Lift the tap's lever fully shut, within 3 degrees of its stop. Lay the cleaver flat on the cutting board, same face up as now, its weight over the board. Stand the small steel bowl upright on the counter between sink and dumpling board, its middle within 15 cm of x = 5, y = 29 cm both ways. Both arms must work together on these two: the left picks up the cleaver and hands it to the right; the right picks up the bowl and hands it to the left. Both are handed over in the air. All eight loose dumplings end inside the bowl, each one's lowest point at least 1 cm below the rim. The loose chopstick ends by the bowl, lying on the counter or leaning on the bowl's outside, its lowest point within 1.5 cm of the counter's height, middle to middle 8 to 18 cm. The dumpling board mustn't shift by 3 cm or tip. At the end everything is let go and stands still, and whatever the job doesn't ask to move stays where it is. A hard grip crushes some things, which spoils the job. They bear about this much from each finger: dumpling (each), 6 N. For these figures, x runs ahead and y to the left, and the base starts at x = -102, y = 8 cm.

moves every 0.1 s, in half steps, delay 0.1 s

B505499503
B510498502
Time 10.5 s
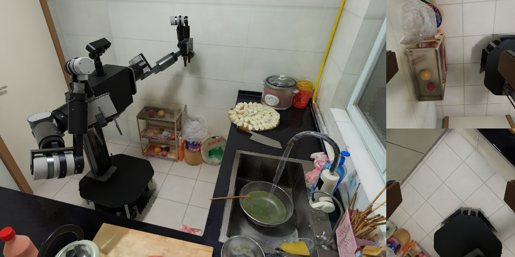C535 R417645439528596491415521451075e396641398 L488648676501600503468503405074e478629734 E500536

B515497503
B518496503
B520496503
B520495503
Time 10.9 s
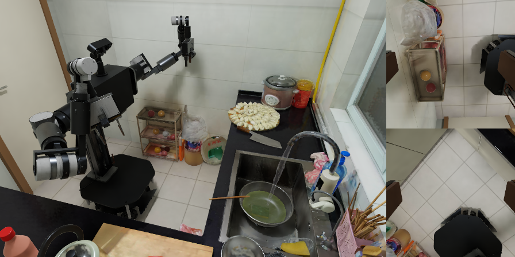C535 R421645438528596491415521451075e399641397 L490648675501600503469503405074e480629733 E500536

B520495502
B521495502
B521495502
B521495503
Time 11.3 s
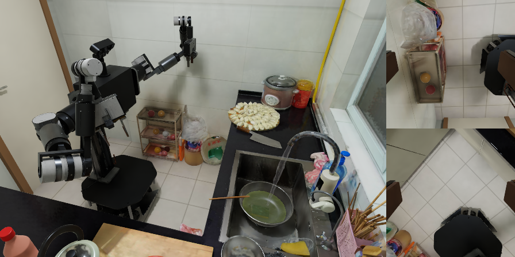C535 R426645436528596491416521451075e404641395 L494648673501600503469503405074e484629731 E500536

B521495503
B520495503
B520495503
B520495503
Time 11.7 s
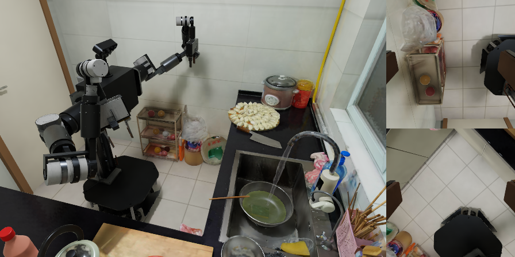C535 R431645434528596492416521450075e409641393 L498648671501600503470503405074e487629729 E500536

B520495502
B520495502
B520495503
B520495503
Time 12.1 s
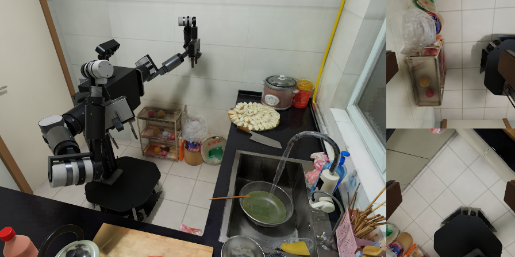C535 R436645432528596492416521450075e415641391 L502648670501600503470503405074e491629727 E500536

B521495503
B521495503
B521495502
B521495502
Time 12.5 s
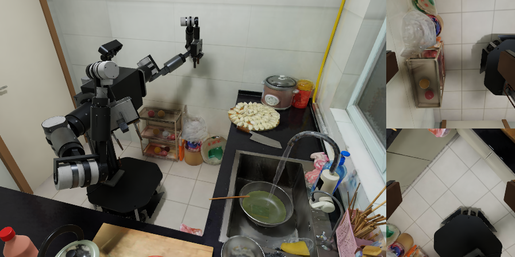C535 R441645430528596492416521449075e420641389 L506648668501600503471503404074e494629726 E500536

B520495503
B520495503
B520495503
B520495503
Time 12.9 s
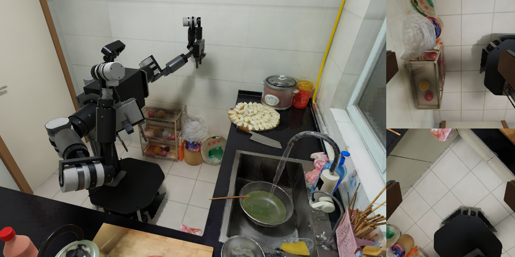C535 R446645428529596492416521449075e426641386 L510648666501600503471503404074e499629724 E500536

B520495502
B520495502
B521495503
B521495503
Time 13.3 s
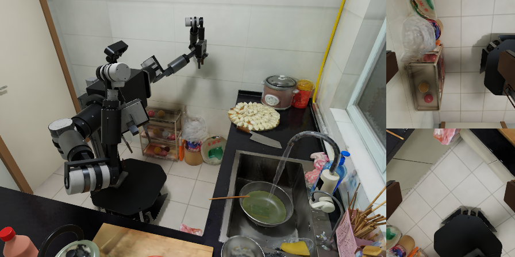C535 R450645426529596492417521449075e430641384 L514648664501600503471503404074e502629722 E500536

B521495503
B521495503
B520495502
B520495502
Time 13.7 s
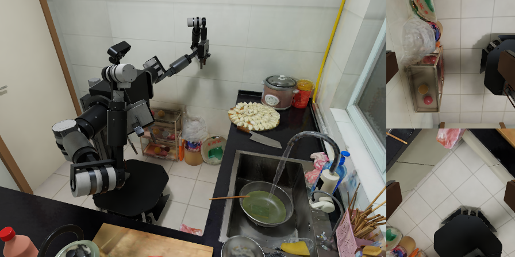C535 R456645424529596492417521448075e435641382 L518648663501600503472503404074e505629720 E500536

B520495502
B520495503
B520495503
B520495503
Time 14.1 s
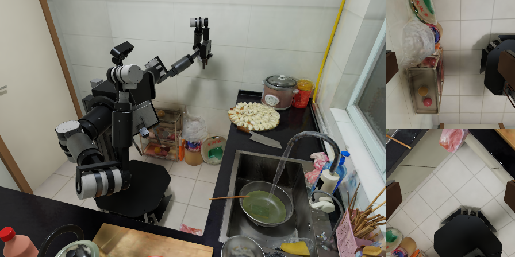C535 R461645422529596492417521448075e440641380 L522648661501600503472503404074e509629719 E500536

B520495503
B521495503
B521495502
B521495502
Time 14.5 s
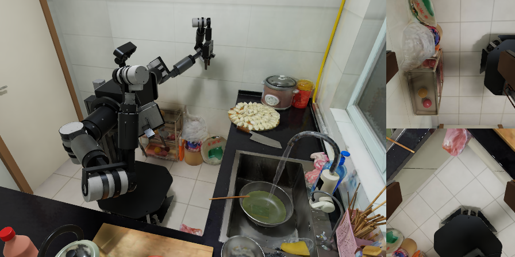C535 R466645420529596492417521448075e446641378 L525648660501600503473503404074e513629717 E500536

B521495503
B520495503
B520495503
B520495503
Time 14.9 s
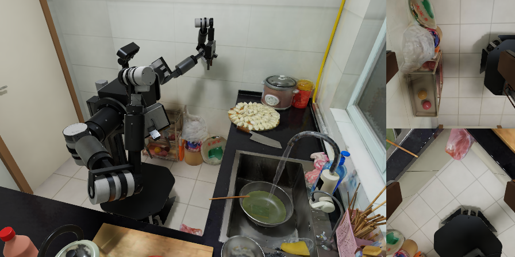C535 R471645418529596493418521447075e451641376 L530648658501600503473503404074e517629715 E500536

B520495502
B520495502
B520495502
B520495503
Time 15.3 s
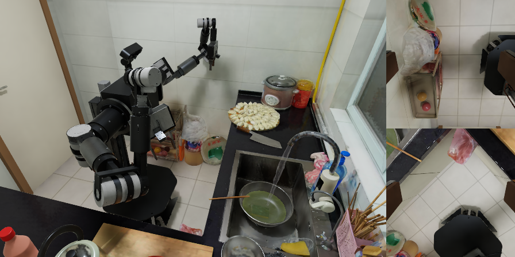C535 R476645416529596493418521447075e456641374 L533648656501600503473503404074e520629714 E500536

B520495503
B521495503
B521495503
B521495503
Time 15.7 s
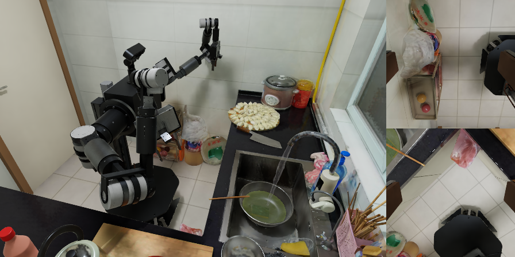C535 R481645414529596493418521446075e461641372 L537648655501600503474503403074e524629712 E500536

B521495503
B520495503
B520495502
B520495502
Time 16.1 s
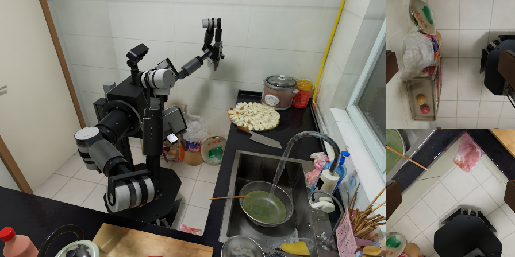C535 R486645413529596493418521446075e467641371 L541648653501600503474503403074e528629711 E500536

B520495502
B520495503
B520495503
B520495503
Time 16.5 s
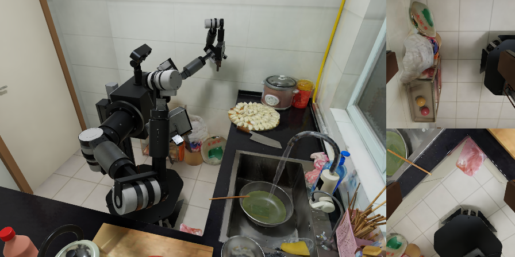C535 R491645411529596493419521446075e472641369 L546648651501600503475503403074e532629709 E500536

B516496502
B511497501
B506498501
hold
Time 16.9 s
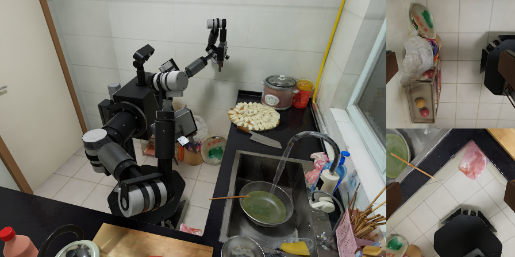C535 R494645410529596493419521446075e475641368 L548648651501600503475503403074e534629708 E500536

hold
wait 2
R505500503e501500502
R516506514502502501500e503502503
R534514528504504501500e506504507
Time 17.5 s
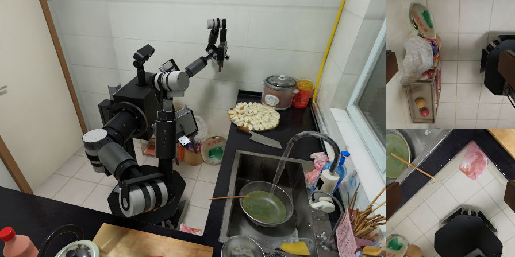C535 R496645411529596494418521446075e476641368 L548648651501600503475503403074e534629708 E500536

R552520540506508500500e511506512
R569530550508510500500e514508515
R585542556506510500500e515510517
R600554557504512499500e518510520
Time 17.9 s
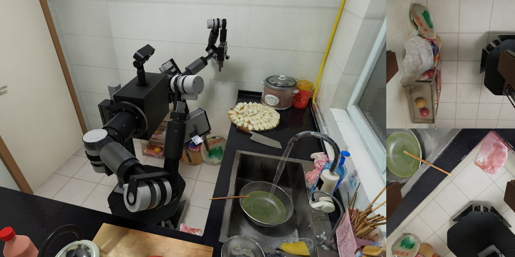C535 R511652422529596497415524453075e479643371 L548648651501600503475503403074e534629708 E500536

R612566555503516497500e518510522
R622580549498516494500e519512524
R631592536493516489500e519512526
R638602522488514485500e519512526
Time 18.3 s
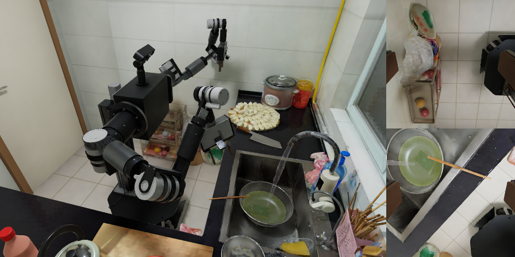C535 R538669432534594493412529464075e483645376 L548648651501600503475503403074e534629708 E500536

R640610505483512482500e520512528
R640612490476508479500e520510528
R636612475471504477500e520508530
R631604462466496474500e518508528
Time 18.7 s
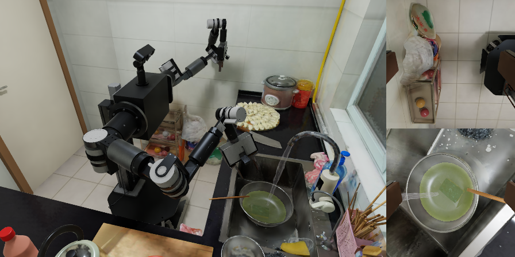C535 R574695429551582473417540462075e487648382 L548648651501600503475503403074e534629708 E500536

R624592451460490473500e517508526
R614580447458484474500e518506528
R607566451457478476500e515504527
R596552454455474479500e515502527
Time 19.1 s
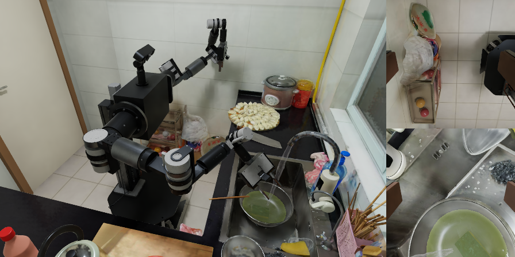C535 R596709420568562460429541442075e490649387 L548648651501600503475503403074e534629708 E500536

R586540465454470481500e515500525
R575530472454466483500e513500526
R566524483458466488500e512498522
R555520490461468492500e512498522
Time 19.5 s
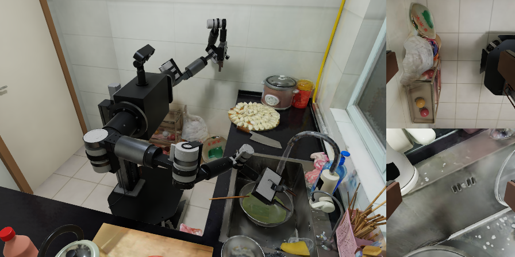C535 R614716414585539463452524416075e493649392 L548648651501600503475503403074e534629708 E500536

R542518495464470495500e509498518
R533514500470474497500e508498514
R525512502475478500500e505498513
R516510500482484501500e504498509
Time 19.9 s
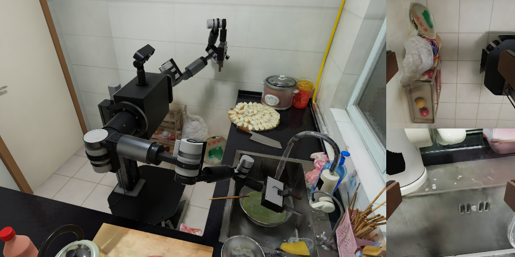C535 R621720414592529474471504404075e495649396 L548648651501600503475503403074e534629708 E500536

R510504499489492499500e503500505
Re501500502
hold
hold
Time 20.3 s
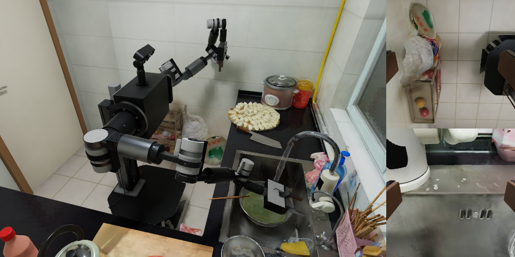C535 R623720414593527475474500403075e495649397 L548648651501600503475503403074e534629708 E500536

hold
hold
R510500497500500500460
R519500493500500500460
R521500493500500500460
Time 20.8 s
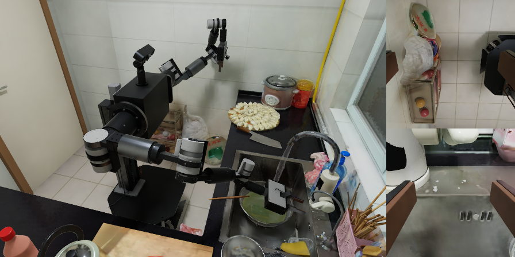C535 R625720413593527476474500403039e496650397 L548648651501600503475503403074e534629708 E500536

R521500493500500500467
R523500492500500500482
R523500492
R521500493
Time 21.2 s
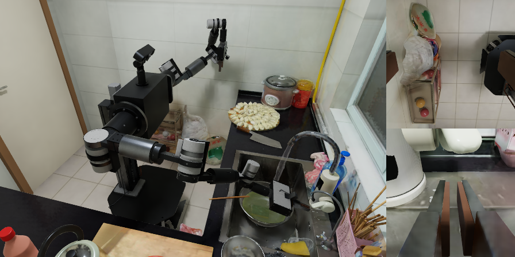C535 R629720412593527476475500403004e497652400 L548648651501600503475503403074e534629708 E500536

R521500493
R519486495498500494500
R517474495497500488500
R512464497495500487500
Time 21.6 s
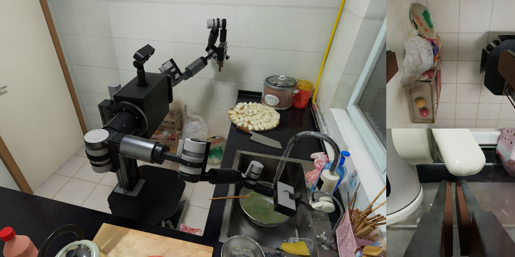C535 R634718410594523475475501403003e497653401 L548648651501600503475503403074e534629708 E500536

R506458498494500485500
R504460499495500483500
R504464499496500485500
R502472499497500490500
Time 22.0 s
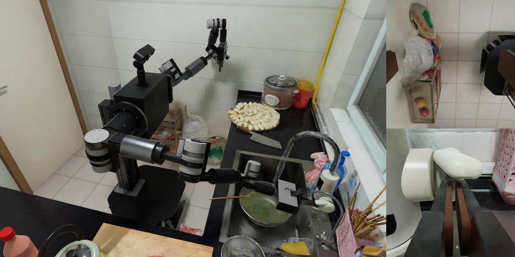C535 R635709410596511475474500403003e497654402 L548648651501600503475503403074e534629708 E500536

R500476500498500492500
R500486500
R500496500
hold
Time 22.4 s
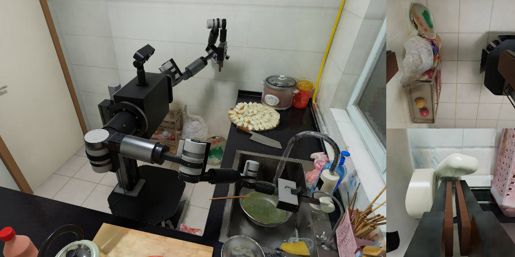C535 R635706410596508474474500403003e497653401 L548648651501600503475503403074e534629708 E500536

hold
R469480508501500502540
R438460514502500506540
R451466509505504517533
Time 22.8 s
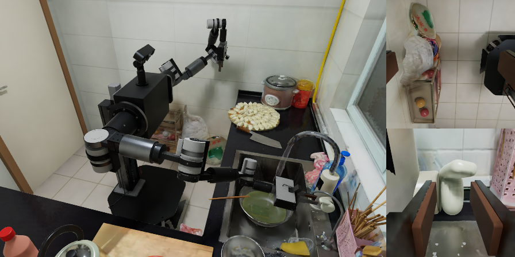C535 R628702412596510475474500403043e496647399 L548648651501600503476503403074e534629708 E500536

R470478506509508527515
R475480508510508530505
R475480508510508530500
R477480508509508529500
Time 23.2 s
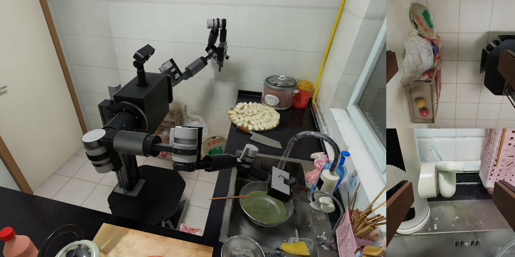C535 R621699413588536470467500405057e492632397 L548648651501600503475503403074e534629708 E500536

R478480510510508530500
R487486507506504517500
R499492502
hold
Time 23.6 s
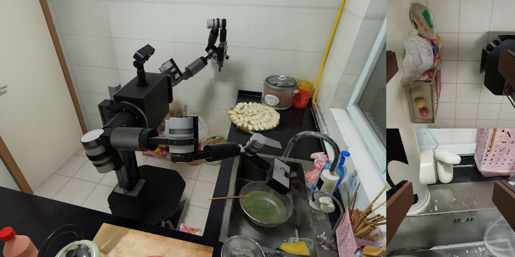C535 R619697414583546469465500406057e491627398 L548648651501600503475503403074e534629708 E500536

hold
R497502503502502501500e500500500
R490504511511508503500e501498504
R481508523520514505500e502496508
R470512537529518509500e503496512
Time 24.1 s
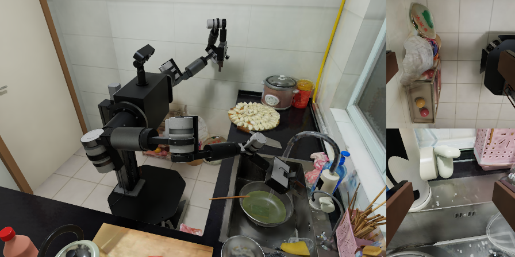C535 R617698417580550468459507409057e491627399 L548648651501600503475503403074e534629708 E500536

R458518552537522513500e504494514
R445520568542528518500e505494519
R434520587545530523500e506494523
R420518606547528529500e506492523
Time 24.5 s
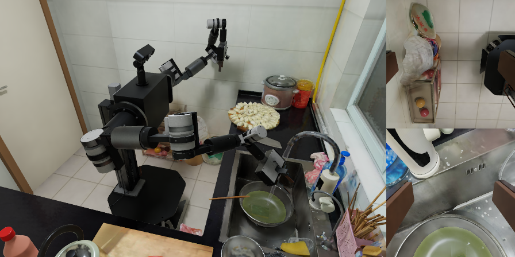C535 R604703431565570471439526425057e492625402 L548648651501600503475503403074e534629708 E500536

R405512620548526533500e504492524
R394500631547524537500e504490524
R383488640546520542500e505490526
R377474639542516543500e504492524
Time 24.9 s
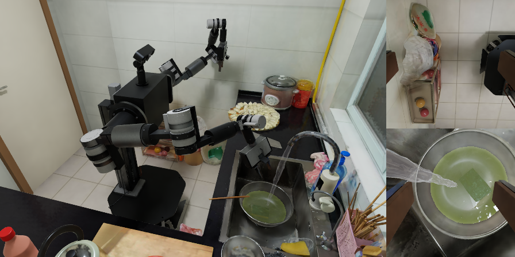C535 R577703462533594494417526451057e493623408 L548648651501600503475503403074e534629708 E500536

R374462634538512542500e504492524
R377450623533508541500e504492524
R385444606527504540500e504492524
R397442589524500535500e503494520
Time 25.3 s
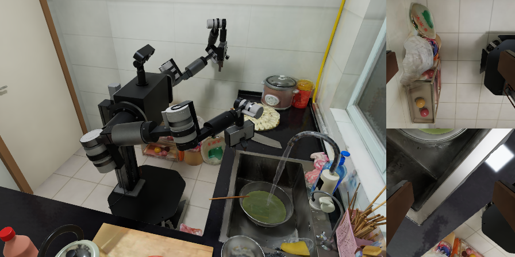C535 R554694485505599514409511459058e494622412 L548648651501600503475503403074e534629708 E500536

R414448568518498528500e502494514
R438458547511498520500e501496512
R466474527507498511500e502498506
R488490509e501498502
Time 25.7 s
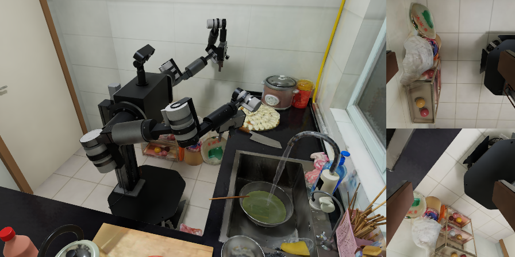C535 R540685496490597523409500459058e494621414 L548648651501600503475503403074e534629708 E500536

hold
hold
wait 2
L503502489499502502500e503498495
L514512459495504505500e512494482
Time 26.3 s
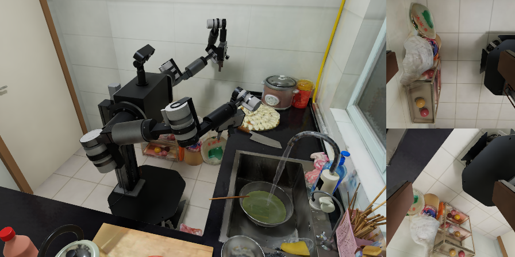C535 R540685496489597524409500459058e494621415 L548648650500600502475502403074e535629706 E500536

L527526423494508510500e522490463
L540542391491510515500e532486446
L552560365487512516500e538486432
L561578346487512514500e543486417
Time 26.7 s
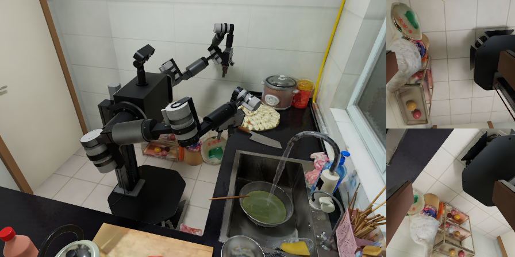C535 R540685496489597524409500458058e495621415 L558659623489599493467490406074e541626694 E500536

L568596340488510511500e545490404
L576614340489510507500e543496396
L580628347492510500500e540500391
L582636361494508493500e536506390
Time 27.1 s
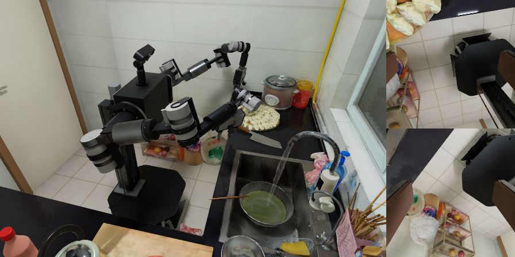C535 R540685496489597524409500458058e494621415 L574681592486598486461481410074e548625676 E500536

L583636382495510489500e528512394
L578630401497512486500e522516401
L569616422498510484500e514516412
L559596441500510484500e510516427
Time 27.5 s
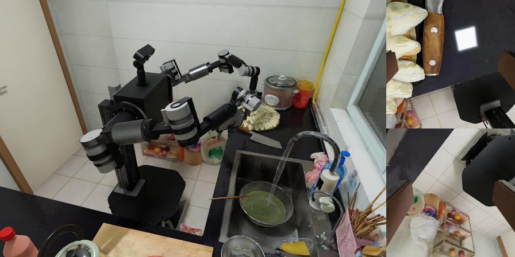C535 R540685496489597524409500459058e494621415 L591708569495598483453483414074e554628656 E500536

L543568460501508487500e506514445
L523540477500504494500e504508466
L509514494e501502487
hold
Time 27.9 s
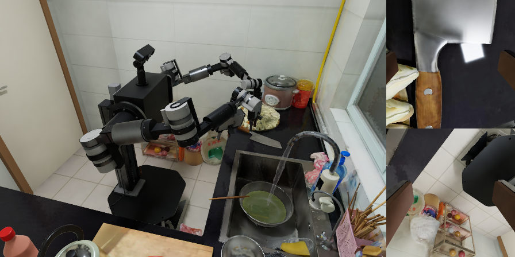C535 R539685496489597524409500459058e494621414 L597717563500599483448486416074e555630647 E500536

hold
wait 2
L501506498505502505500
L503512495509502512500
L502516493508500514500
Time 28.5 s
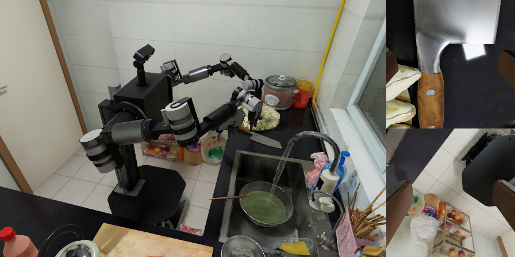C535 R540685496489597524409500458058e494621414 L597718563496599487448487415074e555631643 E500536

L502516493507500513500
L503518495504500507500
L501520498
L500520500
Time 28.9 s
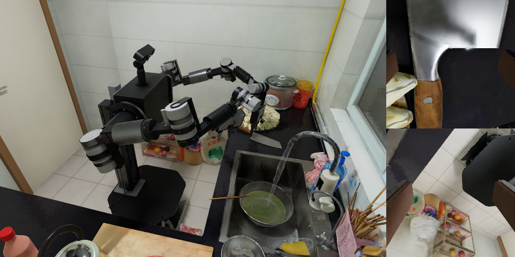C535 R539685496489597524409500459058e494621414 L598722562490599490449486415074e556636636 E500536

L498520501
L498522501
L500522500
L496512493
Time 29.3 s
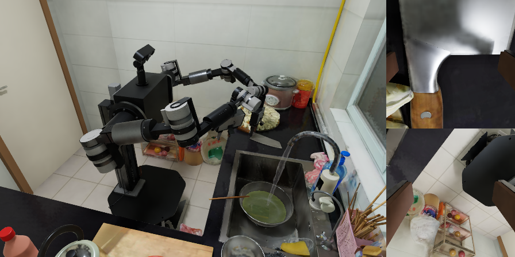C535 R539685496489597524409500459058e494621414 L598727562490599490449486415074e556637635 E500536

L490502484
L487500481
L487500481
L487498481
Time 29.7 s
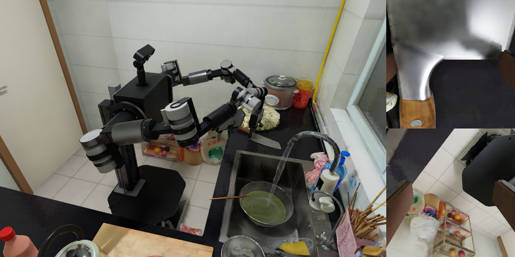C535 R539685496489597524409500459058e494621414 L595727559490599490449486415074e556637634 E500536

L487498481
L487470499498500492481
L486440516496500485481
L487450520495498483492
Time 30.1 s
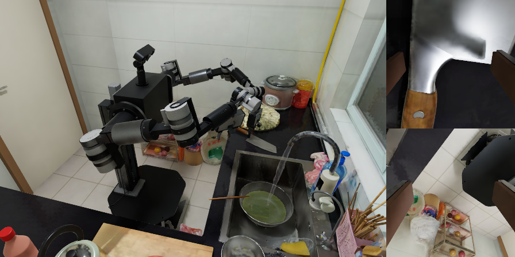C535 R539685495489597524409500459058e494621414 L592721558495599488448488415058e555633637 E500536

L484474519495498483500
L485484521495500483500
L484486519495500483500
L489490513497500488500
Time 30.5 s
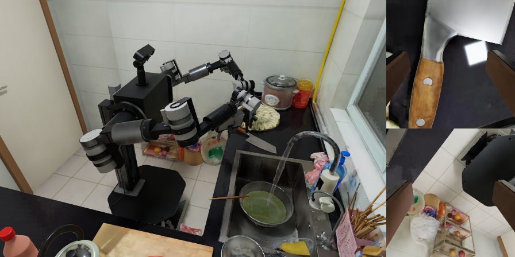C535 R539685496489597524409500459058e494621414 L589717561509598485448492415056e553624648 E500536

L491490513497500490500
L489488513497500488500
L489488513497500488500
L488490511497500488500
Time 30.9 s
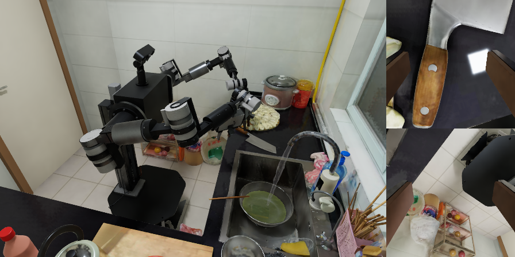C535 R539685496489597524409500459058e494621414 L586715564517597483447494415056e551620654 E500536

L490490511497500490500
L492490510497500490500
L494494508498500492500
L494494508498500494500
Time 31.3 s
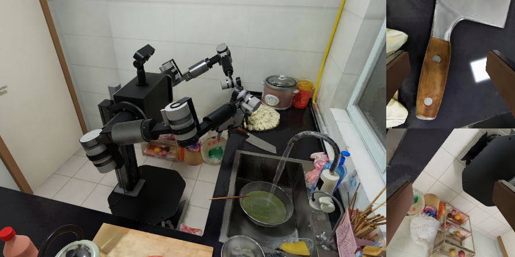C535 R539685496489597524409500459058e494621414 L584714566524595481447496415056e550616659 E500536

L493494506498500494500
L493494506498500494500
L495494505498500494500
L495494505498500494500
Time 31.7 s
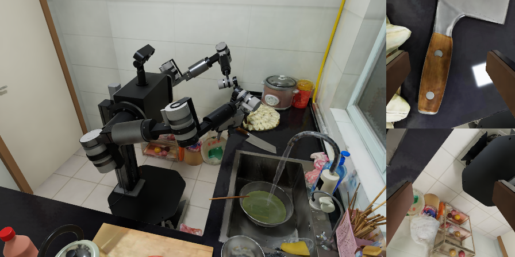C535 R539685496489597524409500459058e494621414 L583713567527594480447497415056e549615661 E500536

L495496505
L497496505499500496500
L497496505
L497496503499498496500e503512512
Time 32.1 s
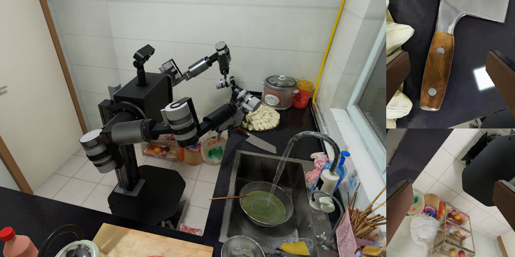C535 R539685496489597524409500459058e494621414 L582712568530593479446498416056e548615662 E500536

L497496503e505514511
L497500503499500498500
L497498503499500496500
L497498503
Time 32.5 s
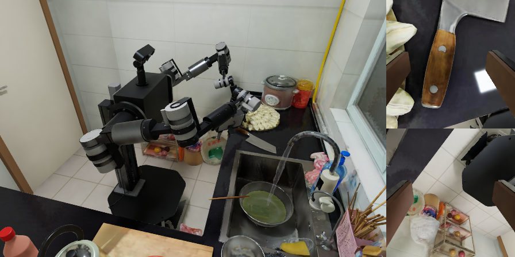C535 R539685496489597524409500459058e494621414 L582712569533592479447499415056e549616664 E500536

L497496503499500498500
L499496502499500496500
L499498502e505516511
L497498503499500498500e507520513
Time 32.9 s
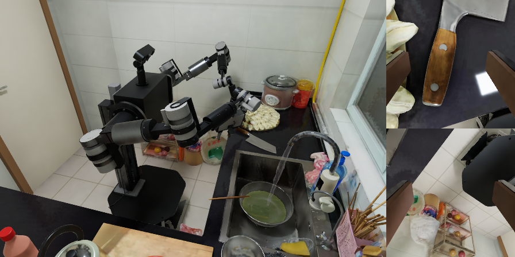C535 R539685496489597524409500459058e494621414 L581711569535591479447500415056e549616665 E500536

L496498501499500498500
L497498503499500496500
hold
hold
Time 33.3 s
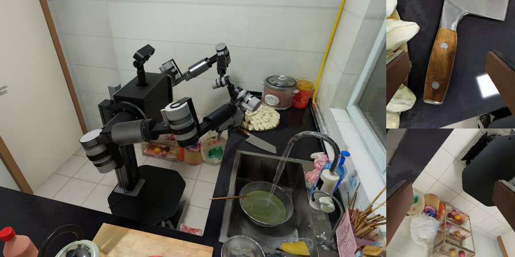C535 R539685496489597524409500459058e494621414 L581711570536590478447501415056e549618667 E500536

hold
hold
L499508502500506500484
L498516507500512500484
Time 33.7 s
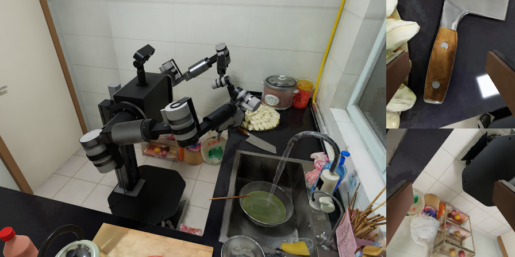C535 R539685496489597524409500459058e494621414 L581711570536590477445501416047e549619668 E500536

L499522511501514502493
L499522511499516502500e508536529
L496522509498516501500e508540531
L496522509500514500500
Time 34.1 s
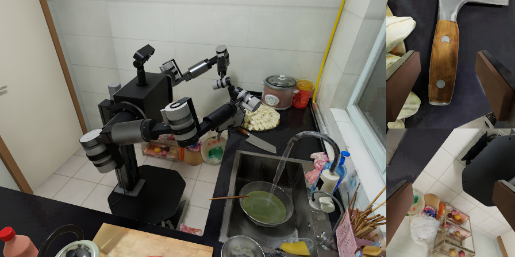C535 R539685496489597524409500459058e494621414 L580716572533590473436500423040e550624673 E500536

L498522509500512500500
L498522507501512502500
L496522507501508502500e506536517
L496522507e508540514
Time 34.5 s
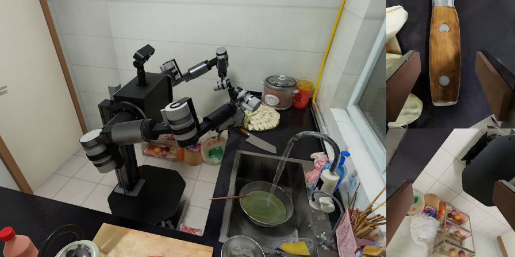C535 R539685496489597524409500459058e494621414 L580720573530591470430500429040e551629676 E500536

L495526503
L497524503
L495522505
L495522505
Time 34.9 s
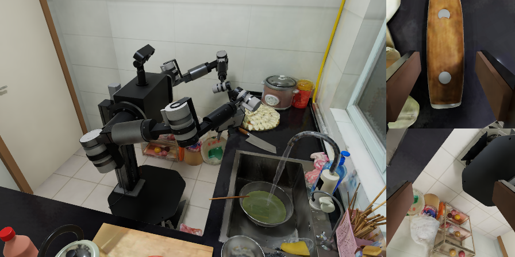C535 R539685496489597524409500459058e494621414 L579725574530591470430500429040e552635678 E500536

L497514503500500500460e503526505
L498504501500500500460e503520503
L499502498500500500471
L500502500500500500471
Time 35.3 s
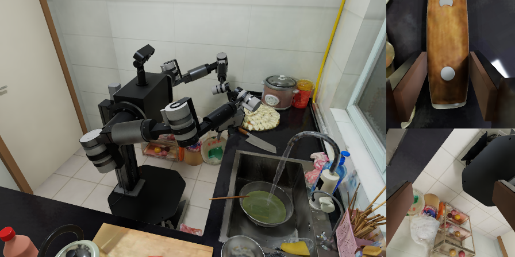C535 R539685496489597524409500459058e494621414 L579727575530591470430500429030e552638679 E500536

L500500500500500500471
L497466497
L494434493
L485428473499504498490
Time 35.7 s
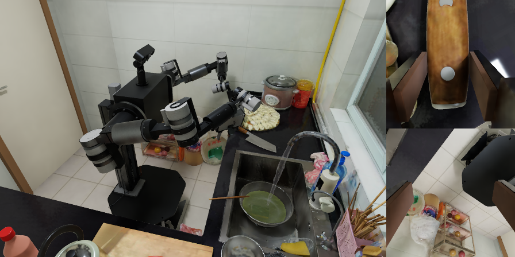C535 R539685496489597524409500459058e494621414 L578720574530591470430500429030e552635677 E500536

L472438458499506498490
L466446449500508500490e505482464
L467448446500508500490e506488461
L479472468
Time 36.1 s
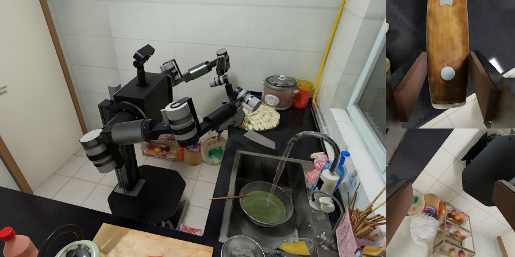C535 R540685496489597524409500459058e494621414 L571708565528591469426500432030e551629672 E500536

L496490491
hold
hold
L496496485499502498490e503498487
L482484441499508498490e507490448
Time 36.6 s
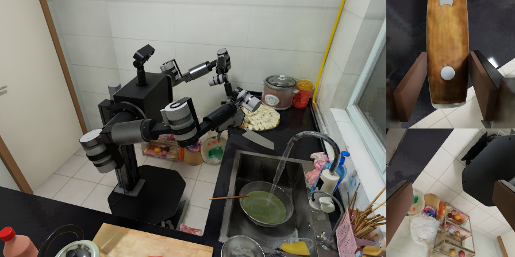C535 R539685496489597524409500459058e494621414 L570707562528591469426500433030e552627665 E500536

L460474386499516498490e511482398
L434468348499524496490e505480360
L406468328500528498490e494480339
L384474329500528500490e482486333
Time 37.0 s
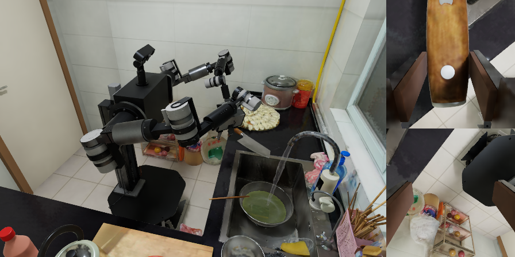C535 R540685496489597524409500458058e495621415 L557701533524590464416501445030e552624643 E500536

L376482348500526502490e471492348
L390490384500520502490e469498380
L427496432501512502490e477500427
L471500475e491500471
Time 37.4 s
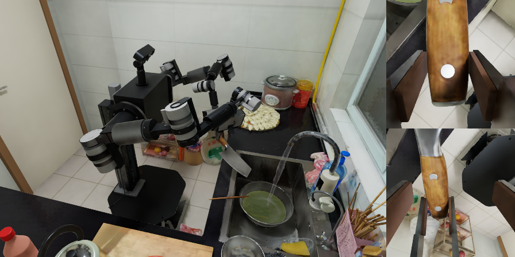C535 R539685495489597524409500459058e494621414 L535698507517591461409500459030e548623618 E500536

L495500495
hold
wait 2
L500480500
L500462500
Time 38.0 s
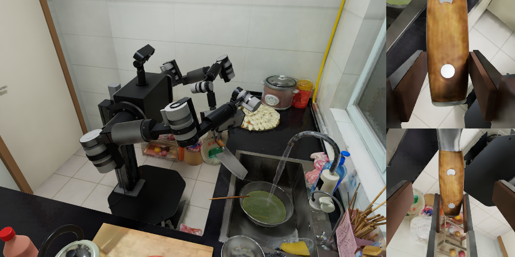C535 R539685495489597524409500459058e494621414 L534697507517591461409500459030e547622616 E500536

L499454498
L499454498
L499456498
L500456500
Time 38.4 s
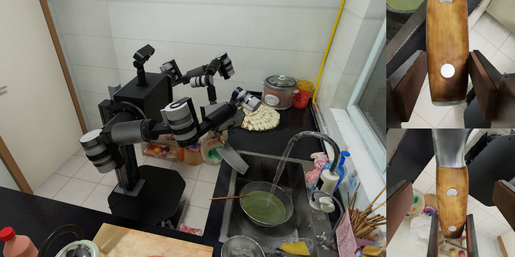C535 R539685495489597524409500459058e494621414 L534688507517591461409500459030e545618616 E500536

L500474500
L501492498
hold
hold
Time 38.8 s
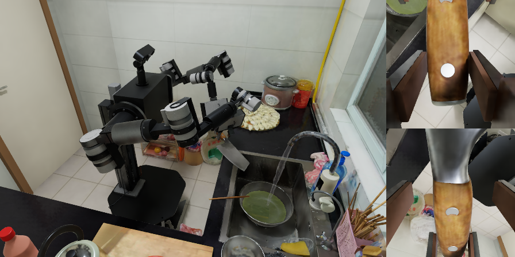C535 R539685495489597524409500459058e494621414 L534684507517591461409500459030e544616617 E500536

hold
R500500500500500500460
R500500500500500500460
R500500500500500500464
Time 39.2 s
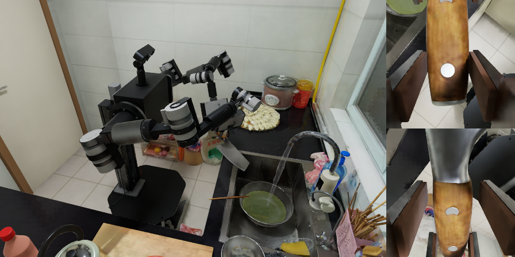C535 R539685495490597524409500459029e494621414 L534684507517591461409500459030e544616617 E500536

R500500500500500500472
R500500500500500500472
R500500500500500500472
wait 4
L500500500500500500521
L500500500500500500521
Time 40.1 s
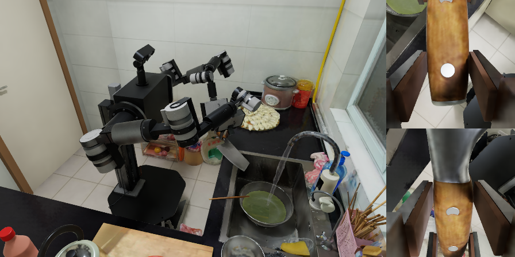C535 R539685495489597524409500459029e494621414 L534684507517591461409500459036e544616617 E500536

L500500500500500500513
hold
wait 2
L498466515501498502500
L496432532501494504500
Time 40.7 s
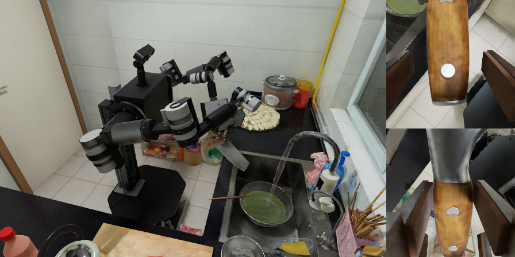C535 R539685495489597524409500459029e494621414 L534682508517591462409499458050e544615618 E500536

L509440527501484510500
L521462517500474516500
L527472516501472518500
L529472517503472520500
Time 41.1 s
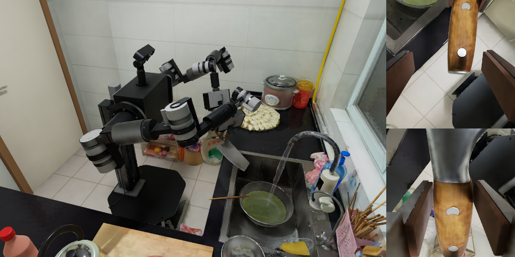C535 R540685495489597524409500459029e494621414 L537672513513593465418490444050e543611621 E500536

L529472517503470520500
L527470516501470518500
L527470516501472518500
L529472515503472518500
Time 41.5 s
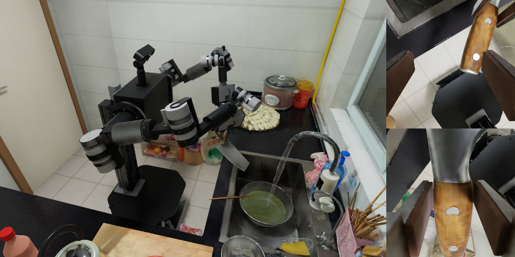C535 R540685495489597524409500459029e494621414 L543666517506595469434481427050e543609622 E500536

L529472515503472520500
L527472516501472520500
L527472516501472518500
L529472517503472518500
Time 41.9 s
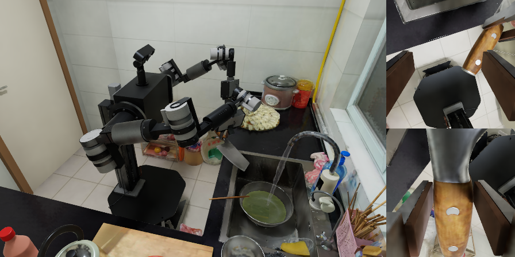C535 R540685495489597524409500459029e494621414 L549660521499596471455474415050e542609622 E500536

L529472517503472520500
L529472515503472520500
L517484508501484510500
L502496501
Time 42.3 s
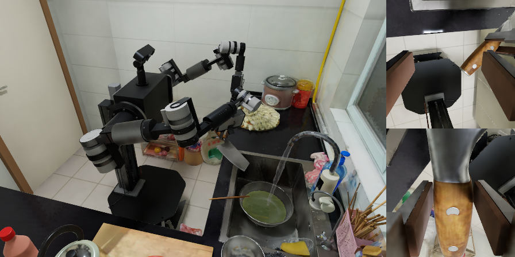C535 R540685495489597524409500459029e494621414 L555655524492596472474471408050e542608622 E500536

hold
hold
hold
R499500490e498496494
R502500460495496497490e490488478
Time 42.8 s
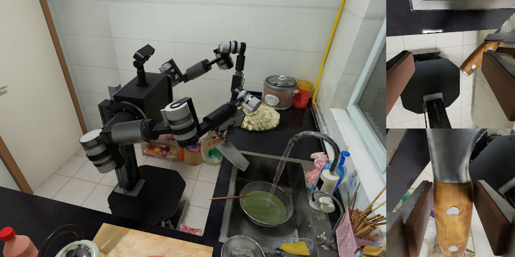C535 R539685495489597524409500459029e493620412 L555655524492596472474471408050e542608622 E500536

R505500422490490492490e478478456
R501500386487486489490e464466435
R493498353482482488490e449458416
R482498325481478490490e434454404
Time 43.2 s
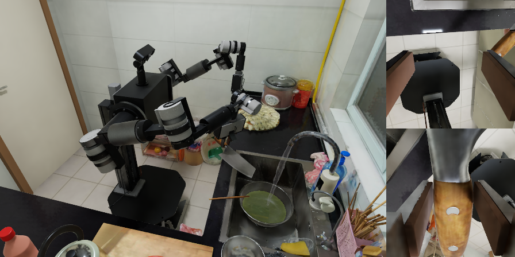C535 R539685472494599513414502448029e486614400 L555655524492596472474471408050e542608623 E500536

R465500307480476493490e417454395
R443502296481476497490e401456389
R420504291482474503490e385462389
R396510297485472506490e371470391
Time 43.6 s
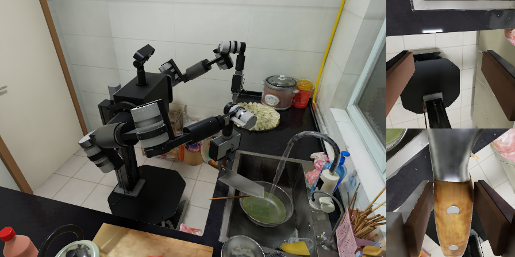C535 R524687423494600496429493430029e462606375 L555655524492596472474471408050e542608623 E500536

R376520313490472509490e360482396
R359530336497472513490e353496403
R345538364503472514490e352508414
R341546394508472515490e353522426
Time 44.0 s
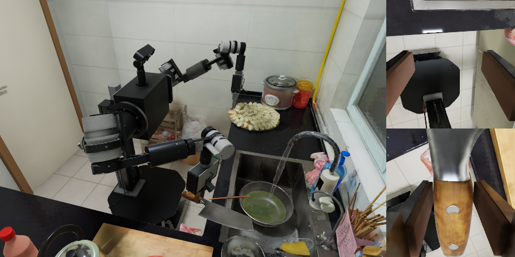C535 R497693393488599492445486417029e437605358 L555655524492596472474471408050e542608623 E500536

R345552426512470515490e365532440
R354556455516472514490e376540451
R368552478519474510490e389544461
R389548494519476508490e404544471
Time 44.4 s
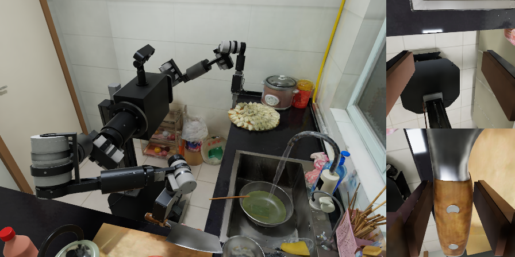C535 R465705382478598499466492406029e411611347 L555655524492596472474471408050e542608622 E500536

R412540504516480506490e427540480
R436528508514486505490e447532487
R465516507509492502490e469520494
R488506503e489506497
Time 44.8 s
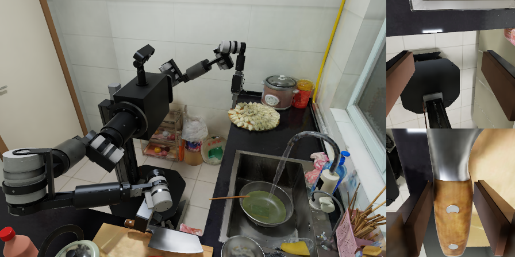C535 R451711383475597506477500403029e398618343 L555655524492596472474471408050e542608622 E500536

hold
hold
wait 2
R499510496
R498520492
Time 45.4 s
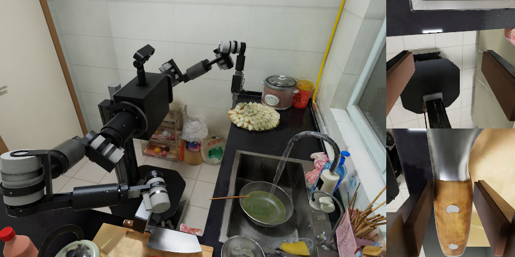C535 R451712383475597506477500403029e396619343 L555655524492596472474471408050e542608622 E500536

R497522490
R497522490
R498524492
R498524492
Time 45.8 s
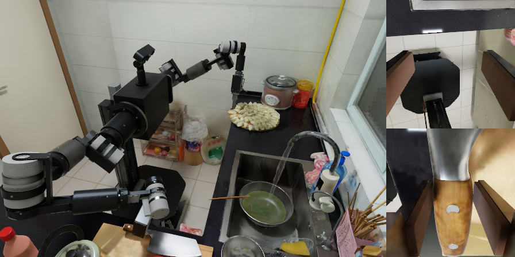C535 R450717381475597506477500403029e397620342 L555655524492596472474471408050e542608622 E500536

R497522490498500501490
R497522490
R499514496500502500522
R499504498500502500522
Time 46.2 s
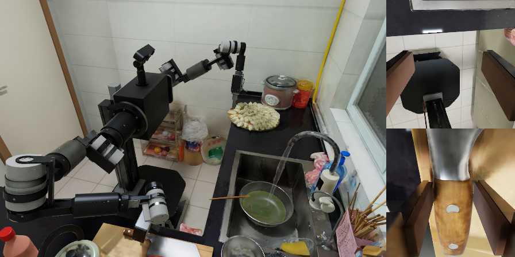C535 R450721379475597506477500403035e397621342 L555655524492596472474471408050e542608622 E500536

R500500500500500500514
hold
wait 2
R506454500500502500500
R513410501499504498500
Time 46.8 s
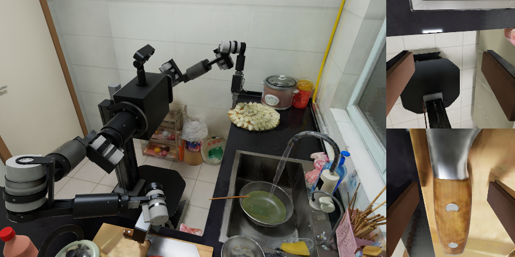C535 R450717379474596506476500403050e396621342 L555655524492596472474471408050e542608622 E500536

R543408505500516485500
R567420510502526477500
R572424508504528474500
R573424510502528477500
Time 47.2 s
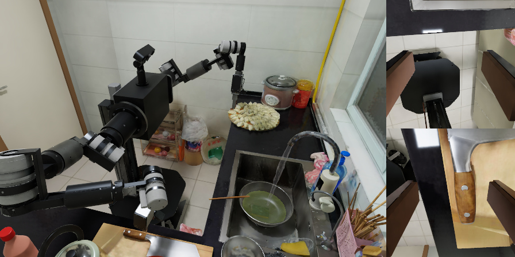C535 R462699381489599510461505408050e393618344 L555655524492596472474471408050e542608622 E500536

R541456506501514487500e498480509
R510490499
hold
hold
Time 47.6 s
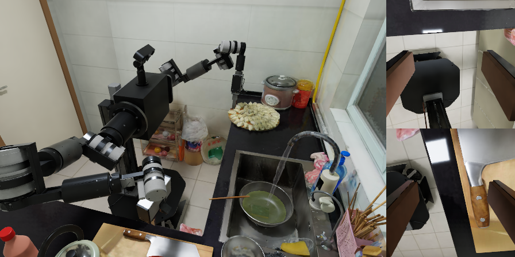C535 R467694382496599511456508411050e393616345 L555655524492596472474471408050e542608622 E500536

hold
R514498496501506498500e506498500
R553500480503518495500e525496500
R599502460504532493500e551494499
R633510438506544490500e572496498
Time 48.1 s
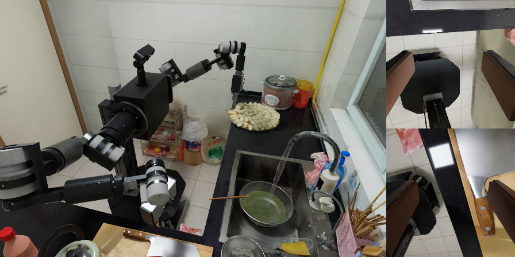C535 R479694377501599514445512418050e398615345 L555655524492596472474471408050e542608622 E500536

R651520421507550488500e582504499
R656528408505552486500e589512500
R646538402503552487500e587520500
R623542408503546489500e579524500
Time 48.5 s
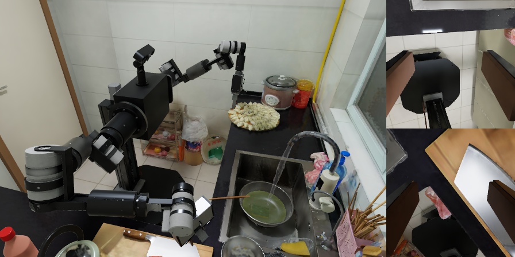C535 R516700355520597513417524449050e416618344 L555655524492596472474471408050e542608622 E500536

R590538425502536493500e563524502
R552526453501522496500e540516502
R519510485499508498500e515506500
hold
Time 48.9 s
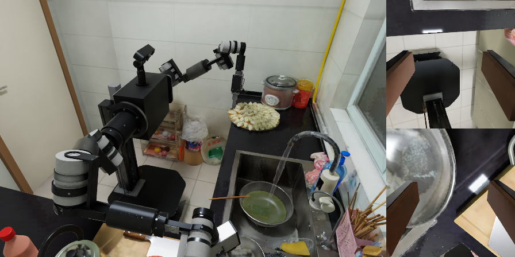C535 R526704347524596511412526460050e424620345 L555655524492596472474471408050e542608623 E500536

hold
hold
hold
R502512500500500502490
R504522499500500502490
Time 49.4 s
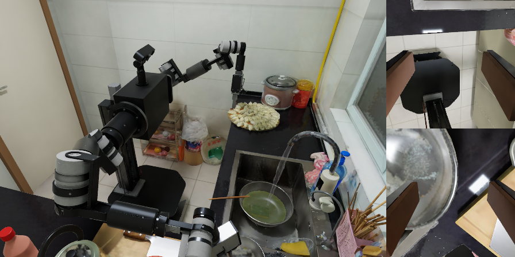C535 R526705347523597511412526461044e425621345 L555655524492596472474471408050e542608623 E500536

R506524500
R506524500
R506526500
R504526501
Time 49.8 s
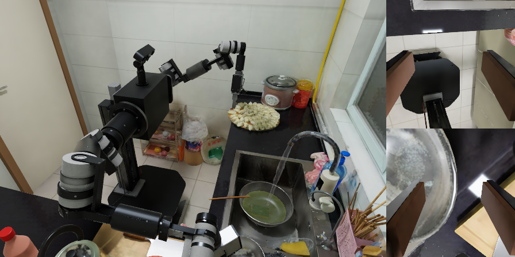C535 R527710347523597511412526461041e427623344 L555655524492596472474471408050e542608623 E500536

R504524501
R506524500
R506526500
R506526500
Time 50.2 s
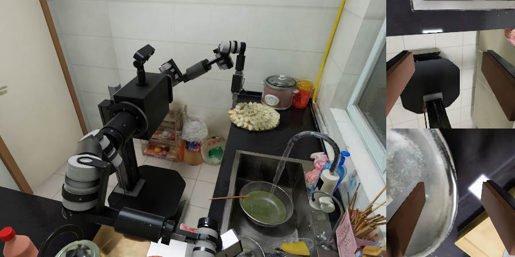C535 R528716348523597511412526461041e429624344 L555655524492596472474471408050e542608623 E500536

R502514500500498500460
R500504500500498500460
R500500500500500500482
R500500500500500500492
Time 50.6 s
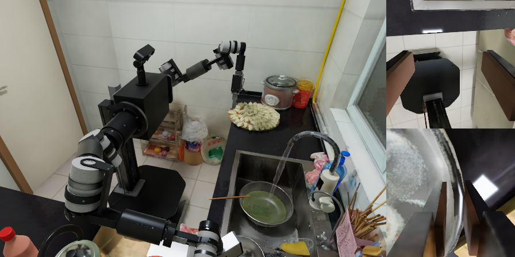C535 R529717348523597511412526460010e430625344 L555655524492596472474471408050e542608623 E500536

R500500500500500500492
R500500500500500500492
R501452504
R500406508
R501402537500490498492
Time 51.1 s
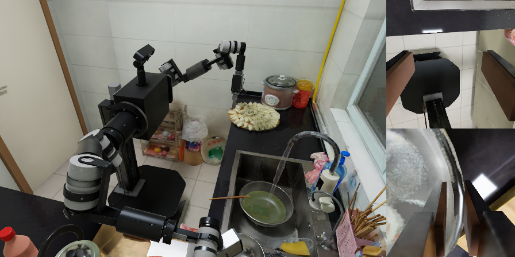C535 R528708349522597511412525460010e429622345 L555655524492596472474471408050e542608623 E500536

R500416564500480498492
R497424577500478500492
R498426581500478500492
R499428583500476498492
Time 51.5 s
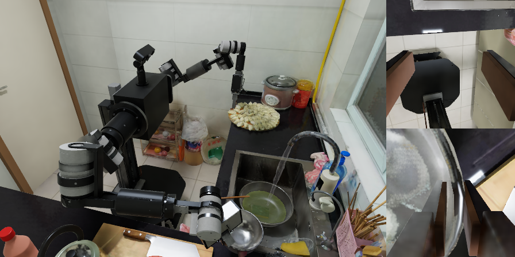C535 R528691364520597515419525447010e429615348 L555655524492596472474471408050e542608623 E500536

R497428583500476498492
R498458548500486500492
R501488512
hold
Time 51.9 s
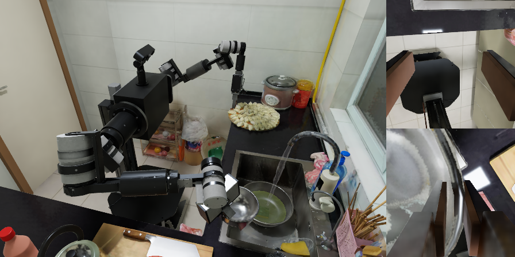C535 R527682375519597517425525438010e430610351 L555655524492596472474471408050e542608623 E500536

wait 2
R510494514e508494506
R533476556497498497492e535482522
R560456613495492495491e565468545
R574444667497488495492e595458572
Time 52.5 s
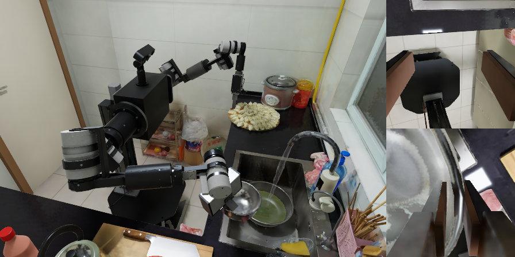C535 R533677386521597515427526437010e438606358 L555655523492596472474471408050e542608622 E500536

R575444714497486497491e612454595
R560452751498482499491e620456617
R537464774500482500492e615464631
R507480777501482502492e602474639
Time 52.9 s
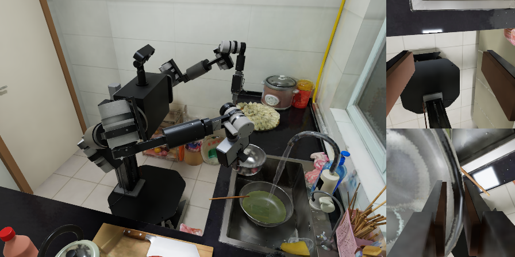C535 R546667438521596517435526429010e459598379 L555655524492596472474471408050e542608622 E500536

R479494760503482503492e585484635
R463502723503484503492e564492620
R459506668501486504492e546498596
R470506599501492504492e526500559
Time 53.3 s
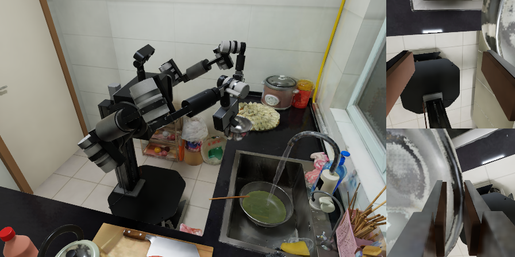C535 R540666486516597521443526422010e475595402 L555655524492596472474471408050e542608623 E500536

R489504536e510500522
R500502506
hold
hold
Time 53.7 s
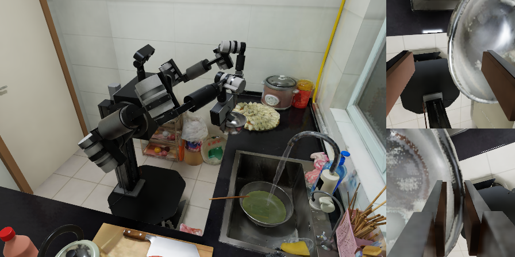C535 R539667490515597521444526422009e477595409 L555655524492596472474471408050e542608623 E500536

hold
R501476506
R505452513
R508444516
R508446516
R505468511
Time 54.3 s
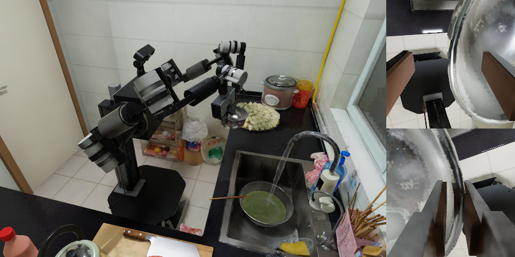C535 R540656493515597521443526422009e477593412 L555655524492596472474471408050e542608623 E500536

R501492504
hold
hold
L500500500500500500460
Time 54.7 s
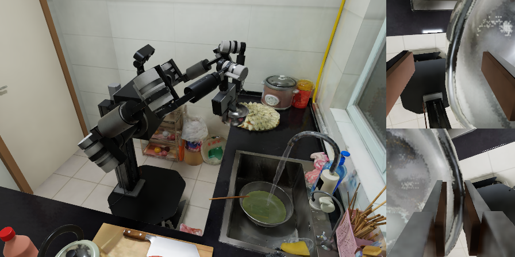C535 R540655493515597521443526422009e476592414 L555655524492596472474471408050e542608623 E500536

L500500500500500500460
L500500500500500500472
L500500500500500500485
L502500500500500500492
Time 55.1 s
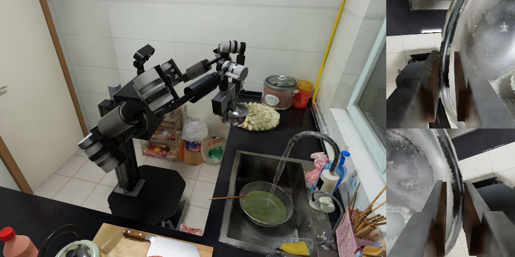C535 R540655494515596522444526421009e476592414 L554655524492595471474470408009e542608623 E500536

L502500500500500500492
L500500502500498500492
hold
hold
hold
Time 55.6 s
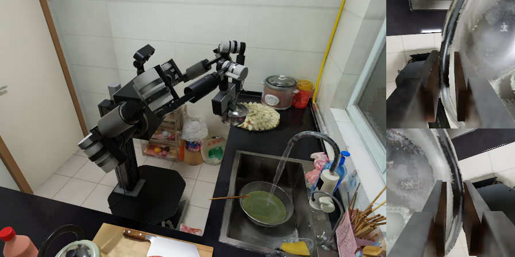C535 R540655494515597522444526421015e476592414 L554655524492596471475470408009e542608623 E500536

hold
R500500500500500500525
R500500500500500500525
R500500500500500500512
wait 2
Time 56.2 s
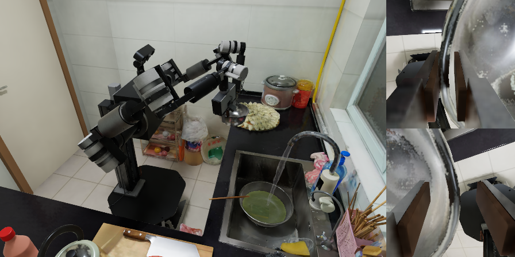C535 R540655494515597521444526421033e475591413 L555655524492596472475471408009e542608623 E500536

hold
R493456487
R483410473
R478410448500500498484
R475426426500500498484
R486460454500500500493
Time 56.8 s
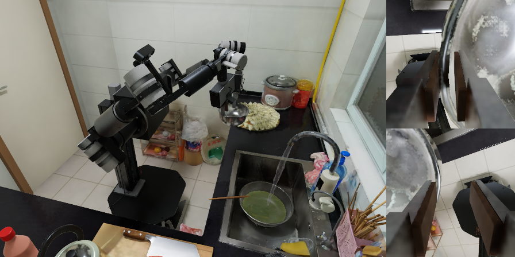C535 R536638483515597521444525421020e470587411 L555655524492596472475471408009e542608623 E500536

R498490490
hold
hold
hold
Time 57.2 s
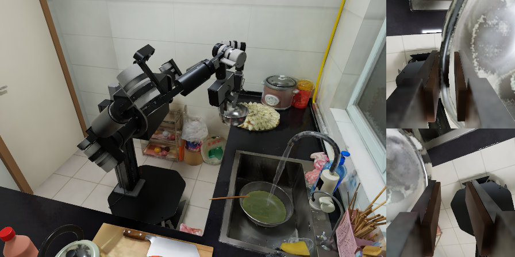C535 R535637481515597521443525422018e468586408 L555655524492596472474471408009e543609624 E500536

L525518508e506508509
L590570536498498501492e526530537
L659636580496496501492e548560574
L688690626498494501492e556580597
L674718659502492501492e550588603
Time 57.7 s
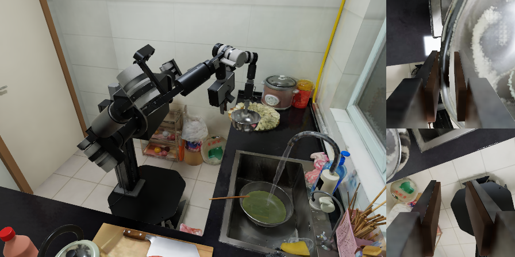C535 R535637481515597521443525422018e468586408 L584681539494595469476468408009e549618635 E500536

L630702658505494503492e535578588
L573636611504496501492e519552557
L524554545e506520523
L504510507
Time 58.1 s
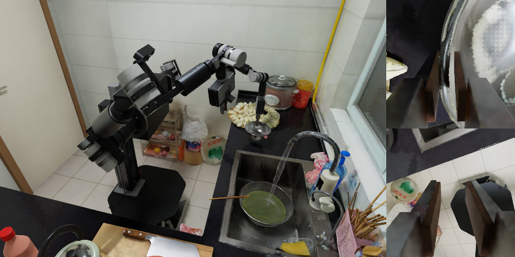C535 R535637481515597521444525421018e468586408 L602710563494596471480471407009e555630649 E500536

hold
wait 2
L498510500
L500520500
L500522500
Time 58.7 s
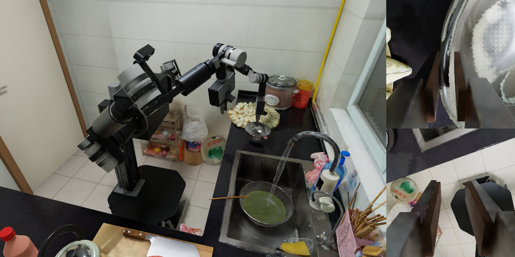C535 R535637481515597521444525421018e468586408 L602712563494596471479471407009e555631649 E500536

L500522498
L500522498
L500524498
L500514500500500502531
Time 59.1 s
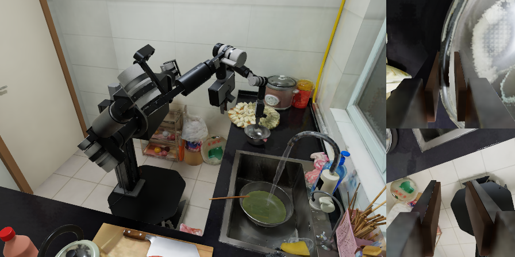C535 R535637481515597521444525421018e468586408 L602716562494596471479471407009e555633649 E500536

L500504500500500502531
L500500500500500500516
hold
hold
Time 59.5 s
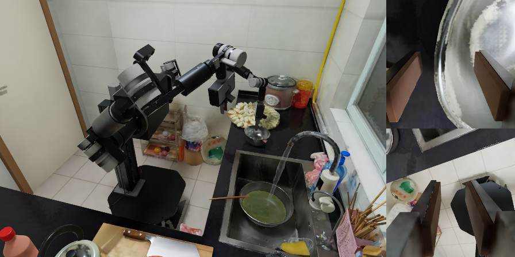C535 R535637481515597521444525421018e468586408 L602717562494596471479471407038e555632649 E500536

hold
L502458514
L502416531
L498416540500514494500
L491432546503528487500
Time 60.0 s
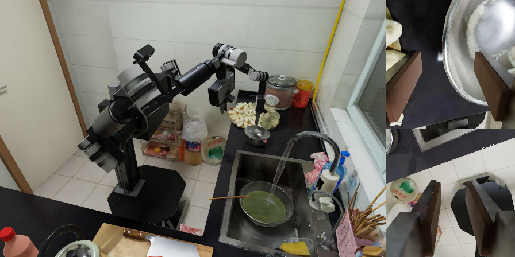C535 R535637481515597521444525421018e468586408 L602705568494596472475472408038e554627654 E500536

L486440549502532485500
L484442552502532483500
L485442553502532485500
L485442553502532485500
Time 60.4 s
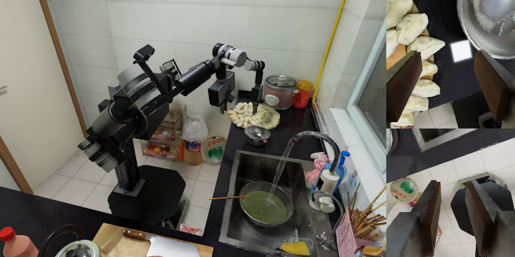C535 R535637481515597521444525421018e468586408 L598692579498597476449478417038e550621665 E500536

L484442552502530485500
L484440552502530485500
L484442552500532485500
L483442554500532485500
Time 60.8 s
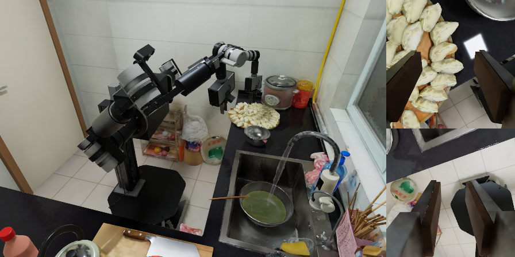C535 R535637481515597521444525421018e468586408 L594678592504597477427487433038e545616677 E500536

L483442554502530485500
L484442552502530485500
L484442552502532485500
L484442552502532483500
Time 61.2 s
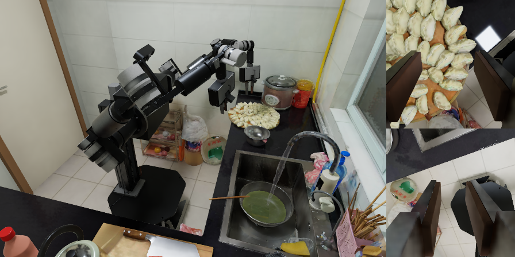C535 R535637481515597521444525421018e468586408 L591668602509597477413496450038e541614686 E500536

L491466529499518490500
L498490507
hold
hold
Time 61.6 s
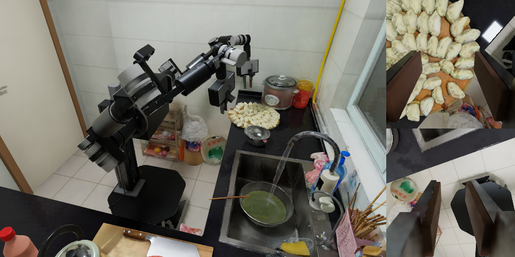C535 R535637481515597521444525421018e469587407 L590664605511597476410500457038e538613690 E500536

hold
R504512491e502504491
R516546467496492499500e508516475
R529592435489482499500e516532457
R530634410484474500500e520548441
R522666391480468501500e519560431
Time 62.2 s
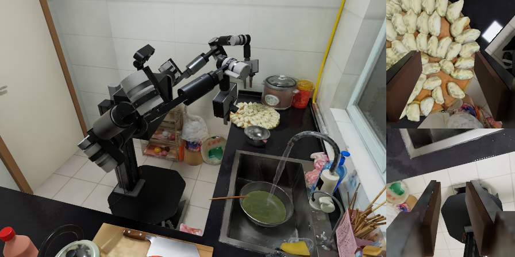C535 R540655469514598515455520413018e471593399 L590663605511597476410500457038e538613690 E500536

R505686381480462503500e515570424
R482694381481458507500e511576421
R461692390484456510500e508576426
R446678404486456512500e502570435
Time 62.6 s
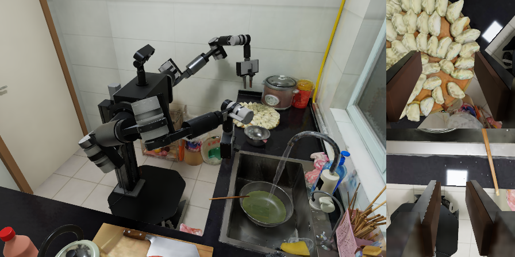C535 R536700442506600504490504401018e473608383 L590663605511597476410500457038e538613690 E500536

R441650422490460511500e499560447
R447612446494470510500e496546460
R463566468498484507500e496528476
R484524487499494502500e498510490
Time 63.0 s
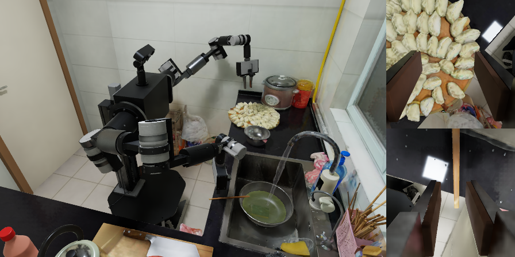C535 R528720432500600500508500400018e473617375 L590663605511597476410500457038e538613690 E500536

R497502497
hold
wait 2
R498512500
R497522503500504500500
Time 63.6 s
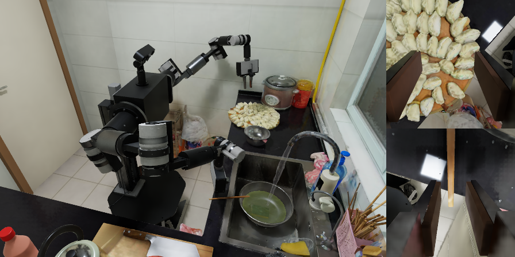C535 R527721432500600500509500400018e473618375 L590663605511597476410500457038e538613690 E500536

R498524500
R500522500
R500520500
R500520500
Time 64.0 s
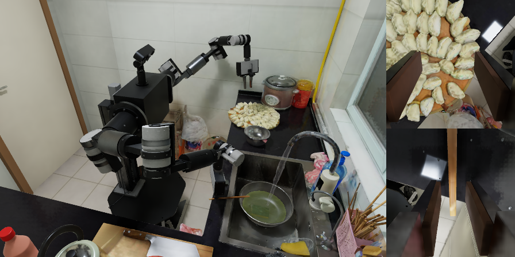C535 R527726432500600500507500400018e474620375 L590663605511597476410500457038e538613690 E500536

R500520500
R498520500
R500512500500500500483
R500504500500500500483
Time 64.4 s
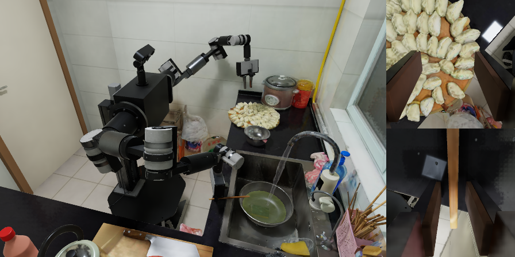C535 R527730432500600500507500400006e475622375 L590663605511597476410500457038e538613690 E500536

R500500500500500500495
R500500500500500500495
R500500500500500500495
R502458508502502500495
R506418515504504501495
R517418543512512499495
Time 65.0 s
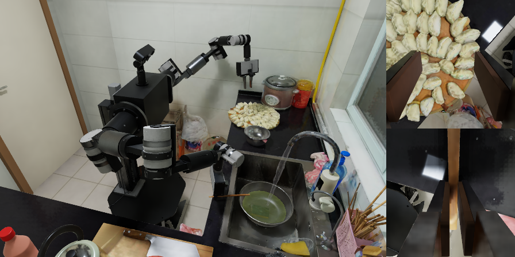C535 R528719435500600503504503400006e474619376 L590663605511597476410500457038e538613690 E500536

R524432568518518497495
R525436574520520499495
R525436574521520501495
R515464542512510499495
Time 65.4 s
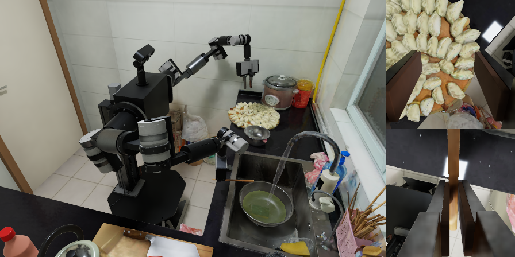C535 R532707449501599516491516402006e474616377 L590663605511597476410500457038e538613690 E500536

R504490509
hold
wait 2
R511504520502502500495e512504514
R542518574510504499495e543516545
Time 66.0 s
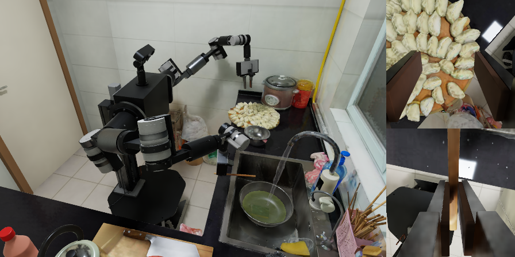C535 R534706452502598518489518402006e478617382 L590663605511597476410500457038e538613690 E500536

R574534644522506496495e573532582
R592546699530508494495e590550613
R591550735533510493495e589564636
R577546746536512495496e577570645
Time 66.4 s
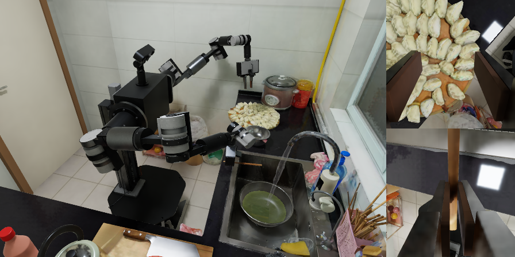C535 R553715491509592538484539409005e490626401 L590663605511597476409500458038e538613690 E500536

R559538731534512497496e559570638
R537526687526510497496e538558614
R516514616516504498496e519536572
R503506545506500500496e507514527
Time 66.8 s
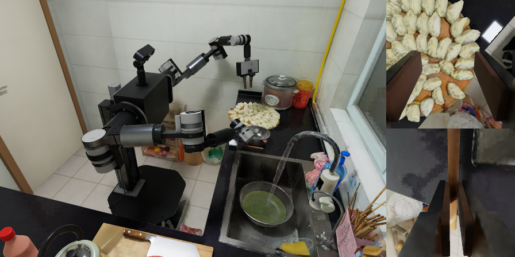C535 R562720531514582555480557420005e501637423 L590663606511597476410500457038e538613690 E500536

R500502506
hold
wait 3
R500510502
R503518503
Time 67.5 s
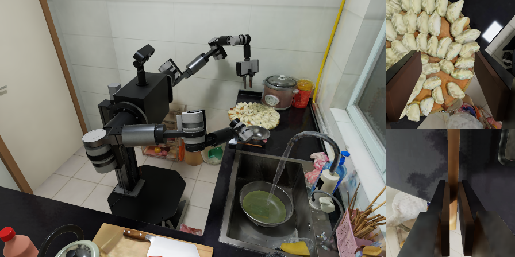C535 R562721532514582555480557421006e502639426 L590663605511597476410500457038e538613690 E500536

R503522505
R501522506
R501522506502502500496
R503522505
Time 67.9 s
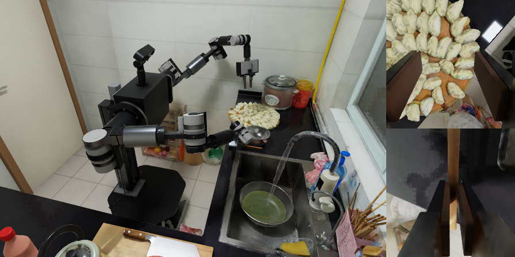C535 R563725533515582556479558421005e502641427 L590663605511597476410500457038e538613690 E500536

R500514502500500500514
R498504500500500500512
R500500500500500500505
hold
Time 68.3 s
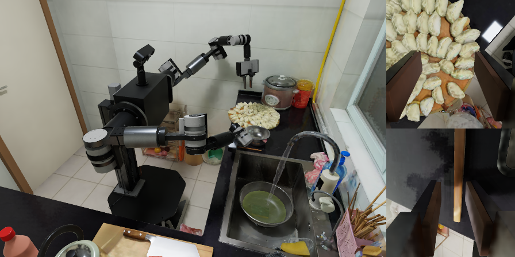C535 R563727533515582556479558421017e502643427 L590663605511597476410500457038e538613690 E500536

hold
hold
R492466475
R485430448
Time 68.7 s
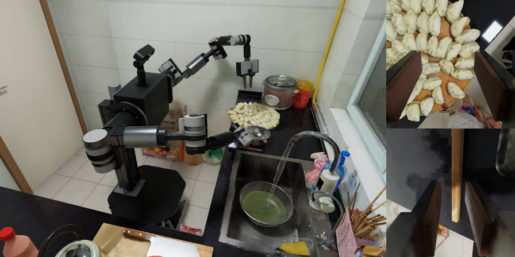C535 R562725531514582556479558421017e501639425 L590663606511597476410500457038e538613690 E500536

R482424430492504500500
R477432425485506500500
R474434424485506498500e465422453
R472436423485506500500e463428454
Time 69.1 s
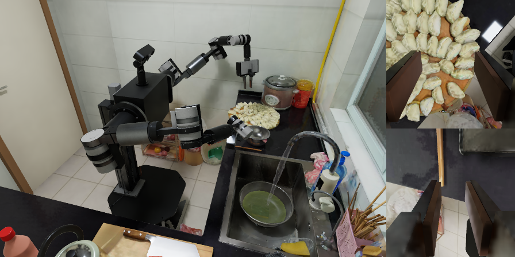C535 R556710516516586548476551417017e495624415 L590663605511597476410500457038e538613690 E500536

R472434425487506499500
R472434425487506499500
R472436423485506500500
R472436425485508498500
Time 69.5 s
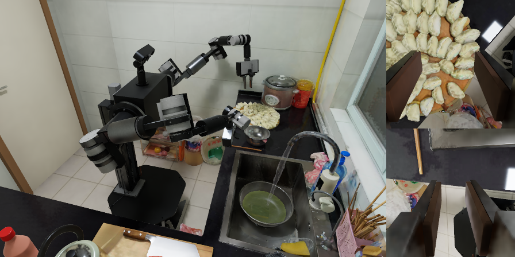C535 R550696499518591538473542413017e486609406 L590663605511597476410500457038e538613690 E500536

R472436425485508498500
R472436423485506500500
R485462456494504500500
R498488490
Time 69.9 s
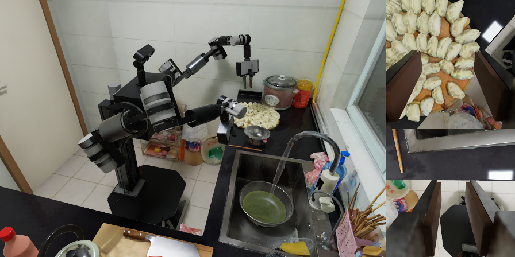C535 R545685486520593529469534411017e477599401 L590663605511597476410500457038e538613690 E500536

hold
hold
hold
L504512507502498501500e500498500
L511544526509494502500e496500507
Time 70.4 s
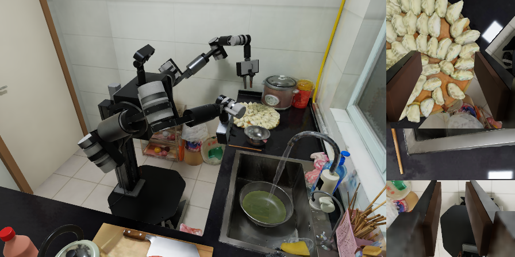C535 R544685485520593529469535411017e476598401 L591665605511597477410500457038e538614691 E500536

L515584550513490501500e492504519
L513616573516488504500e489508528
L503636590519488508500e489510530
L490646598519488509500e490512532
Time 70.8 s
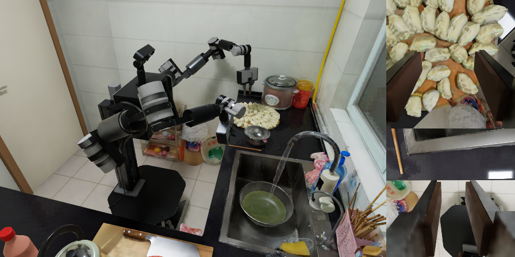C535 R544685485520593529469535412017e476598401 L593692622509599491414503449038e536615696 E500536

L474642598516490512500e490514532
L463624586512492513500e489514530
L461594566509494510500e492512523
L473556540506496507500e493508514
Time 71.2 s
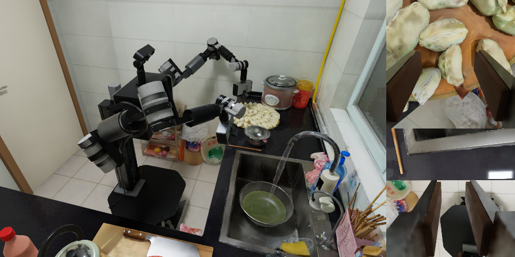C535 R544685485520593529469535412017e476598401 L586715637501600499416501445038e535617700 E500536

L489520515e498502507
L499504502
hold
hold
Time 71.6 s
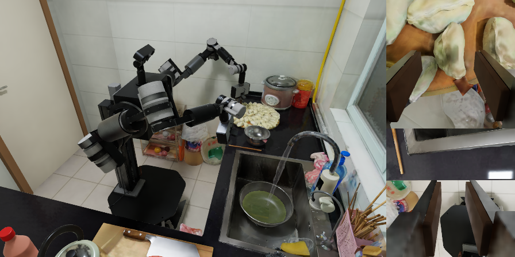C535 R544685485520593529469535411017e476598401 L585717639500600500417500444038e534618701 E500536

hold
L499506498
L501510496
L501512496
L501514496498502499500
L499516498
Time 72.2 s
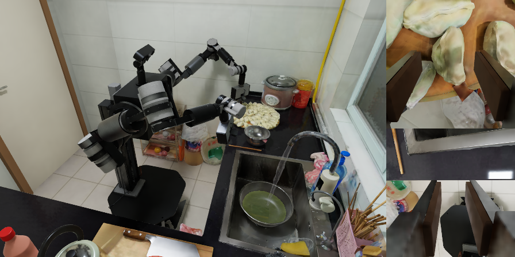C535 R544685485520593529469535411017e476598401 L585720638501600499417500445038e535619701 E500536

L498520501
L500522500
L500520500
L498520501
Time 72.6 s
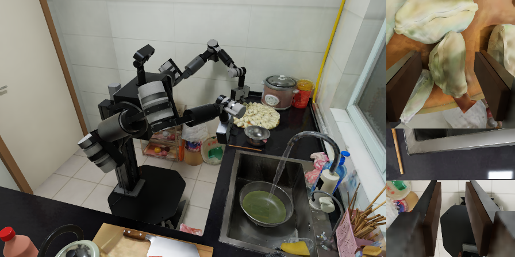C535 R544685485520593529469535411017e476598401 L585724638501600499416500445038e536621701 E500536

L498520501
L500512500501500502495
L500504500501500502495
L500500500500500500495
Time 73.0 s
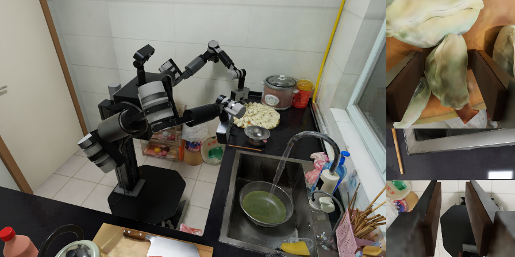C535 R544685485520593529469535411017e476598401 L585727638500600499417500445035e537622701 E500536

L500500500500500500495
L500500500500500500495
L500500500500500500495
L500500500500500500495
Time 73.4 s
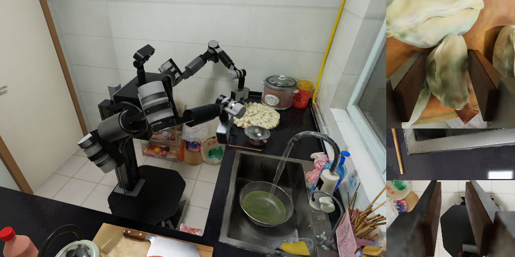C535 R544685485520593529469535411017e476598401 L585727638500600499417500445028e537622701 E500536

L500500500500500500495
L500500500500500500495
L500500500500500500495
L500500500500500500495
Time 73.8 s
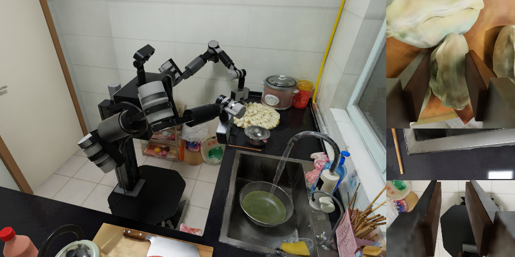C535 R544685485520593529469535411017e476598401 L585727638500600499417500445021e537622701 E500536

L500500500500500500495
hold
hold
hold
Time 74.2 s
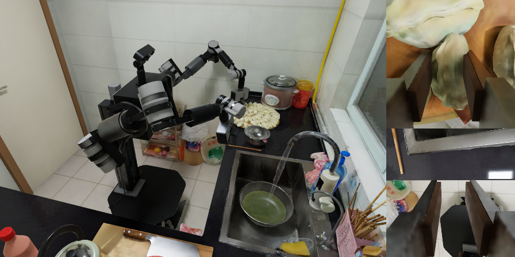C535 R544685485520593529469535411017e476598401 L585727638500600499417500445020e537621700 E500536

L505460486499494498509
L509422471498490499500
L514420443495480497500e503464470
L517432421495472495500e511466454
L516438417495472495500
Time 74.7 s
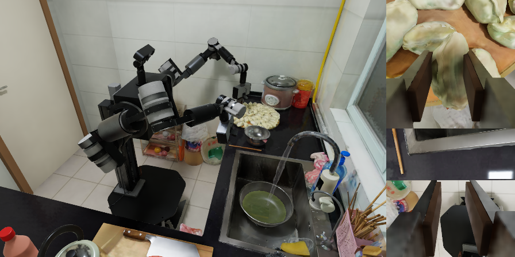C535 R545685486520593529469535411017e476598401 L587711627502600496426499433020e537614694 E500536

L516438417493472496500
L517438415493472496500
L517438415493472496500
L516438417493472496500
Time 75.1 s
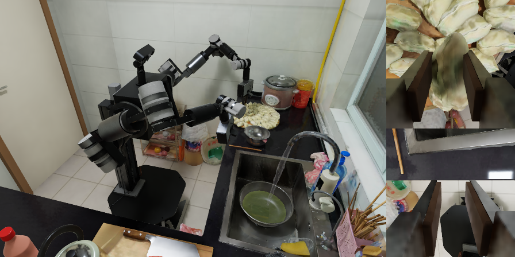C535 R545685486520593529469535411017e477598401 L591698609506599492443497418020e538606681 E500536

L516438417495472497500
L517438415495472497500
L517438415493472496500
L516438417493472496500
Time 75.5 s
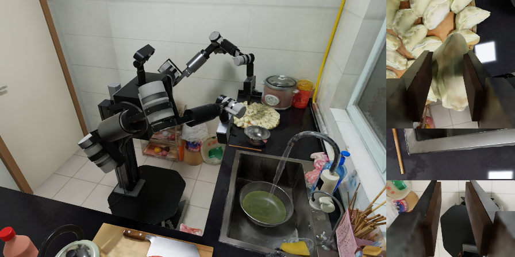C535 R545685486520593529469535411017e477598401 L594685591511599489462494408020e537598666 E500536

L516438417495472495500
L515438415495472495500
L515438415493472496500
L508466452495484497500
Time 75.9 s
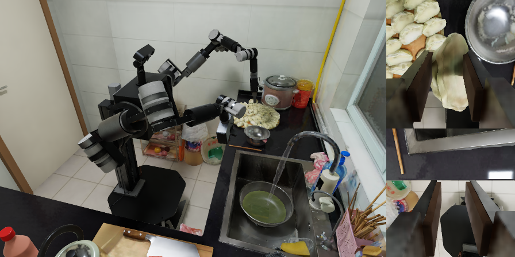C535 R545685486520593529469535411017e476598401 L598672574516598487483490402020e536593652 E500536

L501492487
hold
hold
hold
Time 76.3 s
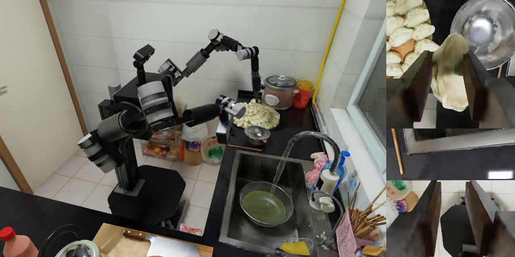C535 R544685485520593529469535412017e476598401 L599672571517598486484489402020e538596645 E500536

L509528487e511514485
L526600456502498499500e537550453
L532682425e560592420
L516724409e565616407
L493712415501502504500e550616415
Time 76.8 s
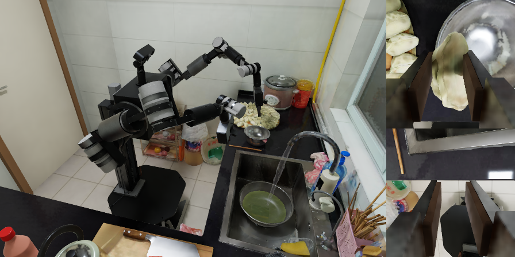C535 R545685486520593529469535411017e477598401 L604703558518597487486490402020e544606636 E500536

L483644442e529582443
L490560478e511534477
L497512497
hold
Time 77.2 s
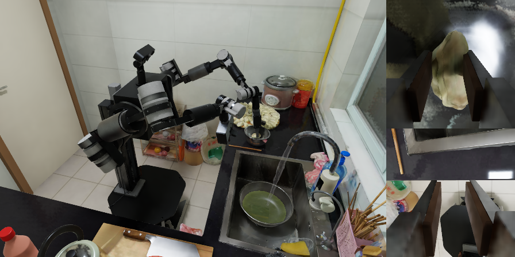C535 R544685485520593529469535412017e476598401 L602721550517598487484490402020e549619627 E500536

hold
hold
L500500500500502500514
L500500500500502500508
hold
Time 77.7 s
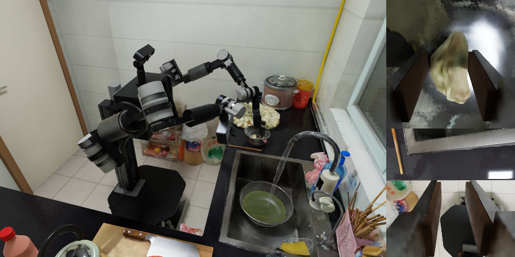C535 R544685485520593529469535412017e476598401 L602721550517598487484490402030e549619627 E500536

hold
hold
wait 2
L500468500
L501436498
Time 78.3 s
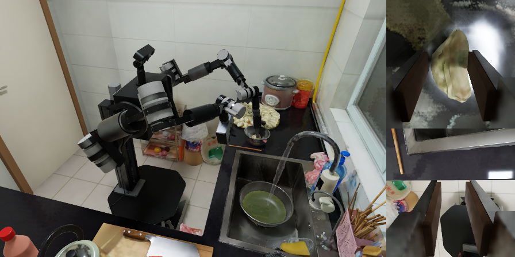C535 R544685485520593529469535412017e476598401 L602719550516598487484490402029e549617627 E500536

L503424497
L501424498
L498444507503506503507
L494464516506512507507
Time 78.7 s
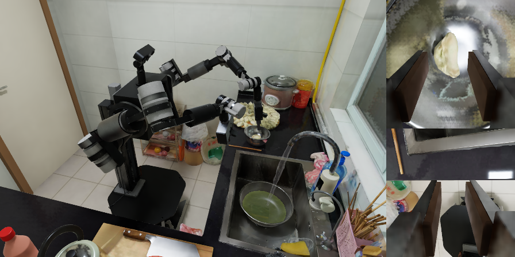C535 R544685485520593529469535412017e476598401 L602704550515598488482491402033e547613628 E500536

L493470520506514507500
L493470520508516506500
L497482511505508505500
L500496500
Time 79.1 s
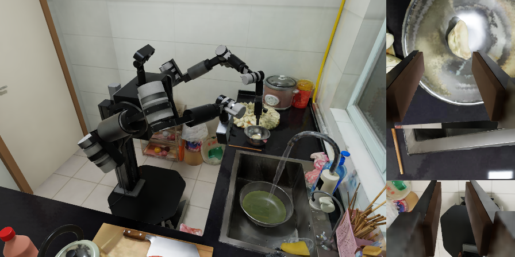C535 R544685485520593529469535412017e476598401 L600699554509599492473495404035e546612628 E500536

hold
hold
hold
L502500514e502498514
L505506552504502499500e505492542
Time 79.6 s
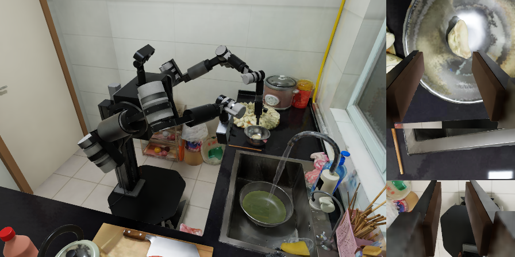C535 R544685485520593529469535412017e476598401 L600700555509599492473495404035e547612632 E500536

L508510603508502500500e506488577
L505516644511502501500e504486609
L491522670511502503500e498488635
L473528681509504504500e489496654
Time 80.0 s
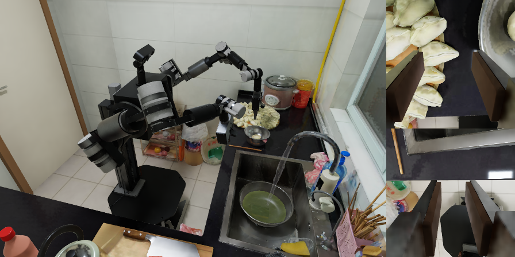C535 R544685485520593529469535412017e476598401 L600703584508600499471502404035e547611651 E500536

L454534678505508505500e478504661
L434538664504510507500e467512659
L422538643502510508500e460522647
L418538612498510507500e458528631
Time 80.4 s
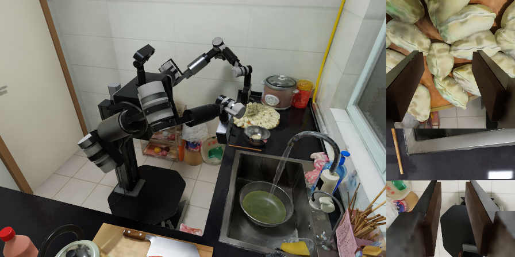C535 R544685485520593529469535412017e476598401 L587712619503600503464504407035e541613682 E500536

L423532584495510505500e458530608
L436524556495508505500e465526579
L462514530497506503500e479518545
L487504512e492506517
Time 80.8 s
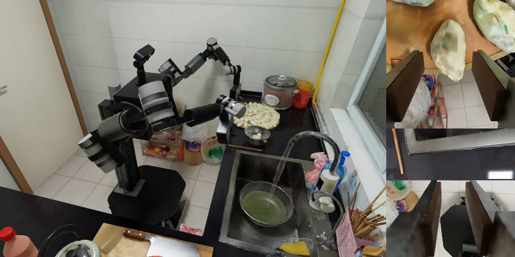C535 R545685486520593529469535411017e477598401 L573717632500600500458500409035e534617701 E500536

hold
hold
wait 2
L501506498
L503512495
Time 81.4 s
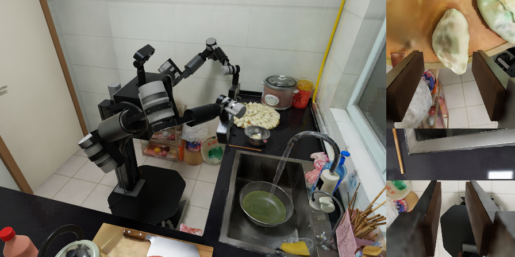C535 R545685486520593529469535411017e477598401 L573718632500600499458500409035e533618702 E500536

L501514496
L501512496502498500500
L501516498
L500520500e507522504
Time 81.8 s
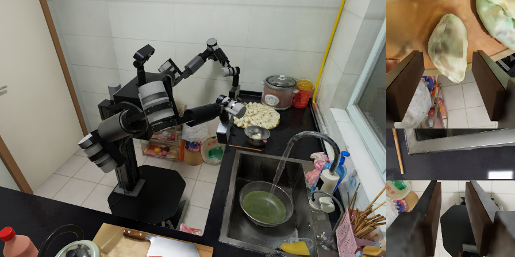C535 R545685486520593529469535411017e477598401 L574721632501600500459500409035e535619701 E500536

L498522500e506526509
L498522500
L500520500
L500520500
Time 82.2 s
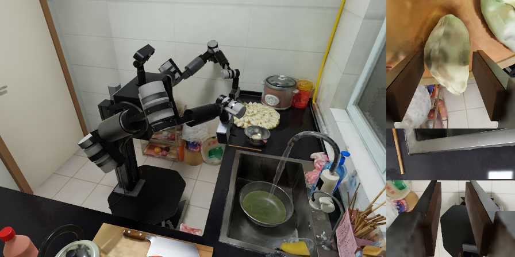C535 R545685486520593529469535411017e477598401 L574725632501600500458500409035e536622702 E500536

L498512500500500500495
L498504500500500500495
L500502500500500500495
L500500500500500500495
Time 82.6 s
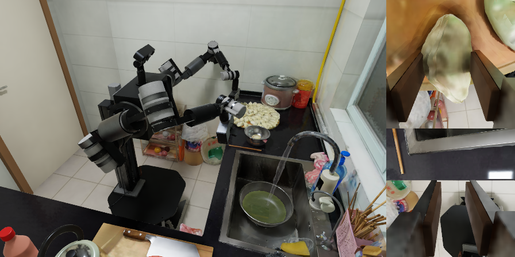C535 R545685486520593529469535411017e477598401 L573726632501600500458500409030e536623701 E500536

L500500500500500500495
L500500500500500500495
L500500500500500500495
L500500500500500500495
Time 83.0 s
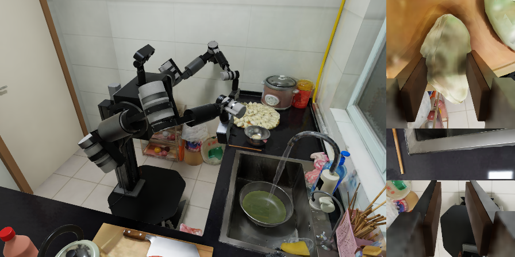C535 R545685486520593529469535411017e477598401 L573726632501600500458500409023e536623701 E500536

hold
hold
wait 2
L504460484500496498500
L510420468498494499500
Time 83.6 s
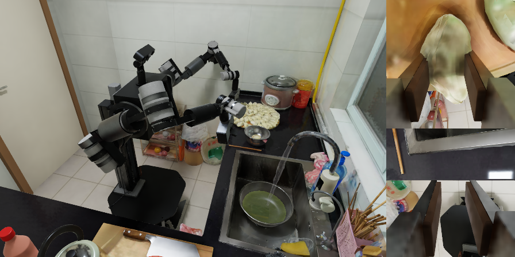C535 R545685486520593529469535411017e477598401 L573723631501600500460500408022e537622700 E500536

L520418441495492497500e506464466
L525430421495488495500e515468447
L524438415495486495500
L526436415494486493500
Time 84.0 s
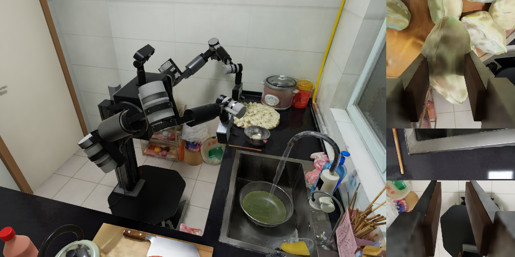C535 R545685486520593529469535411017e477598401 L579706613504600496469497405022e538613689 E500536

L526436415494486493500
L526436415495486495500
L526436415495486495500
L525436413495486495500
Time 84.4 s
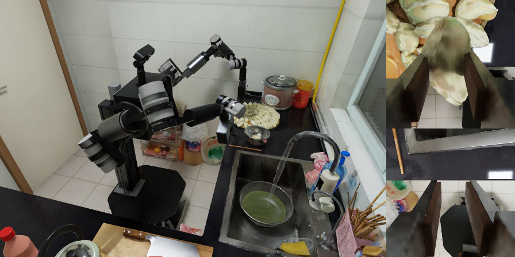C535 R545685486520593529469535411017e477598401 L584694597508599493479495402022e540606676 E500536

L523436413495486495500
L524436415495486495500
L526436415495486495500
L526436415494486493500
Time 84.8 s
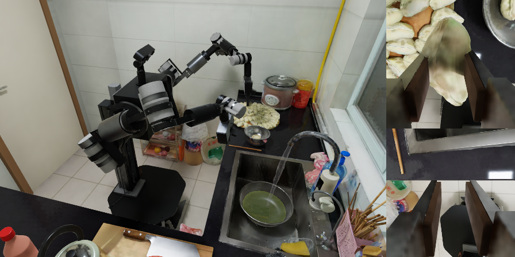C535 R545685486520593529469535411017e477598401 L589680579512599490490491401022e539599659 E500536

L524436415494486493500
L523436413495486495500
L514464449497492497500
L503492487
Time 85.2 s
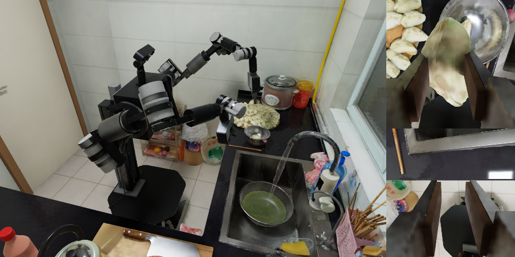C535 R544685485520593529469535412017e476598401 L594669563517598487498488401022e538596645 E500536

hold
hold
hold
L507528488e509512487
L525600454e527542452
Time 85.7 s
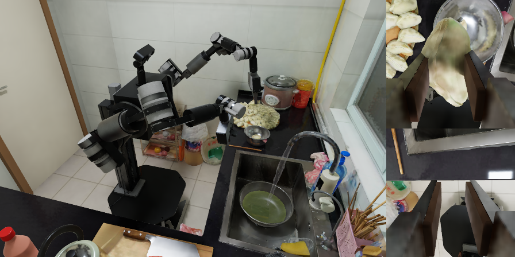C535 R545685485520593529469535411017e476598401 L596674560518598487498487401022e541601638 E500536

L534678425501498502500e544578416
L524718415e544600400
L505706422500502502500e534598409
L493638450e520570441
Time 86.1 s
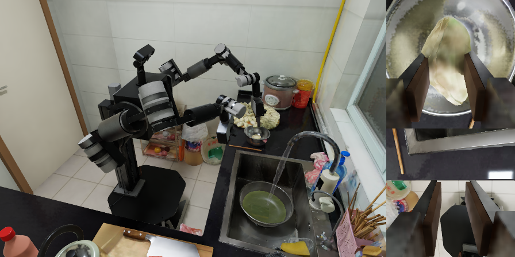C535 R545685485520593529469535411017e476598401 L600714544517598487498487401022e546613627 E500536

L494556483e506530476
L498512499
hold
hold
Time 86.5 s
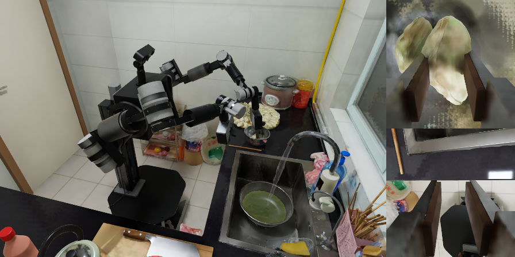C535 R544685485520593529469535412017e476598400 L599718543517598487498487401022e548618622 E500536

hold
L500500500500502500511
L500500500500502500511
L500500500500500500505
hold
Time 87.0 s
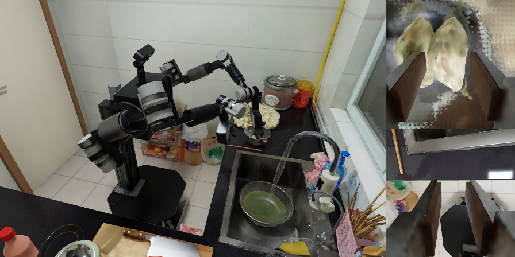C535 R544685485520593529469535412017e476598400 L599718543517598487498487401032e548618622 E500536

hold
hold
L498462509503492503500
L494426518504484507500
L493422527505476511500
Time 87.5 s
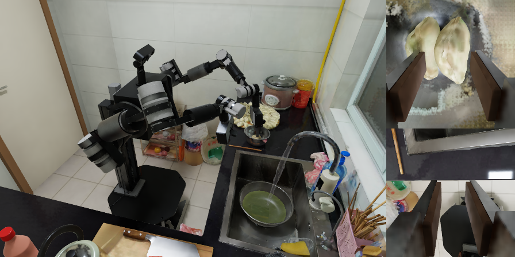C535 R544685485520593529469535412017e476598400 L598711545514598490504489401033e547616622 E500536

L489432536508468514500
L493462520504482507500
L501490502
hold
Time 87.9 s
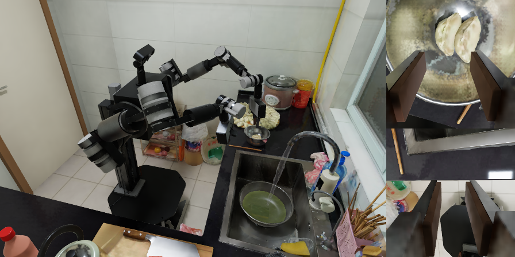C535 R544685485520593529469535412017e476598400 L597702549509599494518493402033e545612623 E500536

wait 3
L499502513500498500500e503498512
L500508546502494501500e508496539
L500514587505490505500e514496571
L494520619506488507500e518498601
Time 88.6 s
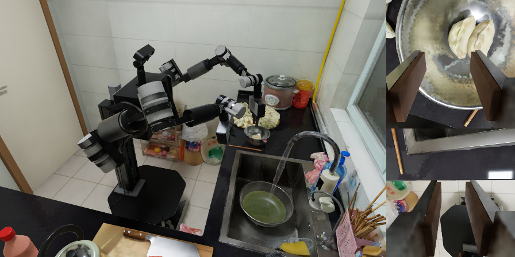C535 R544685485520593529469535412017e476598400 L597704559508600497522495402033e546611632 E500536

L483526641506486507500e515502628
L470530653506484507500e509508644
L455530652504486507500e499514653
L445530645502488506500e489520654
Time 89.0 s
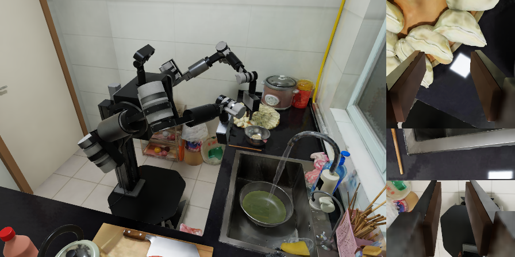C535 R544685485520593529469535412017e476598400 L590711591503600502532501405033e547613659 E500536

L438528628499488504500e478526644
L437524605497490503500e472530629
L441520584496492501500e470530607
L454516560496494501500e475524579
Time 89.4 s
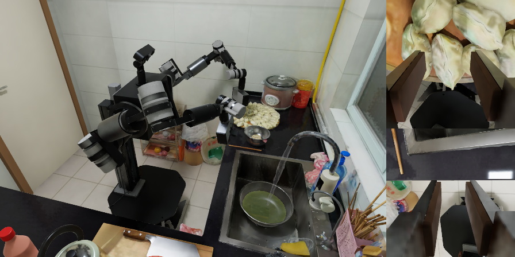C535 R544685485520593529469535411017e476598401 L577716615501600501539501408033e543618685 E500536

L473508532e485516545
L490502511e496506516
hold
hold
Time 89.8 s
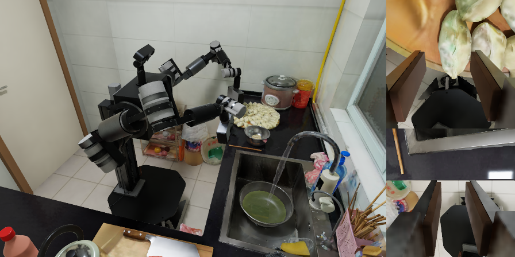C535 R545685486520593529469535411017e477598401 L573717619500600500540500408033e540621693 E500536

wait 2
L500512500
L500522500
L499522502
L500520502
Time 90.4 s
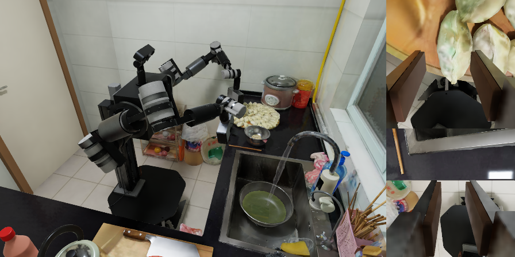C535 R545685486520593529469535411017e477598401 L573720619500600500540500409033e541622693 E500536

L500518500
L498518500
L496510507
L492502517e497520519
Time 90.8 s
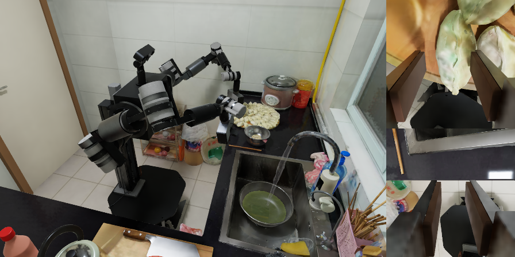C535 R545685486520593529469535411017e477598401 L573724620500600500540500408033e542624693 E500536

L499500502e502520508
L507502486
L505512488
L501522498
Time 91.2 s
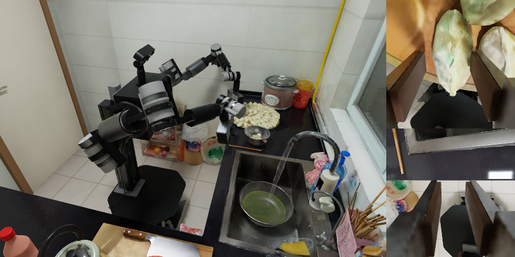C535 R545685486520593529469535411017e477598401 L574724619500600500540500409033e542626694 E500536

L498516500502500500495
L498504500502500500495
L500500500500500500495
L500500500500500500495
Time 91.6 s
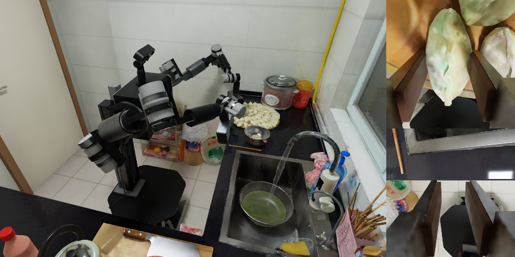C535 R545685486520593529469535411017e477598401 L573726619501600501540500409027e543627693 E500536

L500500500500500500495
L500500500500500500495
L500500500500500500495
L500500500500500500495
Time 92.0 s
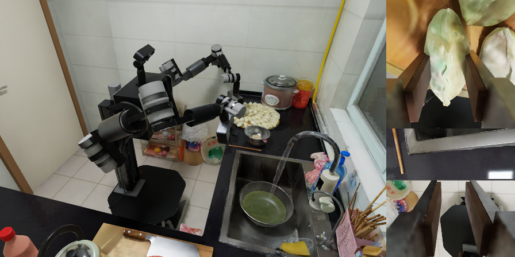C535 R545685486520593529469535411017e477598401 L573726619501600501541500409021e543627693 E500536

hold
hold
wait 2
L508460483498504499500
L514420465497506497500
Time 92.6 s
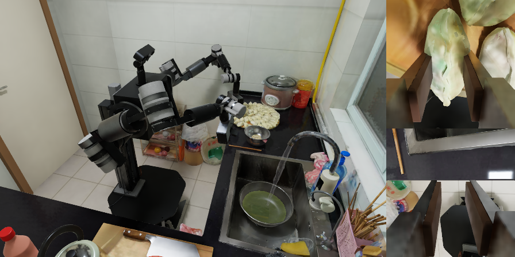C535 R545685486520593529469535411017e477598401 L574723618501600500539500408020e543625691 E500536

L526418440496512493500
L533432421496516491500e515474445
L533438419496518491500e516478440
L532438417496518491500
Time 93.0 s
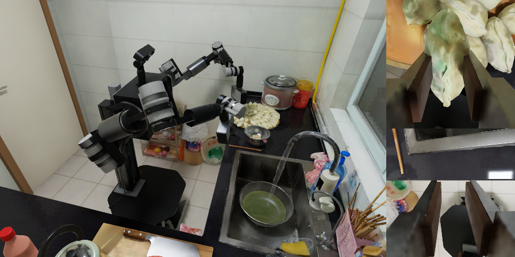C535 R545685486520593529469535411017e477598401 L580708603506600496529495404020e544619682 E500536

L532436417496518491500
L532436417496518491500
L532436417496518491500
L532436417496518491500
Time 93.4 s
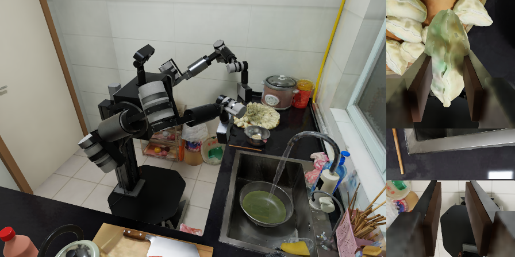C535 R545685486520593529469535411017e477598401 L587694585512599492515490402020e546613668 E500536

L532436417496516491500
L532436417496516491500
L517464454497510495500
L503492489
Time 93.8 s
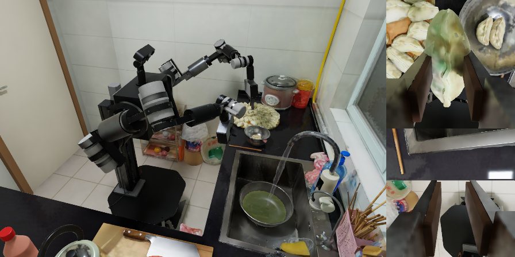C535 R545685485520593529469535411017e477598401 L593683570517598487504487401020e546610657 E500536

hold
hold
hold
L509540481e511516479
L527632439e531554436
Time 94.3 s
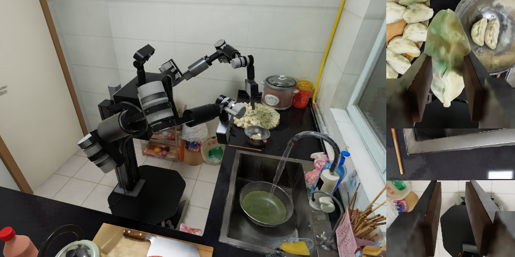C535 R545685485520593529469535411017e476598401 L594686568517598487504486401020e548613652 E500536

L528700416e539586405
L508670436e530576422
L497576474e512536466
L499516496
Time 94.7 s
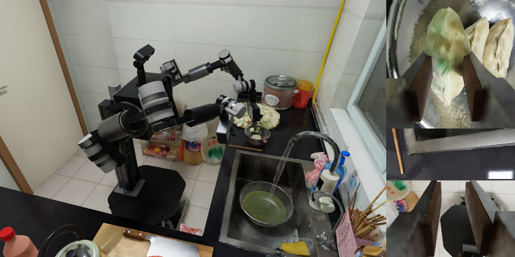C535 R544685485520593529469535412017e476598401 L598716556517598487504486401020e553623641 E500536

hold
hold
hold
L500500500500500500509
L500500500500500500509
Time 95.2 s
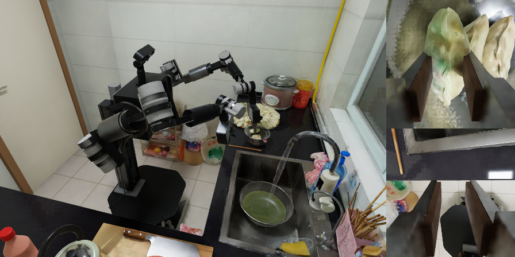C535 R544685485520593529469535412017e476598400 L598716555517598487504486401025e553624640 E500536

hold
hold
hold
hold
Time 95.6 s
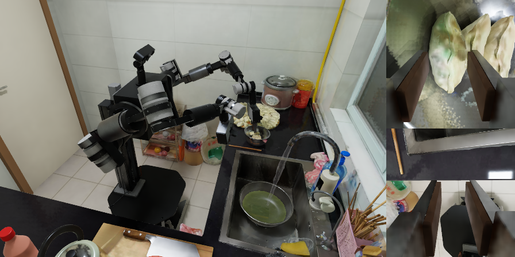C535 R544685485520593529469535412017e476598400 L598716555517598487504486401028e553623640 E500536

L499462498
L499426498
L494424516502486506507
L486436535505470511507
L491464521502482508500
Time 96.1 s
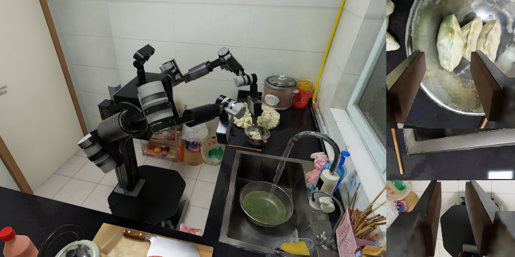C535 R544685485520593529469535412017e476598400 L596702560513599491516489402035e551618641 E500536

L499488502
hold
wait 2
L498506515502496501500e501500512
L488518557503488505500e504506547
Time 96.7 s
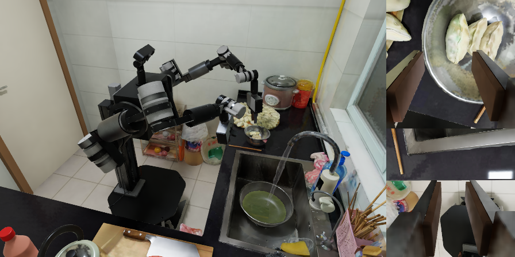C535 R544685485520593529469535412017e476598400 L596701561512599492518490402035e550617646 E500536

L476534606504480509500e505514592
L462544638505472511500e501522624
L445548651505470511500e493530638
L433548648505470511500e485534638
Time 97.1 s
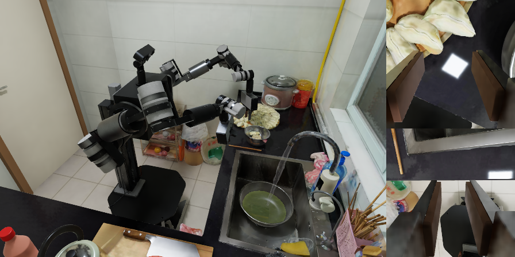C535 R544685485520593529469535412017e476598400 L587710588506600497537495407035e550621665 E500536

L433544631504472509500e477536624
L441534600504480507500e476532597
L462520560501488504500e483520560
L485506521e492508525
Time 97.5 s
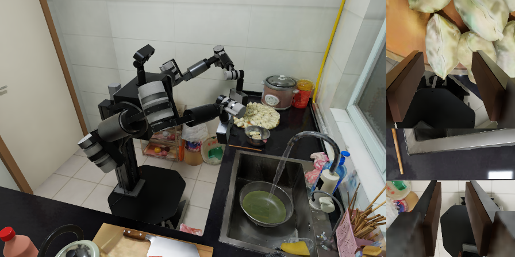C535 R545685486520593529469535411017e476598401 L575717610500600500551500414035e546626685 E500536

L497500503
hold
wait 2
L500512500
L500522498
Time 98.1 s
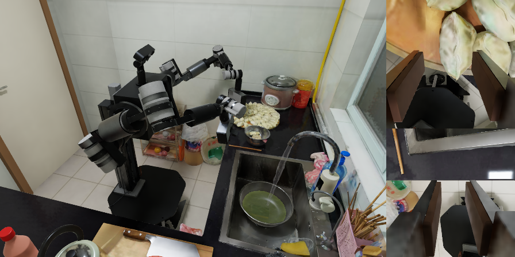C535 R545685486520593529469535411017e477598401 L575718611501600500552500414035e545628688 E500536

L500522500
L500520500
L500518500
L500518500
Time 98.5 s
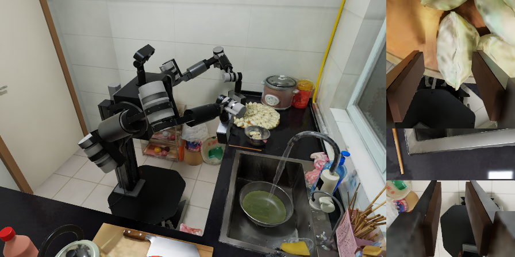C535 R545685486520593529469535411017e477598401 L575722610501600500552500414035e546630688 E500536

L492510510
L487502522
L492500517e495516520
L501500498e504516501
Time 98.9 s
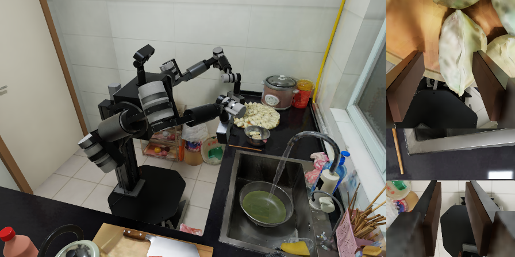C535 R545685486520593529469535411017e477598401 L573724613501600500552500414035e546631689 E500536

L507500486
L506510490
L501522498
L500516500500500502495
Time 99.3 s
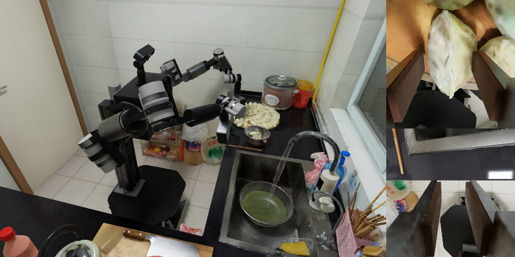C535 R545685486520593529469535411017e477598401 L574726611500600500552500414034e547633689 E500536

L500504500500500502495
L500500500500500500495
L500500500500500500495
L500500500500500500495
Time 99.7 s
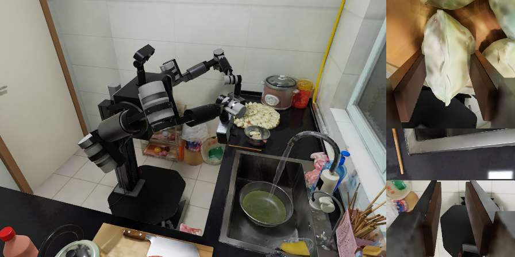C535 R545685486520593529469535411017e477598401 L574726611500600500552500415027e547634689 E500536

hold
hold
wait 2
L506462484500502498500
L512424468499506496500
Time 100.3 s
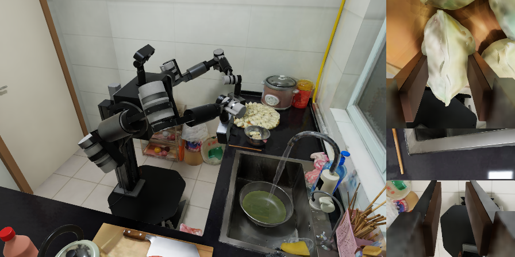C535 R545685486520593529469535411017e477598401 L574724610500600500551500414026e547632687 E500536

L520420443497512495500
L526434425496516493500
L527438419496518491500
L527438419496518493500
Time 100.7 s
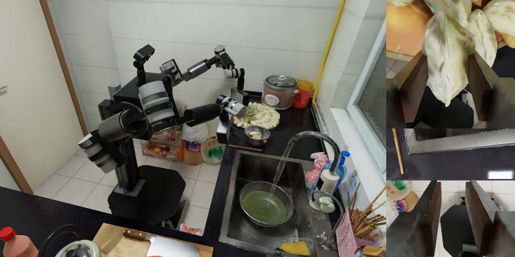C535 R545685486520593529469535411017e477598401 L579708596505600497541495409026e548624677 E500536

L527438419496516493500
L526438417496516491500
L527438419496518491500
L525440419496518493500
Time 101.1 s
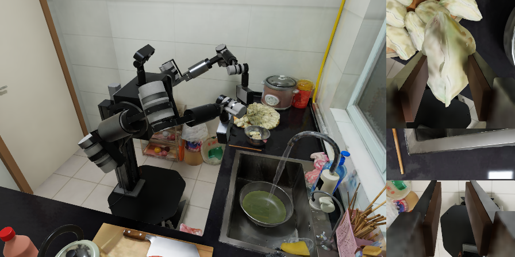C535 R545685486520593529469535411017e477598401 L585695579510599493529490405026e549618662 E500536

L525440419496516493500
L527438419496516493500
L527438419496516493500
L524440417496516491500
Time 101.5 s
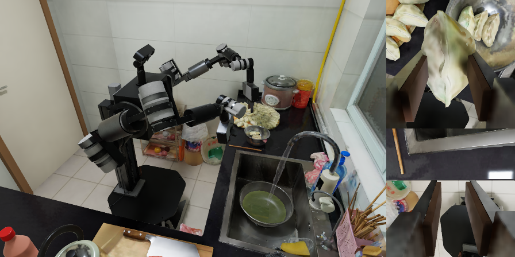C535 R545685486520593529469535411017e476598401 L592681559515598488514486402026e549614647 E500536

L513466453499510494500
L501490487
L500498500
hold
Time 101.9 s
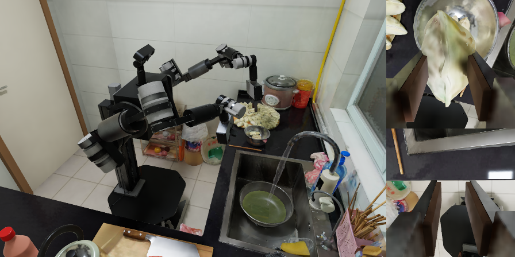C535 R544685485520593529469535412017e476598401 L593678555516598487511485402026e549614639 E500536

hold
L512546476e507518478
L533652429501498502500e520562427
L537728404501500502500e524598393
L519690427e514586416
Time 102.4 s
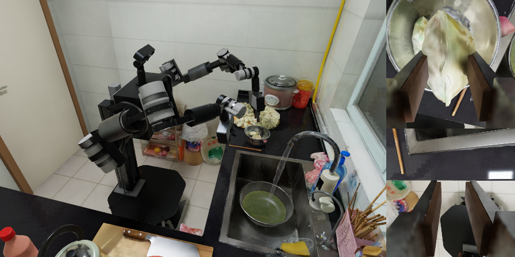C535 R545685486520593529469535411017e477598401 L599705543516598486512484402026e550621631 E500536

L503586472e505538464
L499518496
hold
hold
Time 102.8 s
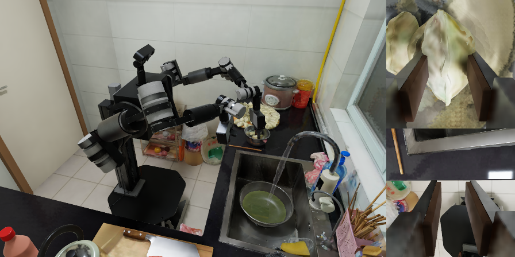C535 R544685485520593529469535412017e476598400 L599716538516598487511485402026e552629623 E500536

hold
L500500500499500498512
L500500500499500498512
hold
hold
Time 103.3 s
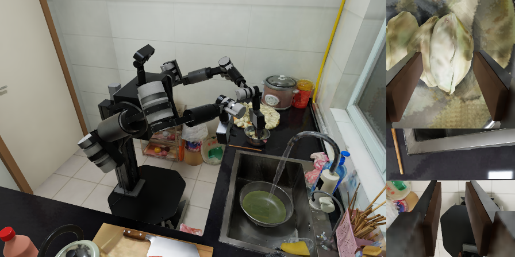C535 R544685485520593529469535412017e476598400 L599716538516598487511485402037e552628623 E500536

hold
hold
L500472500
L501442498
L499434527501484504493
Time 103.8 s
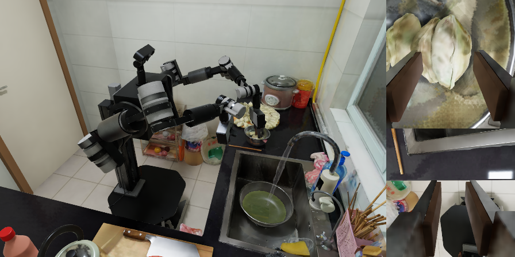C535 R544685485520593529469535412017e476598400 L599710538516598487511485402037e551626624 E500536

L495436559504468507493
L498462538501482504500
L502490508
hold
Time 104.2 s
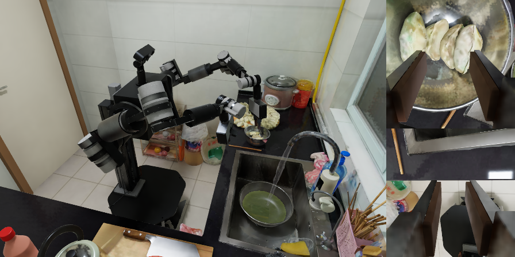C535 R545685485520593529469535412017e476598400 L599702546515598490524487404031e550620627 E500536

hold
hold
L507500521502496499500e500494508
L526500578506488498500e499478544
L543504650510476497500e497460592
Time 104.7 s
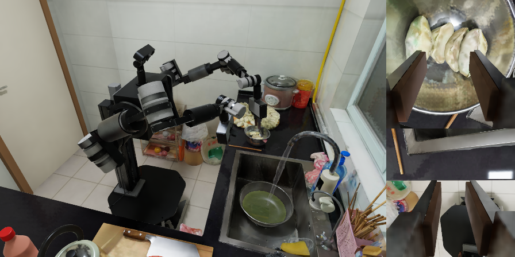C535 R544685485520593529469535412017e476598400 L602703558516599494531490405031e549616638 E500536

L543510710510466499500e489448631
L521520745507462504500e477448657
L487534751503458512500e465456666
L450546728500458516500e457472660
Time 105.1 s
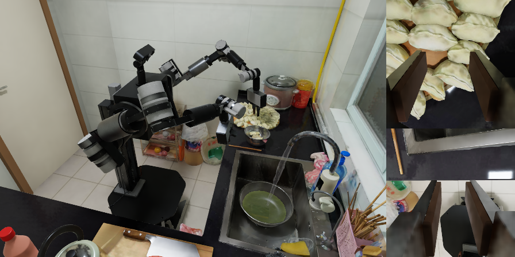C535 R544685485520593529469535412017e476598400 L605708602512599503554496416031e545610661 E500536

L428550684496464518500e454486640
L426544629492472517500e459496610
L448526569494482510500e472500567
L479508524499494502500e488500526
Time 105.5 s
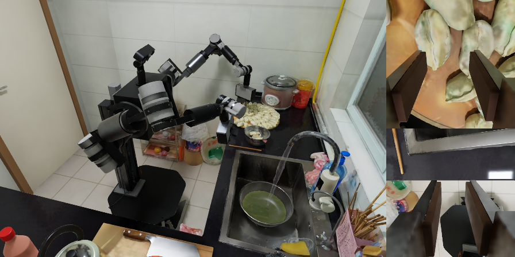C535 R545685486520593529469535411017e477598401 L590717632500600501571500429031e538607684 E500536

L497502505
hold
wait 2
L500510498499498502500
L501520498
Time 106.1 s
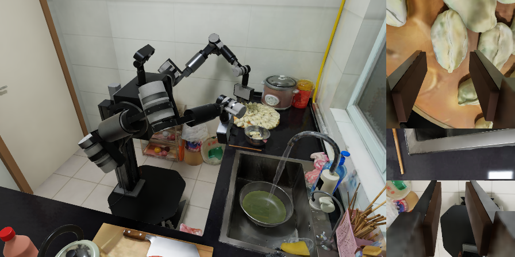C535 R545685486520593529469535411017e477598401 L590718632500600500571500430031e537608687 E500536

L501524498
L500522500
L500522500
L500522500
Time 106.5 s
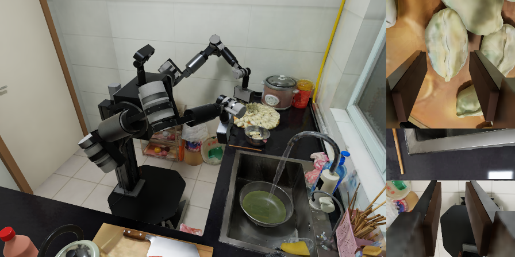C535 R545685486520593529469535411017e477598401 L591723632500600500571500430031e539610686 E500536

L498520500
L498520500
L500512500500500500495
L500504500500500500495
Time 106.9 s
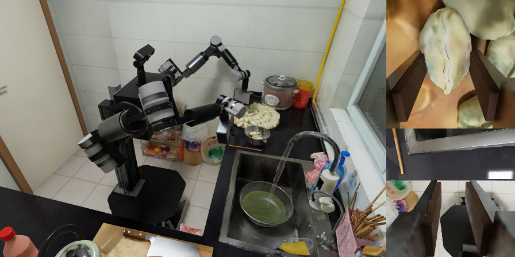C535 R545685486520593529469535411017e477598401 L590726632500600500571500430029e540611686 E500536

L500500500500500500495
L500500500500500500495
hold
hold
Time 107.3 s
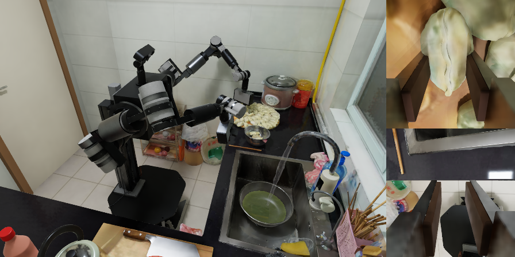C535 R545685486520593529469535411017e477598401 L590726632500600500571500430024e539610685 E500536

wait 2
L502462485500498498500
L505422470498494499500
L514420443495490497500
L519434423495486495500
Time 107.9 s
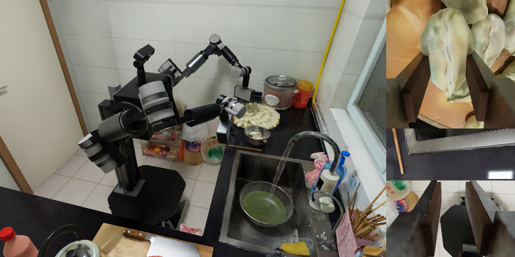C535 R545685486520593529469535411017e477598401 L592713623501600497576498435024e538605680 E500536

L518438417494486493500
L518438417494486493500
L518438417495486495500
L519438415495486495500
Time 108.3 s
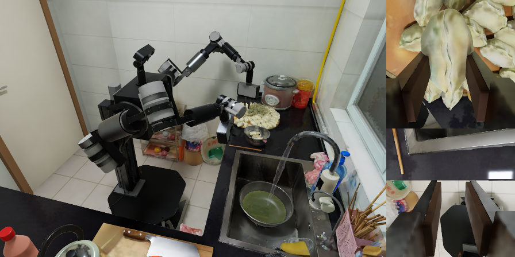C535 R545685486520593529469535411017e477598401 L595701607505600494582493443024e538600670 E500536

L519438414495486495500
L518438417495486495500
L518438417494486493500
L517438415494486493500
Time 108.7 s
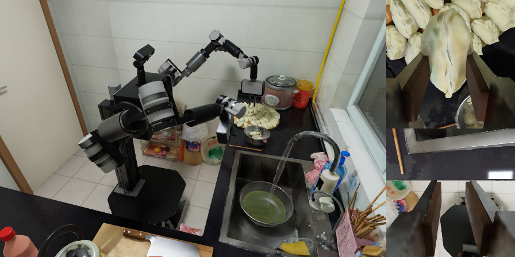C535 R545685486520593529469535411017e477598401 L599688589510599490587487453024e537595656 E500536

L515438415495486495500
L517440415495486495500
L517440415495486495500
L517440415495486495500
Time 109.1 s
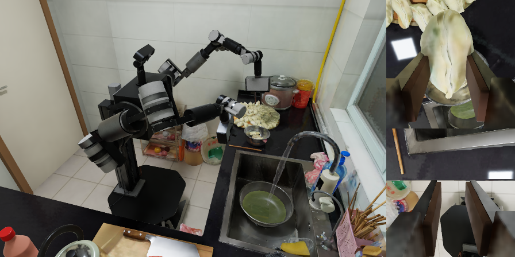C535 R545685486520593529469535411017e477598401 L603675571514598488591482463024e535593642 E500536

L508466452497494497500
L501492487
hold
hold
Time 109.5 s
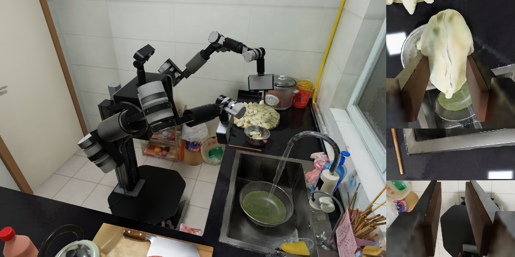C535 R544685485520593529469535412017e476598400 L604671564516598487592480466024e536594634 E500536

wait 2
L508526490e510514491
L521590463502498499500e533550467
L526660433e553590441
L513696416e557614432
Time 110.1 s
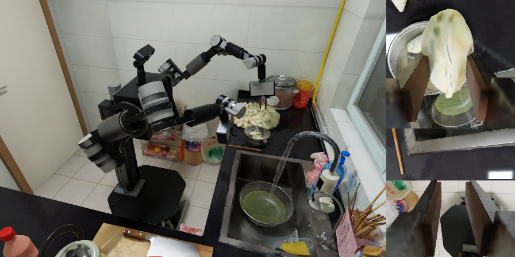C535 R545685486520593529469535411017e476598401 L609689557517598487592480467024e540602629 E500536

L499684422e546612439
L490626447500502502500e527578460
L491552480e509530485
L497510497
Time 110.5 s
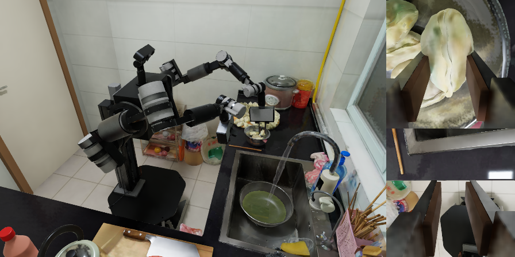C535 R545685485520593529469535412017e476598401 L608715545516598487592480466024e547619620 E500536

hold
hold
hold
L500500500500500500510
L500500500500500500510
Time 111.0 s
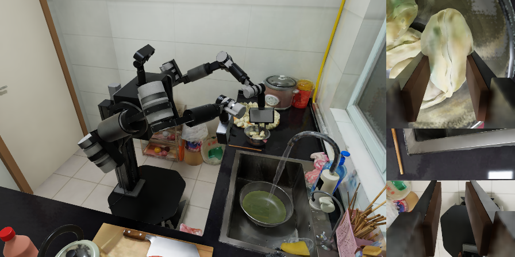C535 R544685485520593529469535412017e476598400 L608715545516598488592480466030e547619619 E500536

hold
hold
hold
hold
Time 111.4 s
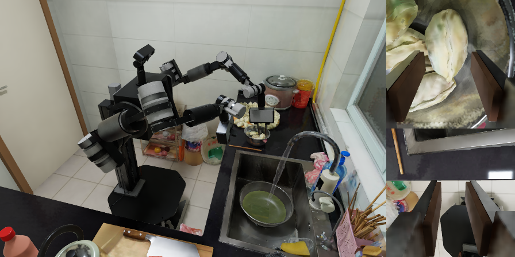C535 R544685485520593529469535412017e476598400 L608715545516598488592480466033e547618620 E500536

L500462500
L502424499
L500424516502516499516
L496436538504532501516
L498466525502520501505
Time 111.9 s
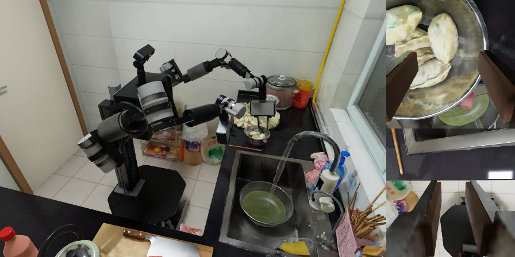C535 R545685485520593529469535412017e476598400 L607700550514598488587482454049e546614622 E500536

L501490504
hold
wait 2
L505500511e502500506
L514498538504506499500e504496524
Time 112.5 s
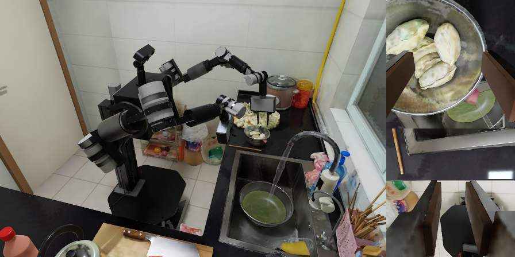C535 R545685485520593529469535411017e476598401 L608699551514598488586482453049e546613627 E500536

L526496576508512498500e506490546
L533496611509516496500e506486571
L534498640514520496500e505484592
L530500664514524498500e501486605
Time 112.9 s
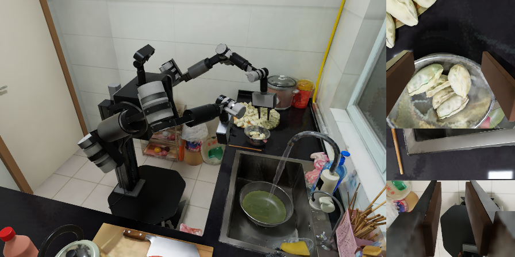C535 R544685485520593529469535412017e476598400 L614699573515599494579485440049e547611640 E500536

L522504678515528500500e495486621
L508510688515532502500e488492629
L493518688512534505500e482498635
L477526680510534508500e473506635
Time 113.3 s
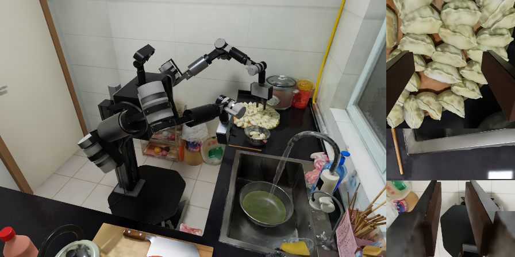C535 R544685485520593529469535412017e476598400 L616702613512599501561493421049e545610665 E500536

L463532667506534509500e466512631
L452536649504536509500e463520626
L445540628503536510500e460526614
L441542606499532511500e460528599
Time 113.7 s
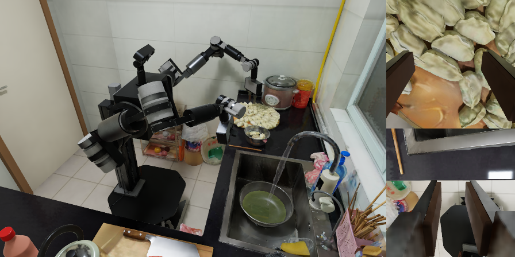C535 R544685485520593529469535412017e476598401 L606710645506600503537500407049e538613691 E500536

L444538585498528509500e462528584
L452532562498524507500e468528566
L463524541497518505500e475522548
L479514522497510503500e484512527
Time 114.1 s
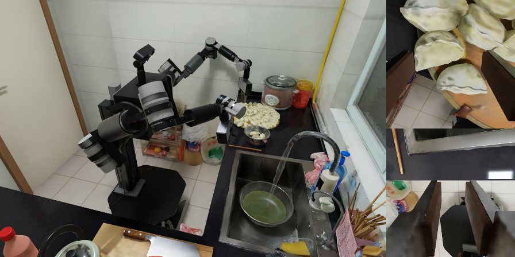C535 R545685485520593529469535411017e477598401 L595717660501600501520501402049e531618706 E500536

L494504508e494504510
L498500500
hold
hold
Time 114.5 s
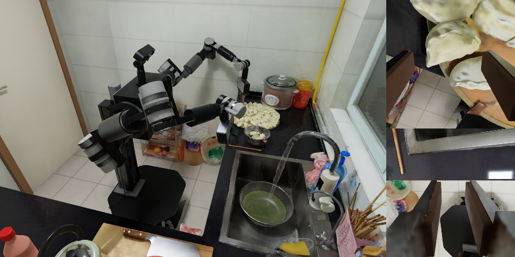C535 R545685486520593529469535411017e477598401 L594717661500600500518500402049e529619708 E500536

hold
L500506500
L500512498
L500514498500496500500
L500514498
L498516500
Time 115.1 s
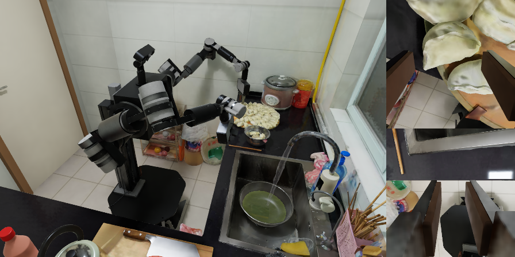C535 R545685486520593529469535411017e477598401 L594720660501600500520500402049e530620708 E500536

L498520500
L500522500
L500522500
L498522500
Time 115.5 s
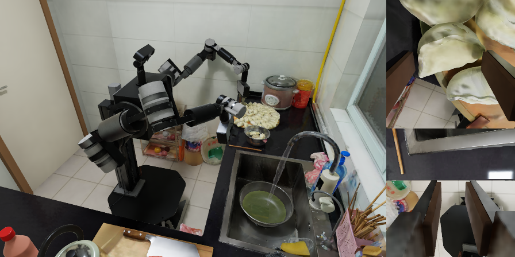C535 R545685486520593529469535411017e477598401 L595724660501600500520500402049e531621708 E500536

L498522500
L498512500502500501495
L498504500502500501495
L500500500500500500495
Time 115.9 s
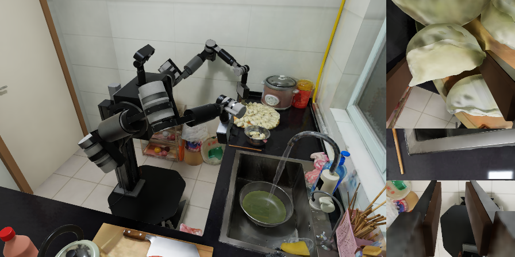C535 R545685486520593529469535411017e477598401 L594726660500600501520501402046e532622708 E500536

L500500500500500500495
L500500500500500500495
hold
hold
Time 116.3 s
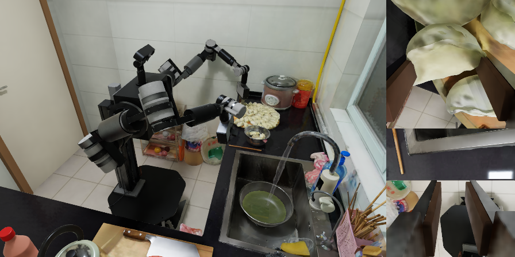C535 R545685486520593529469535411017e477598401 L594727660500600501520501402041e532621707 E500536

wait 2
L500462484
L500422467498502499500
L501420440497506495500
L498434420499510494500
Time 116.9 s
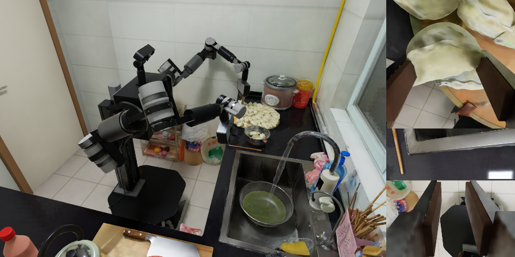C535 R545685486520593529469535411017e477598401 L594715653501600499518499402041e531616704 E500536

L497438414499510494500
L497438414497508495500
L495438417497508495500
L497438416497510495500
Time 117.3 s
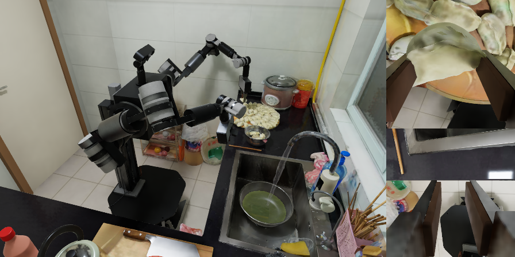C535 R545685486520593529469535411017e477598401 L593702635505600497511496401041e532608695 E500536

L497438414499510494500
L497438414499510494500
L497438414497508495500
L496438414497508495500
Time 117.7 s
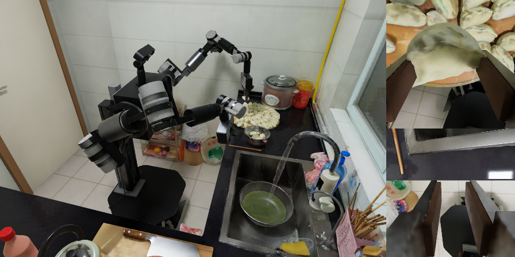C535 R545685486520593529469535411017e477598401 L592688616509599494504494400041e533600683 E500536

L496438414497510495500
L496438414499510494500
L495438415499508494500
L495438415497508495500
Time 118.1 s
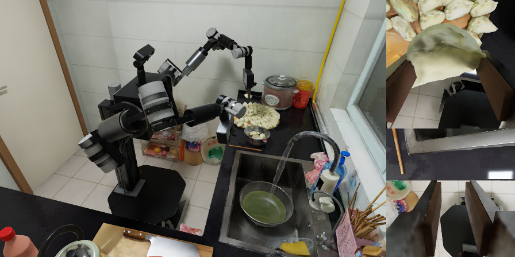C535 R545685486520593529469535411017e477598401 L591675598512599492498492400041e533594671 E500536

L496440414497510495500
L496440414497510495500
L495438415497510495500
L495438415499508494500
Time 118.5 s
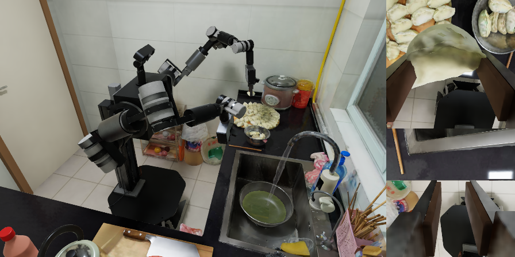C535 R545685486520593529469535411017e477598401 L590662579515598488490489401041e532589658 E500536

L498466451499504496500
L498492486
hold
hold
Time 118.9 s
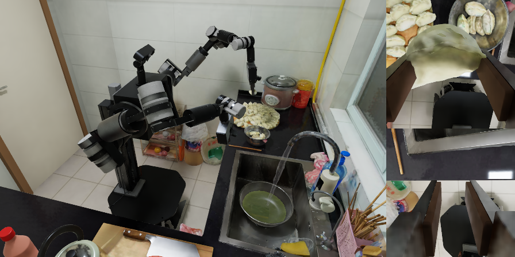C535 R544685485520593529469535412017e476598400 L590657573516598487488489401041e532589650 E500536

hold
L509532485e512512489
L522616451503496497500e540546456
L520706412505496497500e567584423
L493750392502500501500e574610409
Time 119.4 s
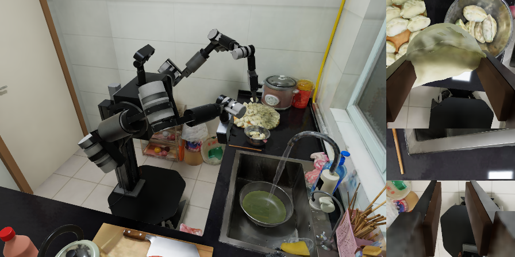C535 R545685486520593529469535411017e477598401 L594687559519597489490490401041e539599642 E500536

L464734398499504504500e562612418
L458658432497506505500e536578445
L477564475e513532478
L495512497
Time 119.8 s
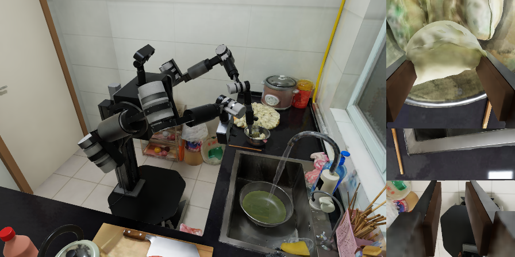C535 R544685485520593529469535412017e476598400 L588714547517598487488489401041e547612631 E500536

hold
hold
hold
L500500500500500500511
L500500500500500500511
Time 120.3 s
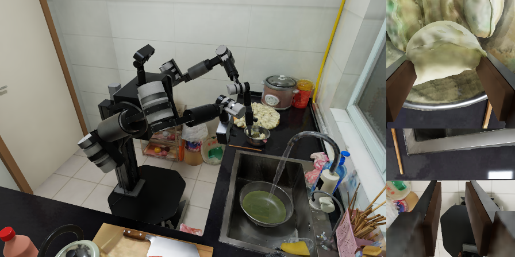C535 R544685485520593529469535412017e476598400 L588714547517598487488489401048e547613631 E500536

hold
hold
hold
hold
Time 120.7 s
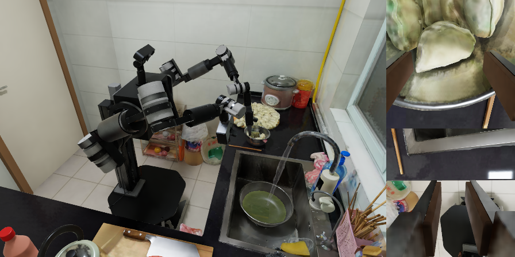C535 R544685485520593529469535412017e476598400 L588714547517598487488489401052e547612631 E500536

L500464500
L500426500
L501438510501490504479
L496466524502478506479
L495476528502476506491
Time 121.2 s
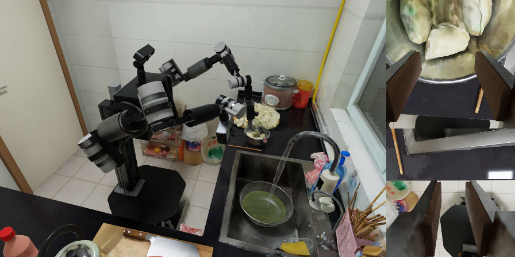C535 R544685485520593529469535412017e476598400 L587703549515598489496489401033e545608632 E500536

L495476530504476507500
L495476530504476507500
L495476530502476506500
L498484517501486504500
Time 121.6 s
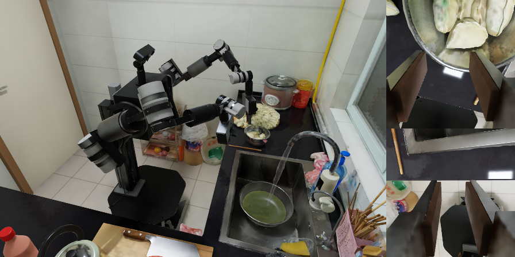C535 R544685485520593529469535412017e476598400 L586698556511599494515492401031e543605634 E500536

L499494504
hold
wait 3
L501512518500494500500e501498510
L500542562503480505500e500492533
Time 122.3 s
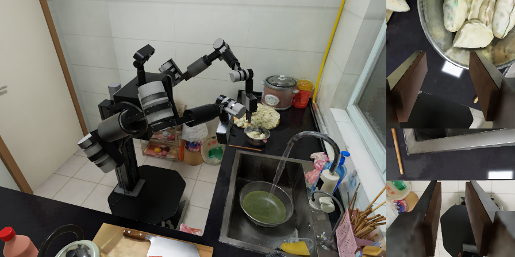C535 R544685485520593529469535412017e476598400 L586700560510599495521493402031e543603638 E500536

L490572612505462511500e498488554
L476584637504452514500e495484567
L467576628504454514500e496488563
L473550586503470510500e496494540
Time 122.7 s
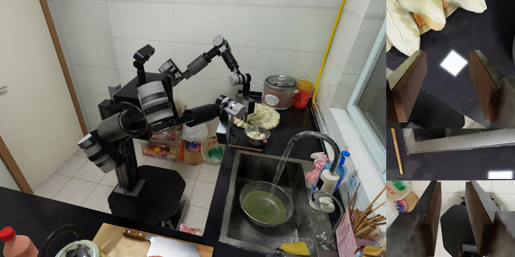C535 R544685485520593529469535412017e476598400 L581715584502600499549498413031e542601646 E500536

L488518534502490506500e500498515
L498502507
hold
hold
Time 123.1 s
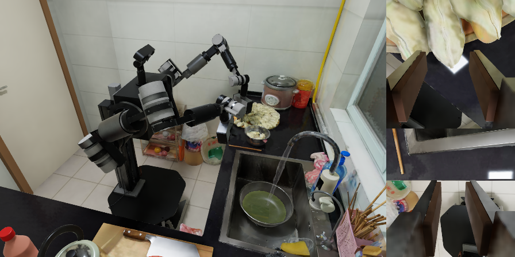C535 R545685486520593529469535411017e477598401 L580717589500600500553500415031e542600650 E500536

hold
L500506500
L500512498500498498500
L500514498
L500512500
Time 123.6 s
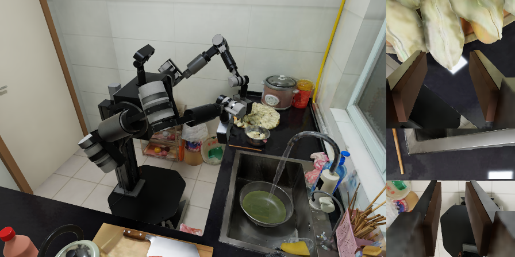C535 R545685486520593529469535411017e477598401 L580719588501600500554499416031e542601650 E500536

L500516500
L498520500
L499522502
L500522502
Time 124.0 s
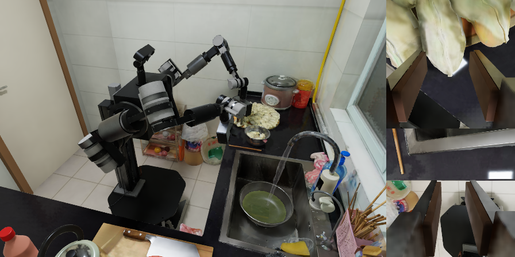C535 R545685486520593529469535411017e477598401 L580723588501600500554499416031e543602649 E500536

L500520500
L500520500
L500512500502500500495
L498504500502500500495
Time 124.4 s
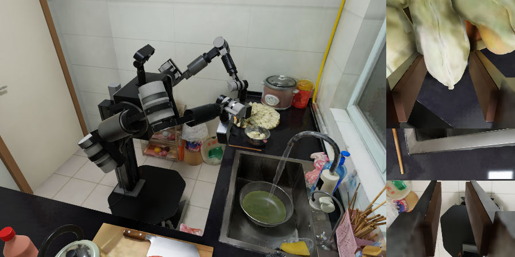C535 R545685486520593529469535411017e477598401 L580726588501600500554500416029e544604648 E500536

L500500500500500500495
L500500500500500500495
L500500500500500500495
hold
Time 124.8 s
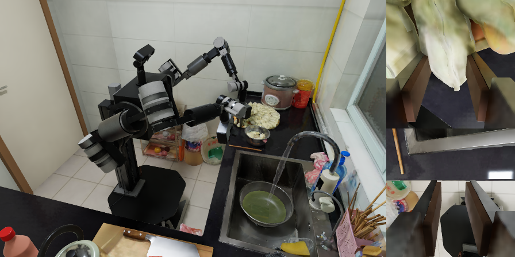C535 R545685486520593529469535411017e477598401 L580727588501600501554500416023e544604648 E500536

hold
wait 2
L502464491
L506430482497500497500
L516430457494500491500
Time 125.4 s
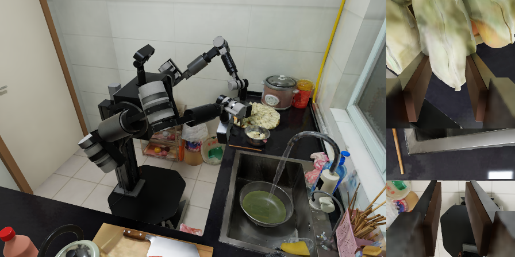C535 R545685486520593529469535411017e477598401 L581718585503600499554498416023e542601646 E500536

L521442437492500492500
L521446431492500492500
L521448430493500489500
L523448430493500489500
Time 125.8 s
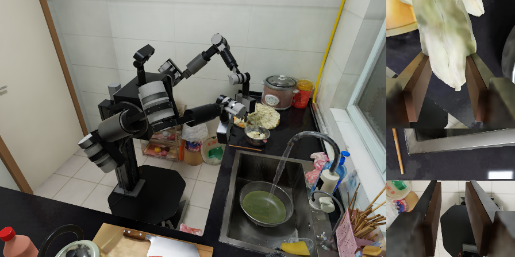C535 R545685486520593529469535411017e477598401 L585707572509599494553490416023e539598642 E500536

L523448428491500490500
L521448429491500490500
L521446430493500489500
L512470460497500495500
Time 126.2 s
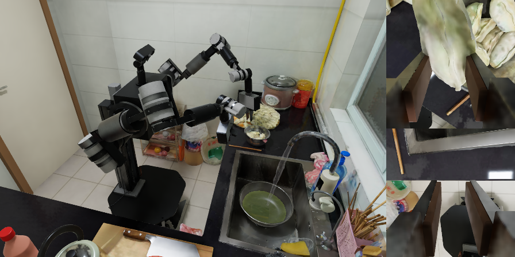C535 R545685486520593529469535411017e477598401 L590696557516598488552481417023e537596636 E500536

L501494489
hold
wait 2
L509534485e515524488
L522600457e544574462
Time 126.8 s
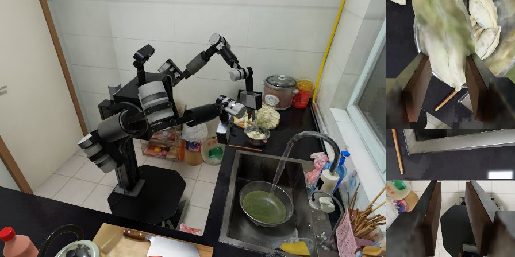C535 R545685485520593529469535411017e476598401 L591698554517598487552480417023e538599631 E500536

L517616452e547586457
L502562477e521544478
L499514494
hold
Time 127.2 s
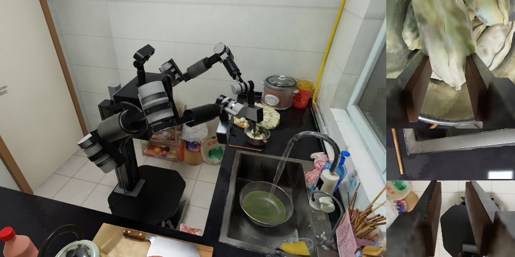C535 R545685485520593529469535412017e476598400 L593712548517598488552481417023e544608626 E500536

hold
hold
L501500502500500500511
L500500500500500500511
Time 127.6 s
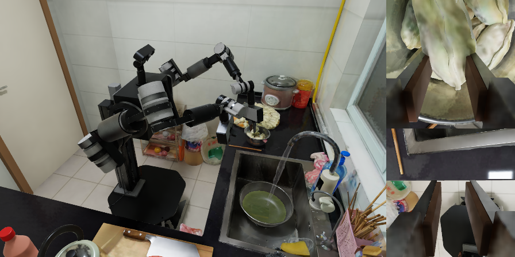C535 R545685485520593529469535412017e476598400 L593712548517598488552481417029e544608626 E500536

hold
hold
hold
hold
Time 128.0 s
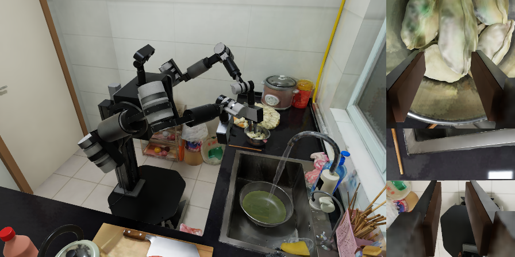C535 R545685485520593529469535412017e476598400 L593712548517598488552481417033e544608626 E500536

L502472499
L502444499
L506444521502514501530
L508454546505526505530
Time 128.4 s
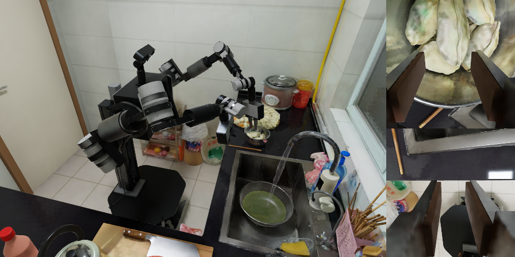C535 R544685485520593529469535412017e476598400 L594704550515598488548482414054e543606629 E500536

L508456554505528505510
L508458554505528505500
L510458553507526504500
L510458553507526504500
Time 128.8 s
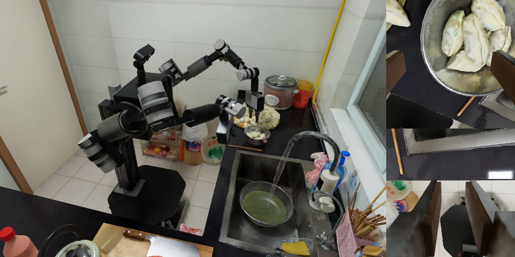C535 R544685485520593529469535412017e476598400 L595695562509599491529489405063e544605638 E500536

L508456554505528505500
L510456553505528505500
L510458553507528504500
L508458554507528504500
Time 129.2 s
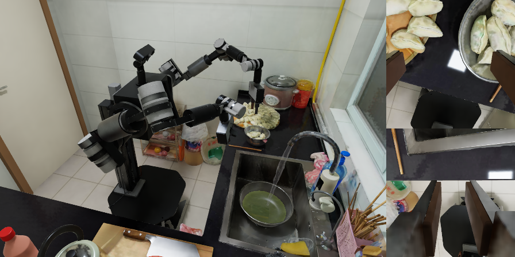C535 R544685485520593529469535412017e476598400 L597686574504600495507495400063e544605644 E500536

L506476530502514501500
L503494505
hold
hold
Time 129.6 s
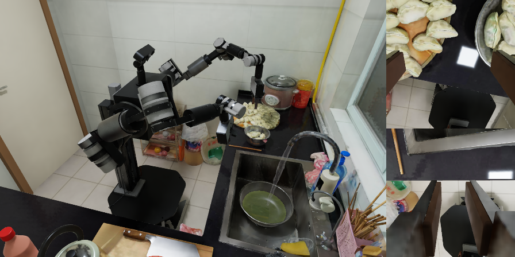C535 R545685485520593529469535412017e476598400 L597683578503600496501496400063e546608646 E500536

hold
L507570504502508501500e518530499
L507704513507522504500e548588500
L490732517508526506500e549600500
L485618512505514505500e523552502
L495524505
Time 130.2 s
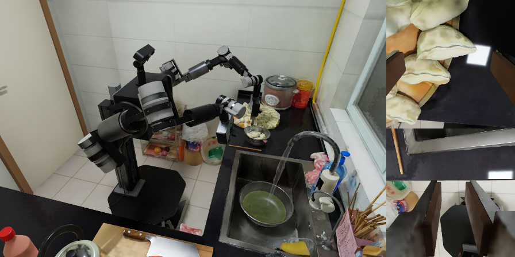C535 R545685485520593529469535412017e476598400 L597717580500600500487500401063e551619646 E500536

hold
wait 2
L500506500
L500512500500498500500
L502514499
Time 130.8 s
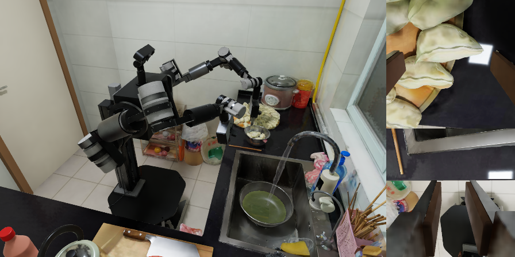C535 R545685485520593529469535412017e476598400 L598718580500600500488500401063e552620646 E500536

L502514499498498501500
L500516500
L501520502
L500522500
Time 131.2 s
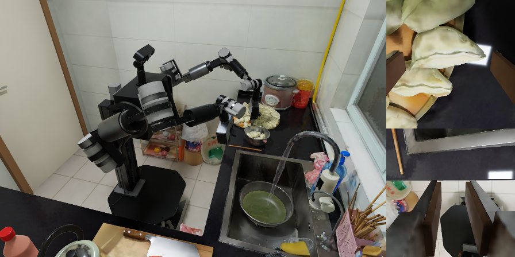C535 R545685485520593529469535412017e476598400 L598722580500600499488499401063e553622646 E500536

L500522500
L500522500
L498520501
L498512501502500499495
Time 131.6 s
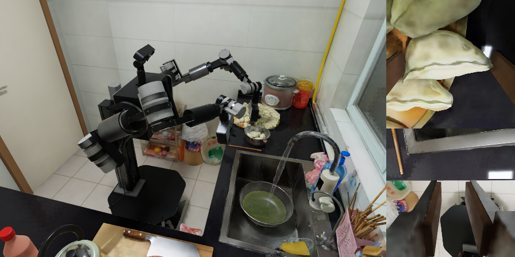C535 R545685485520593529469535412017e476598400 L598726580500600499488499401063e553624646 E500536

L500504500502500499495
L500500500500500500495
L500500500500500500495
L500500500500500500495
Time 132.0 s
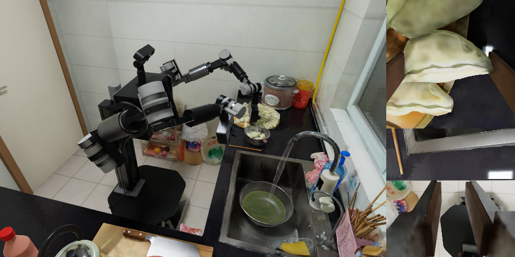C535 R545685485520593529469535412017e476598400 L598727580500600500488500401056e554624645 E500536

L500500500500500500495
L500500500500500500495
L500500500500500500495
hold
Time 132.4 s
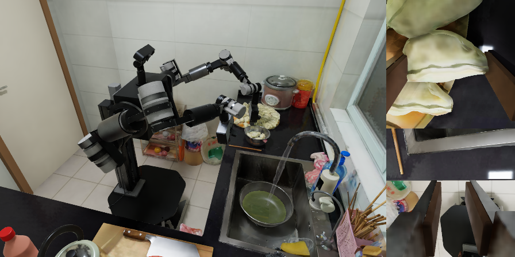C535 R545685485520593529469535412017e476598400 L598727580500600500488500401050e553624645 E500536

hold
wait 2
L500458500
L500414500
L504404491498504499500
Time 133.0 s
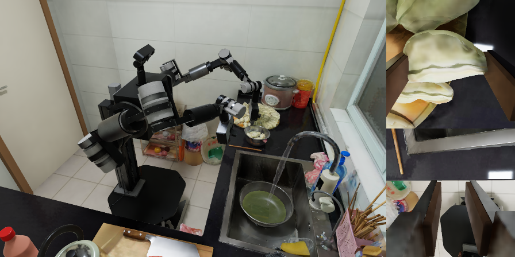C535 R545685485520593529469535412017e476598400 L598718580500600500488500401050e552621645 E500536

L504410484497506497500
L505430466496516493500
L509448446495528489500
L509456440495532487500
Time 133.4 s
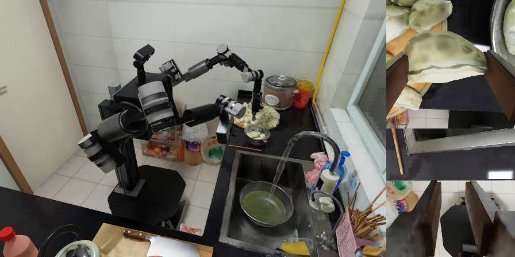C535 R545685485520593529469535411017e476598401 L599703573505600497476498403050e549614643 E500536

L509458440495530487500
L509456440495530487500
L507456440495530489500
L507456440495530489500
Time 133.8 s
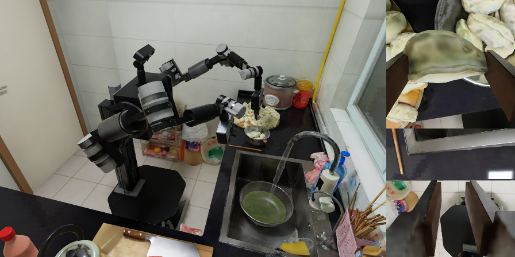C535 R545685485520593529469535411017e476598401 L601693560513599491454498411050e548612638 E500536

L509456440495530487500
L506476466496518493500
L500494492
hold
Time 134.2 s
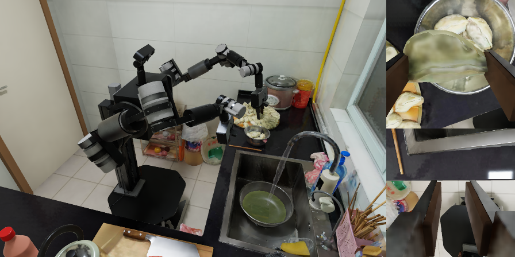C535 R545685485520593529469535412017e476598401 L602688552517598486442499419050e547613633 E500536

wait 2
L505546478e508524477
L507630440e522570441
L500648436e522582434
L494578470e510544466
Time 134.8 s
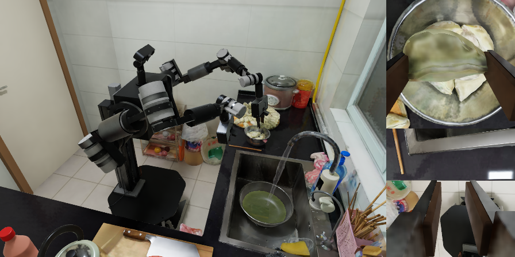C535 R545685485520593529469535411017e477598401 L603709543517598486442498419050e549620628 E500536

L497518495
hold
hold
hold
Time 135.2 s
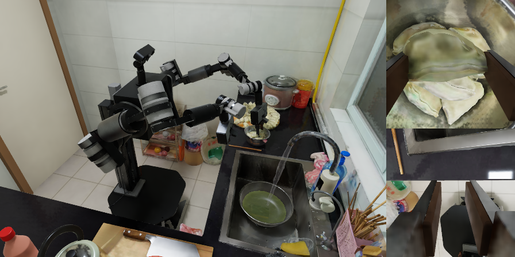C535 R544685485520593529469535412017e476598400 L603710542516598486442498419050e550623625 E500536

L500500500502500499512
L500500500502500499512
L500500500500500500505
hold
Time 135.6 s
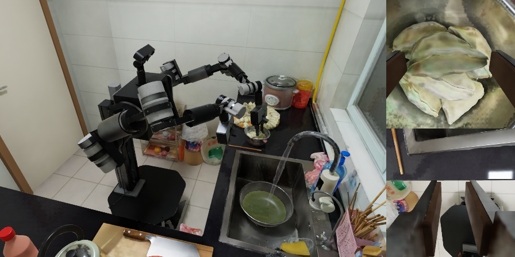C535 R544685485520593529469535412017e476598400 L603710542516598487442499419061e550623624 E500536

hold
hold
L498458515503500503500
L495418530506500509500
L493408543509500512500
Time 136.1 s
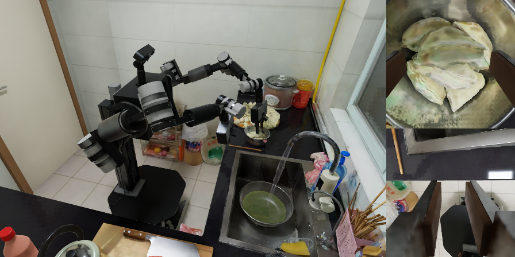C535 R544685485520593529469535412017e476598400 L602702546513599490442499419061e549620625 E500536

L489412554512500515500
L488414559512500515500
L488416559512500515500
L494452531506500509500
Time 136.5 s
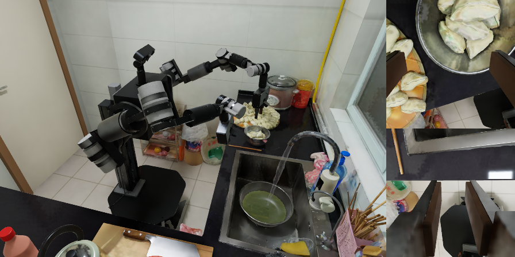C535 R544685485520593529469535412017e476598400 L599683559501600500442500419061e547615624 E500536

L501488502
hold
hold
hold
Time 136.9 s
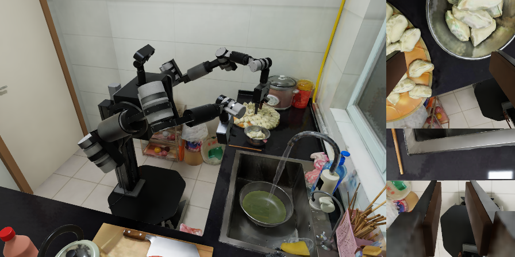C535 R544685485520593529469535412017e476598400 L599682560500600500442500419061e546614623 E500536

hold
hold
hold
hold
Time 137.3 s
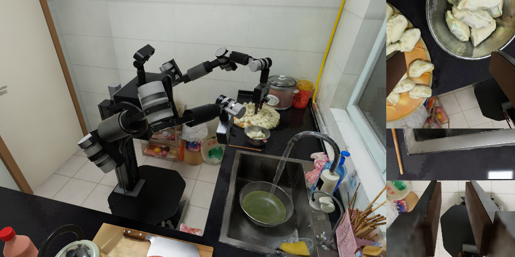C535 R544685485520593529469535412017e476598400 L599682560500600500442500419061e546614623 E500536

hold
hold
hold
hold
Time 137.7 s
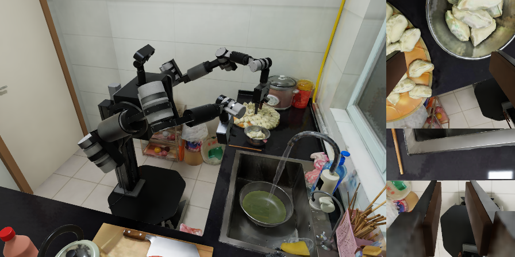C535 R544685485520593529469535412017e476598400 L599682560500600500442500419061e546614623 E500536

hold
hold
hold
hold
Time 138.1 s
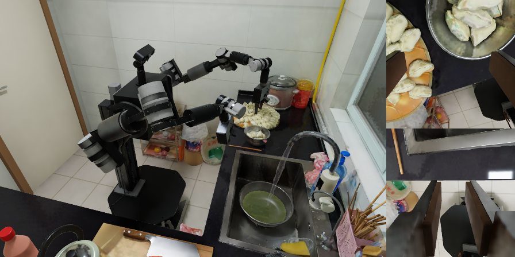C535 R544685485520593529469535412017e476598400 L599682560500600500442500419061e546614623 E500536

done
